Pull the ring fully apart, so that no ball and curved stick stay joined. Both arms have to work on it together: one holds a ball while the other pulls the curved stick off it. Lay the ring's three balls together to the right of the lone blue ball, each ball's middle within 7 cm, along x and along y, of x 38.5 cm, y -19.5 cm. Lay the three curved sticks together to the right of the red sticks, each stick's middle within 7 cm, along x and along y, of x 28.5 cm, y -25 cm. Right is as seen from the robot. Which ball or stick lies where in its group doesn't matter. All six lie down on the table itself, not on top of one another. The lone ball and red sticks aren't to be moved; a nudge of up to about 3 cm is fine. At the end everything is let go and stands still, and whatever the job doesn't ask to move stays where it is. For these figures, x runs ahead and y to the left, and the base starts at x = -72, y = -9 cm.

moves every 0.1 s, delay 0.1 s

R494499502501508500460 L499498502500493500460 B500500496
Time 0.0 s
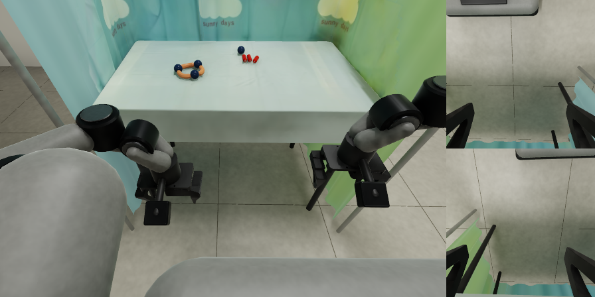C546 R566611319503600498400503506089e624545261 L474623317503600497400503501089e411558261

R488499502501516500460 L497498504500485501460
R490500499501511500474 L498499503500489501460
R491500500501511500494e499490501 L498501500499489501481e498482500
R488501501500517500500e498490502 L498500501499485501500e498477500
R491495503502511499500 L495497505501490502500
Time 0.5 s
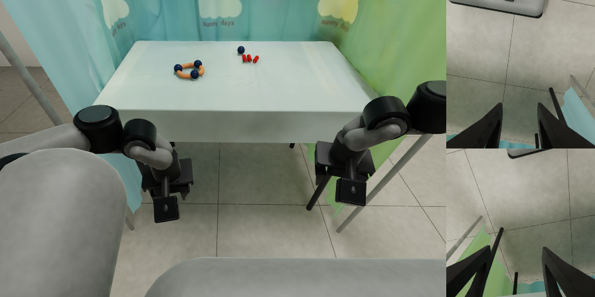C546 R562612321503600498405504532047e623544261 L475622317503600495402502478034e410553261

R491494505503510499500 L495496507501489502500
R487498502501516500500 L497497505500484501500
R490500499500511500500 L498498503500489501500
R489500498500511499500e496496505 L498498502500490501500e501485501
R487499501501516499500e494494508 L498498504500485501500e501483501
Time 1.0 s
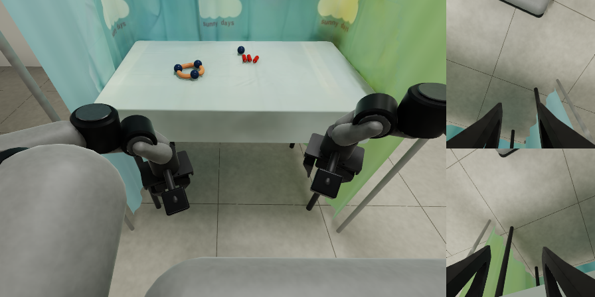C546 R558611323504600501414503550047e623544262 L474621320502600497408501461034e410548260

R490494506502510500500 L495495508501489502500
R491494506502511499500 L494495509502489502500
R488499503501517499500 L496497505500485501500
R489499500500511500500 L498498502499489501500
R488495502501510499500 L499498502499490501500
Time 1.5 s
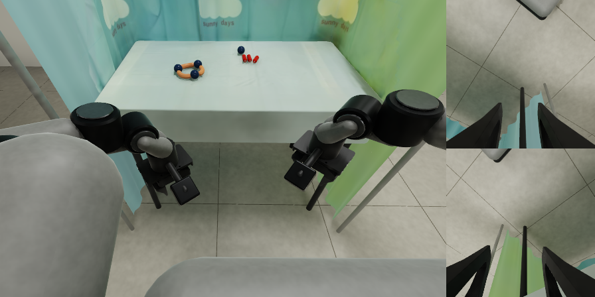C546 R552610325506600502430502571047e620544267 L473619323502600498420500440034e410543261

R487497502501516498500e490501516 L498498503499485501500e503489502
R487498499500510500500e492495512 L499498501499489500500e503487503
R490495505501510500500 L497494509502489501500
R489496507501517499500 L495493513502484502500
R488500499499511500500 L498498505500490501500
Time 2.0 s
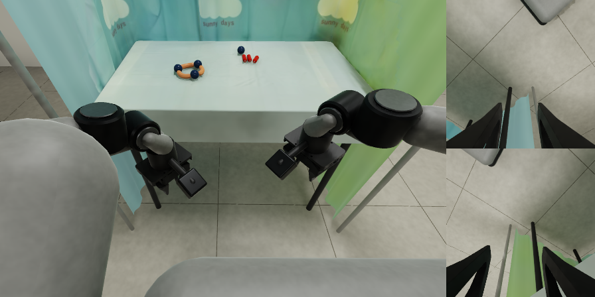C546 R549608328509600503448502585047e616544272 L472618324501600497434499425034e411540261

R487499498499510500500e488492516 L500497502499490500500e503493503
R489498502500516498500e483487521 L499497502499485501500e504491505
R488495504501511499500 L497495508501489501500
R486494504501510500500 L498494510502489500500
R488499501499516499500 L498497506500485500500
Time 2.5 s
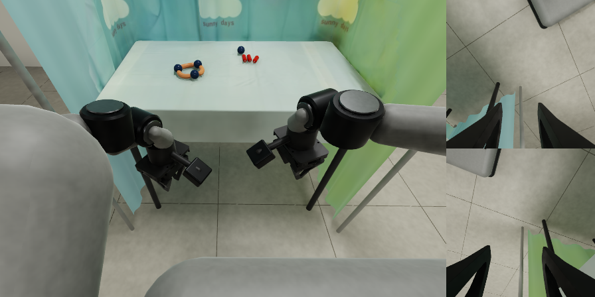C546 R543608329510599502469502595047e609543281 L472617325501600497451497413034e412539263

R490500500499511500500e484489516 L499498504500489501500
R487497500500510500500e482485517 L501497503499490500500e505493507
R488496504501516499500 L500497503498485500500e506491508
R488498502500511500500 L497494509501489501500
R487500498498510500500 L498493511502490501500
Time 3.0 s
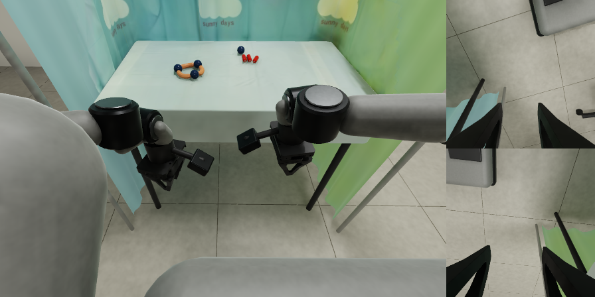C546 R539607331511599500493501600047e601540289 L471616326502600495472495404034e414538265

R488500499498516499500e475491518 L498497506500485500500
R489499500498511499500e480490513 L499499504500489500500
R487496502500510499500 L499497505500489500500e505494508
R487499501499517500500 L498496506500484501500e507493510
R490497502500513499500e477478510 L498496507500489501500
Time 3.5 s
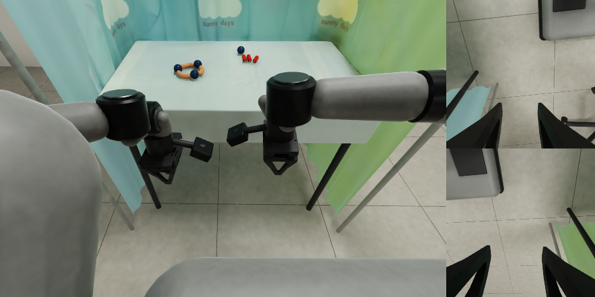C546 R535608332512599495515503599047e592536296 L470615328502600495494495400034e415538268

R485493503501515499500e474482511 L500496507501490500500
R483494503500518499500 L498498505499485500500
R489497502499513500500 L498498504500489500500
R488497501499514500500e482492505 L500499505500489500500e505498508
R487498500499517500500e473474501 L498498505499485500500e506499510
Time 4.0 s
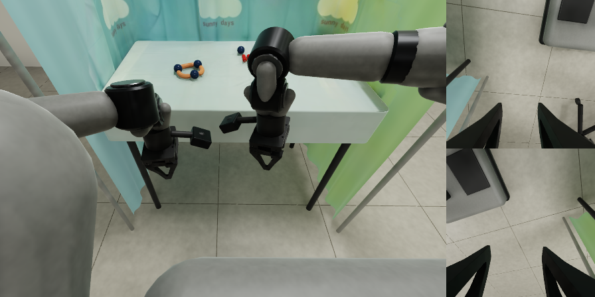C546 R529606333511599491542503591047e580528300 L470613331504600495517495402034e417538272

R490498504500511499500 L498496506500490501500
R488493505501511499500 L499497506500489500500
R486497502499516500500e468472495 L498497505499484500500
R490498503500510500500e474476494 L498499504500489500500
R487494504501510501500 L500503501498490500500
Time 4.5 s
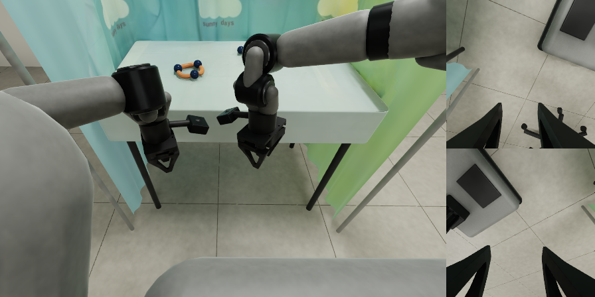C546 R525606335510599489562503578047e569518300 L469611334504600496537495407034e419539275

R484497501500515501500 L499502502498485500500e505507510
R491500501500510500500 L499500504499489500500e504503507
R489498502505502505500e489483490 L499499502499489500500
R486499503508500509500e496478486 L498496506500484500500
R490497501506499506500 L500501502499489499500
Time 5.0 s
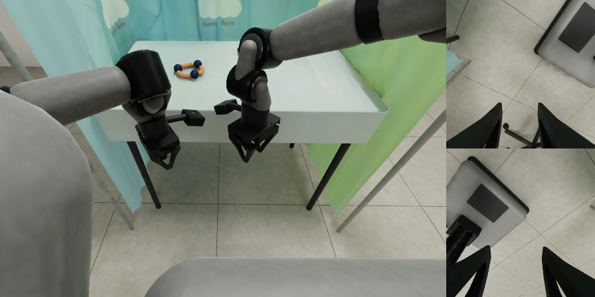C546 R519605338501600495573502569047e562511296 L468609336505600497558494419034e420542278

R489497501506500507500 L499501501498493499500
R488499501507500509500e503487489 L497497506500493500500
R495500500505500506500e498487490 L498497505500496501500
R492498501506500507500 L499496506
R485498501508500510500 L498496506500500500500e505481502
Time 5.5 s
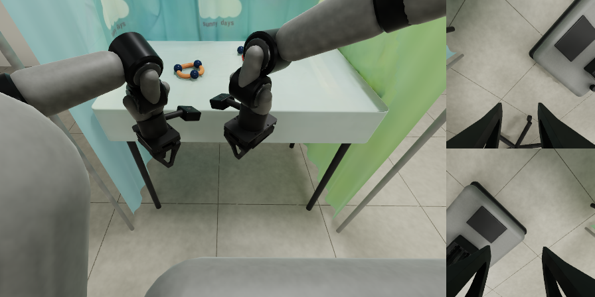C546 R514604340491599507572501570047e562505292 L468609337506600495565492424034e421541280

R492500498504500506500 L499499503e505481501
R495500501505501506500 L498494505
R490500503508501509500e506495494 L497494507500499500500
R494501499505500506500e502495495 L498498504
R493499500505500506500 L499500503e506484501
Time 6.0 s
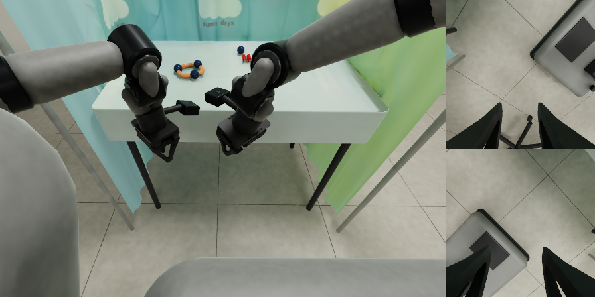C546 R508603342477595520571502570047e565503290 L467608339507600495565491425034e423535281

R488498502508500510500 L499498504e507481501
R492500499505500506500 L498494506
R495502500505500506500 L499493508501500499500
R489501502508500509500 L499497504
R494504498504501506500 L497497504e506488501
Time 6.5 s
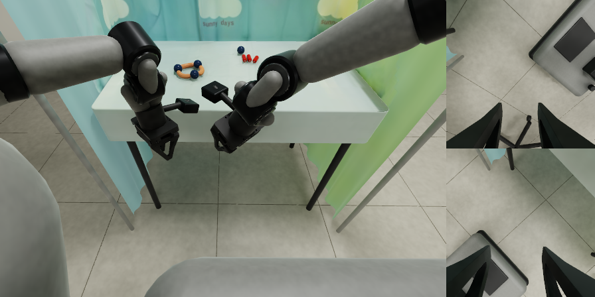C546 R503601345465587533570501571047e568503289 L467607340508599494565490425034e425530281

R494504498503500506500 L498498503e508486502
R490501501507500509500e501502501 L499496505
R494503498504501506500e498500500 L500495506
R493503498505500505500 L500497503499500499500
R485498501509499509500 L498498505
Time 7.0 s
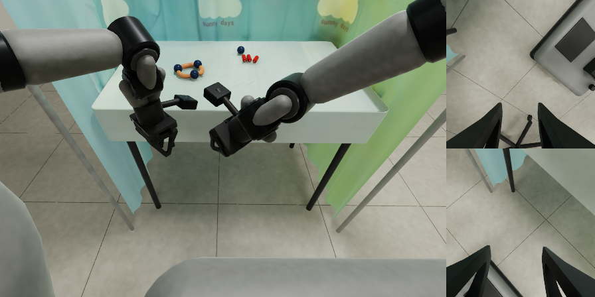C546 R499600347454577545571501570047e569504290 L466606342509599493565489425034e427526282

R491502497505499506500 L498497505e507490502
R494507496501500504500 L499498504499500500500e508489502
R488502500504500506500e492504505 L499496504
R490503499502500505500e490502503 L500496505
R492504498 L499497504
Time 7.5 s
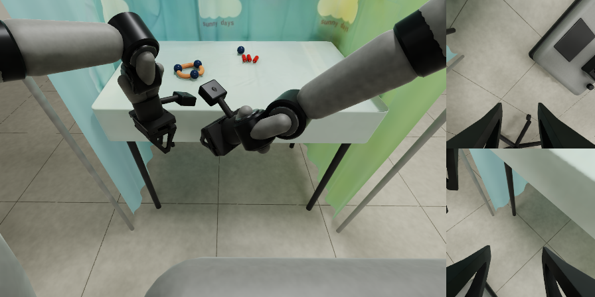C546 R494600347446567551570502571047e568506291 L466605343509599492565488425034e429523282

R490500502 L498498504499500500500
R490500501 L498497504
R490501499 L498497504e506492501
R492502500 L498498503499500499500e506491501
R492502500 L499497503
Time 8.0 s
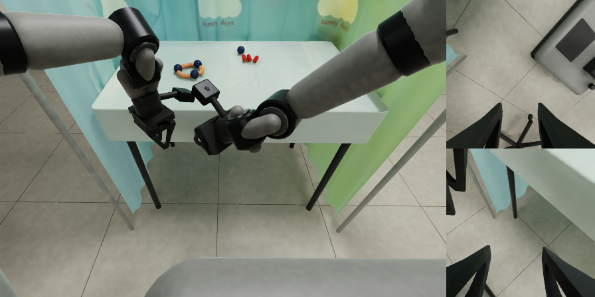C546 R489599349446566552570501571047e565507292 L465604345509599492565488425034e431521283

R492503499 L500497503
R494504498e491500501 L500498502
R494503499e492499500 L499499502
R494502499 L498499503
R495501500 L499499502
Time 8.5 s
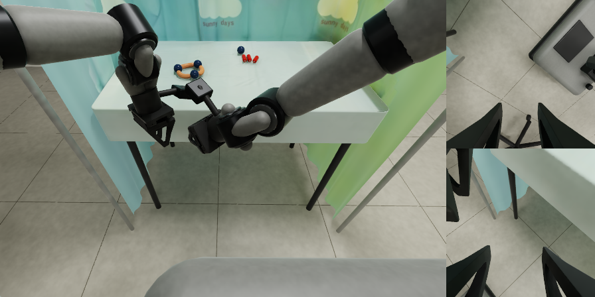C546 R487599350446567552570502571047e562507293 L465603347510599492565487425034e432520283

R495502499 L499499502
R494501498 L498498502e505494501
R493501499 L498498502e506493501
R495502499 L499497502
R494502499 L501498502499501499500
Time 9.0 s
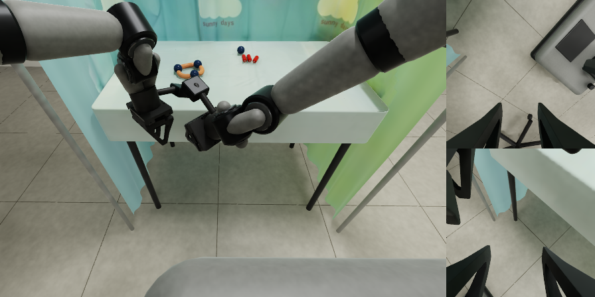C546 R484598352446566552570501571047e560507293 L464602348510599493565488425034e433518283

R494503498 L499500500
R494503498 L498500501
R495503497 L498499502
R496503498 L498500501
R497503498
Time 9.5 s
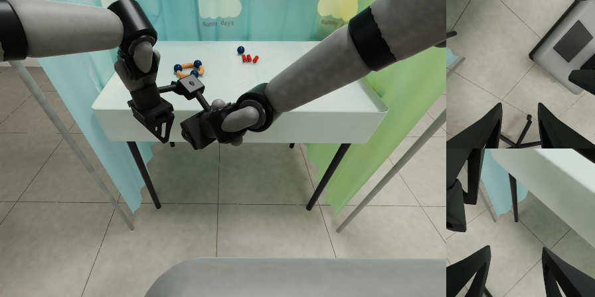C546 R482598352446566552570501571047e559507294 L465601348511599491564486425034e434518283

R499504497
R499504496
R499504496
R499504496
R499503497
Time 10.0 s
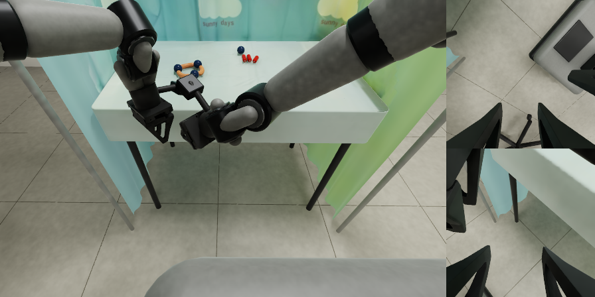C546 R482598352446567551570502571047e559508294 L464602348511599491564486425034e434518284

R499501498
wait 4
B505500500
B510500500
B515500500
B518500500
B519500500
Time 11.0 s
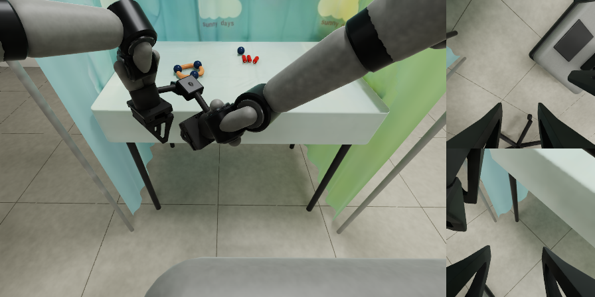C546 R479591355446567551570502572047e556500297 L462594351511599491565486425034e431510286

B519500500
B519500500
B519500500
B519501500
B519501500
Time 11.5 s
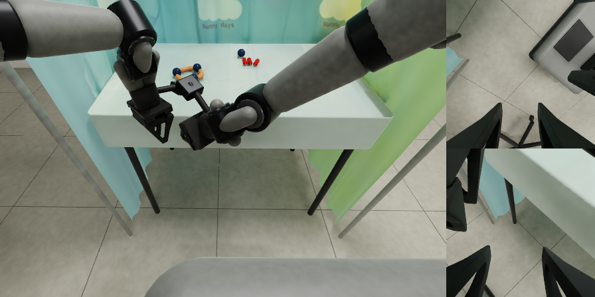C547 R478595351446567552571502571047e554504293 L460598348511599491564486424034e429514284

B519501500
B519501500
B519501500
B519501500
B519501500
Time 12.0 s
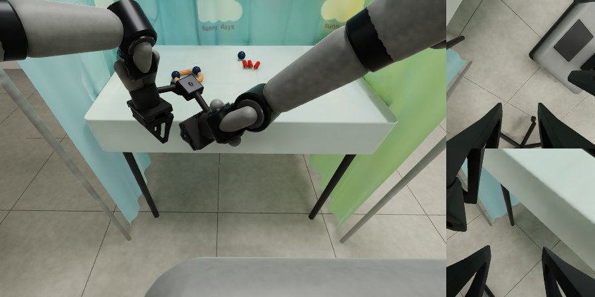C547 R480592353446567551570502571047e557501295 L463595350511599491564486425034e432511285

B519501500
B519501500
B519501500
B519501500
B519501500
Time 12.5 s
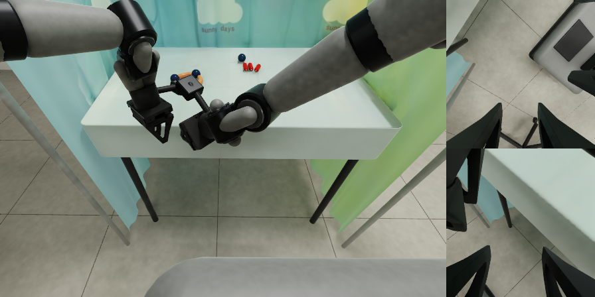C546 R478593354446567551571502571047e555502296 L460596351511599491564486425034e430512286

B520501500
B520502500
B520502500
B519502500
B519501500
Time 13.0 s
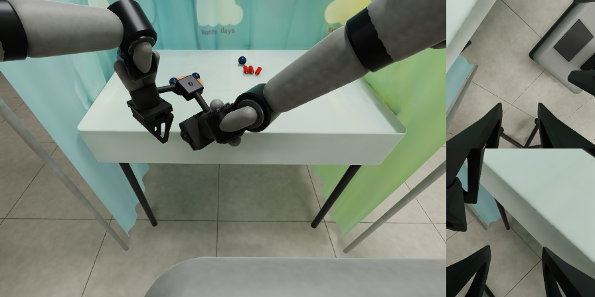C547 R476596355446567551570502571047e553505298 L459599352511599491565486425034e428515287

B519501500
B519501500
B519501500
B519501500
B519501500
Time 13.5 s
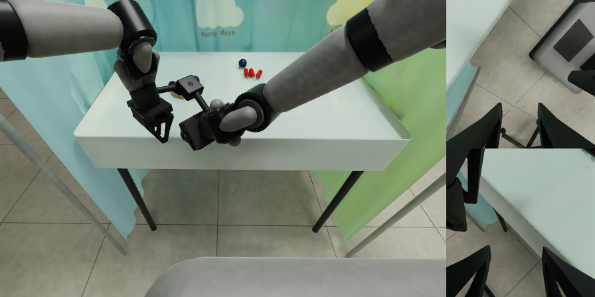C546 R479593357446567551570502571047e556502300 L461596354511599491565486425034e431512289

B519501500
B519501500
B519502500
B519502500
B519502500
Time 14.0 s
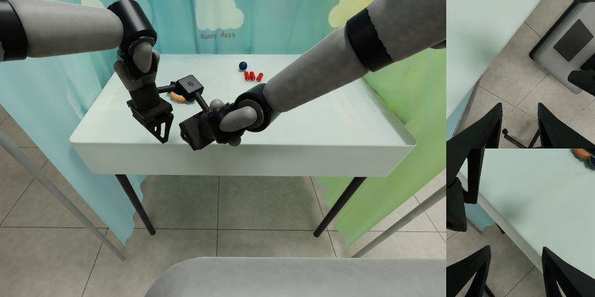C547 R477589353446567551570502571047e554498296 L460592350511599491565486425034e430509285

B519501500
B519501500
B519501500
B519501500
B519501500
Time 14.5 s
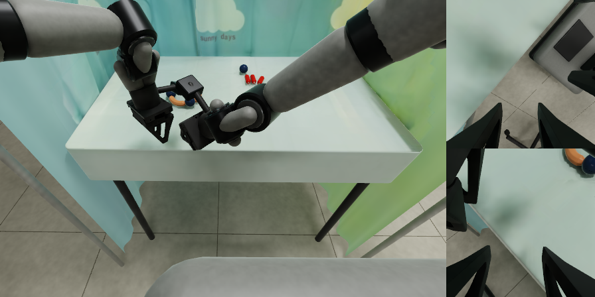C546 R484589351446567551570502571047e560498293 L466592348511599491564486425034e435508283

B519501500
B519501500
B519501500
B519502500
B519502500
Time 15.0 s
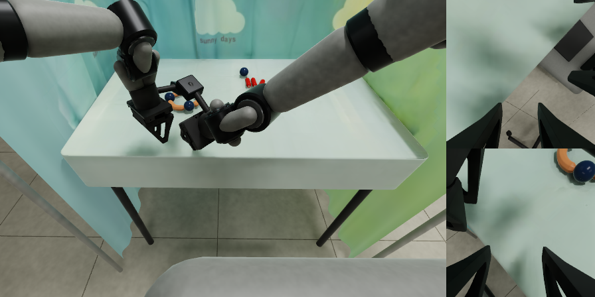C547 R480593353446567551570502571047e557502296 L463596350511599491565486425034e432512285

B519502500
B519501500
B519501500
B519501500
B520501500
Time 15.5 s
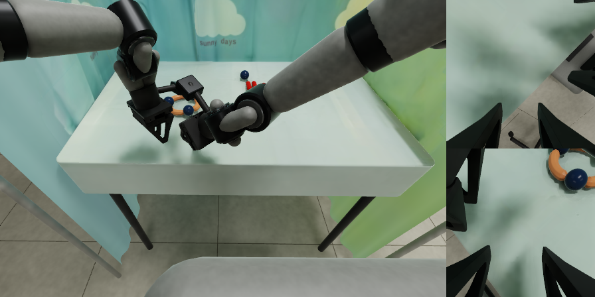C546 R478593355445567551569502572047e556502298 L461596351511599491565486426034e431512286

B520501500
B520501500
B519501500
B519501500
B519502500
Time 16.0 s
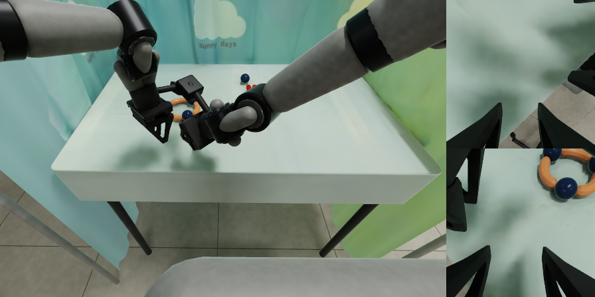C547 R478595353446567551570502572047e556504295 L461598349511599491565486425034e431514284

B519502500
B519502500
B519501500
B519501500
B519501500
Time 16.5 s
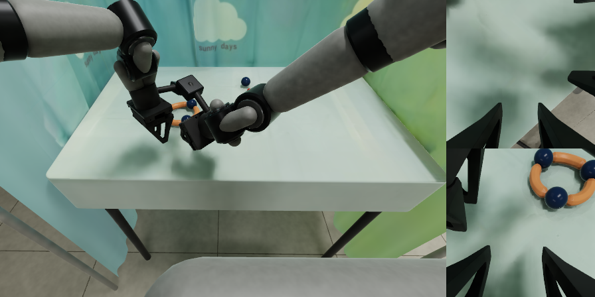C547 R478595352446567551570502571047e555504294 L460598349511599491564486425034e430514284

B519501500
B519501500
B519501500
B519501500
B519501500
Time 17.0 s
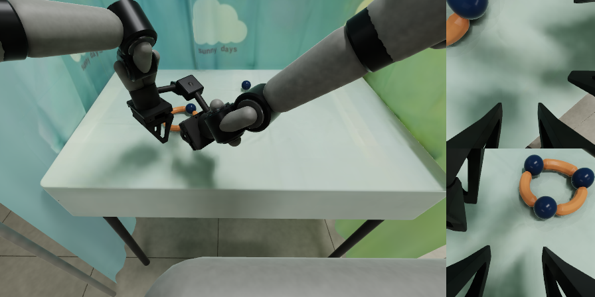C547 R479593353446567551570502571047e556502295 L462596349511599491564486425034e431512284

B519502500
B519502500
B519502500
B519501500
B519501500
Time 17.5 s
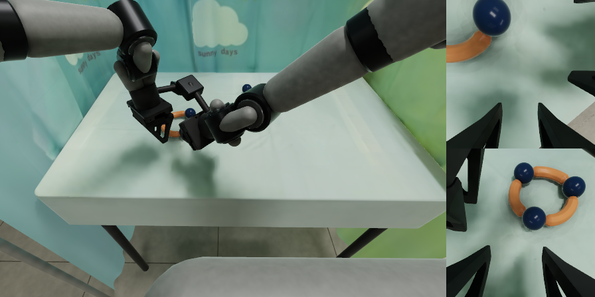C546 R479595356446567551570502571047e556504298 L461598352511599491564486425034e431515288

B519501500
B519501500
B519501500
B519501500
B519501500
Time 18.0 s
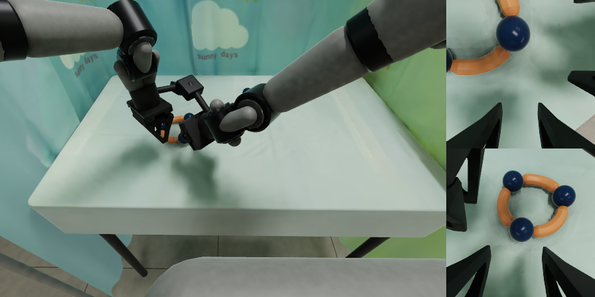C546 R481591353446567552571502571047e557500295 L463594350511599491564486424034e432510285

B520501500
B520502500
B520502500
B519502500
B519501500
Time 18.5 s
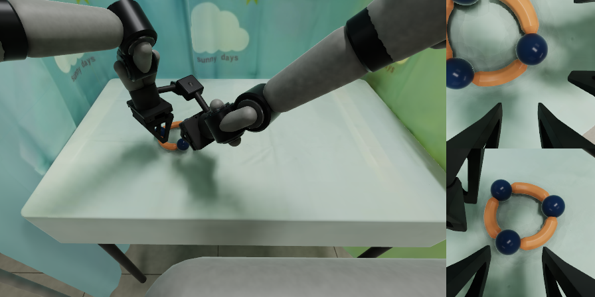C546 R485593357445567550569502573047e563502301 L467595353511599491566486426034e438512288

B519501500
B519501500
B519501500
B519501500
B519501500
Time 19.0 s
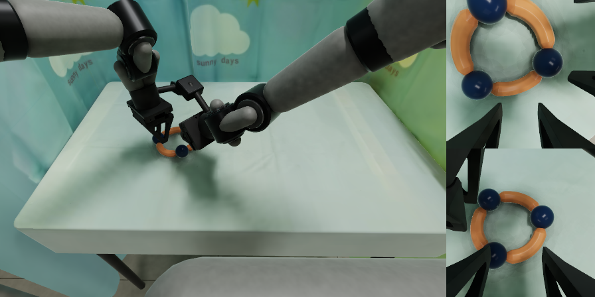C547 R480598351446567551570502572047e557507293 L463601347511599491565486425034e433517282

B519501500
B519501500
B519502500
B519502500
B519502500
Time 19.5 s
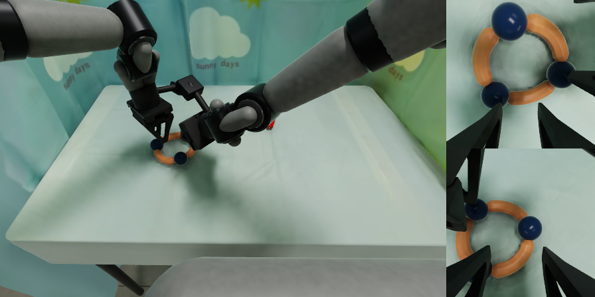C546 R479592355446567551570502571047e556501297 L461595352511599491564486425034e431512287

B519501500
B519501500
B519501500
B519501500
B514501500
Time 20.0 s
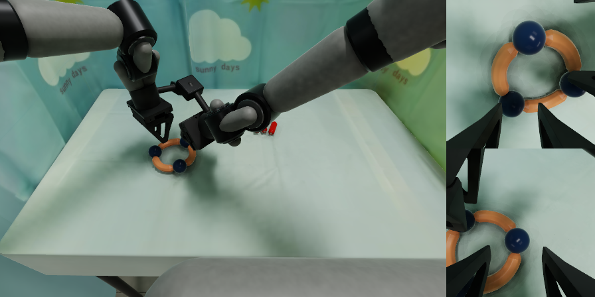C546 R481591355445567550569502572047e559500298 L463594351511599491565486426034e434510285

B509501500
B505501500
hold
hold
hold
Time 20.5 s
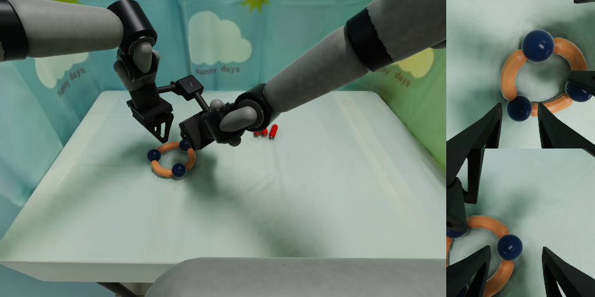C547 R478594351446567552571502570047e554503293 L461597348510599491564486424034e430513284

hold
R496502501500499500500 L499501503499499500500
R492504502 L497502505
R488506502501498500500 L496504504499498500500
R487505502501497500500 L497505504
R491502501 L498504502
R496504501 L501507500
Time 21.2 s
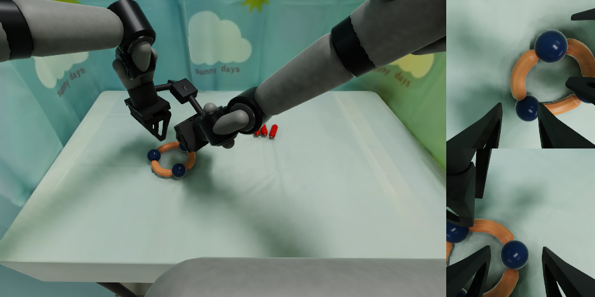C547 R474596352445567551569502572047e552505294 L458597350510599491566486426034e430514285

R498507501 L502510499
R498509500 L502512499
R499509500 L501511499
R499508501 L501509500
R499506502 L501509500
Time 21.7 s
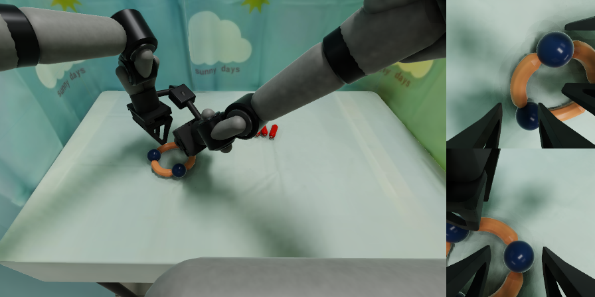C547 R473600351445567550569503573047e551508296 L459601350510599490565486426034e430516286

R500506502 L502509499
R500505502 L502508499
R500505502 L502507500
R500504502 L502507500
R501503502 L501506500
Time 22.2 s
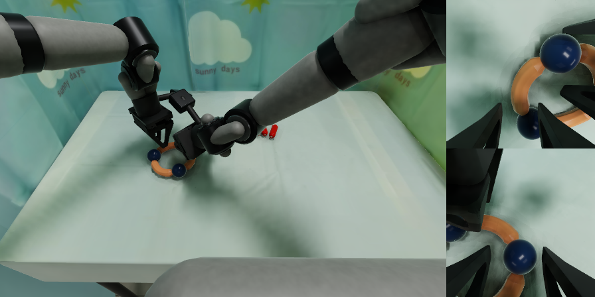C547 R473602351445567549569503573047e550510297 L459603350510599490565486425034e430517286

R501503502 L501506499
R500504503 L501506500
R500505503 L502507499
R500505502 L502507499
R500504501 L502507499
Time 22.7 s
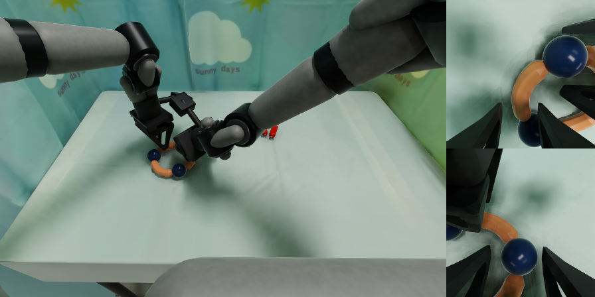C547 R473605351445567549569503573047e550511298 L459606350510599490565486426034e430518287

R500504502 L502507500
R500505502 L503507500
R501504502 L502506500
R500502502 L501504499
R501500503 L501503499
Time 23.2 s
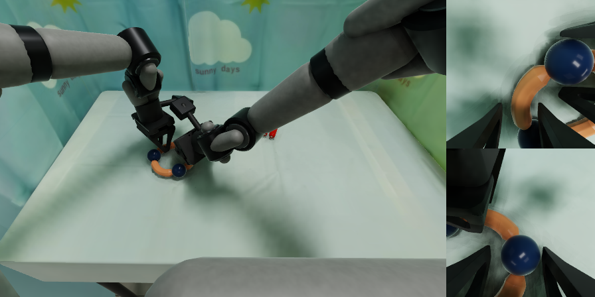C547 R473607351445567549569503573047e549513298 L459608350510599490565486425034e430520287

R500499503 L501502499
R500499502 L501502499
L501502499
hold
hold
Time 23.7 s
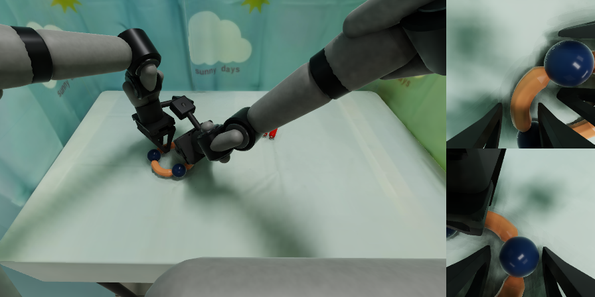C547 R473606351445567550569503573047e549513298 L459608350510599490565486426034e430520288

hold
hold
R501500500500500500460 L499500500500499500466
R500500500500500500460 L498500500500499500466
R500500500500500500467 L494500501500500500481
R500500500500500500467 L490500501500500500482
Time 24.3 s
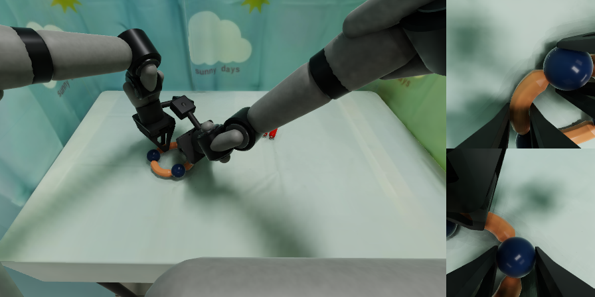C547 R473606352445567550569502573033e549513298 L460608350511599490565485426018e430520287

R500500499500500500467 L489500501500500500483
L488499498500499501483
L487500496
L487500493
L488500493
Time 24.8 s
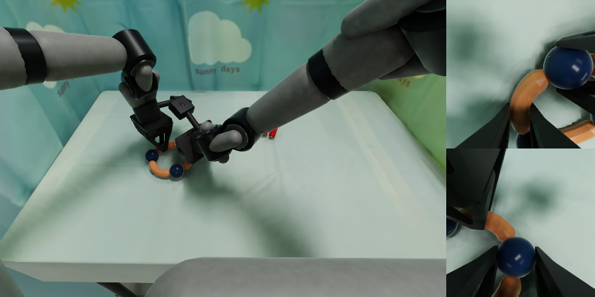C547 R472606351444566550568502573033e549513298 L459608350513599490565484425018e429520286

R502500501 L489500494
R502500502 L489500495
R502500502 L489500494
R502500502 L488500494
R502500502 L488500493
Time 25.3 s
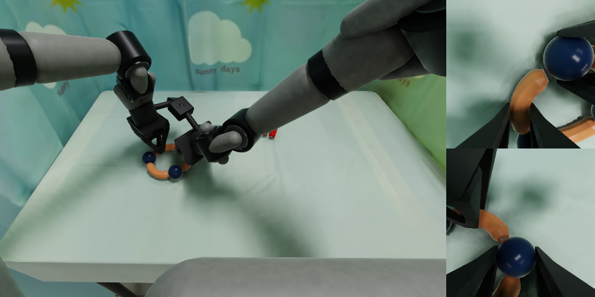C547 R473606351445566550569502573033e549513298 L456608348512599490565485426018e427519284

L493500495
R498500499 L495500495
R498500499 L494500494
R498500499 L494500493
L494500494
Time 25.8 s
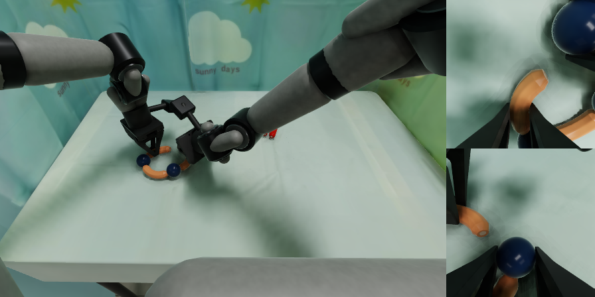C547 R473606352445566551569502572033e549513298 L453608346512599490566485426018e426518283

L495500494
L496500496
L497500497
L497500498
L497500498
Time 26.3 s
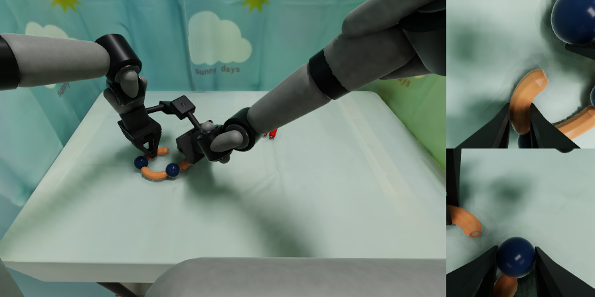C547 R473606352445566551569502572033e549513298 L453608345512599490566485426018e425518282

L498500498
L498500498
L498500498
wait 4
R500500500500500500514
R500500500500500500513
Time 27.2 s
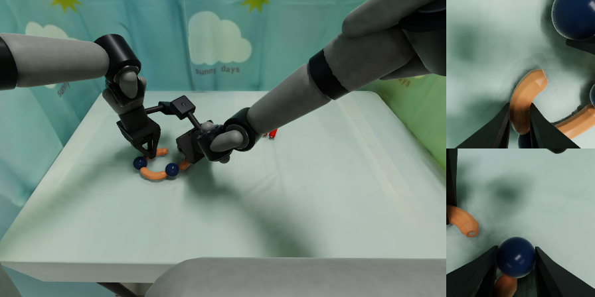C547 R473606352445566551569502572034e549513298 L452608344511599490566485426018e425518281

R500500500500500500512
hold
hold
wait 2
R501494500
R502488500
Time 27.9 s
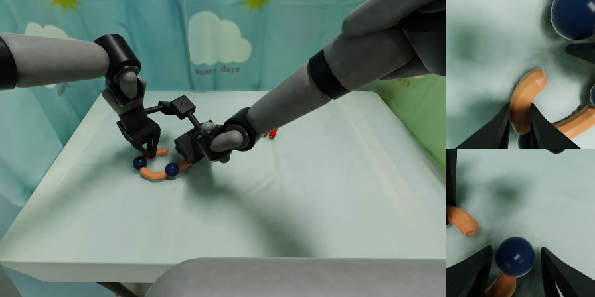C547 R473606352445567550569502572045e549512298 L452608344511599490566485426018e425518281

R502483500
R502481502
R502484501
R507490501
R512494500
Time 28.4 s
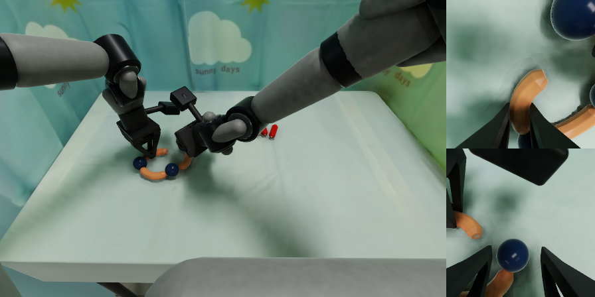C547 R475600352445567550569502573045e552508296 L452608344511599490566485426018e425518281

R515495501500499500500
R516495501
R515494502
R514495500
R515496500500499499500
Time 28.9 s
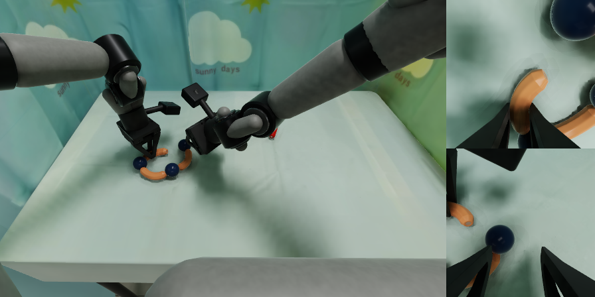C547 R481599352445567549568503573045e556505294 L452608344511599490566485426018e425518281

R514496500
R514495501
R514496499
R515495500500498500500
R513496501
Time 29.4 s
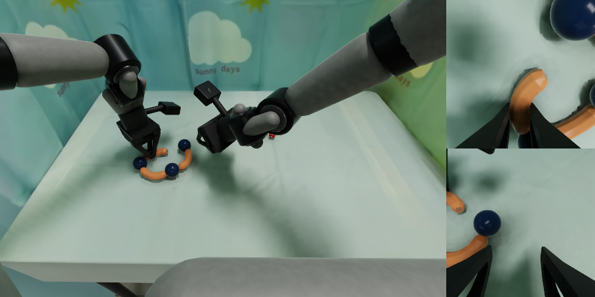C547 R488597351444568548567503574045e560503291 L452608344511599490566485426018e425518281

R514496501e513498496
R514496499e514498495
R515496500
R511497499
R511498498500498500500 L502500501500501500490
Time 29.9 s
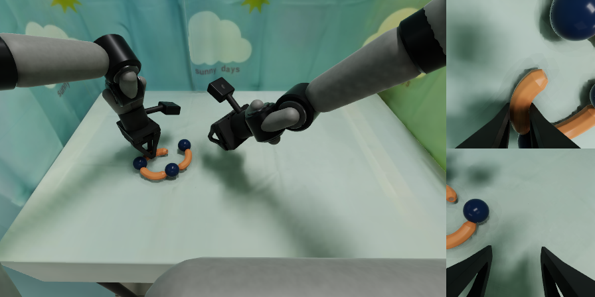C547 R495596352444568548567503574045e565501289 L452608344511599490566485426018e425518281

R513496499 L503500502500502500490
R516495500 L504500502500503500490
R512496499 L505500502
R509497499500499499500e512500496 L510500505500506500490
R508496499e513501496 L514500507500509500490
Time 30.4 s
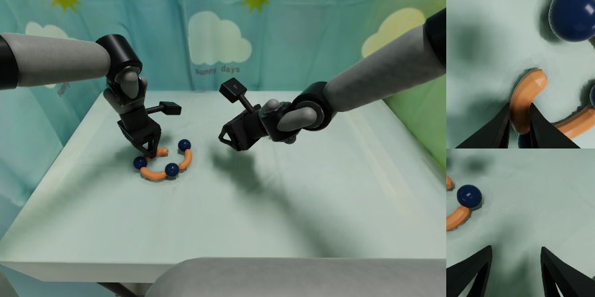C547 R502595351444569546565502576045e569500287 L453608345510599490563486424018e426517282

R510496500 L519500508500510499490
R511499498 L517500507499510499490
R509499498500499500500 L514500506499508499490
R509499498 L514500506500508499490
R509497499e513502495 L515500506500509500490
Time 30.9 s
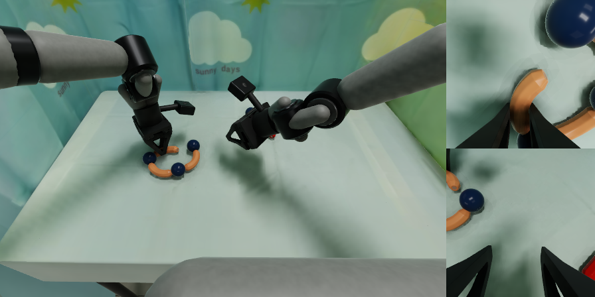C547 R506595351444569546565502576045e573500285 L459608347509599489552486416018e429517285

R510497498500499500500e515502495 L516500507500510500490
R510497499 L518500507499510499490
R508499498 L515500505499508499490
R507498498500498500500 L514500505500508500490
R509499498 L515500505500510500490
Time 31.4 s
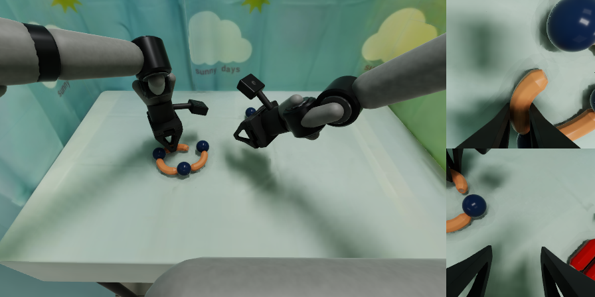C547 R510594351443569545564502577045e578500282 L466608350507599488539486409018e433517288

R511498499e513503494 L517500505499511500490
R510497499e514503494 L517500505499510500490
R508498499 L514500504499508499490
R508500497 L514500504499508499490
R508500496500498500500 L514500504499509500490
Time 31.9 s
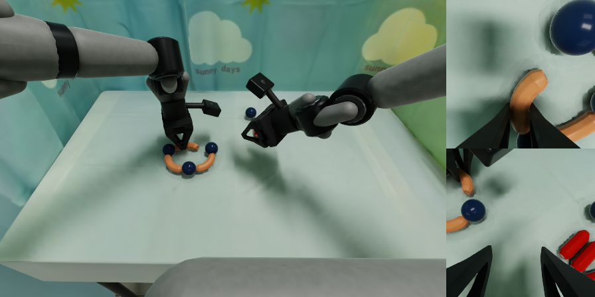C547 R515593351443569545564502577045e582501280 L472608352505599487525486404018e436517291

R510499497 L517500505500510500490
R510498499e512503493 L518500504500511500490
R507496500e512504495 L513500503499508500490
R507498499 L512499503499508500490
R508500497499499500500 L514500503499509500490
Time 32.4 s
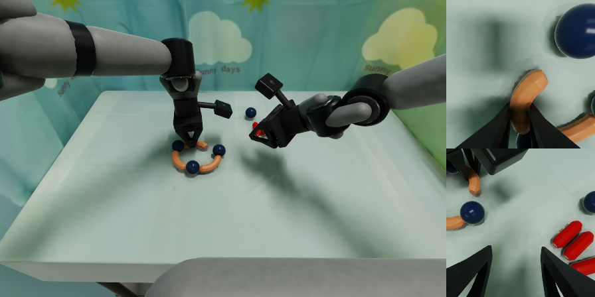C547 R520593350443569545562501578045e586501278 L479609354503599486510486402018e440518293

R508499497 L517500503499510500490
R510499498 L517500503499510500490
R509498499 L512500502500508500490
R504497500e507503496 L511499502500507501490
R501497500e507504497 L511499502499508501490
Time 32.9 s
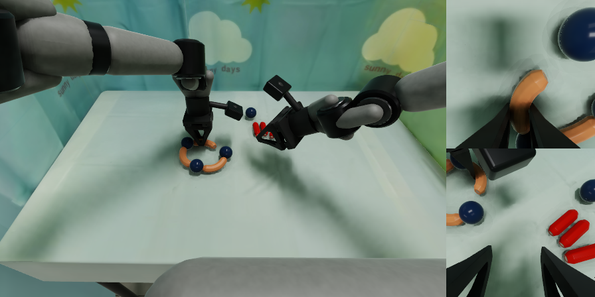C547 R524593349443570543561502579045e588501276 L485609356501599486496486401018e443518295

R500499499 L514500502499508500490e504506505
R501501498 L512500501500507500490e502506504
L511500501500506500490
R500499499 L510500500499506500490
R501499499 L510500501499506500490
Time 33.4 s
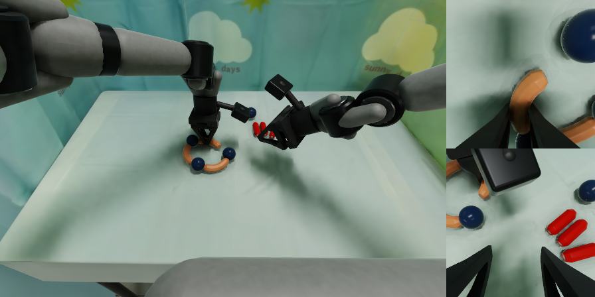C547 R524593349442569543561502579045e590502275 L489609357498599487485487402018e444519297

L509500501499505500490
L507499501499504500490
L507500501499504500490
L507500501499504500490
L506500501500504500490
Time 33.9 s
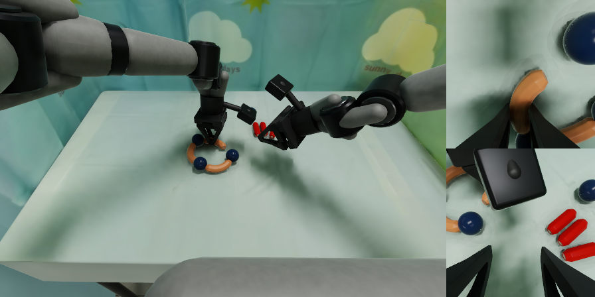C547 R524593348442569543561502579045e590502275 L492609357497599486477486404018e446519298

L507500501500504500490
L507500501499504500490
L507500500499504500490
Re504504500 L506500500499503500490
Re504504500 L507500501499504500490
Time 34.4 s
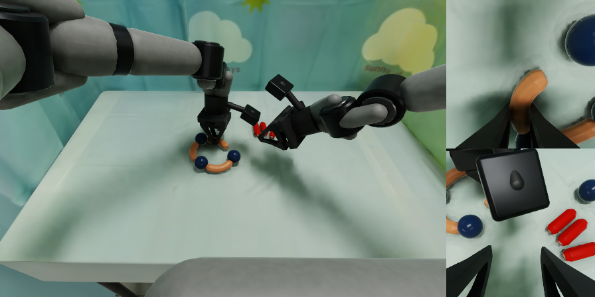C547 R524593348442569543561502579045e590502275 L494609357497599486473486405018e448520298

L507500501500504500490
L508500501500504500490
L506500500500503500490
L505500500
L503500500
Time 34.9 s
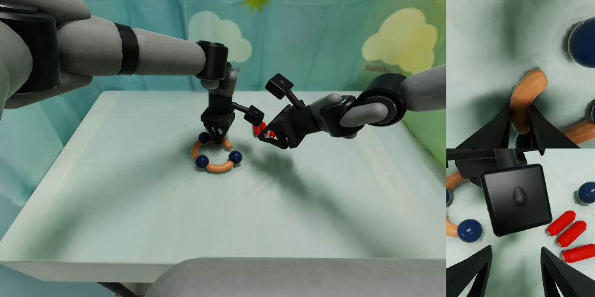C547 R524592349442569543561502579045e591503274 L496609357496599487468486406018e449520299

L502500500
L502500500
L503500500
L502500500
hold
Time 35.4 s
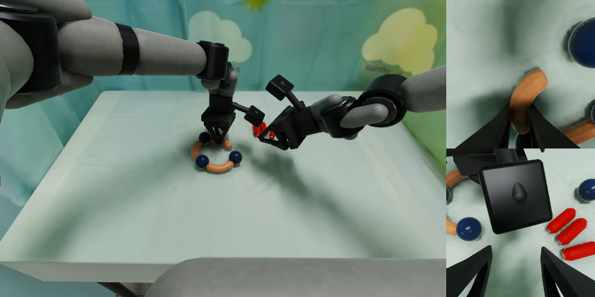C547 R524593348442569543561502579045e591503274 L497609357496599487467486406018e449520299

hold
hold
R500500500500499499489 L500500500499500500514
R500500500500500499489 L500500500499500500514
R499499500500500500494 L500500500500500500512
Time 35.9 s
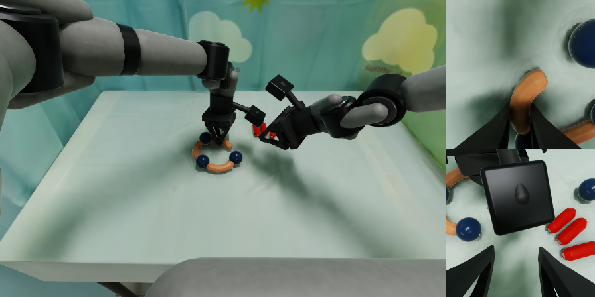C547 R525593348443570543561502579034e591503274 L497609357496599486467485407029e449520299

hold
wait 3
L499493501
L499487501
L500483501
L501481501
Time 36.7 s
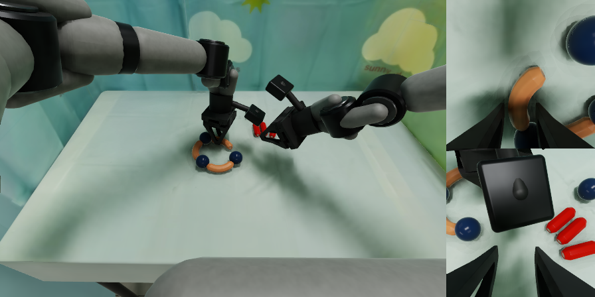C547 R525593348443570543561502579034e591503274 L497607357495599486467485407030e449520299

L500482499
L500489498
L498493499501493494500
L497495498502488489500
L492496500504484487500
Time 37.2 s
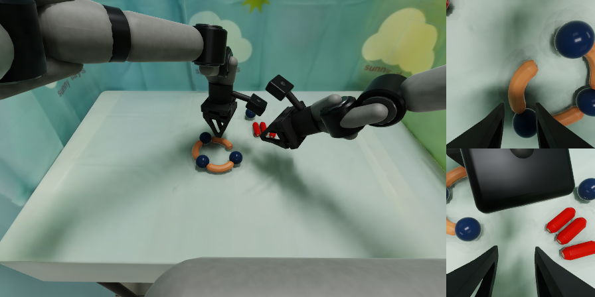C547 R525593348443570543561502579034e591503274 L497600358504599488473490404030e445517296

L491500498503484487500
L492501497502485487500
L493499499503485488500
L492499499503484488500
L493500498503484487500
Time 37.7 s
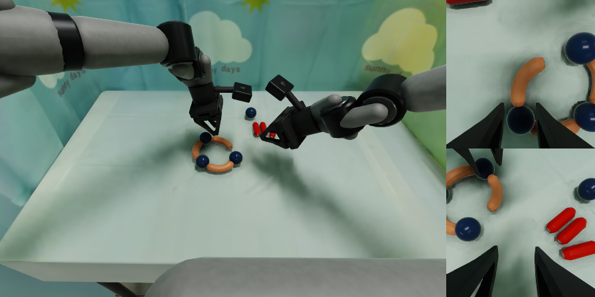C547 R525593348443570543561502579034e591503275 L495599358526597497495498400030e435518290

L492501498502484487500
R499501501 L491502498502484488500
R494502502495500496500 L492502499502486490500e481511486
R490504503491500492500 L494501498502488491500e483511487
R486503504492500492500 L495503497501490491500
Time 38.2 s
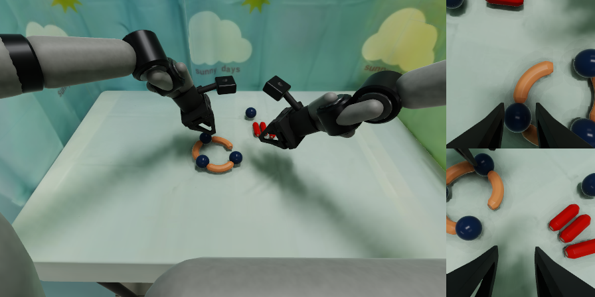C547 R523594348446574540562504578034e589503276 L492597358545589512520502402030e425522284

R486503503492500492500 L494504497501490491500
R488505503491500491500 L495501499502489491500
R488503504492500491500 L496500499502490492500
R486503504491500491500 L496501499502490492500
R486505503491501491500 L495501499502489491500
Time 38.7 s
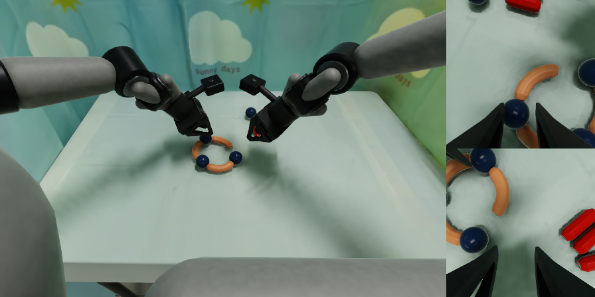C547 R517596350459588525564507577034e578502285 L490598357555580524539501408030e419525278

R486504503492501492500e478507517 L495502498501490491500
R488506501491500492500 L495502499501490492500
R491507502491501493500 L496501500502490492500
R490506501492500494500 L497501499502492493500
R488504500493500495500 L496502499501493494500
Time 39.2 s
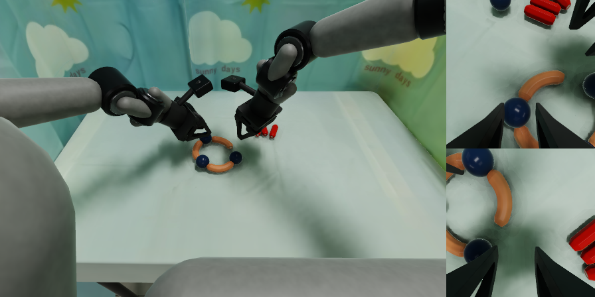C547 R512597352471595514566509575034e568504291 L488598358561571535552498415030e416526274

R490504500494500495500 L497502498500495496500
R492505500494500495500 L498502498500496498500
R492504500495500496500 L499501499500497498500
R492504500495500497500 L500501499500498498500
R494504499495500497500 L499501498499498498500
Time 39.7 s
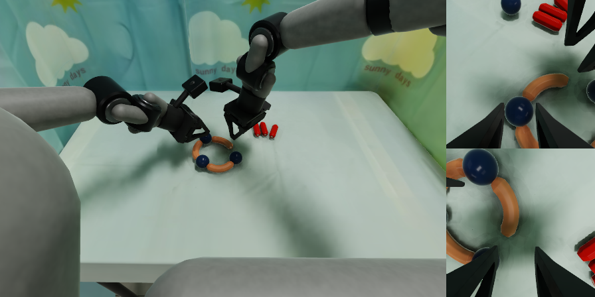C547 R507599353479598504567511573034e558507296 L487598358562567541557497418030e415527272

R495503500496501497500 L499501498499498498500
R496503500497500497500
R496502500497500498500
R496503500497500498500
R496503501497500497500
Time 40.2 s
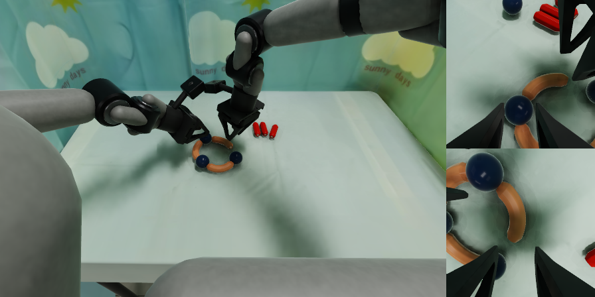C547 R505599353484599499568512572034e552510298 L487598358562567541558496419030e415527272

R495503501496500497500
R494503500496500497500
R495503500496500497500
R495503499496500497500
R495503500497501497500
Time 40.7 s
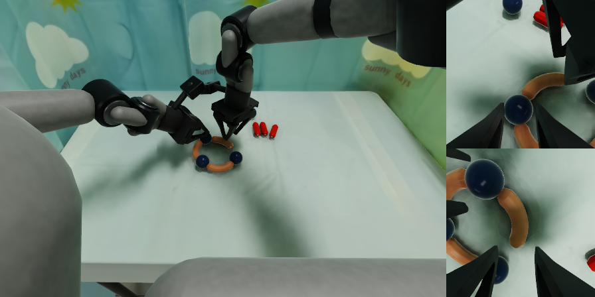C547 R503600354489599493569513571034e546512299 L487598357562567541559495419030e415527272

R495503500497501498500
R497502499
R499501499
hold
hold
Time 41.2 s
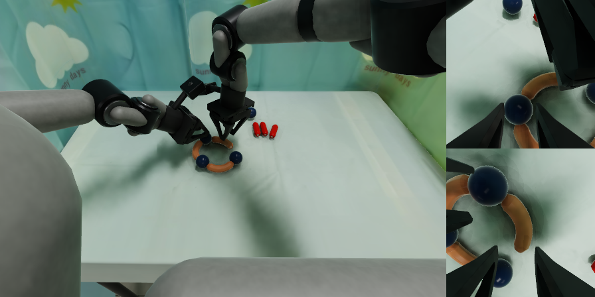C547 R502601354491599491570513571034e542514300 L487598357562567541559495419030e415527272

hold
R500504500 L500503501501500500518
R500507500 L501506501501500500518
R500508500499501499500 L501508501500501500510
R501507501 L501507501
R501507501500501499500 L501506502
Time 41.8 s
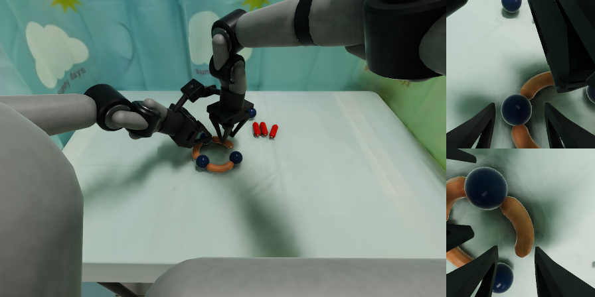C547 R501603354491599489570514570034e541516300 L487600357563566541559495419048e415528272

R501506501 L501506502501502501500
R502504501 L501505502
R502504501500501500500 L501505501
R501505501 L502505501
R501506502500502500500 L502506501
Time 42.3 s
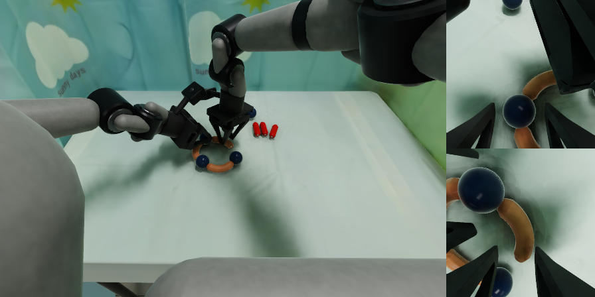C547 R501604354491599489571514569034e541517301 L487602358563566542558496419048e415530273

R501506502 L502506501500502500500
R501506501 L501506501
R501506501 L501506500
R501505502501501499500 L502505500500503500500
R501506502 L502506501
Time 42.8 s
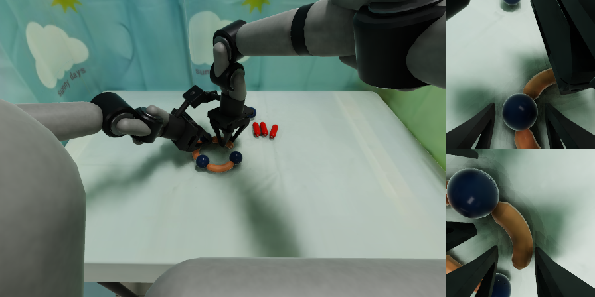C547 R501607354491599489572515567034e541519301 L488605358564566541557496418048e415531274

R501505502 L501506501
R501504501 L502503501
R501502502
R501501502
hold
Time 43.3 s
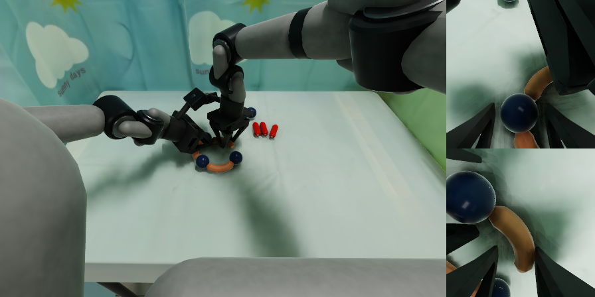C547 R501608354491599489573514567034e540520301 L488606358564566540557495418048e415532274

hold
R501501501
hold
hold
hold
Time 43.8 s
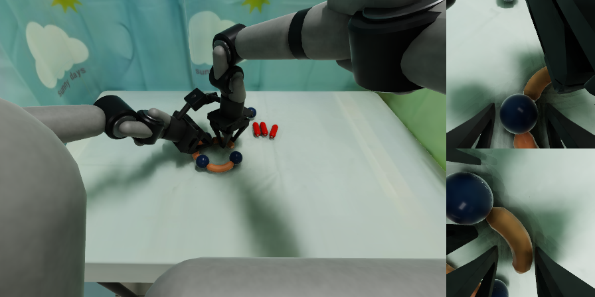C547 R501608354491599490573514567034e540520301 L488607358564566539556496417048e415532275

hold
R503500501500501500466 L500499500500500500460
R505500503500501500466 L500500500500500500460
R509500504500500500481 L500500500500500500467
R512500504500500501482 L500499500500500500467
R516500504500501500482 L500500500500500500467
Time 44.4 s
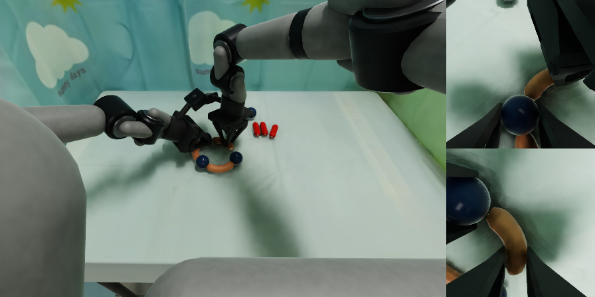C547 R502608355490599489572515567018e541520301 L488607358564566539556495417034e415532275

R517500505500501499483
R511496503
R506493500
R504492499
R503490501
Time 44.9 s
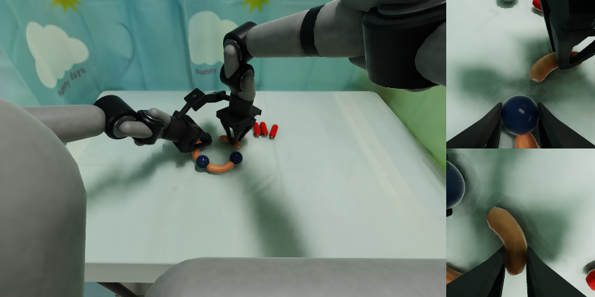C547 R507608356490599489573514567018e544519302 L488607358564566539556495417034e415532275

R503491500
R503491500
R502492500
R502493500
R502493500
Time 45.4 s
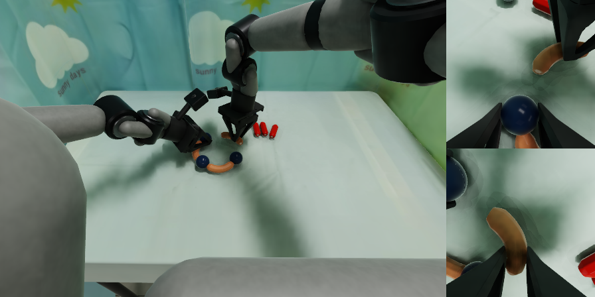C547 R508605356490599489573514567018e544517301 L488607358564566539556495417034e415532275

R502492500
R502492500
R501492500
R501492500
R502492500
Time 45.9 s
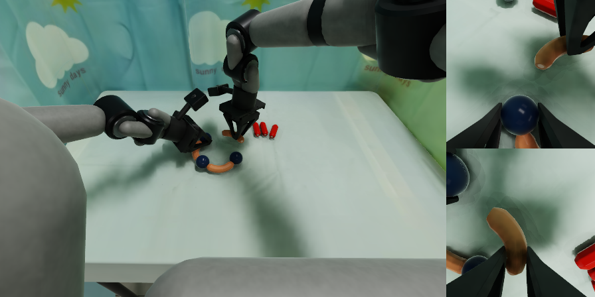C547 R509603356491599489573514567018e544516300 L488607358564566539556495417034e415532275

R502492500
R502492500
R501491500
R501493500e497493496
R500495500e497495497
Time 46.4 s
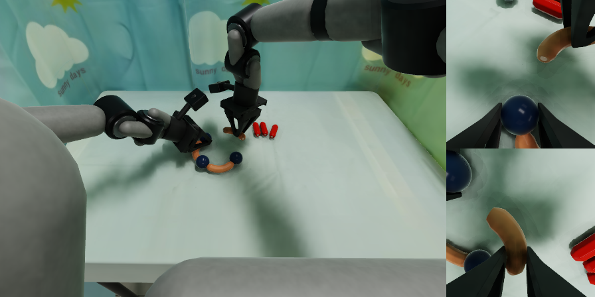C547 R509601356491599489573514567018e545514300 L488607358564566539556495417034e415532275

R500497501
R497497500
R497498500
R498497500
R498498500
hold
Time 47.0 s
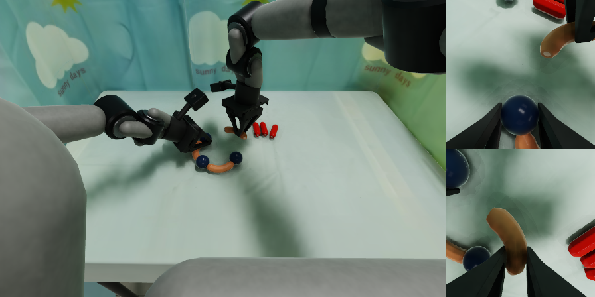C547 R510600356491599489573514566018e544513299 L488607358564566539556495417034e415532275

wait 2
R505498502500498500490 L500500500500501501490
R511497504500497500490 L501500501
R514496505501496500490 L502500501500502500490
R516496506501497500490 L501500500499503501490
R516496506500497500490 L501500501499503501490
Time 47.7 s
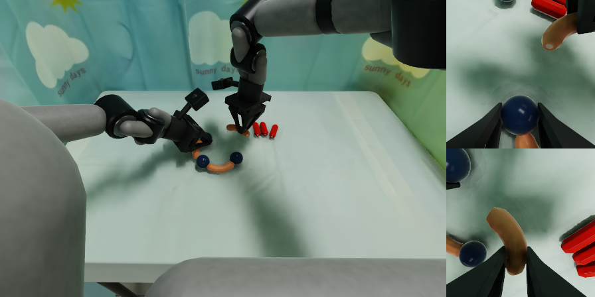C547 R513598358490599489570515570018e546512299 L489607359565566538554495416034e416533275

R517498506500497499490 L503500502499505501490
R517498506500497499490 L504501502499507501490
R516498506500496499490 L504501502499507502490
R517498506500496500490 L504500503499507502490
R515498505500497500490 L504500503499507502490
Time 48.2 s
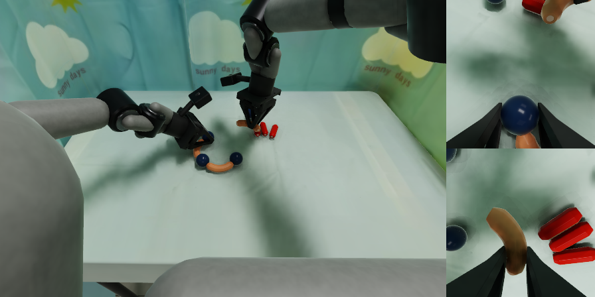C547 R519597360491599488565515574018e548510298 L490607360567567531545495411034e417533277

R516499505501497499490 L504501502499507502490
R516499505501497499490 L504500502500507502490
R517499505500497500490 L504500502499507502490
R518499506500497500490 L505500503499507501490
R517499505500497499490 L505501502499507501490
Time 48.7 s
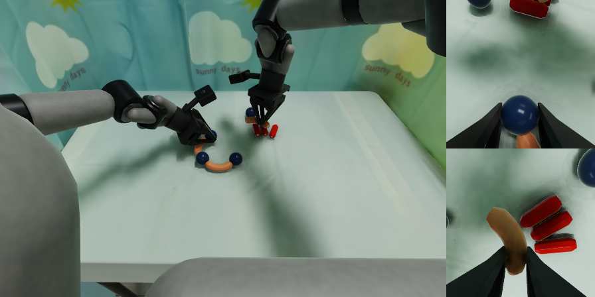C547 R526596362492599488561515578018e550509297 L492607361569570521534495406034e419534281

R516499505500497499490 L505500502500507502490
R516500506500496499490 L505500502500507502490
R518500507500496499490 L505499502500507501490
R519500507501497500490 L505499502500507501490
R517500506501498500490 L504500502500507502490
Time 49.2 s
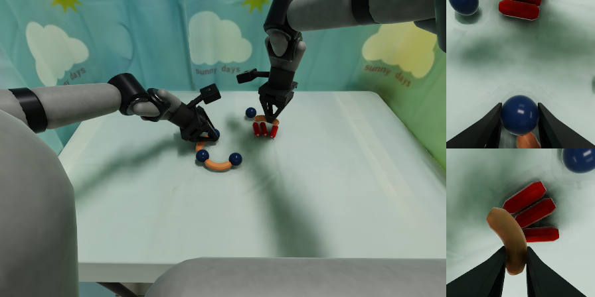C547 R532596365493599487554514583018e552509297 L494607362569571512523495403034e421535284

R518501505500498499490 L505500501499507502490
R516501505500497499490 L505500501499507501490
R517502506500496500490 L506500501500508501490
R519502506500497500490 L506500501500508502490
R519502505500498499490 L505500500500507502490
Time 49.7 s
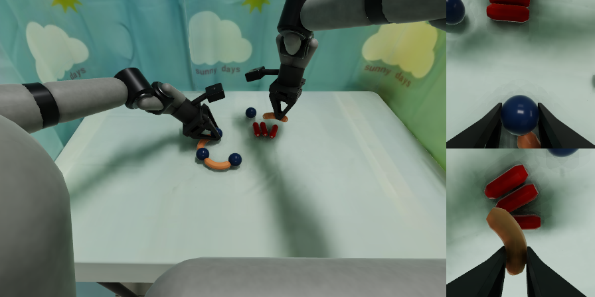C547 R539595368494599488548513586018e555509297 L496607362568574502509495401034e424536287

R518504504499497499490 L505499500500507501490
R517505504499497500490 L505499500500507501490
R519505505500497500490e511505502 L505500500500507502490
R519505505500497499490 L506500500500508502490
R516505503499498500490 L506500501500508501490
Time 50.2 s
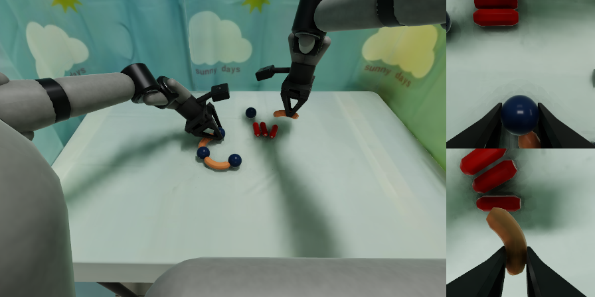C547 R546596371496599488544512589018e557510297 L498607362566575495498495400034e427536290

R515507503499497500490 L505499500500507501490
R516506504499497500490 L505499500500507502490
R518507504499497500490 L505500500500507502490
R520507504500497499490 L506500499501508501490
R518506503500498499490 L506499499501507501490
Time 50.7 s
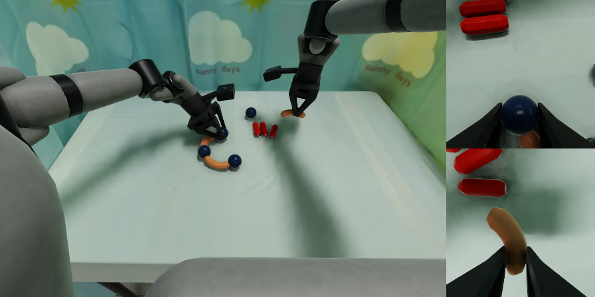C547 R552597373496599487538513592018e559512298 L500607362562577487486494401034e430537293

R515508502 L506499499500509502490
R514510502 L507500499500511502490
R512510501 L507500498500509502490
R510509501 L506500498501508502490
R510508501 L505500498501508502490e505506504
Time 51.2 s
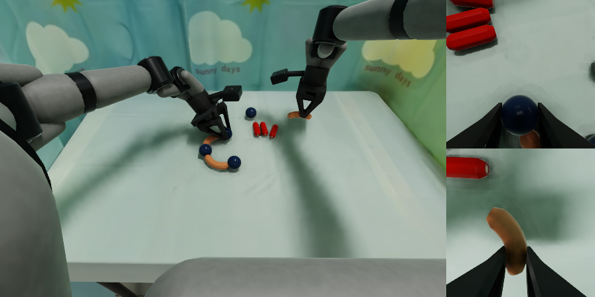C547 R558600375497599488536513592018e561515299 L503607361557579478470495405034e434538296

R509509501 L505500498500508502490e505506504
R507508500 L505501497499506501490
R507507500 L505500498500505500490
R507507501 L504500498501505500490
R507507501 L503500498500506501490
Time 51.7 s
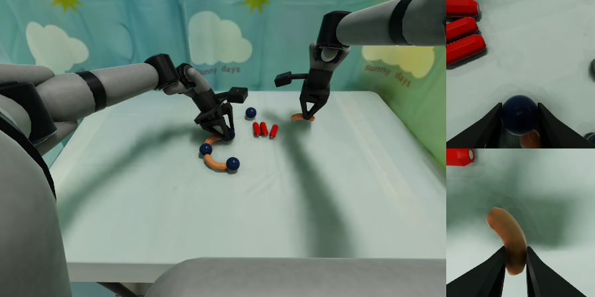C547 R561602376497599488537512592018e561517299 L505607360552581472460494409034e436540298

R506506500 L503500498500505501490
R504506500 L503500499500505501490
R505505500 L503500499500504501490
R503506499 L503500498501505501490
R501507499 L504500498501507501490
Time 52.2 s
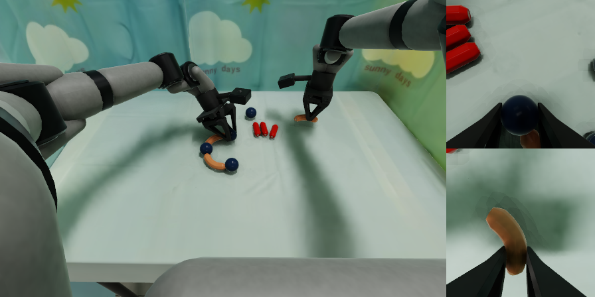C547 R563604376497599487537513592018e562518300 L506607360548582468453494412034e439540299

R501508500 L504500497501508501490
R501507500 L504500497501507501490
R501507499 L504500497500506501490
R501507500 L504500497500506502490
R501507500 L504500497501507502490e510494505
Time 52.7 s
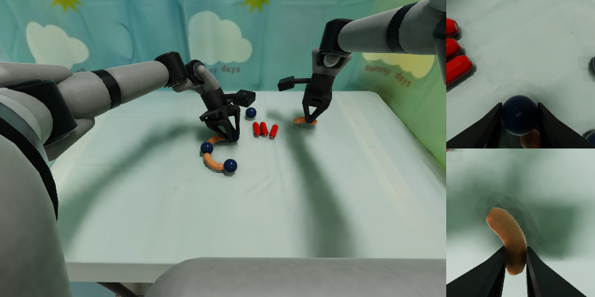C547 R563606376497599487537514592018e562519300 L507607358543583464443494418034e441540300

R501507500 L505500497501508501490e510493505
R501505500 L503500498500504501490
R501504500 L502500499
R501503501
R501503501
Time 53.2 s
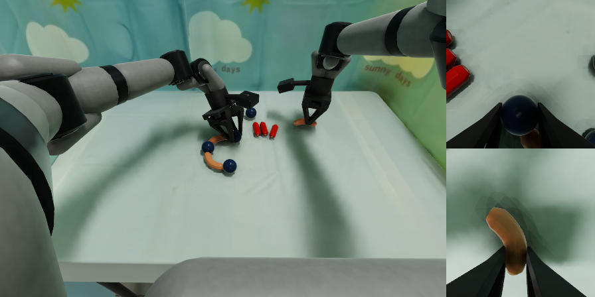C547 R563607376497599487537514592018e562520300 L509607358540584462438494422034e444539302

R501503500
R501502500
hold
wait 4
R500500500500500500514 L500500499500500500514
R500500500500500500514 L500500499500500500513
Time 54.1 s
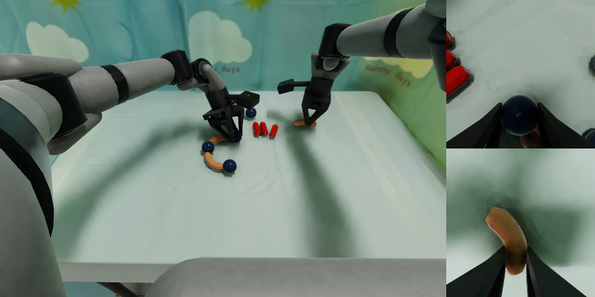C547 R563608376497599487537513592018e562520301 L509607358539584462438494422034e444539302

R500500500500500500512 L499500500500500500512
L499498502
L500498501
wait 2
R500494500 L500494501
R500488500 L500489501
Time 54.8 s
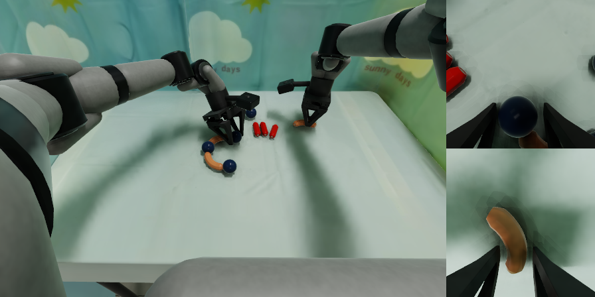C547 R563608376497599487537513592030e562520300 L509608357539584462438493422045e444539302

R500484500 L499486500
R499481500 L500484501
R501482500 L500484502
R501483499 L500485501e502486499
R495487496501501503500 L498489501501495502500e499482496
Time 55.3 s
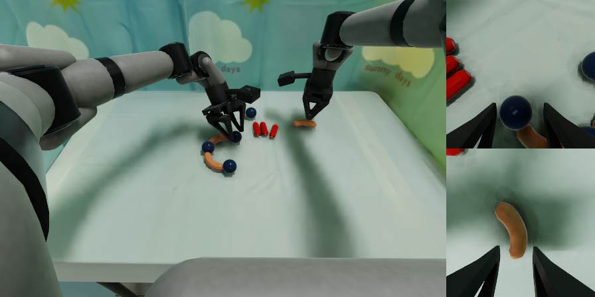C547 R563601376497599488536513592030e562517299 L509602357539583461438493422045e443536301

R489491495502502505500 L494494502502489505500
R490494496503502504500 L493497502501488505500
R490494496503502504500 L495497502501489505500
R488493496504502505500 L496497502501487505500
R490493497504503505500 L496497501501489505500
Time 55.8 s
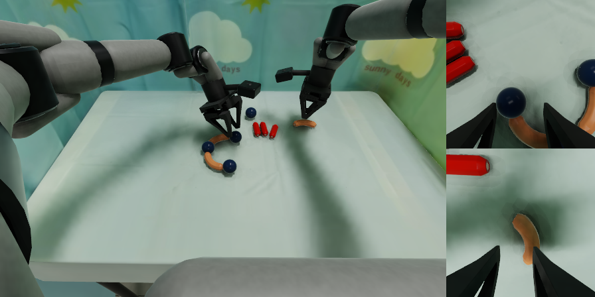C547 R557599374490599491536512592030e565513297 L507600357539586468454488412045e441529299

R490494497504503505500 L495497502501489505500
R489494497504503506500 L495497502502487505500
R489494496503502505500 L496498500502489505500
R490494497503502505500 L495498501501489505500
R488494496504502505500 L495498502501488506500
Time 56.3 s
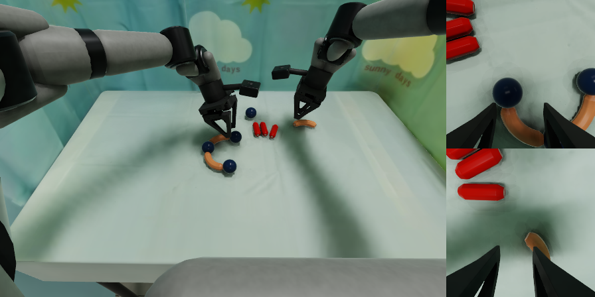C547 R551598372480598499538509592030e570509294 L504600357536590477476484404045e440524296

R489495496503502505500 L495498501501489505500
R488495496503502505500 L496498501501489505500
R488495497504503506500 L494499501501488506500
R488496496504502505500e513499495 L495499500501489505500
R489495497504502505500e513500495 L497498500501489505500
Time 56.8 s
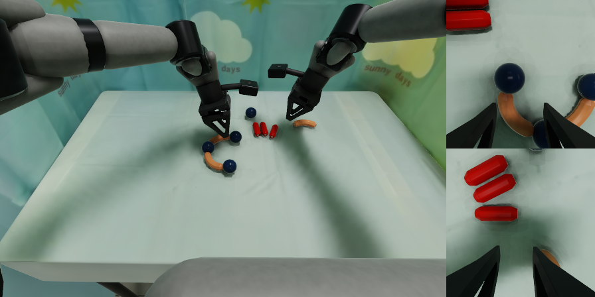C547 R544596371471595507540506591030e574507291 L501600357532593483499483401045e440521296

R489497496503502505500 L495499501501488506500
R492501494502502505500 L496500501501490505500
R490501494502502505500 L499500500501490505500
R487499495503502506500 L498500500501488506500
R488499496503502505500 L499499500502490505500
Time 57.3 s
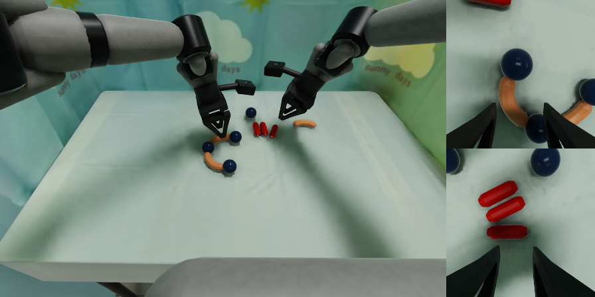C547 R539595369465593513543503590030e579507289 L498600357526596489520483404045e441520296

R488500495503502505500 L499500500502490505500
R487499495503502506500 L498499501501488505500
R488499495502501506500 L499500501501490504500
R489500495503502506500 L499502500500490504500
R487500495504502506500 L497504499500488505500
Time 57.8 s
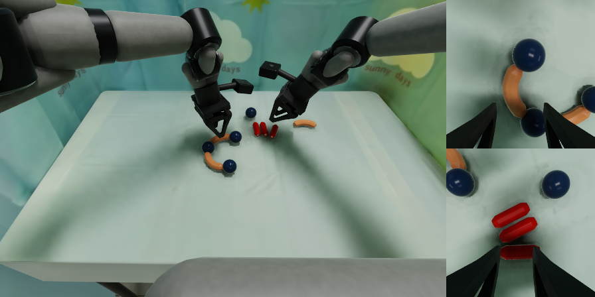C547 R533595367457588520544502590030e582508287 L496600357519598495541488409045e443521297

R488501494502501505500 L499503500500490505500e502512506
R488500495502502505500 L497504500500489505500
R488500496504503506500 L496505499500488506500
R488500495503501506500 L496506498499490505500
R489502494502501505500 L498505499500492503500e507498503
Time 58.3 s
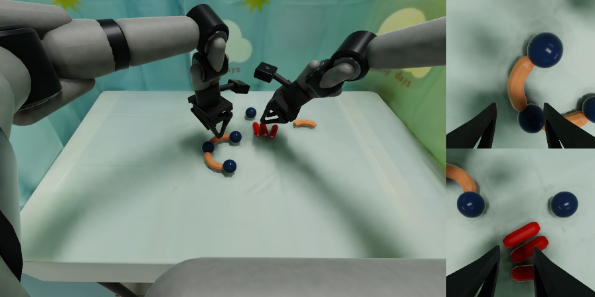C547 R525596365449581527546500589030e585509286 L493601357509600498561493421045e444526300

R488501495503502505500 L498504500500493503500e508491501
R488502494502502505500 L497499503502495503500
R488502494502502505500e508509500 L500495505502498502500
R489502495503502506500e509510500 L500497502e506488499
R489503495503501506500 L500498502e507485498
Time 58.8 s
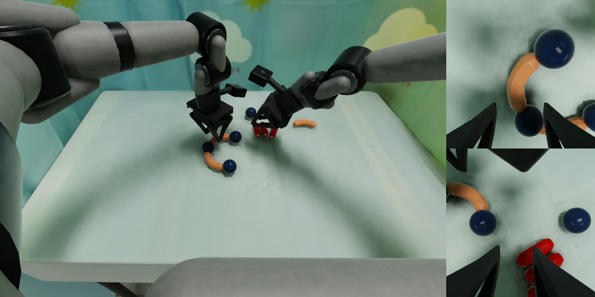C547 R519596364442574534549499587030e587512286 L492603356506600498567494426045e446526301

R491503495502501504500 L502496502
R491503495502501504500 L503497503
R491504494502501504500
R494505495501502503500 Le507487498
R494504495501501503500 Le507486497
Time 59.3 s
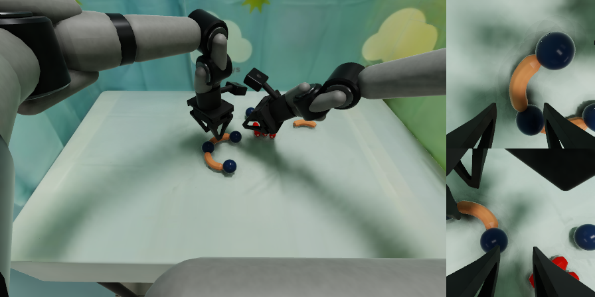C547 R514597362438568539552498586030e589515287 L492602356506600498567494426045e448522300

R493502496501501503500 L501497501
R494503495501501502500 L501497501
R495504495501500502500
R494503495501500502500
R495503496501500502500 Le506489497
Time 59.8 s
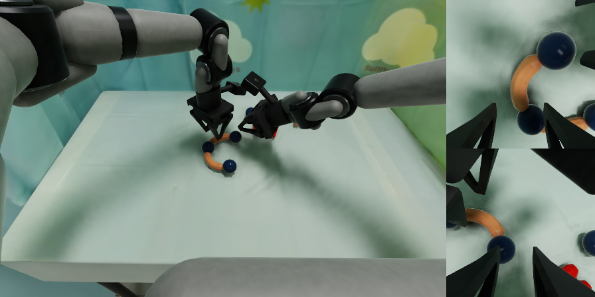C547 R512597362436564542553497585030e590517287 L493601357506600499567495426045e449520300

R496502496 Le506489498
R497503497500500501500 L501498501
R495503497500501502500 L501498501
R495503496
R495503495501500502500
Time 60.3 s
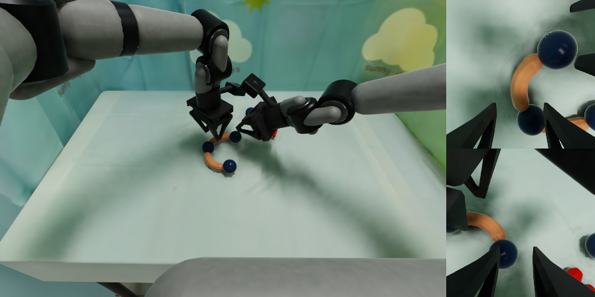C547 R510598361435562544554497584030e590519287 L492602357506600498567495426045e451518299

R494502496
R494504495500500502500
R494503496 Le505493498
R494502495501500502500 Le505492498
R494502496 L501498501
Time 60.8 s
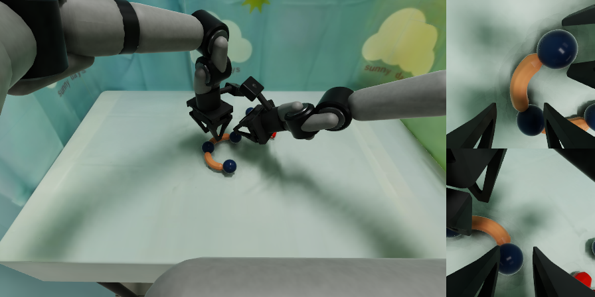C547 R508598361433558547555497583030e590520288 L492602356505600498567495426045e452516299

R496503496
R498502497
R499501498
R499501498
R500501498
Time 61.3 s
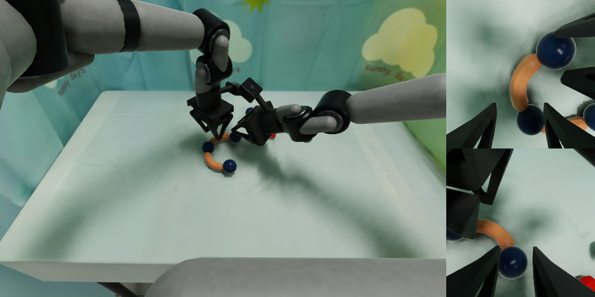C547 R507598360433558547555497583030e590521288 L493601357506600498567495426045e452516299

R499501498
R499501498
hold
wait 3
R500503500500500500518 L501503500500500500489
R500505500500500500518 L501505501500500500489
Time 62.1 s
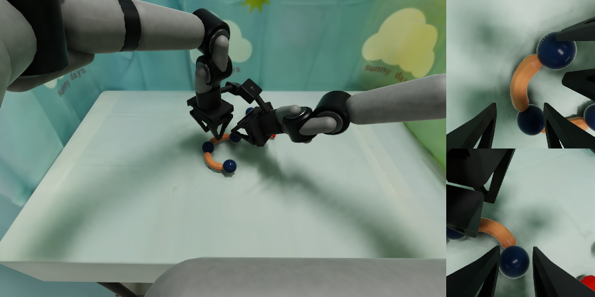C547 R507599360433558546555497584038e590521289 L493602357506600498567495426040e452516299

R500507500500500500511 L500507501500500500495
R500507500 L499507500
R501507501 L499509499
R501506501 L499508500
R502505502 L499507501
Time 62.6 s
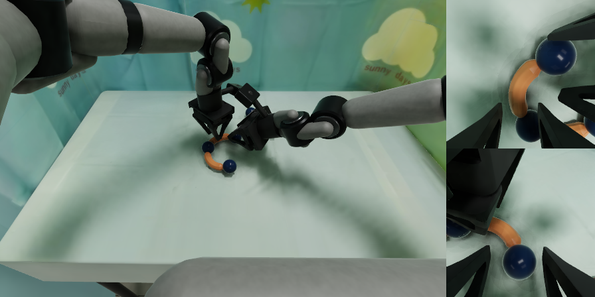C547 R506601359432558545554497584048e589523289 L494603357507600498567494426034e453516299

R502505502 L498506501
R501505502 L499507500
R501505501 L498508500
R501506501 L498508501
R502506502 L498508501
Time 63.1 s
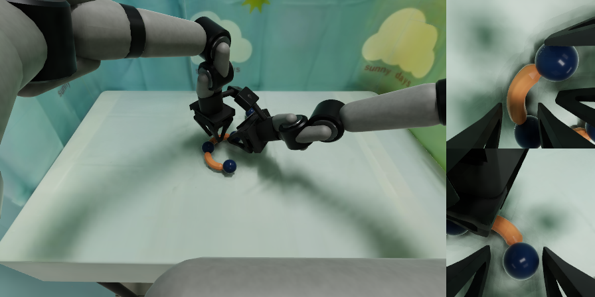C547 R506603359432558545554497584048e589524290 L494605357507600498567493426034e453518300

R501506501500502500500 L499507501
R501506501 L498507501
R500506500 L498507501
R501504501 L497506501
R502502502 L497505501
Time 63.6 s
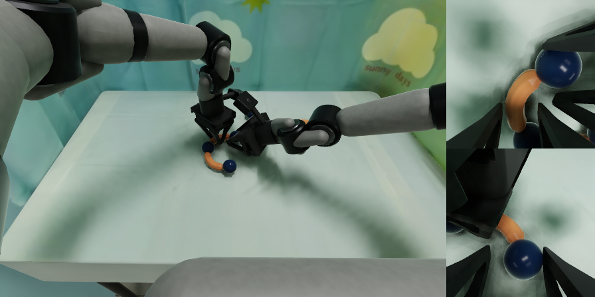C547 R506606358433558546555497583048e589525291 L495607357508600498567493426034e453519300

R502500503 L497503501
R502500502 L497503501
R501500502 L497503501
L497503501
L498503500
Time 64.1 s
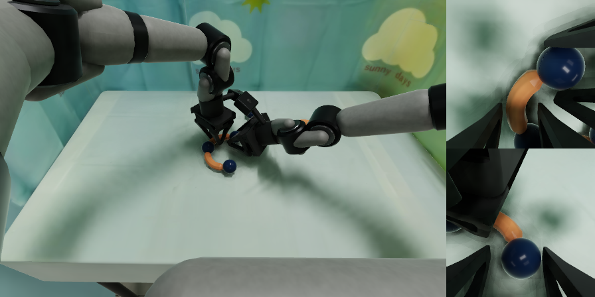C547 R506606359433558547555497583048e589526291 L494608357507600498567494426034e454519301

hold
hold
hold
hold
R500500500500500500460 L499500500500500499466
R500500500500500500460 L498500501500500499466
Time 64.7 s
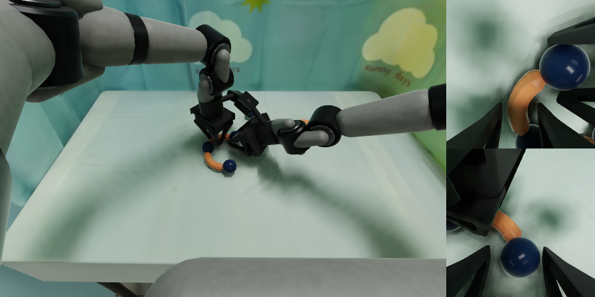C547 R506606359433558547556497583041e589526291 L494608357507600498567494426027e453519301

R500500499500500500466 L493500501500499500481
R499500498500499500467 L488500502500499500483
R500500499500499500467 L485500503500499500483
L482500504500499501483
R501497499 L486499503
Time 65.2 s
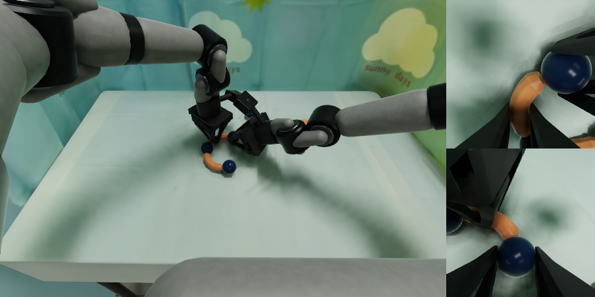C547 R505606359433558547555497583034e589526291 L493608358509600498566492426018e452519300

R503494500 L488499503
R504492500 L489499503
R502490499 L492499502
R501491499 L496499501
R501492500 L496499501
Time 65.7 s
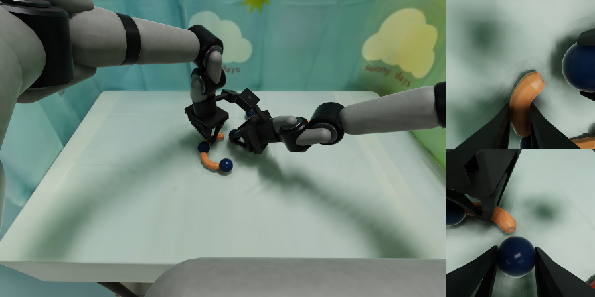C547 R507603359433557547555497583034e589524290 L491609358508600498567493426018e452519300

R501494500 L496499500
R501494500 L497499500
R501493500
R501493500
R501493500
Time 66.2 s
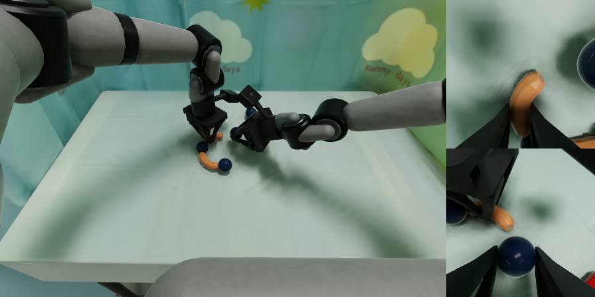C547 R507601358433558547555497583034e590522289 L490609358508600498567494426018e451519300

R501493500
R501493500
R500493500
R500493500
R500492500
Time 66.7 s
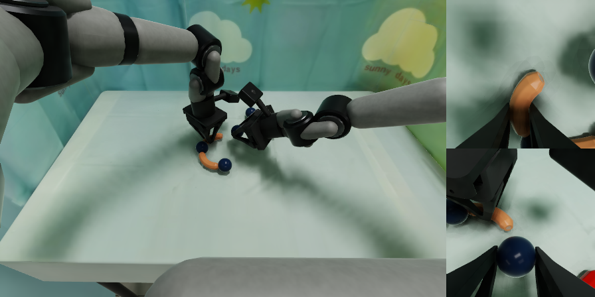C547 R508600358433558547555497583034e590521288 L489609358507600498567494426018e451519300

R501492501
R500494501
R499495501
R499496500
R499496500
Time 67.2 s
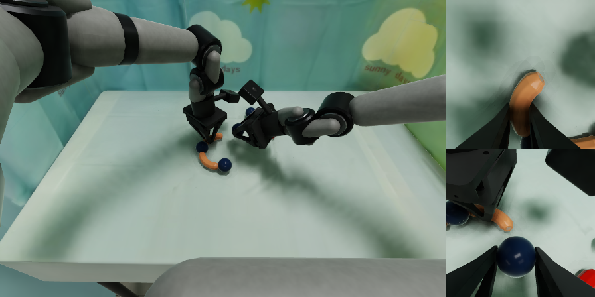C547 R508598358433558546555497583034e591520287 L489609358507600498567494426018e451519300

R499497500
R499497501
R499497501
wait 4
R504499505499500499490
R507497509499500498490
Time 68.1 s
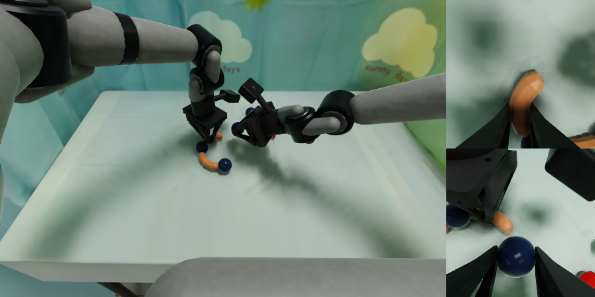C547 R508598358433558545554498584034e591519287 L489609358507600498567494426018e451519300

R510495514499500497490
R510495514
R507497511499500498490
R507499510
R509498512499500498490
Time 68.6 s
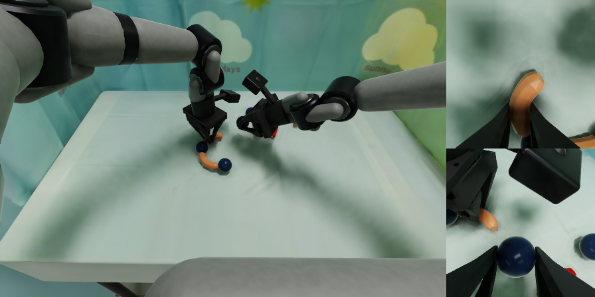C547 R512596363435562544554498584034e590518287 L489609358507600498567494426018e451519300

R509497513499500497490
R508497513499499497490
R504497510
R505499510499500498490 L502500501500503500490
R507500511498500497490 L503500502500507500490
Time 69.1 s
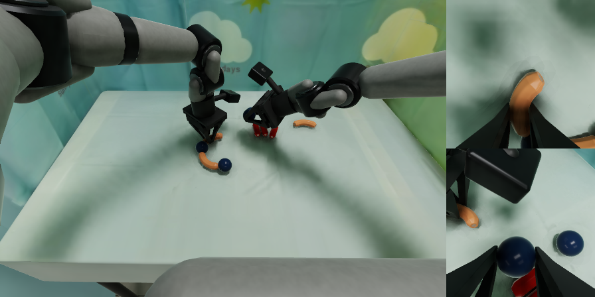C547 R517595369437565542554498584034e589517288 L489608359507600498567494426018e452519300

R508498513499499497490 L504500502500508500490
R507497513 L506500502500508499490
R505499509499499498490 L505501501500506499490
R505501509 L505501501500507500490
R506501511499499497490 L506501500500509500490
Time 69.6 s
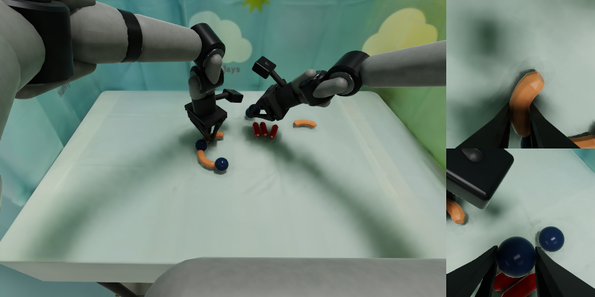C547 R520594374439568539553499585034e587516289 L490608360507600498558494418018e453518300

R508501513499499497490 L507500501500510500490
R508501513499499497490 L507500501500510500490
R505501510 L505500500500507500490
R505502509499499498490 L505500500500507500490
R506503510498499498490 L506501500499509500490
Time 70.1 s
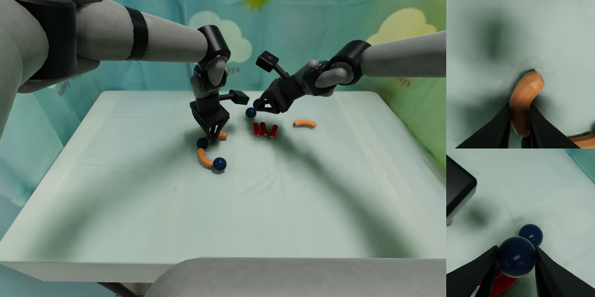C547 R524594379441571538552498585034e585517291 L492608361506600498547495412018e454516299

R508502513499500497490 L507501500499510500490
R507505511498499497490 L507501501500509500490
R504505507e498507505 L504501500500506500490
R505505508499499498490e498508505 L504500500499507500490
R507507509498500498490 L505500500499509500490
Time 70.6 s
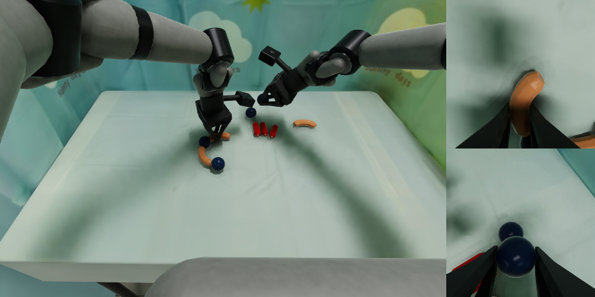C547 R527593385443574535551498586034e582518293 L494608361506600496533494406018e456515299

R511508511498500497490 L507500501500509500490
R507506511498499497490 L505501501500509500490
R504505508 L503501500500507500490
R504506508499499498490 L503501500500507500490
R506508509498499498490 L504501499499508500490
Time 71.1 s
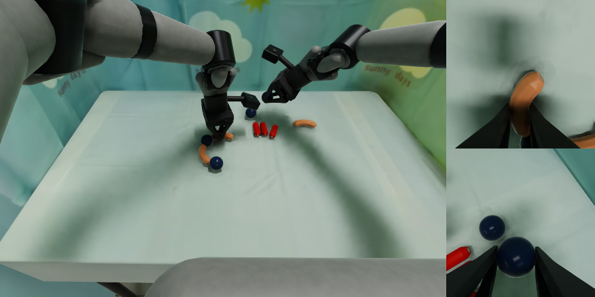C547 R532595390446577533551499586034e580520295 L497608362505600496521495402018e457514299

R507507511498500498490 L505500499499509500490
R506508511498499497490 L506501499500509500490
R504507508498499498490 L504501500500507500490
R503509506 L504501499499507501490
R503511506 L505501499499509501490
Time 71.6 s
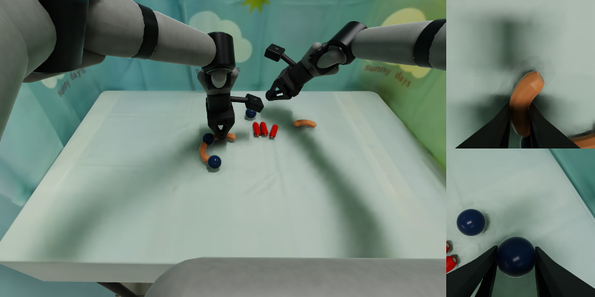C547 R536596395448580531550500586034e575523299 L499608362505600495507495400018e458514299

R504512506 L506501499499509500490e498502501
R502510505 L503500499500508500490e497503501
R500507503 L503501498499505499490
R501507503 L503503497498505500490
R502507504 L502503498499505500490
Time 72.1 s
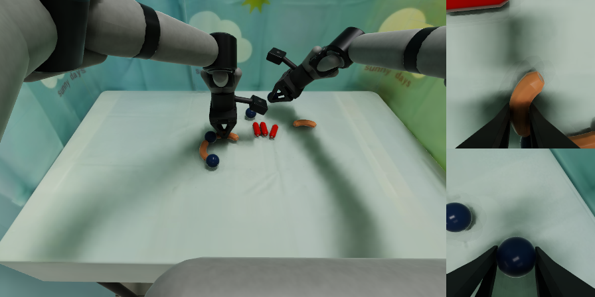C547 R538600397448580530551500586034e573525300 L500608362504600495495496400018e458514299

R502508504 L503503498499506500490
R501508504 L503502498499505500490
R500507503 L503502498499505500490
R500506503 L502503498499505500490
R500506503 L501503498499504500490
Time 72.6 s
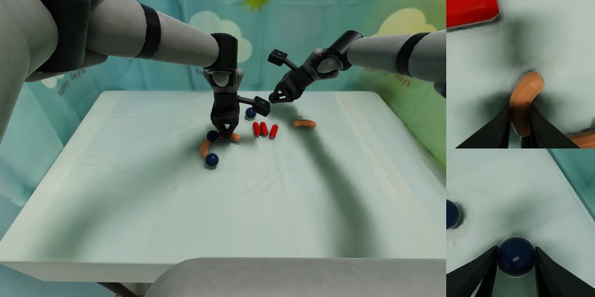C547 R540602399448580530551500586034e571527302 L502608362504600495487496401018e458514299

R500506502 L501503498499503501490
R499507500 L501502498499505501490
R498507500 L502502498499506500490
R499508500 L502502498499506500490
R499507500 L501502499500506501490
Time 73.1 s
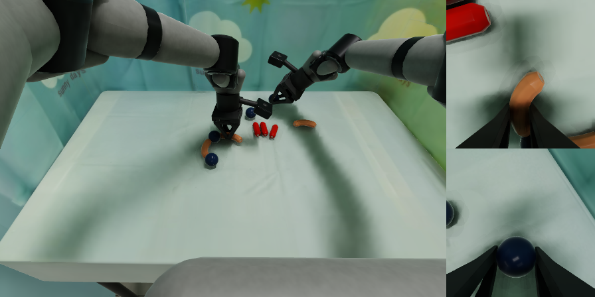C547 R540604400448580530551500586034e570529302 L504608361504600494478495403018e458514299

R499507500 L501502499500506501490
R499507500 L502501498499506501490
R499508500 L502501498499506500490
R499508500 L502501499500506500490
R499506500 L500501499500503501490
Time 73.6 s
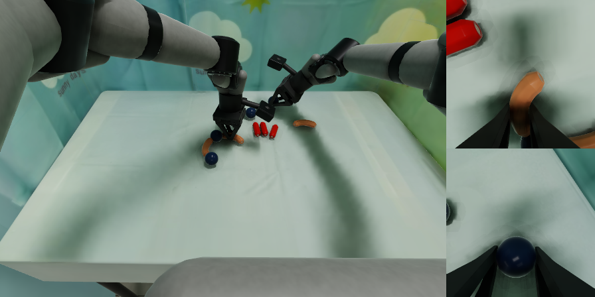C547 R540606400448580530550500586034e569530303 L505608361503600494469496405018e459514299

R499503500 L498501499
R499502501 L499501498
R499502501 L499501498
R500502500
hold
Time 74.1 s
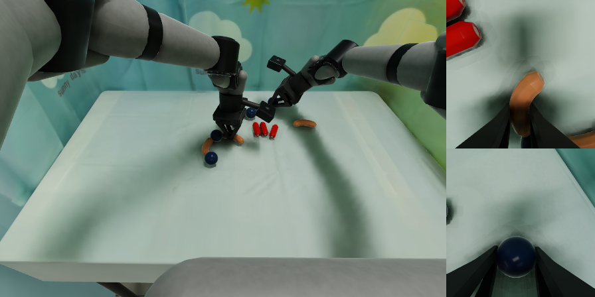C547 R540607400448580530550500587034e569531303 L505608361503600495468496405018e459514299

hold
hold
R500501500500500499514 L500501500499500500514
R500501500500500500513 L499501500499500500514
R500500500500500500512 L500501500500500500513
hold
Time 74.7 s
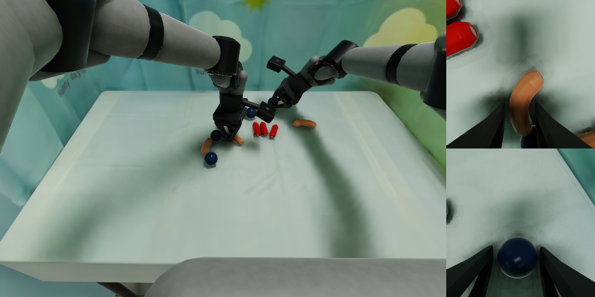C547 R539607400448580530550500587045e569530303 L505608361502600494468495405030e459514299

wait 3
R500494500 L500495501
R500487500 L500489501
R500483500 L501486500
R502487501 L500489500
R503490500 L500490500
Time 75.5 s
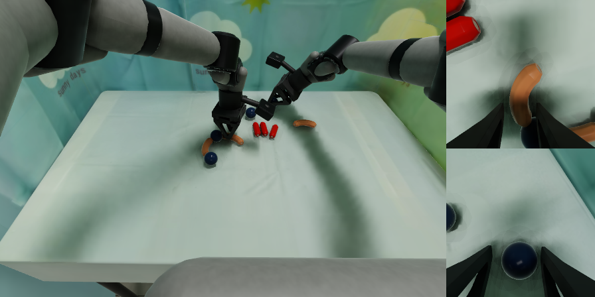C547 R539602400448580531550499587045e570528302 L504605361501600495468495405031e459512298

R501489498 L501488499
R501485498 L502484500
R501487500 L503488500
R498493496 L501494498500496496500
R493497490500500501500 L499497497499491494500
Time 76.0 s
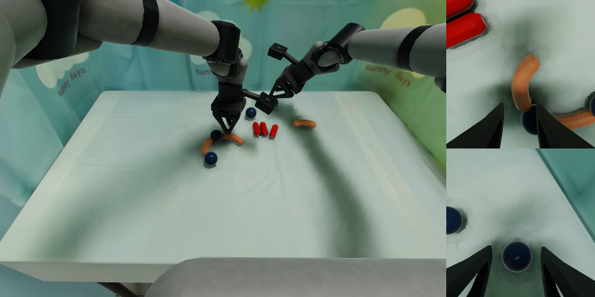C547 R538597399448580530549500587045e571525301 L504602361502600494469495405031e458510297

R492497488 L497496500500488494500
R498496493 L499496501501492496500
R499495494 L500498499500492495500
R496496491501501501500 L500498499500490494500
R492497488 L497498500500488493500
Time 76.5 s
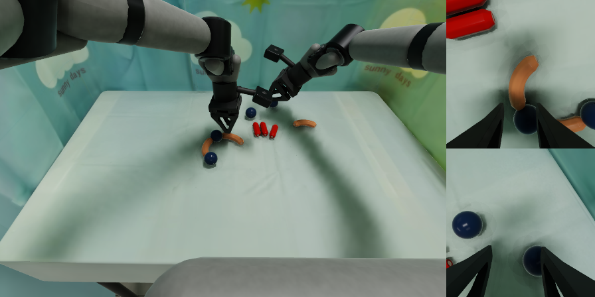C547 R534597394446579530549500587045e575523299 L503600361511599496484497401031e454509296

R497497493 L497500499500492495500
R498497494 L498500499500492495500
R496497491501500501500 L499499499500490494500
R493498488 L498498500500488494500
R496498492 L498499500500492496500
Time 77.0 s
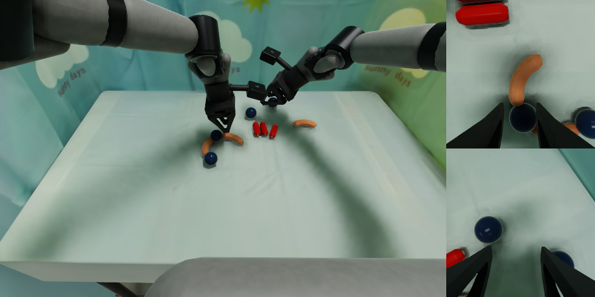C547 R530597389445578531549500587045e578521297 L501599361520598498501498400031e450510294

R496497494 L499499499500492495500e488506498
R494497491501501501500 L499499499500490494500e486507498
R492498488e511499495 L496501499499488494500
R497499492 L496502499499491496500
R498499494501501501500 L498500499500492495500
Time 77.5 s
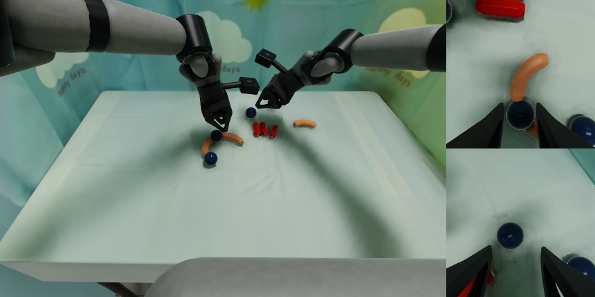C547 R526595385444576531549500587045e581520295 L500599361527596502515498401031e445512293

R496502491 L499498499500490494500
R493502487500500501500 L496499499500488494500
R495501491 L497500500500492496500
R496500493 L498500499500492495500
R494500491501500501500 L498500499500490494500
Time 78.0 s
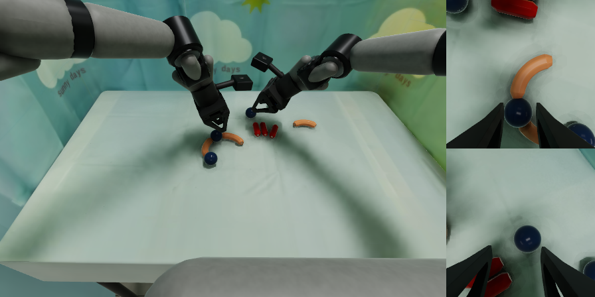C547 R523596381443576532549500587045e584520293 L499598361535594507530497405031e440513292

R492500487 L495501499499488494500
R495500492500500501500 L496501499499492496500
R496499494501501501500 L497500499500492496500
R494499492 L498499500500490495500
R492501488501500502500 L496500499500488494500
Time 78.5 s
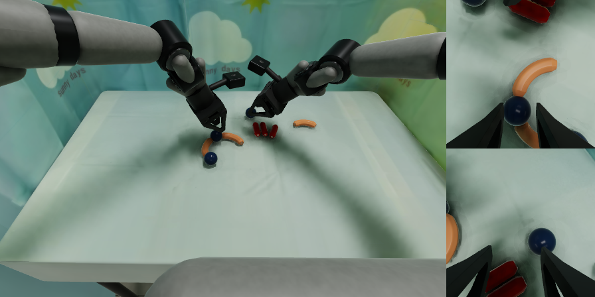C547 R520596377442574533549500587045e585519292 L497598361540591513543494410031e437515290

R495500492 L497501499500492496500
R497501493 L497501499499492496500
R495502491 L498500500500490494500
R491503487500500501500 L497500500500488493500
R494501492 L496501500500492496500
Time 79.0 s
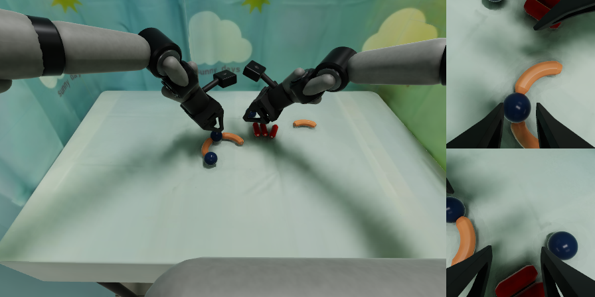C547 R516597372440573533549500587045e586519291 L496599360544587520557489418031e433516288

R496501493500500501500 L497500500500492496500
R495502491 L499499500500491494500
R493503489501500501500 L497501500500490494500
R494503491 L496501500500491496500
R495502493500500501500 L499500500500494497500
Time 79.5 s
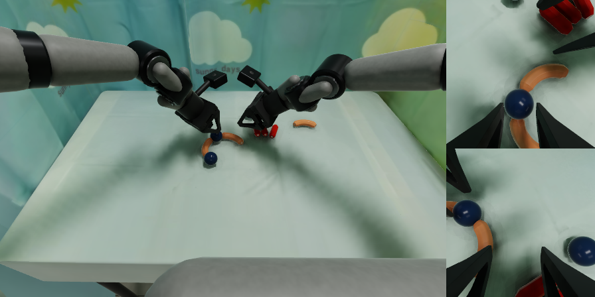C547 R512598368439572534548499587045e587519291 L493600360547584527568484429031e429518286

R496503493 L500499500500497498500e495506498
R496503492500501502500 L500500500500497498500
R496504492 L498501499499497498500
R497505493 L498501499
R497503495 L499501499500498499500
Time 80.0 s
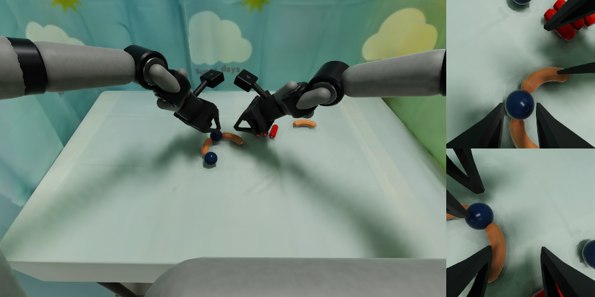C547 R510599365438571535549500587045e587520291 L493599361548582529570483431031e428520285

R497502495
R497503495
R497503495
R497503495500500501500
R497503494e504505499
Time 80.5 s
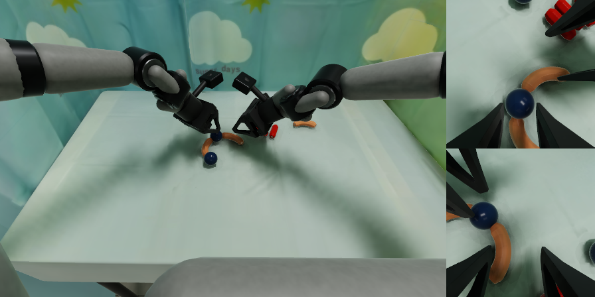C547 R508599363438570535549500587045e587520291 L493599360549582530571482432031e427520285

R497503494
R498503496
R499501498
R498502496
R497502495500500501500
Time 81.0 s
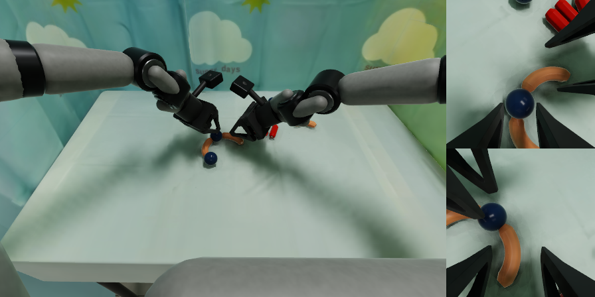C547 R507600362437570535549500587045e588522291 L493599360549582530571482432031e427520285

R497503495
R498502496
R500502498
R501501498
R501501499
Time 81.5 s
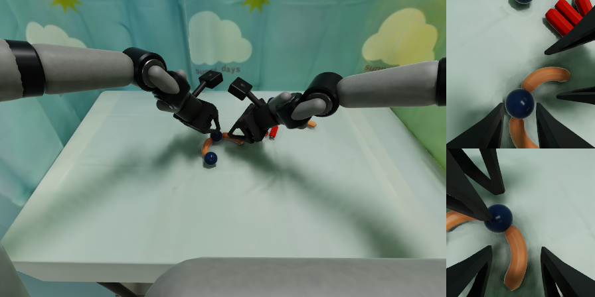C547 R506601360437569535549501587045e588522291 L493599361549582530571482432031e427520285

R501501499
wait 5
R500503500500500500490 L501503500500500500518
R500505500500501500490 L501505500500500500518
R501507500500501500494 L502507500500500500509
R500506500 L502506501
R500505500 L503506500
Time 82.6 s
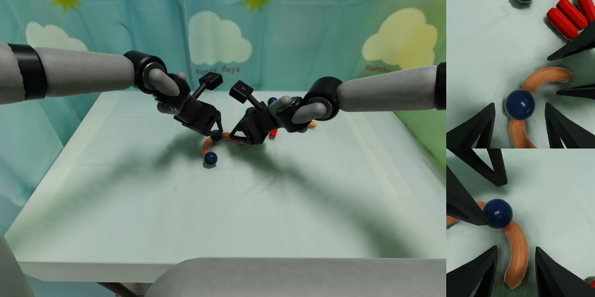C547 R506603360437569535550501587035e589523291 L494601361549582530572482433048e427521285

R501505501 L502506500500501500500
R501504502 L501505500
R500504502 L500506500
R499503501501501500500 L501506501
R500504501 L501507500500502501500
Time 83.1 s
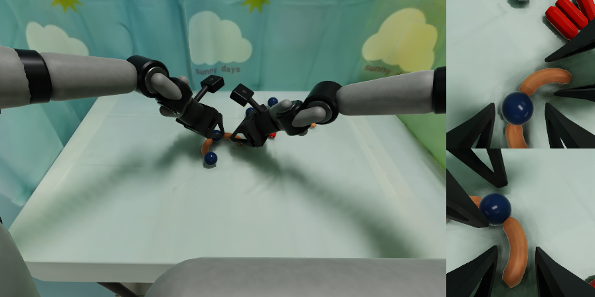C547 R507605360437569537551500586035e589524291 L495603360550581530571481433048e427522286

R500505500 L501507500
R499504501 L501506500
R499504501 L502506500
R499504501500501500500 L501507500
R500505501 L501507500
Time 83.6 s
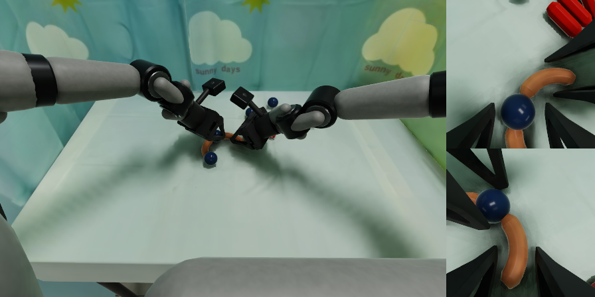C547 R507607360438569537551500586035e589526291 L495605361550582530571482432048e428524286

R499503501 L500505500
R500501501 L500503501
L500502501
hold
hold
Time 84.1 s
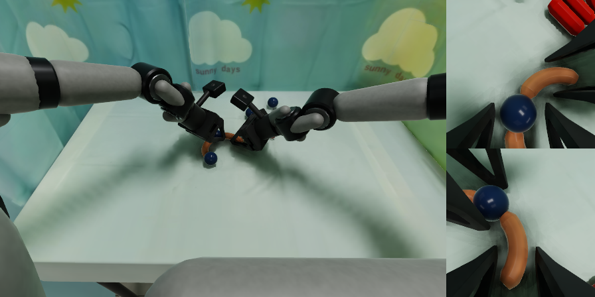C547 R507608360438569537552501586035e589526292 L495606360550582530571482432048e428524287

R500500501500500500465 L500501500500501500460
R501500501500500500465 L500501500500501500460
R506500502500500500480 L500501500500501500467
R510500504500500500480 L499501500500501500467
R512500504500500500480 L499501500500500500467
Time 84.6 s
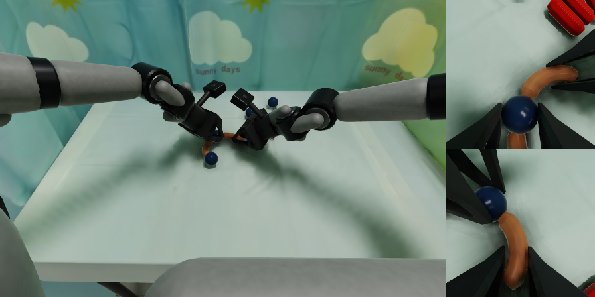C547 R507608360437568537551501586020e589526291 L496606361550582529570482431034e428524287

R514500505
R513497505 L498501499
R511494504 L497501499
R510492504 L497501499
R509490504 L497501500
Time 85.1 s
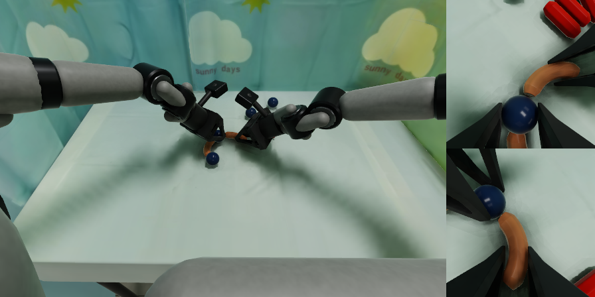C547 R511606361437568537551501586020e590525290 L496606361550581529570482431034e428524287

R505491502
R502492501
R501494500
R501494500
R501493500
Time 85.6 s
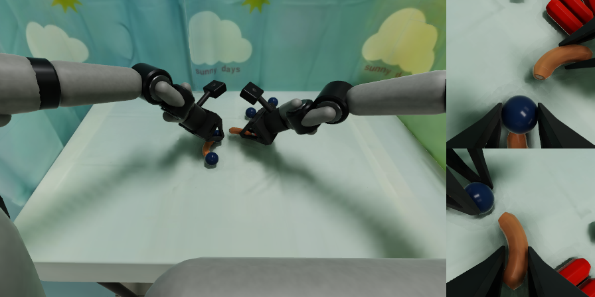C547 R513604362438569538552500585020e591523289 L496606361550581530570482431034e428524287

R501492500
R501492500
R501492500
R500491500
R501492501
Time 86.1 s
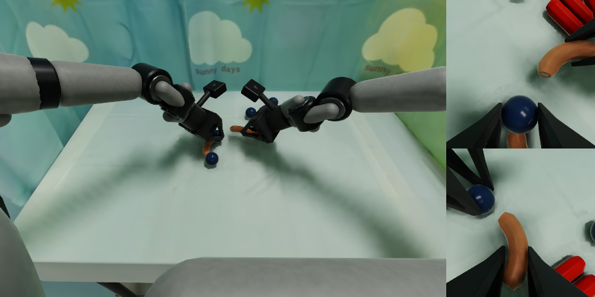C547 R514602362438569538552500585020e591522288 L496606361550581530570482431034e428524287

R501491501
R501492501
R501492500
R500494500
R500495500
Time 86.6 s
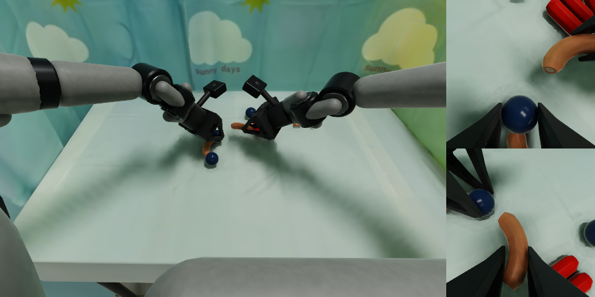C547 R514600362438569538552500585020e591521288 L496606361550581530570482431034e428524287

R500497500
R499497500
R499496500
R500496500
R500497500
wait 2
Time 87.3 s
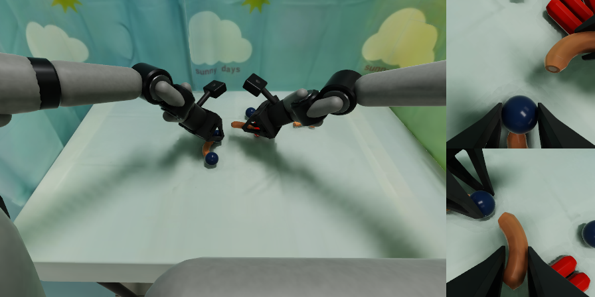C547 R514599362438569538552500586020e592520287 L496606361550581530570482431034e428524287

hold
R505498500 L501500500500502500490
R511496501500498500490
R516495503 L501500500500504500490
R517496503501498499490 L502500499500505500490
R514497503 L502500499500504500490
R514497504501499500490 L503500499500506501490
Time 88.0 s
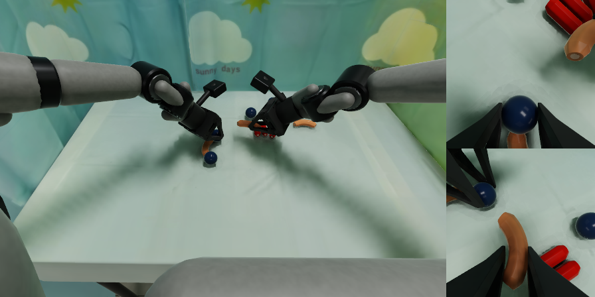C547 R519597362436569535549501587020e594518284 L496606361551581528568482428034e428524287

R515498503 L505500499501508501490
R518498503501498500490 L506500499501509501490
R518498503 L507500498500509500490
R515500503 L507500498500508500490
R514501502500499499490 L508500497500508500490
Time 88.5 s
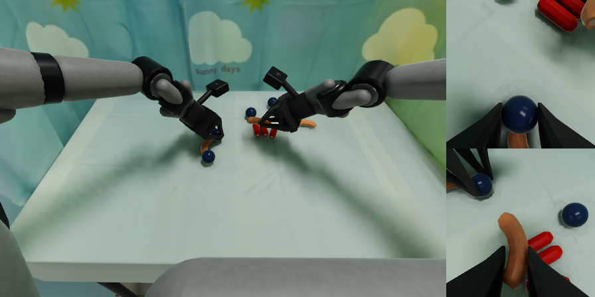C547 R526595363435568533547501588020e596517281 L496606362552582523559484421034e430524288

R515501502500497499490 L509500497500510500490
R518500504 L509500497500510499490
R519500503501499499490 L510500496500510499490
R514500501 L509500496500508500490
R514501502501499500490 L510500496500509500490
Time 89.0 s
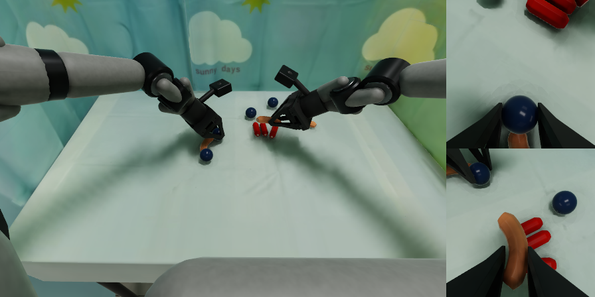C547 R532595363434569531544501590020e598516280 L497606363554582518551485415034e431524289

R515502502500498500490 L511500495500510499490
R518504502500498499490 L511500495500511499490
R518504502 L511500494500511500490
R513503502500499500490 L510500494500509500490
R514505501500498500490e506506497 L511500494500509499490
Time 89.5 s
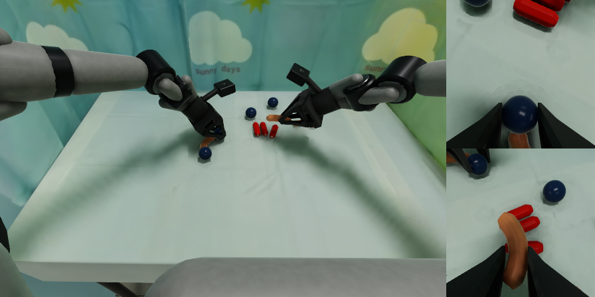C547 R538594364434569529541500591020e599516278 L498606363555583512540487409034e432524290

R516506501e507507497 L511500494500510499490
R517506500500499500490 L511500494500511500490
R517506500500498500490 L511500494500511500490
R513504502 L511500494499509499490
R514505502500499500490 L510500493499509499490
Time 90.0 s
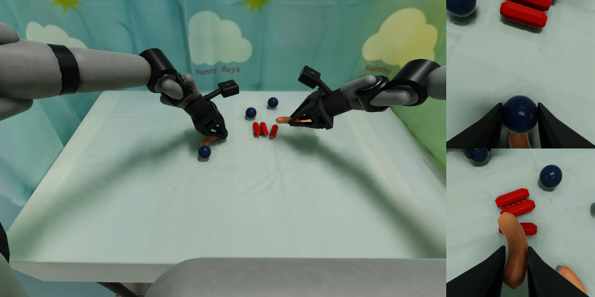C547 R545596364433569527538501593020e601517276 L500606363556583507529489405034e434524292

R514506501 L511500493500511499490
R517507502500498500490 L512500493500511500490
R517507502 L512500493500511500490
R514506501500499499490 L511500493500510499490e502504503
R511508500 L511500493499510499490e502505503
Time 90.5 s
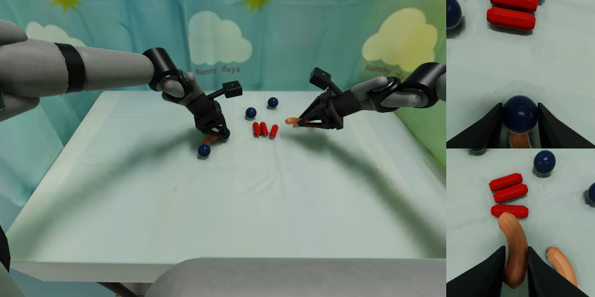C547 R552598364432569525535501594020e602519276 L501606363555583501515491402034e435524293

R510509501 L511500493499511499490
R510511501 L512500493500512499490
R509511500 L512500493500511499490
R505507500 L510500493499508499490
R505506500 L509500493499508499490
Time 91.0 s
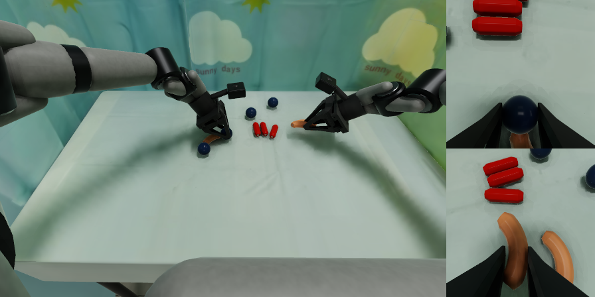C547 R556601365432569524535501594020e602521276 L503606362555583495503492400034e436525294

R506506501 L510500493499509499490
R507508500 L510500493499508499490
R506508500 L510500493499508499490
R500500500 L500500500500500500490 B500500500
R500500500 L500500500500500500490
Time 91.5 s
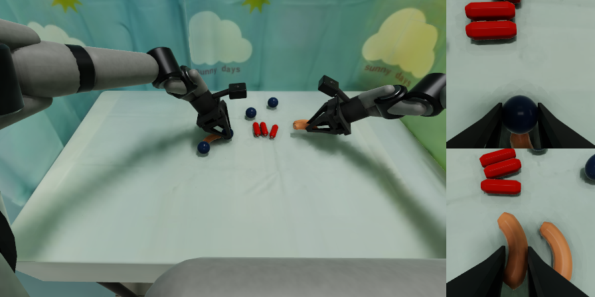C547 R558603365432569524535501594020e603522277 L504606362554583492497492400034e437526295

hold
L501500498
L501500497
R502503500 L502499497500503500490
R504505500 L502498498500504500490
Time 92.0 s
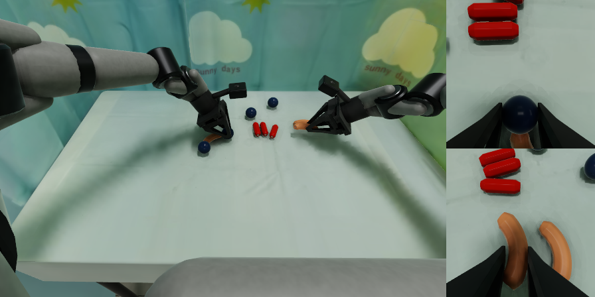C547 R558603365432569525535501594020e603522277 L504606363555583492497492400034e437526295

R504505500 L503498497500503500490
R506507499 L503498498500503500490
R505507499 L503497498500503500490
R504506500 L505497497500506500490
R502505500 L507497497500508499490
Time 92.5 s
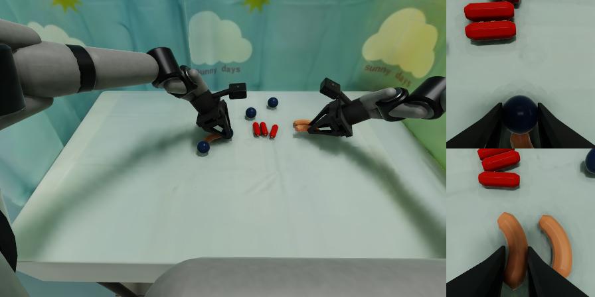C547 R560604365432569525535501594020e603523277 L503606363554584491494493400034e438526295

R500505500 L508498496500509499490
R500506500 L510498496500510499490
R501506500 L510498496499509499490
R500505500 L511498495499509499490
R500505501 L511498495500509499490
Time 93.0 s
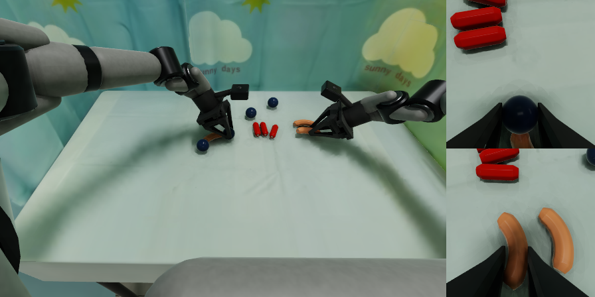C547 R561606365432569524535501594020e603524277 L505606362552584485482493402034e439527297

R500506501 L511498495500510499490
R500506500 L511498495500510499490
R499505500 L510498495500509499490
R500504501 L508498496499506499490
R500503501 L506498497499503499490
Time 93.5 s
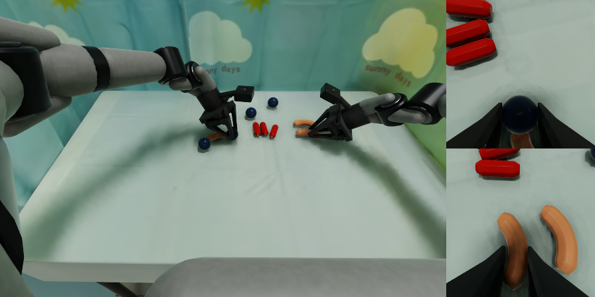C547 R561607364432569524535501594020e603524278 L507606361550584479470494405034e441528298

R500502501 L505498497
R500502501 L505498497
L505498497
L504498498
L504498498
L503498499
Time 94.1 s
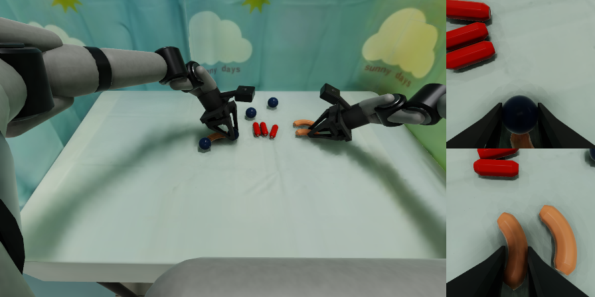C547 R561608365432569525535501594020e603525278 L508606361550584478469493405034e442528298

L502498499
hold
hold
L499499501
L499499501
L499499501
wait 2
R500500500500500501514 L499499501500500500514
R500500500500500501512 L500499501500500500513
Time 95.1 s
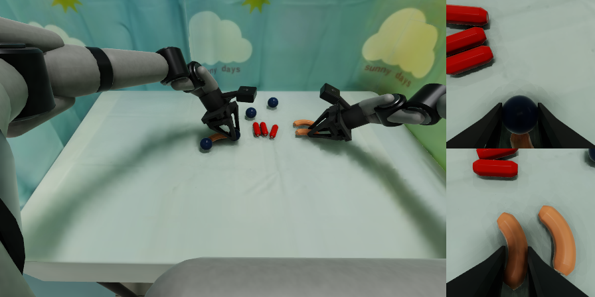C547 R561608365432569525535500594020e603525278 L508606360550583477468493406034e442528298

R500500499500500500511 L500499500500500500512
R499497501
R499497501
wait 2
R500493500 L500495500
R500487500 L500490500
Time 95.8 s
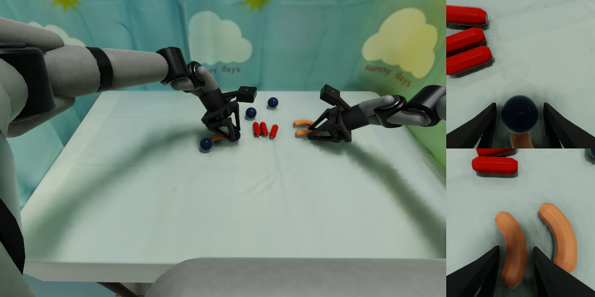C547 R561608365432569525535501594031e603524278 L508606360550583477468493406045e442528298

R499483500 L500486501
R502483501 L500485501
R502484499 L499486500
R500484498 L499485501
R494489498 L497489501500495502500
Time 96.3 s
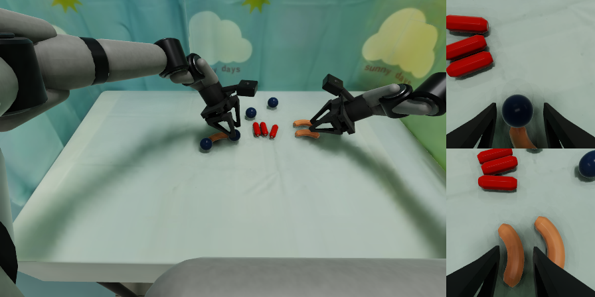C547 R560601365432569525535500594031e603521276 L508601360549584476467493406045e441525297

R489493498500501501500 L496494501500492504500
R485496497500502501500 L496496501500490505500
R487497498 L495499500499491504500
R488496499501502501500 L495498501500491504500
R487496499 L495498501500490505500
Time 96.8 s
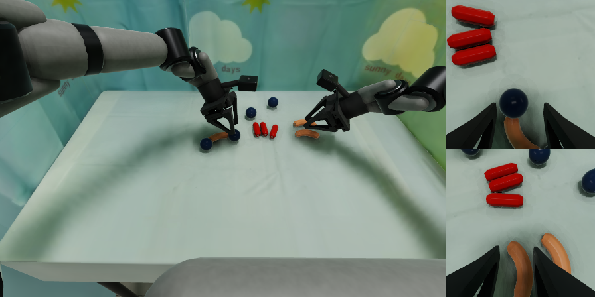C547 R555598365432568528537499593031e603519275 L506599360546587481482489402045e441521296

R485497497500502501500 L495498500500490505500
R488496499 L496497501500492504500
R487496498501501501500 L495498501499492505500
R486497499501502501500 L494499501499490505500
R484498497 L496499500500490505500
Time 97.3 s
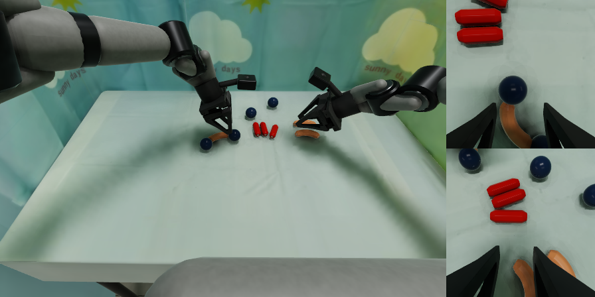C547 R549596364432567531540498592031e603518275 L503598360542590486498486401045e441518295

R485498498500501501500 L498499499500492504500
R486497499 L497499500500492505500
R485498498501502501500 L497499500500491505500
R484498498e502504501 L498499499499491505500e501500501
R485499497 L498500499499493504500e500501501
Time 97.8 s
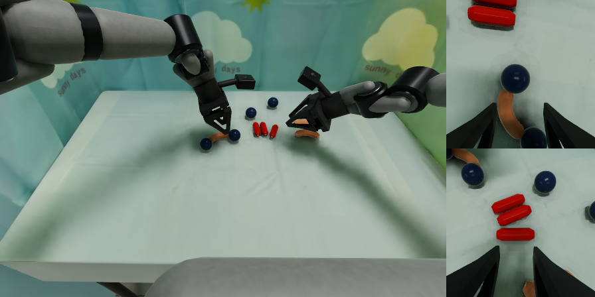C547 R541595363432566534542497591031e602518276 L500599359534593491517484403045e442516295

R487500498500502501500 L499499501500492504500
R488502498 L497502499499491505500
R485502496500502501500 L498501499499491505500
R486501497 L499500500500492504500
R485502496500501501500 L499498501500492504500
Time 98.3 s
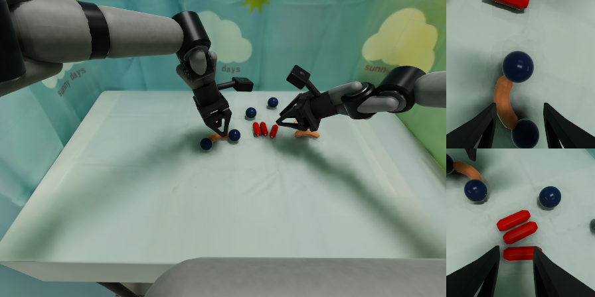C547 R535594363433564537545496589031e602519277 L498600358528596493533484407045e444516295

R485502498 L497499501500491505500
R483503496499501502500 L498499501500491505500
R485503496499501502500 L497499502500492504500
R486503496500502501500 L496500501500491504500
R485503497 L496501501499490505500
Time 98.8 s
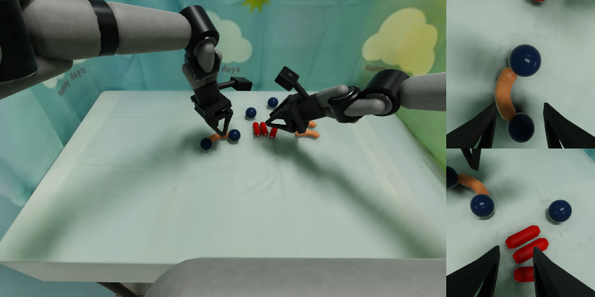C547 R529594363433563540547495588031e600520279 L496599358522597496546486413045e445517297

R482504495500501501500 L496503500498490505500
R485503496 L497504499499492504500
R485504496499501501500 L497504499499492504500
R486504497499502501500 L496503499499491505500
R484504496 L496503499499491505500
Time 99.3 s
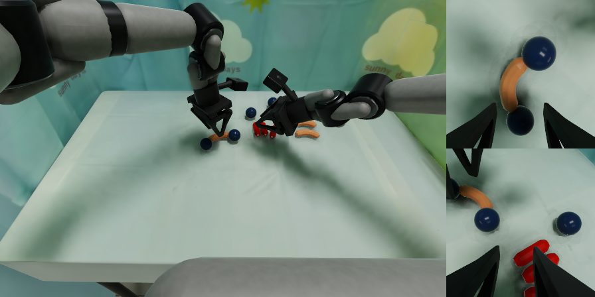C547 R522595363434562543550494586031e599521281 L494600358513599498563490423045e447519299

R485504496500501501500 L497503499499492505500
R487504497 L497503500499494504500
R487504497500501501500 L499502500499496502500
R489504497 L499502500499497501500e508493500
R489503496499501501500 L499502500499497502500e509491500
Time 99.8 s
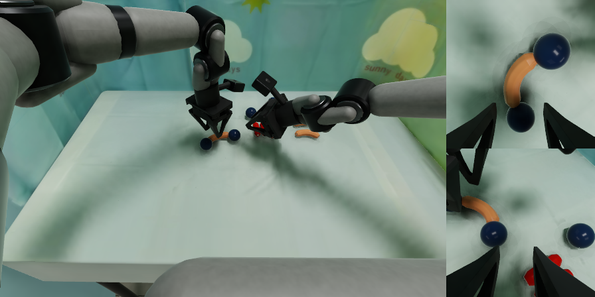C547 R516596363434561545552493585031e597523284 L492601358509600497570491429045e449520300

R490503497 L499499501501498502500
R491503497e500509503 L502496502501498501500
R493503497499501501500e501508502 L499498502
R494503498 L499499502
R495502499 Le506492499
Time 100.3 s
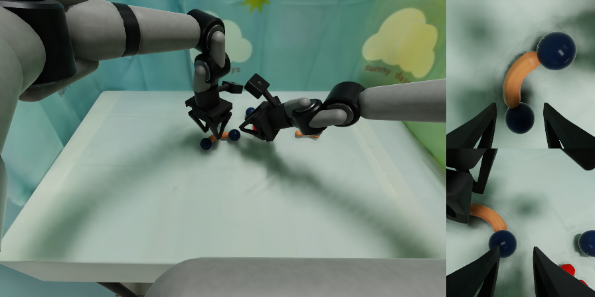C547 R513597362435560546554494584031e596526285 L492602357508600496573492432045e452519300

R494503498 Le507491498
R495502499500501501500 L502497501
R495503498 L503498500
R494503498
R493503497
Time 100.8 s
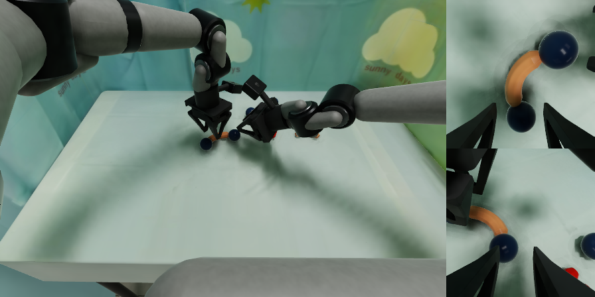C547 R511598362435560547554493584031e596527286 L492602357507600496573492432045e453517300

R493503498
R494503498500501501500
R494502498 Le506494498
R495503498 Le506493498
R494502498 L500498502
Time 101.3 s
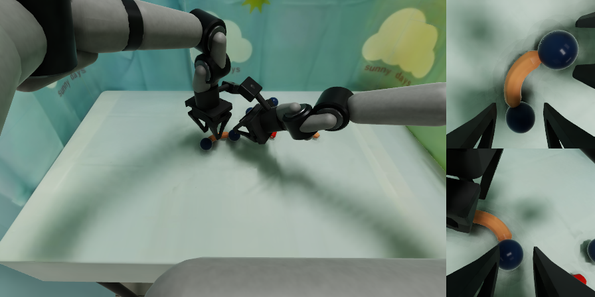C547 R508599362435559548555493583031e595528288 L491602357506600496573493432045e454516299

R496502498 L501498501
R498501499
hold
hold
hold
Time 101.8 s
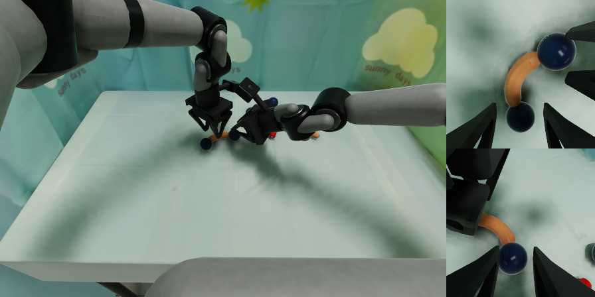C547 R507599361435559547555493584031e594528288 L492601358507600496573492432045e455515299

hold
hold
hold
hold
R500502500500505500518 L500503502500504501489
R499504500499508500518 L500504505500508501489
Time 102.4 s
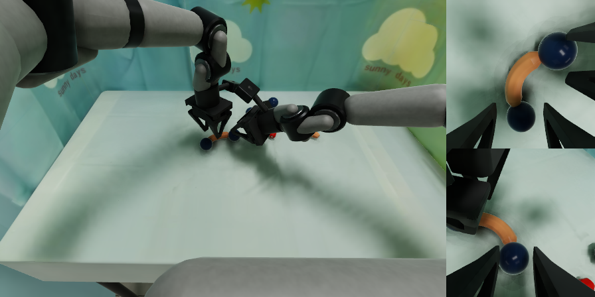C547 R508599362437559550558493581039e594529288 L492602358507600496572492431040e455515299

R496505498499507501510 L500505506500509501495
R497505498499507500500 L499505505500508501500
R499504499499505500500 L499503503500507501500
R498503498 L500503502500503500500
R499505498 L501503502
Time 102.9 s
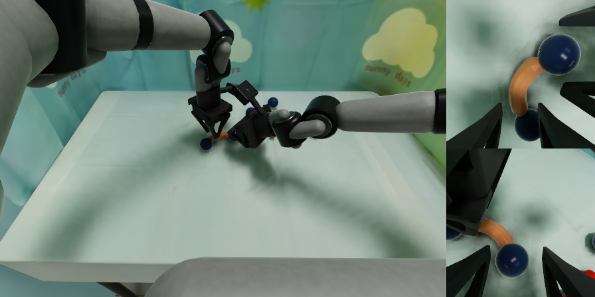C547 R507601362441559555566495575048e593531290 L492604360506600495563492422034e457515300

R499505499 L501505501
R499506499 L501506500
R500506500 L501507500
R501505500 L500506500
R500504500 L500506500
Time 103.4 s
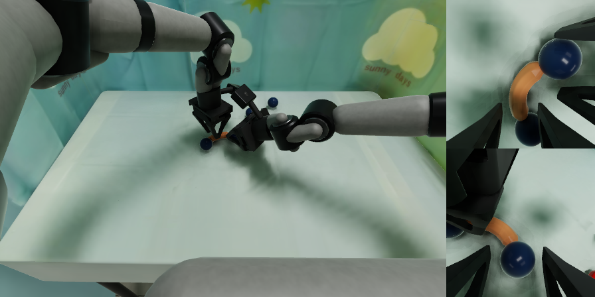C547 R506603361441560555566496575048e593533290 L493605360506600495563492423034e457516300

R500504501 L500507500
R501506501 L500508500
R501506501 L500508500
R500506500e496499502 L500507500
R500504500e496497502 L500506500
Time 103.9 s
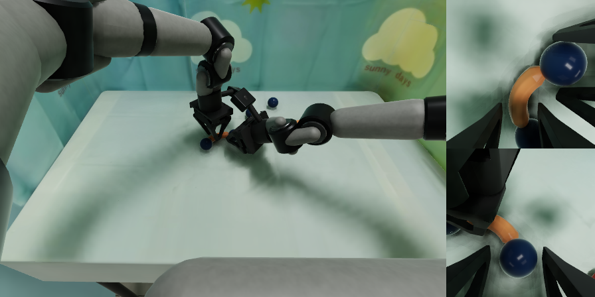C547 R506606361441560555566496575048e592534290 L493607360506600495563493422034e457517301

L500505500
R500496504 L499504500
R500496504 L499503500
R500497503 L499503500
R500497502
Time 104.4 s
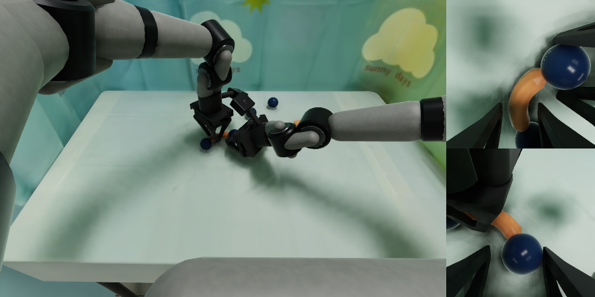C547 R506607360441560554565496576048e591534291 L493608360505600495563493422034e457518301

R500498501
hold
hold
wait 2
R500500500500500500460 L499500501500500500466
R501500500500500500460 L498500501500500500466
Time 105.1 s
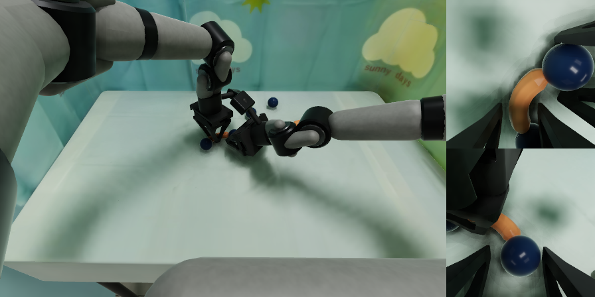C547 R506607361441560555565495576034e591533291 L493608360505600495563493423020e457518301

R500500500500500500467 L494500502500500500481
R500500500500500500467 L490499503500500500482
R500500500500500500467 L486499505500500500482
L483499505
R501497499 L484500504
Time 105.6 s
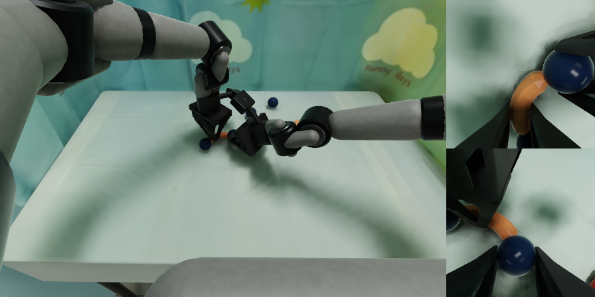C547 R506606361441559555565495576034e591533291 L493608360508599494562490422019e457518301

R502494499 L485500503501499503490
R502492499 L487500503501500503490
R503492499 L488500503501500503490
R503494500 L491500501
R503495500 L494499501
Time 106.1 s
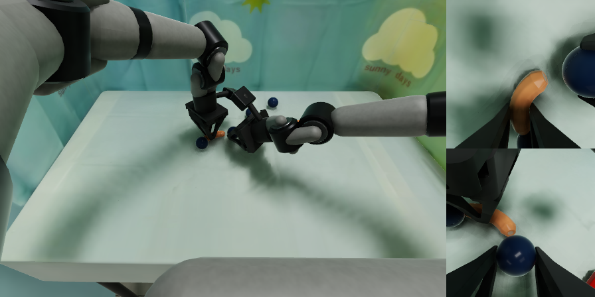C547 R506603361441559555566495575033e592531290 L490608361507600495562492422018e456518301

R501495499 L495500501
R502496499e498491499 L497500500
R501496499e498490499
R500495499
R501496500
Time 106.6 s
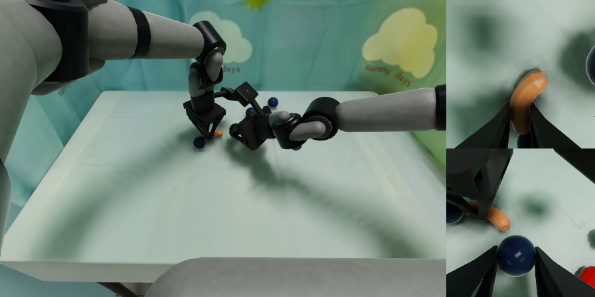C547 R507601361442559556566495575033e592528290 L488608362506600495562493422018e456518301

R501497498
R501497498
R501496498
R501496498
R501497497
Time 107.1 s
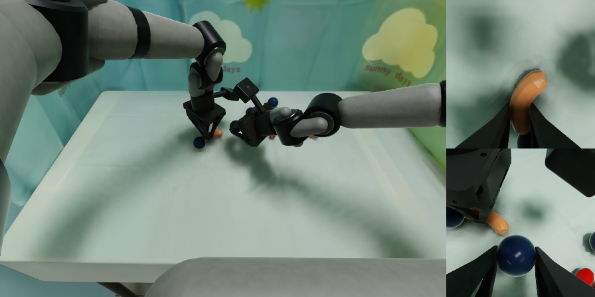C547 R507598361441559556566495575033e592526289 L488608362506600495562493422018e456518301

R501497498
R501499498
R500500498e498495500
R500501498e498495500
hold
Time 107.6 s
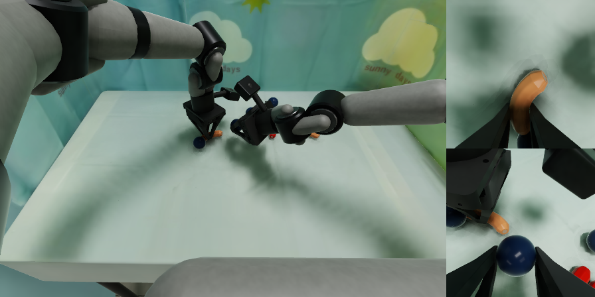C547 R508597361442559556566495575033e592525288 L488608362506600495562493422018e456518301

hold
R499502499
hold
hold
hold
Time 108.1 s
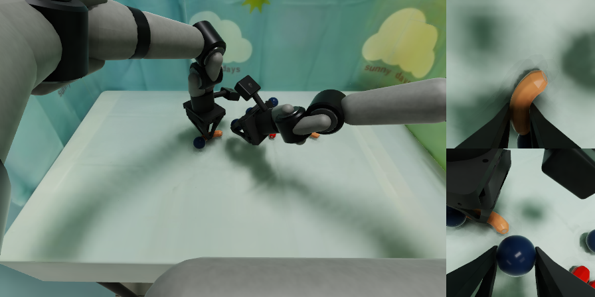C547 R508597361442559555566495575033e592524288 L488608362506600495562493422018e456518301

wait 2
R504499503 L501500501
R509497507499499499490 L501500501500501500490
R512495510499499498490 L502500500
R515494512499499497490 L502500500500502500490
R514494512499499498490
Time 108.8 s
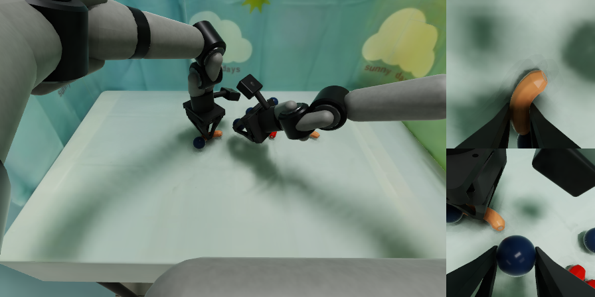C547 R510597363441561552563496577033e592523288 L488608362505600495562493422018e456517300

R514495512499499498490 L503500501500504500490
R513496511499499498490 L504499501501506500490
R514495512499499497490 L505499501501507500490
R514495512 L506499501500507499490
R513494512499499498490 L506499501500506499490
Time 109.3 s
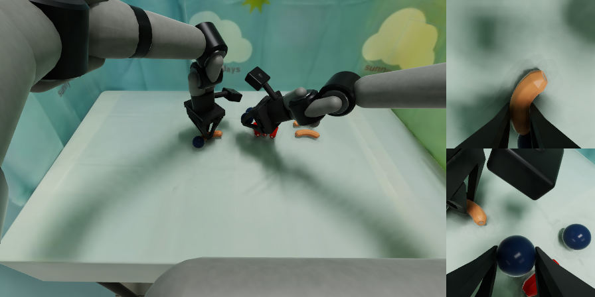C547 R515596367441564549561497579033e592521287 L488608362504600495556494418018e457517300

R513496510499499497490 L507499501500506499490
R514496511499499497490 L508499501500507499490
R513496511 L509499500500507499490
R513497512499499498490 L509499500500507500490
R511497510499499497490 L508499500500507500490
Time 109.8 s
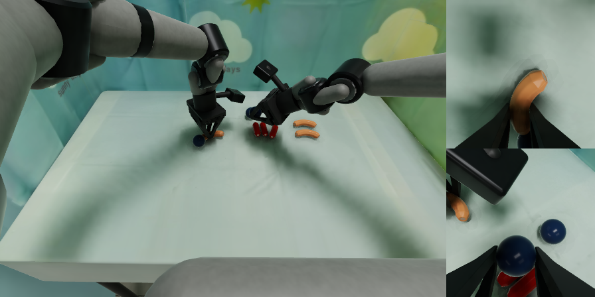C547 R522595372442568545559498580033e592520287 L489608363503600495548494413018e458516300

R513497511500499497490 L509499500500507499490
R510496510499498498490 L508499500500507499490
R511498511499498498490 L508499499499507499490
R511497511499498498490 L509499499499507499490
R510498510499499498490 L508499500500507499490
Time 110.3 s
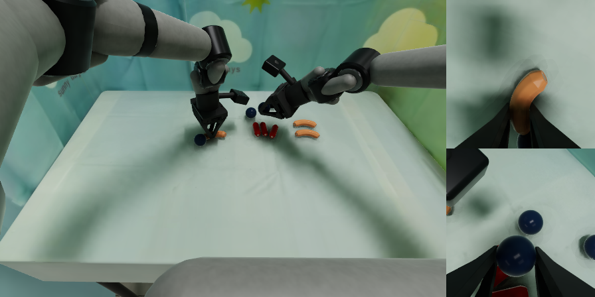C547 R529595377443571542557498582033e591519288 L491608363503600494539493408018e459515300

R510498510499499497490 L508499500500507499490
R510499510499498497490 L508499499500507500490
R511498511 L508499499500507500490
R511499510499499498490 L509499499500507499490
R510500509498498498490 L508499499499507499490
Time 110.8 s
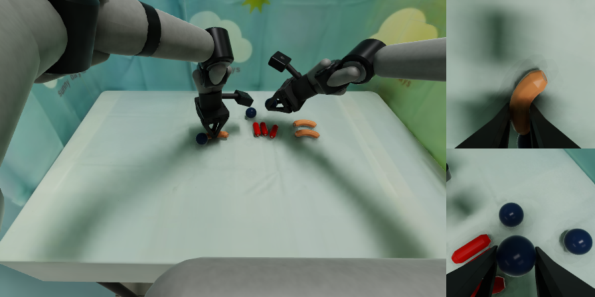C547 R534595381444574539555498583033e590519289 L493608363503600495530494405018e460514300

R509500509498498498490 L508499499499507499490
R510501510 L508500499500507499490
R511502509499499498490 L507499500500507500490
R511504509498498498490 L507499499500507500490
R510503509498499498490 L507499499499506500490
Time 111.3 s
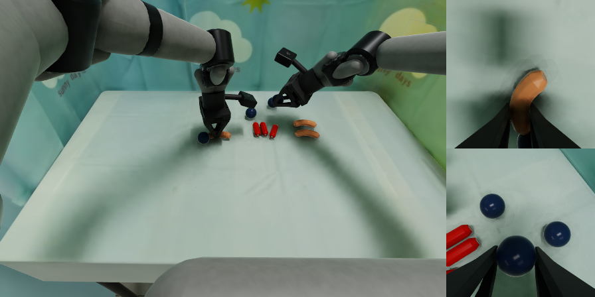C547 R539595386445576535553498585033e588520291 L494608363502600494521494402018e460514300

R509503509499499498490 L507499499499506499490
R509504508498498498490 L508499498500507499490e498501500
R510505509498499498490 L506500499500507500490
R510505509498499498490 L506499499499506499490
R509505508 L506499500499506499490
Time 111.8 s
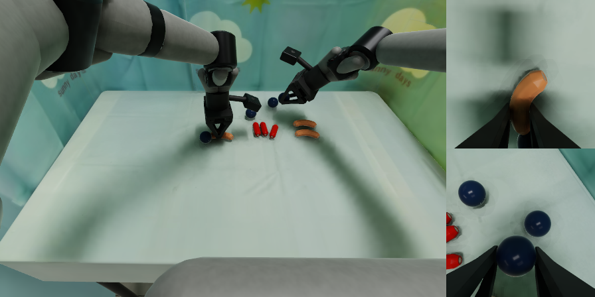C547 R545596390447579532551499586033e585522294 L496608363501600494511494401018e460514299

R508507507 L506500499500507499490
R506508506 L508499500500508500490
R505509505 L507499499500508500490
R504507505 L507499498499508500490
R503505503 L505499498499506500490
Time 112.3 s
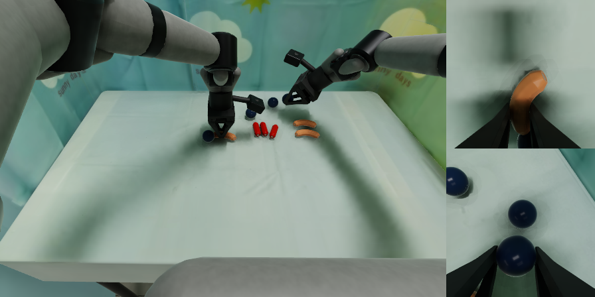C547 R549600394448580531550500586033e582525296 L498608363501600494498494400018e461514299

R502504503 L506499498500505500490
R503504504 L506499499500506500490
R503505504 L507499499500507499490
R503506503 L507499498499506499490
R502505503 L505499498499505500490
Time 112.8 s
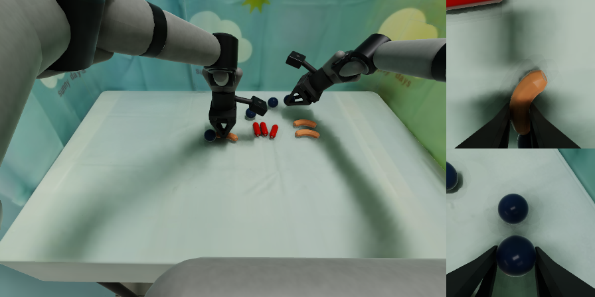C547 R551602395448580531550500586033e581527297 L500608363501600494491494401018e461513299

R502504503 L504499499500505500490
R502504502 L505499498500505500490
R502503502 L505499498500504500490
R501504501 L506499498499505500490
R500505501 L506499498499507500490
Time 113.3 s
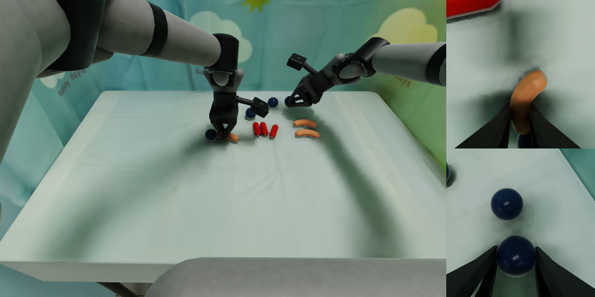C547 R552603396448580531550500586033e580528298 L501608363500600494485494401018e461513299

R499506500 L507499498500507500490
R500505500 L505499498500506500490
R500504501 L505499498500506500490
R501505501 L506499498500507500490
R500505501 L507499497499507500490
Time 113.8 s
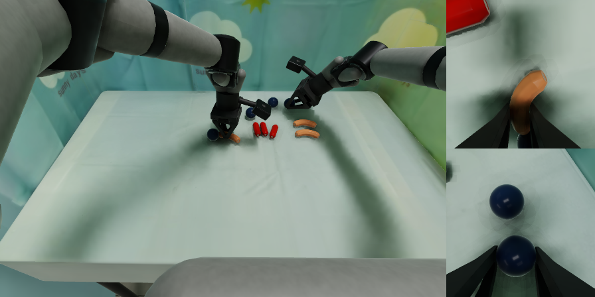C547 R552605396448580530550500587033e580529299 L502608363500600494476494403018e461513299

R500505501 L507499497499506500490
R500503501 L505499498499504500490
L503499499
L502499499
L503499499
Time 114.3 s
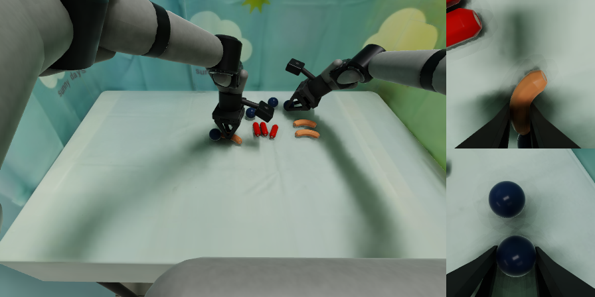C547 R552607396447580530550500587033e580530299 L504608362499600493470493405018e462513299

L503499499
L502499499
hold
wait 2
R500500500500499499514 L500500500501500500514
R500500500500499499513 L500500500501500500514
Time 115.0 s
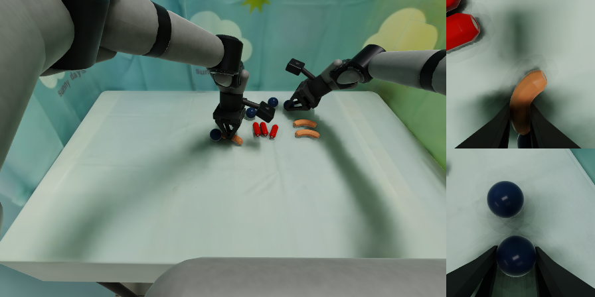C547 R552607396448580530550500587034e580531299 L504608362499600493470493405018e462513299

R500500500500500500512 L500499501501500500512
hold
hold
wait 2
R500494500 L500495501
R500487500 L499490500
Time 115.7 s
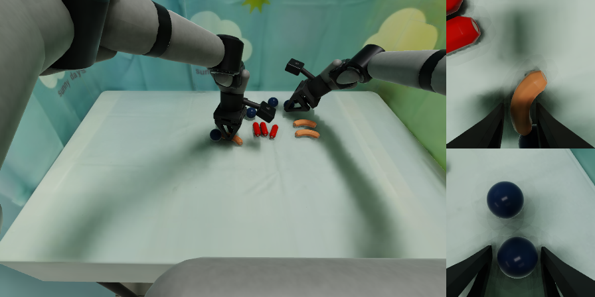C547 R552607396448580530550499587045e580530299 L504608362499600494469494405030e462512299

R500483500 L499487500
R501482500 L499487500
R503484499 L499487498
R501485499 L500487498
R497489495 L499490499498495497500
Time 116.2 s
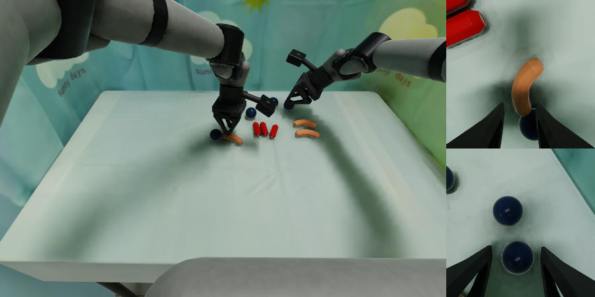C547 R551599397448580531550499587045e581526298 L503602362498600495469495405030e461509297

R492493492 L498495498499492495500
R490497490500501501500 L496498498499491495500
R492497491 L497499499499491494500
R494497491500502500500 L498498500500490494500
R493496492501502500500 L497500499500490494500
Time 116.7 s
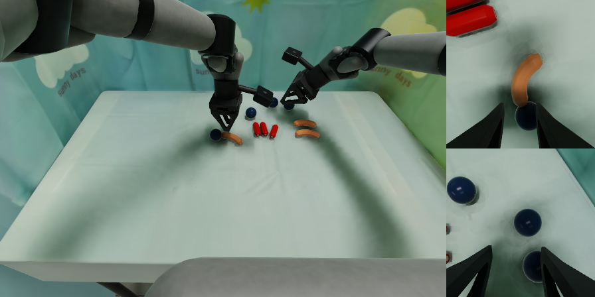C547 R546597392446579531550500587045e583524295 L502599362506600495480496402030e458508296

R491496491 L497501498499490494500
R492497491500502501500 L498501499499491494500
R493497491 L498501499499491494500
R493498491 L498501498499490494500
R492498491501501500500 L497501498499490494500
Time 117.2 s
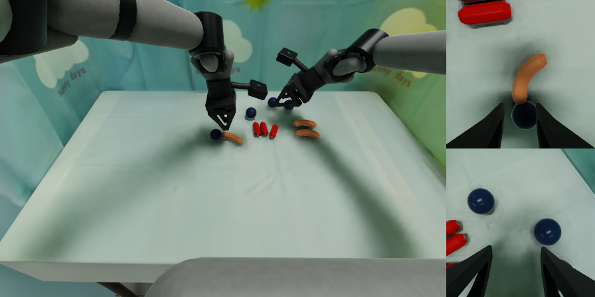C547 R541596388445577532551500586045e586522293 L501599362516599497495498400030e454508295

R491498491 L497501498499491494500e485506498
R491498491500501501500 L497502499499491494500e485507498
R492498491500502501500e507500496 L496503499499490494500
R492499490e508500495 L495504498499490494500
R492499491501502501500 L497501498499491494500
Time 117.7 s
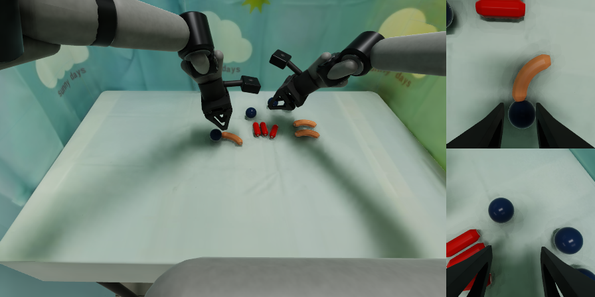C547 R535595384445576534552500585045e588520291 L500598362525597500510498401030e448510294

R492502491 L497501498499491494500
R492502490 L497502499499490494500
R491503489500501500500 L496503499499490494500
R492503490 L496502499499491494500
R492502491500501501500 L497502498499491494500
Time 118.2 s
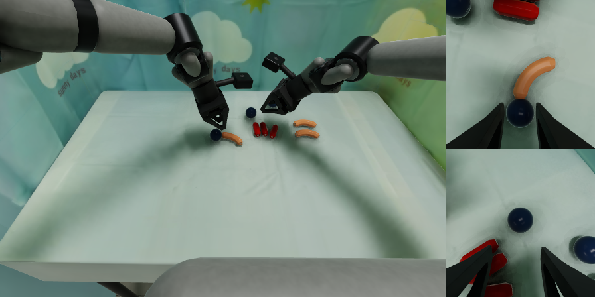C547 R528595379444575536553499585045e589520290 L498598362535594505526496404030e443512292

R492502490 L497502499499490494500
R491502489500502501500 L496503498499490494500
R491502490 L496503499499491494500
R491503490 L496503499499491494500
R492503491500501501500 L497502499499491494500
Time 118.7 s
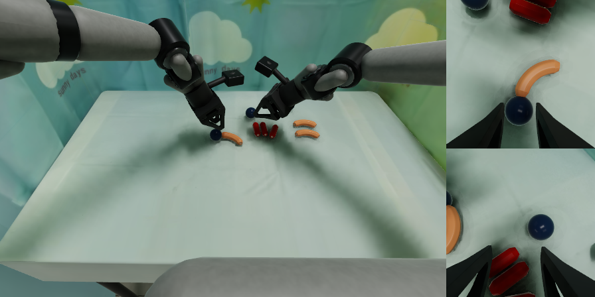C547 R523596374443573537555500584045e590520289 L497598362542590512541493409030e438513290

R490503489 L497502498499491494500
R491503490501502501500 L497502499499491494500
R491504490 L497503500499491494500
R490505489 L497503500499491494500
R490504490500501501500 L498503499499491494500
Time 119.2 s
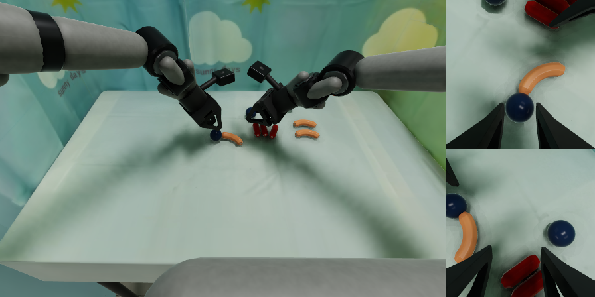C547 R519596370443572539556499583045e590521289 L495599362547587517552489415030e434515288

R489504489 L498502499500491494500
R493504493 L499502500500494495500
R494504494 L498502500499496497500
R494504493500501501500 L499501500499496497500
R490505491 L500500500499496497500
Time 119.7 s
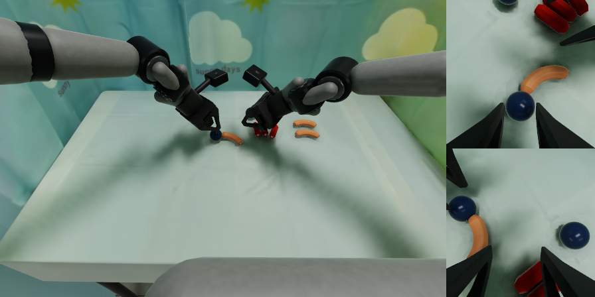C547 R515597367443571541558499582045e591522289 L494599362550583523560485421030e431517286

R491505491 L499501500500497497500
R493504493500501501500 L500502500500497497500e494507498
R493503493e502506501 L500502499499497497500
R495504494 L499503498499498498500
R496504495 L498504498
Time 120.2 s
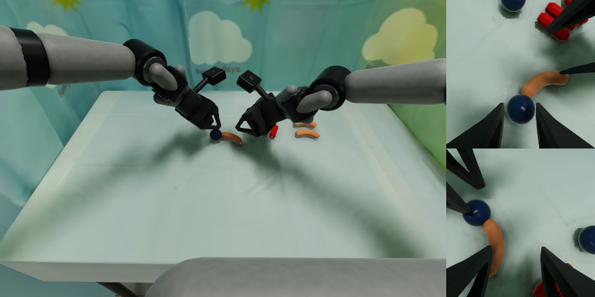C547 R511599364441570541558501582045e591523289 L494599363552581525562484423030e430518286

R497502497 L499503499
R496502496 L500503498
R496503495 L500502499
R495503495
R495503495500500501500
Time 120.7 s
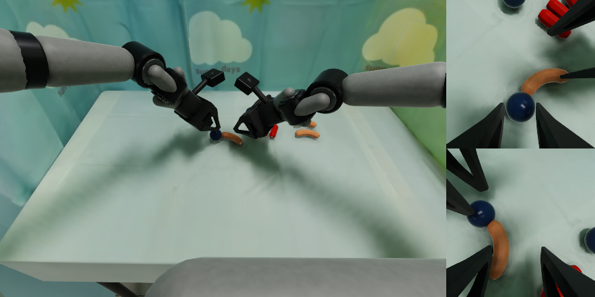C547 R510599363442570542558500581045e591524290 L494599362552581525562483424030e429518286

R495503495
R496504495
R497503496
R495503495
R494503494
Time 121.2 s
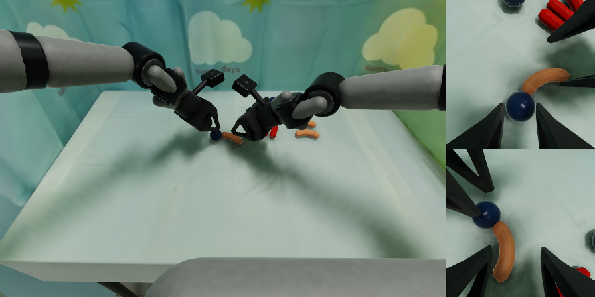C547 R509600362442570542559499581045e591525290 L494599362552581525563483424030e429518286

R494503494
R496503495500501501500
R497502497
R499503497
R500502498
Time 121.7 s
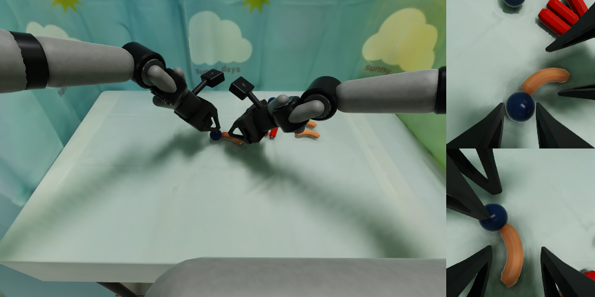C547 R507600361442569543559500581045e590525290 L494599362552581525563483424030e429518286

R500502498
R500502498
hold
hold
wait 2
R500503500499500500490 L500503500499499500518
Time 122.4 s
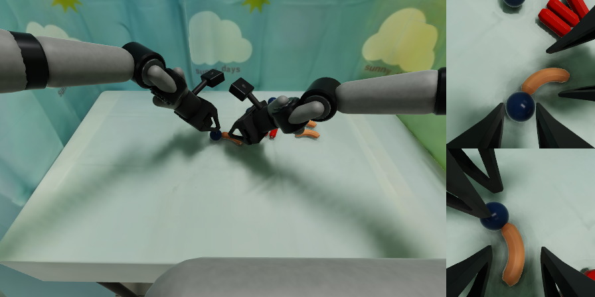C547 R507601360442569543559500581045e590526290 L494599362552581525563483424030e429518286

R500505500499499500490 L501505500499499500518
R499506500500499500494 L503506499500500500510
R500506500 L503506500
R500505500 L503506499
R500505501 L503506499
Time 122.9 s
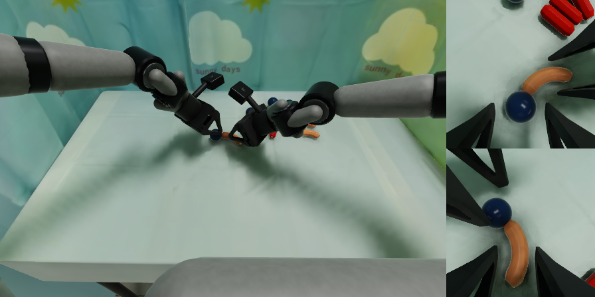C547 R506603359441569542559501581035e590527291 L494601362552581525564482425048e429519286

R500503502 L502504500
R500504501 L502504500500500500500
R501504502 L502505500
R501505502 L502506500
R501505502 L502506499
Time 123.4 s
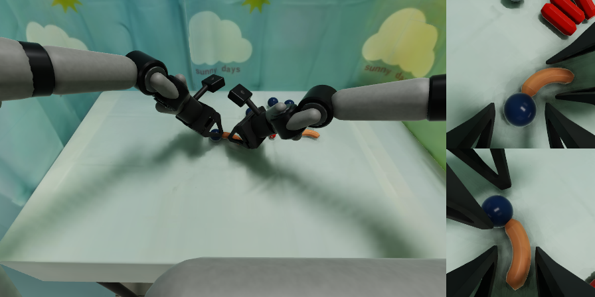C547 R506605359441569542559501581035e590528291 L494603362553581525564482425048e429520287

R500505502500499499500 L502507499500500501500
R500504502 L502507499
R500505501 L502507499499500500500
R500505500 L501506499
R501504500 L501504499
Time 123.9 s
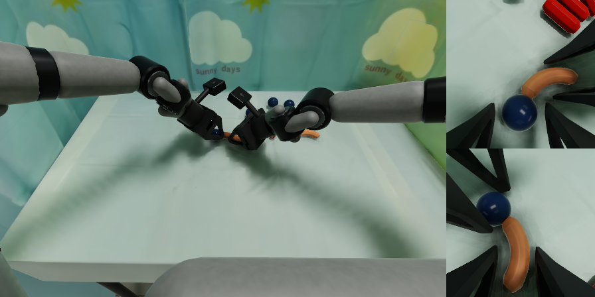C547 R506607360441569541558501581035e590529292 L495606362552582525565482426048e430522287

R501501501 L502502499
R501500502 L502502499
L502502499
L502502499
hold
hold
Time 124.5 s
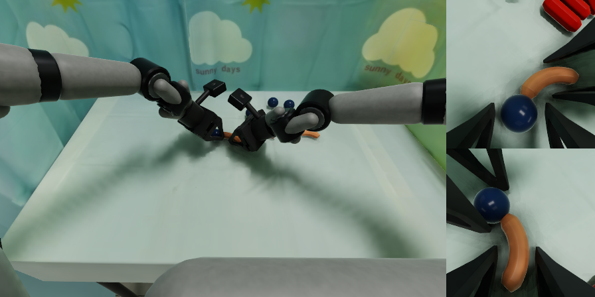C547 R506608360441570542558501581035e589529292 L495606361552582525564482426048e430522288

hold
hold
R500499500500500500465 L500500500500500500460
R501500501500500500465 L500500500500500500460
R506500502500500500480 L500500500500500500467
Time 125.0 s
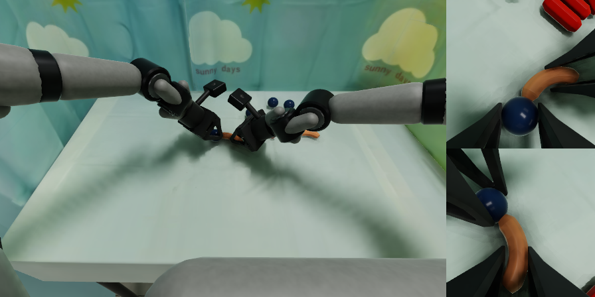C547 R506608360441570542558501581020e590529292 L495606361552582525564482426033e430522288

R511500502500500500481 L500500500500500500467
R513499502500500500481 L500500500500500500467
R514500503
R512495503 L497495500
R512490503 L497489500
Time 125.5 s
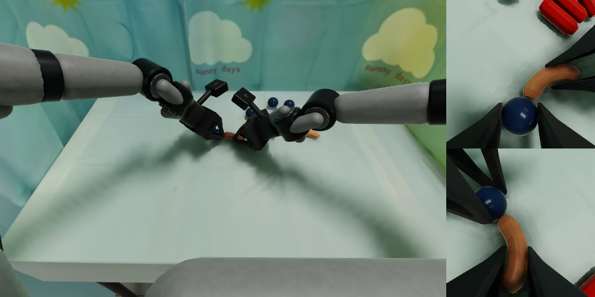C547 R508607360440569540557502582020e591529291 L496606361553581525564481425033e430522288

R511485504 L496485500
R510490504 L497486501
R506489502 L502485501
R504486500 L505483499
R505482502 L505479500
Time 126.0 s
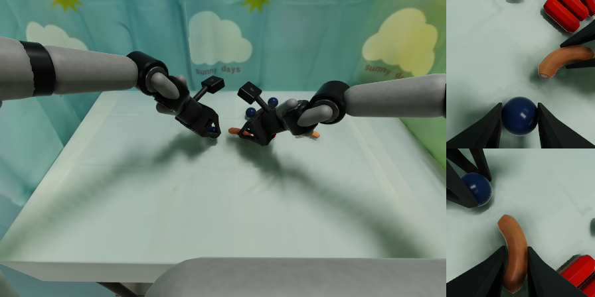C547 R512603361441570541558501582020e592525289 L494603361551582525565482427033e430520287

R505487503 L504483501
R502494501 L504490501
R501498499 L504495499
L504495499
L504495499
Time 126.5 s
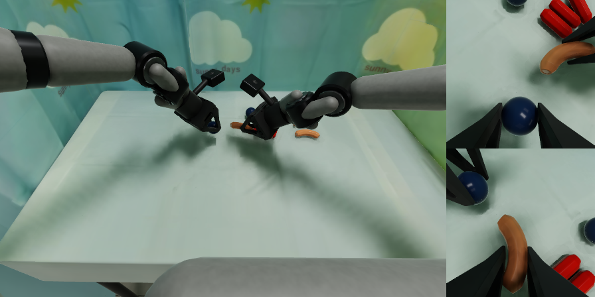C547 R513599361441569541558500582020e593523288 L494599362551582526566483426033e430518286

L504495499
L503495500
L502497500
hold
hold
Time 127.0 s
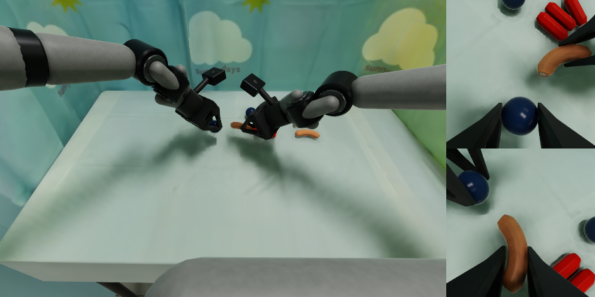C547 R513599361441570541558501582020e593523287 L495598362552582525565482426033e430518286

hold
R505498499 L503499502501499500490
R511497499500499500490 L506498504
R515496499500498500490 L508497505502499501490
R515497499 L508498505
R512498499 L510498507502498501490
R510499498501499500490 L512498509503497501490
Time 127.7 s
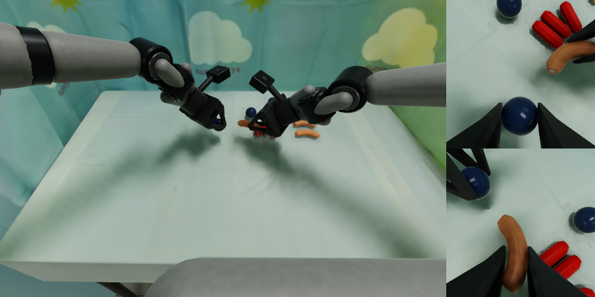C547 R518597361440570540557501582020e596520284 L498597362552581527565482427033e431518287

R511499498 L513498509503497501490
R511499498500498500490 L512499509502497501490
R511499499 L513499509502497501490
R508500500 L508500506
R509500499 L508502505501498501490
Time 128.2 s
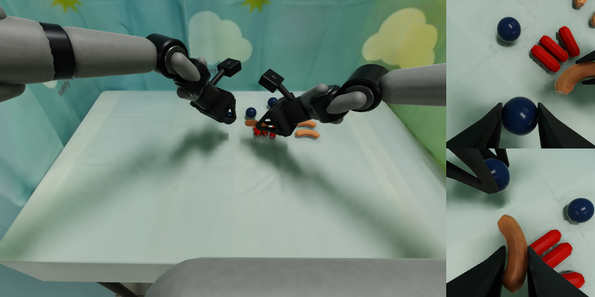C547 R523596360439569539555501583020e598519281 L505594366550580532568486428033e434519290

R509501498500499500490 L508502508502497501490
R511500499 L513501509502497501490
R511500499501498500490 L514502508502497501490
R512500499 L514502508502497501490
R509501499 L508503505
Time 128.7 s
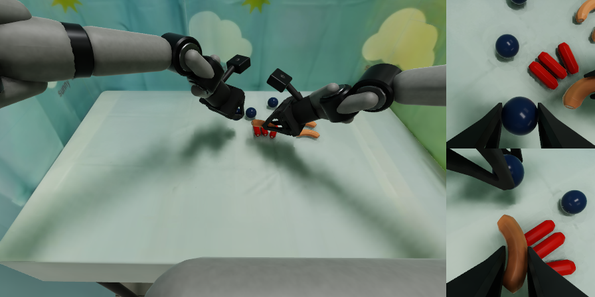C547 R527595359438569538553502585020e599518278 L510593369548580536571489431033e437520293

R508502499 L508503506501498500490
R509502499500499500490 L509503508502497500490
R511502498500498499490 L513503508503497501490
R512501499 L515503508502497501490
R512501500 L514502509502497500490
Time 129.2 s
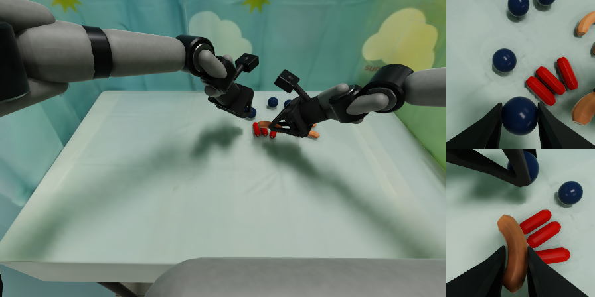C547 R531595358438570536552502586020e601517276 L515593372546579540574491433033e441522296

R509501500 L508503506e511497504
R509503499 L508504505501498500490e512496504
R511502499501499500490 L509503507502497502490
R513503499500498500490 L515499509503497501490
R514504500 L516500509503498500490
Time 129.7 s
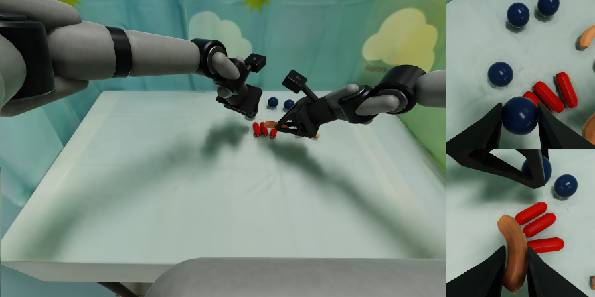C547 R536595357437569535550502586020e602516274 L521594375543579544577493436033e447522299

R513504500 L514501509503497500490
R508504499 L507503506502497501490e514494503
R509504499500499500490 L508505505501498500490e516493503
R511505498 L510503507503498501490
R514506499 L516499510503498500490
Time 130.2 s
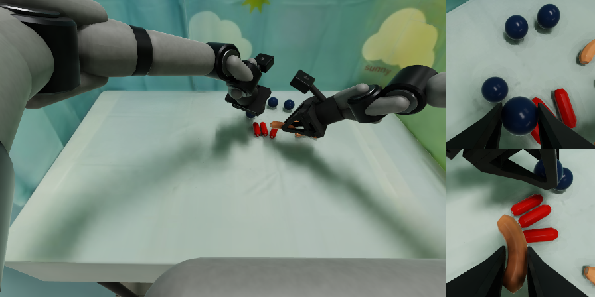C547 R540595357436569535549501587020e603516272 L525595378542577548579495439033e454521301

R514507498500499499490 L516502508503498501490
R512506498 L513503508503497501490e520498504
R509506498e505505497 L508506504e517494502
R510507498e505506497 L508504504501498502490
R510507497499499500490 L512499509503497500490
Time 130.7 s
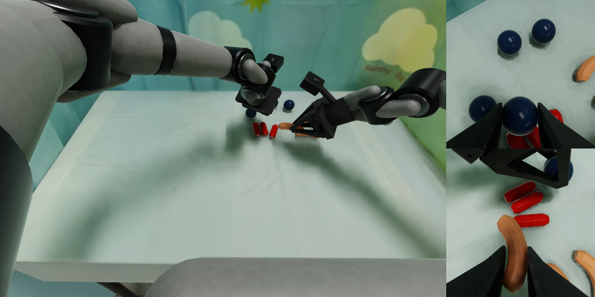C547 R545596357437569535548500587020e605516270 L531596381539577551581497442033e461521303

R511507497 L515501509503497500490
R511506498 L514505508503498501490e523499503
R513507498500499500490 L513508507502497501490e524498502
R509506499 L510504504
R509508499 L511500505
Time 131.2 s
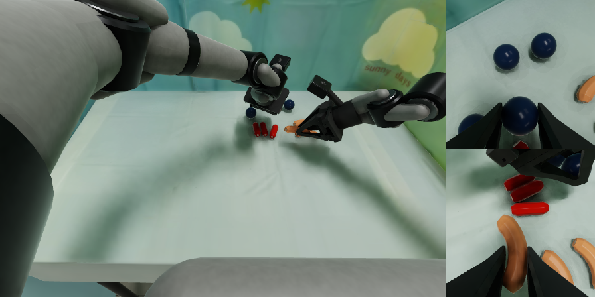C547 R549598356436569533547501588020e606517269 L537598384537575555583500445033e469522304

R509510498 L507505506
R511511498 L507507506e518500500
R511511498 L509510503e519499499
R507509498 L508506501
R507509497 L508501504
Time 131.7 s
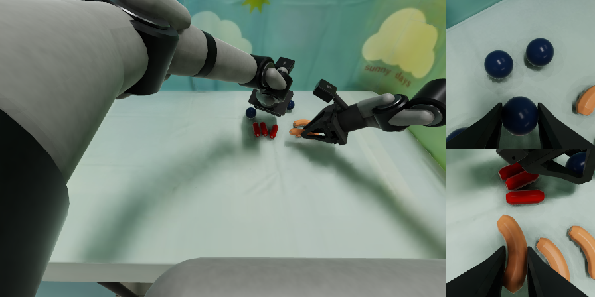C547 R552600356436569533547501588020e607518268 L539601386536575555584500445033e475522304

R507509497 L506504504
R508510497 L505505503
R507510497 L507507501e512501499
R506509497 L506507501e513500498
R507508498 L505505502
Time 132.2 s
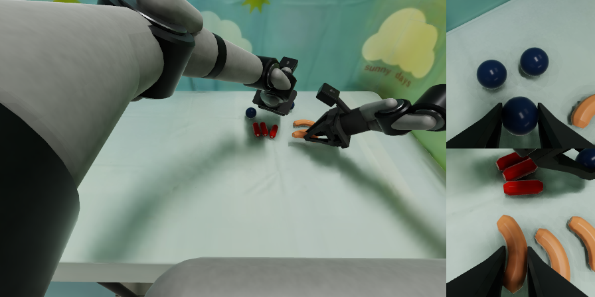C547 R555602356436569533547501589020e607519268 L542603387536575555584500446033e479523304

R507508498 L506501503
R506507498 L504502503
R504508498 L503504501
R503509498 L502506500
R502510498 L501508500
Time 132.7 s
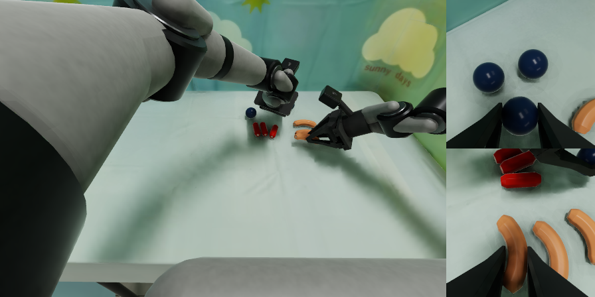C547 R557604355436569533547501588020e607520268 L543603388536575556584500446033e481524304

R501509498 L501508501
R501509498 L501507501
R501509498 L501507500
R501510498 L501507500
R500509499 L500507500
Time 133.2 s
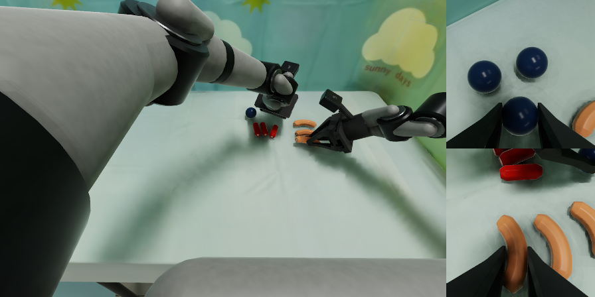C547 R557606355436569533547501588020e607520268 L544605388537574556584499446033e482525304

R500507499 L500505500
R500505499 L500504501
R501505499 L500503501
R501505500 L500504500
R500504499 L500503499
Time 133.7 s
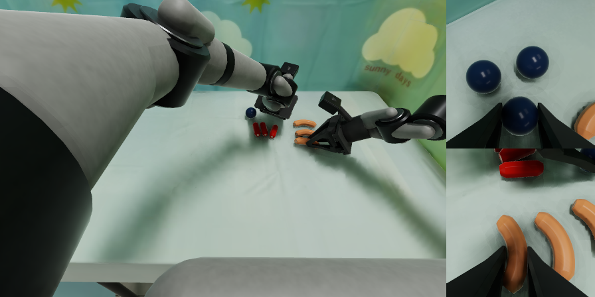C547 R557608355436569533547501588019e607521269 L544606388537574556584500446033e482526304

hold
hold
L500502499
L500502499
hold
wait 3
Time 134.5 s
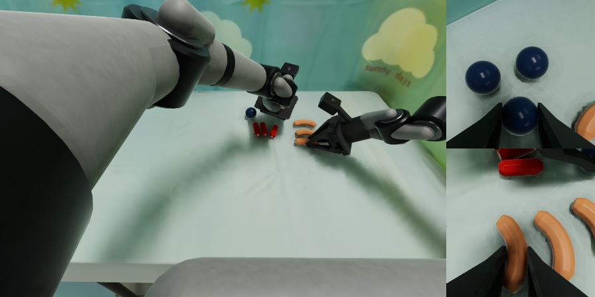C547 R557608355436569533547501588019e607521269 L544606388537574557584500446033e482526304

hold
R500501500500500500514 L500501500500500500514
R500501500500500500513 L500501500500500500513
R500501499500500500511 L500501499500500500512
R501497502 L500496502
R502497502 L499494504
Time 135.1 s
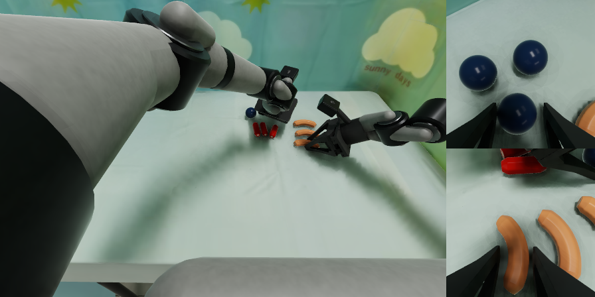C547 R557609354436569533546501589030e607521269 L544608387537575556584499445045e482526304

R502497502 L499496503
R501497502 L500496502
R501492502 L500491501
R501487501 L500486501
R500483501 L499483501
R499481501 L499484501
R499482500 L499484500
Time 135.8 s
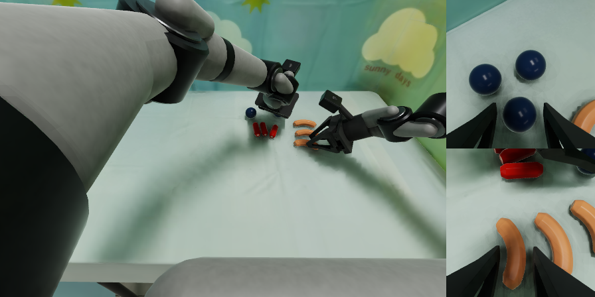C547 R557605355437570533547500588030e607519268 L544602388537574557583501445045e482523304

R499481500 L499485500
R500481500 L499484500
R499481501 L499484500
R499481501 L499484500
R499481500 L499484501
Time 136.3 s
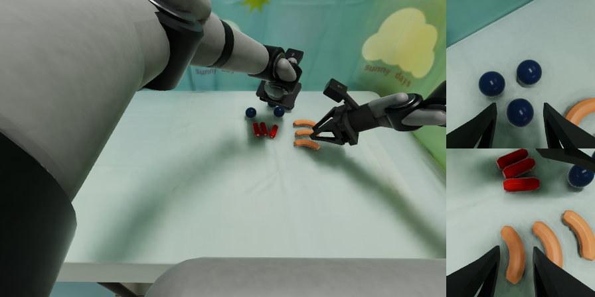C547 R557598355437570533547500588030e607516265 L544595388537574556583501445045e481519303

R499481500 L500484500
R499482501 L500484500
R498488500 L500491500
R499493500 L499496500
R499497499
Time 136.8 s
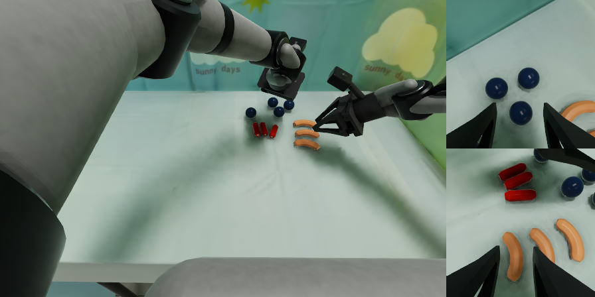C547 R557592355437570534547500588030e607513263 L544589388537574557583501445045e480516302

R499497499
R499497499
R499497499
R499497500
R499498500
hold
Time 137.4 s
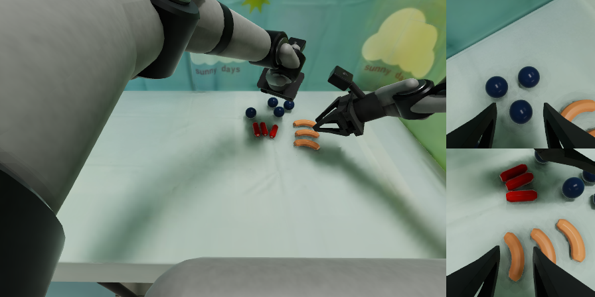C547 R557591355436570533547501588030e607513263 L544589388537574556584500445045e480516302

hold
hold
hold
hold
hold
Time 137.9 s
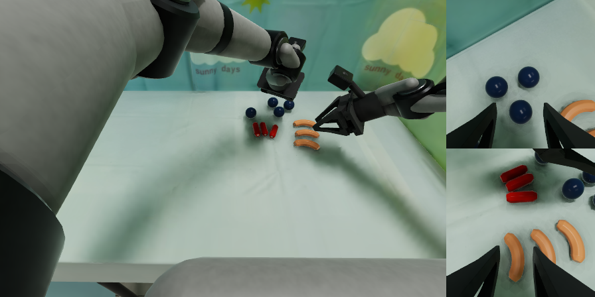C547 R557591355436570533547501588030e607513263 L544589388537574556584500445045e480516302

hold
hold
hold
hold
hold
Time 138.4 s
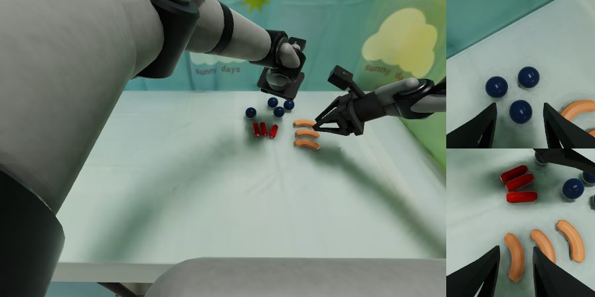C547 R557591355436570533547501588030e607513263 L544589388537574556584500445045e480516302

hold
hold
hold
hold
hold
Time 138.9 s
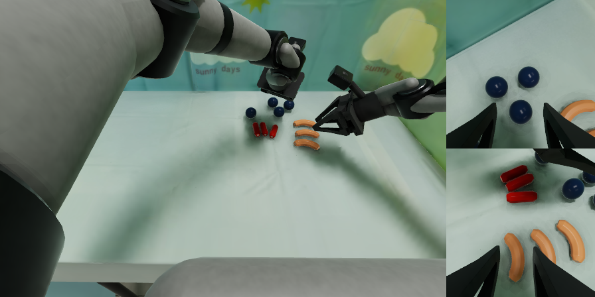C547 R557591355436570533547501588030e607513263 L544589388537574556584500445045e480516302

done
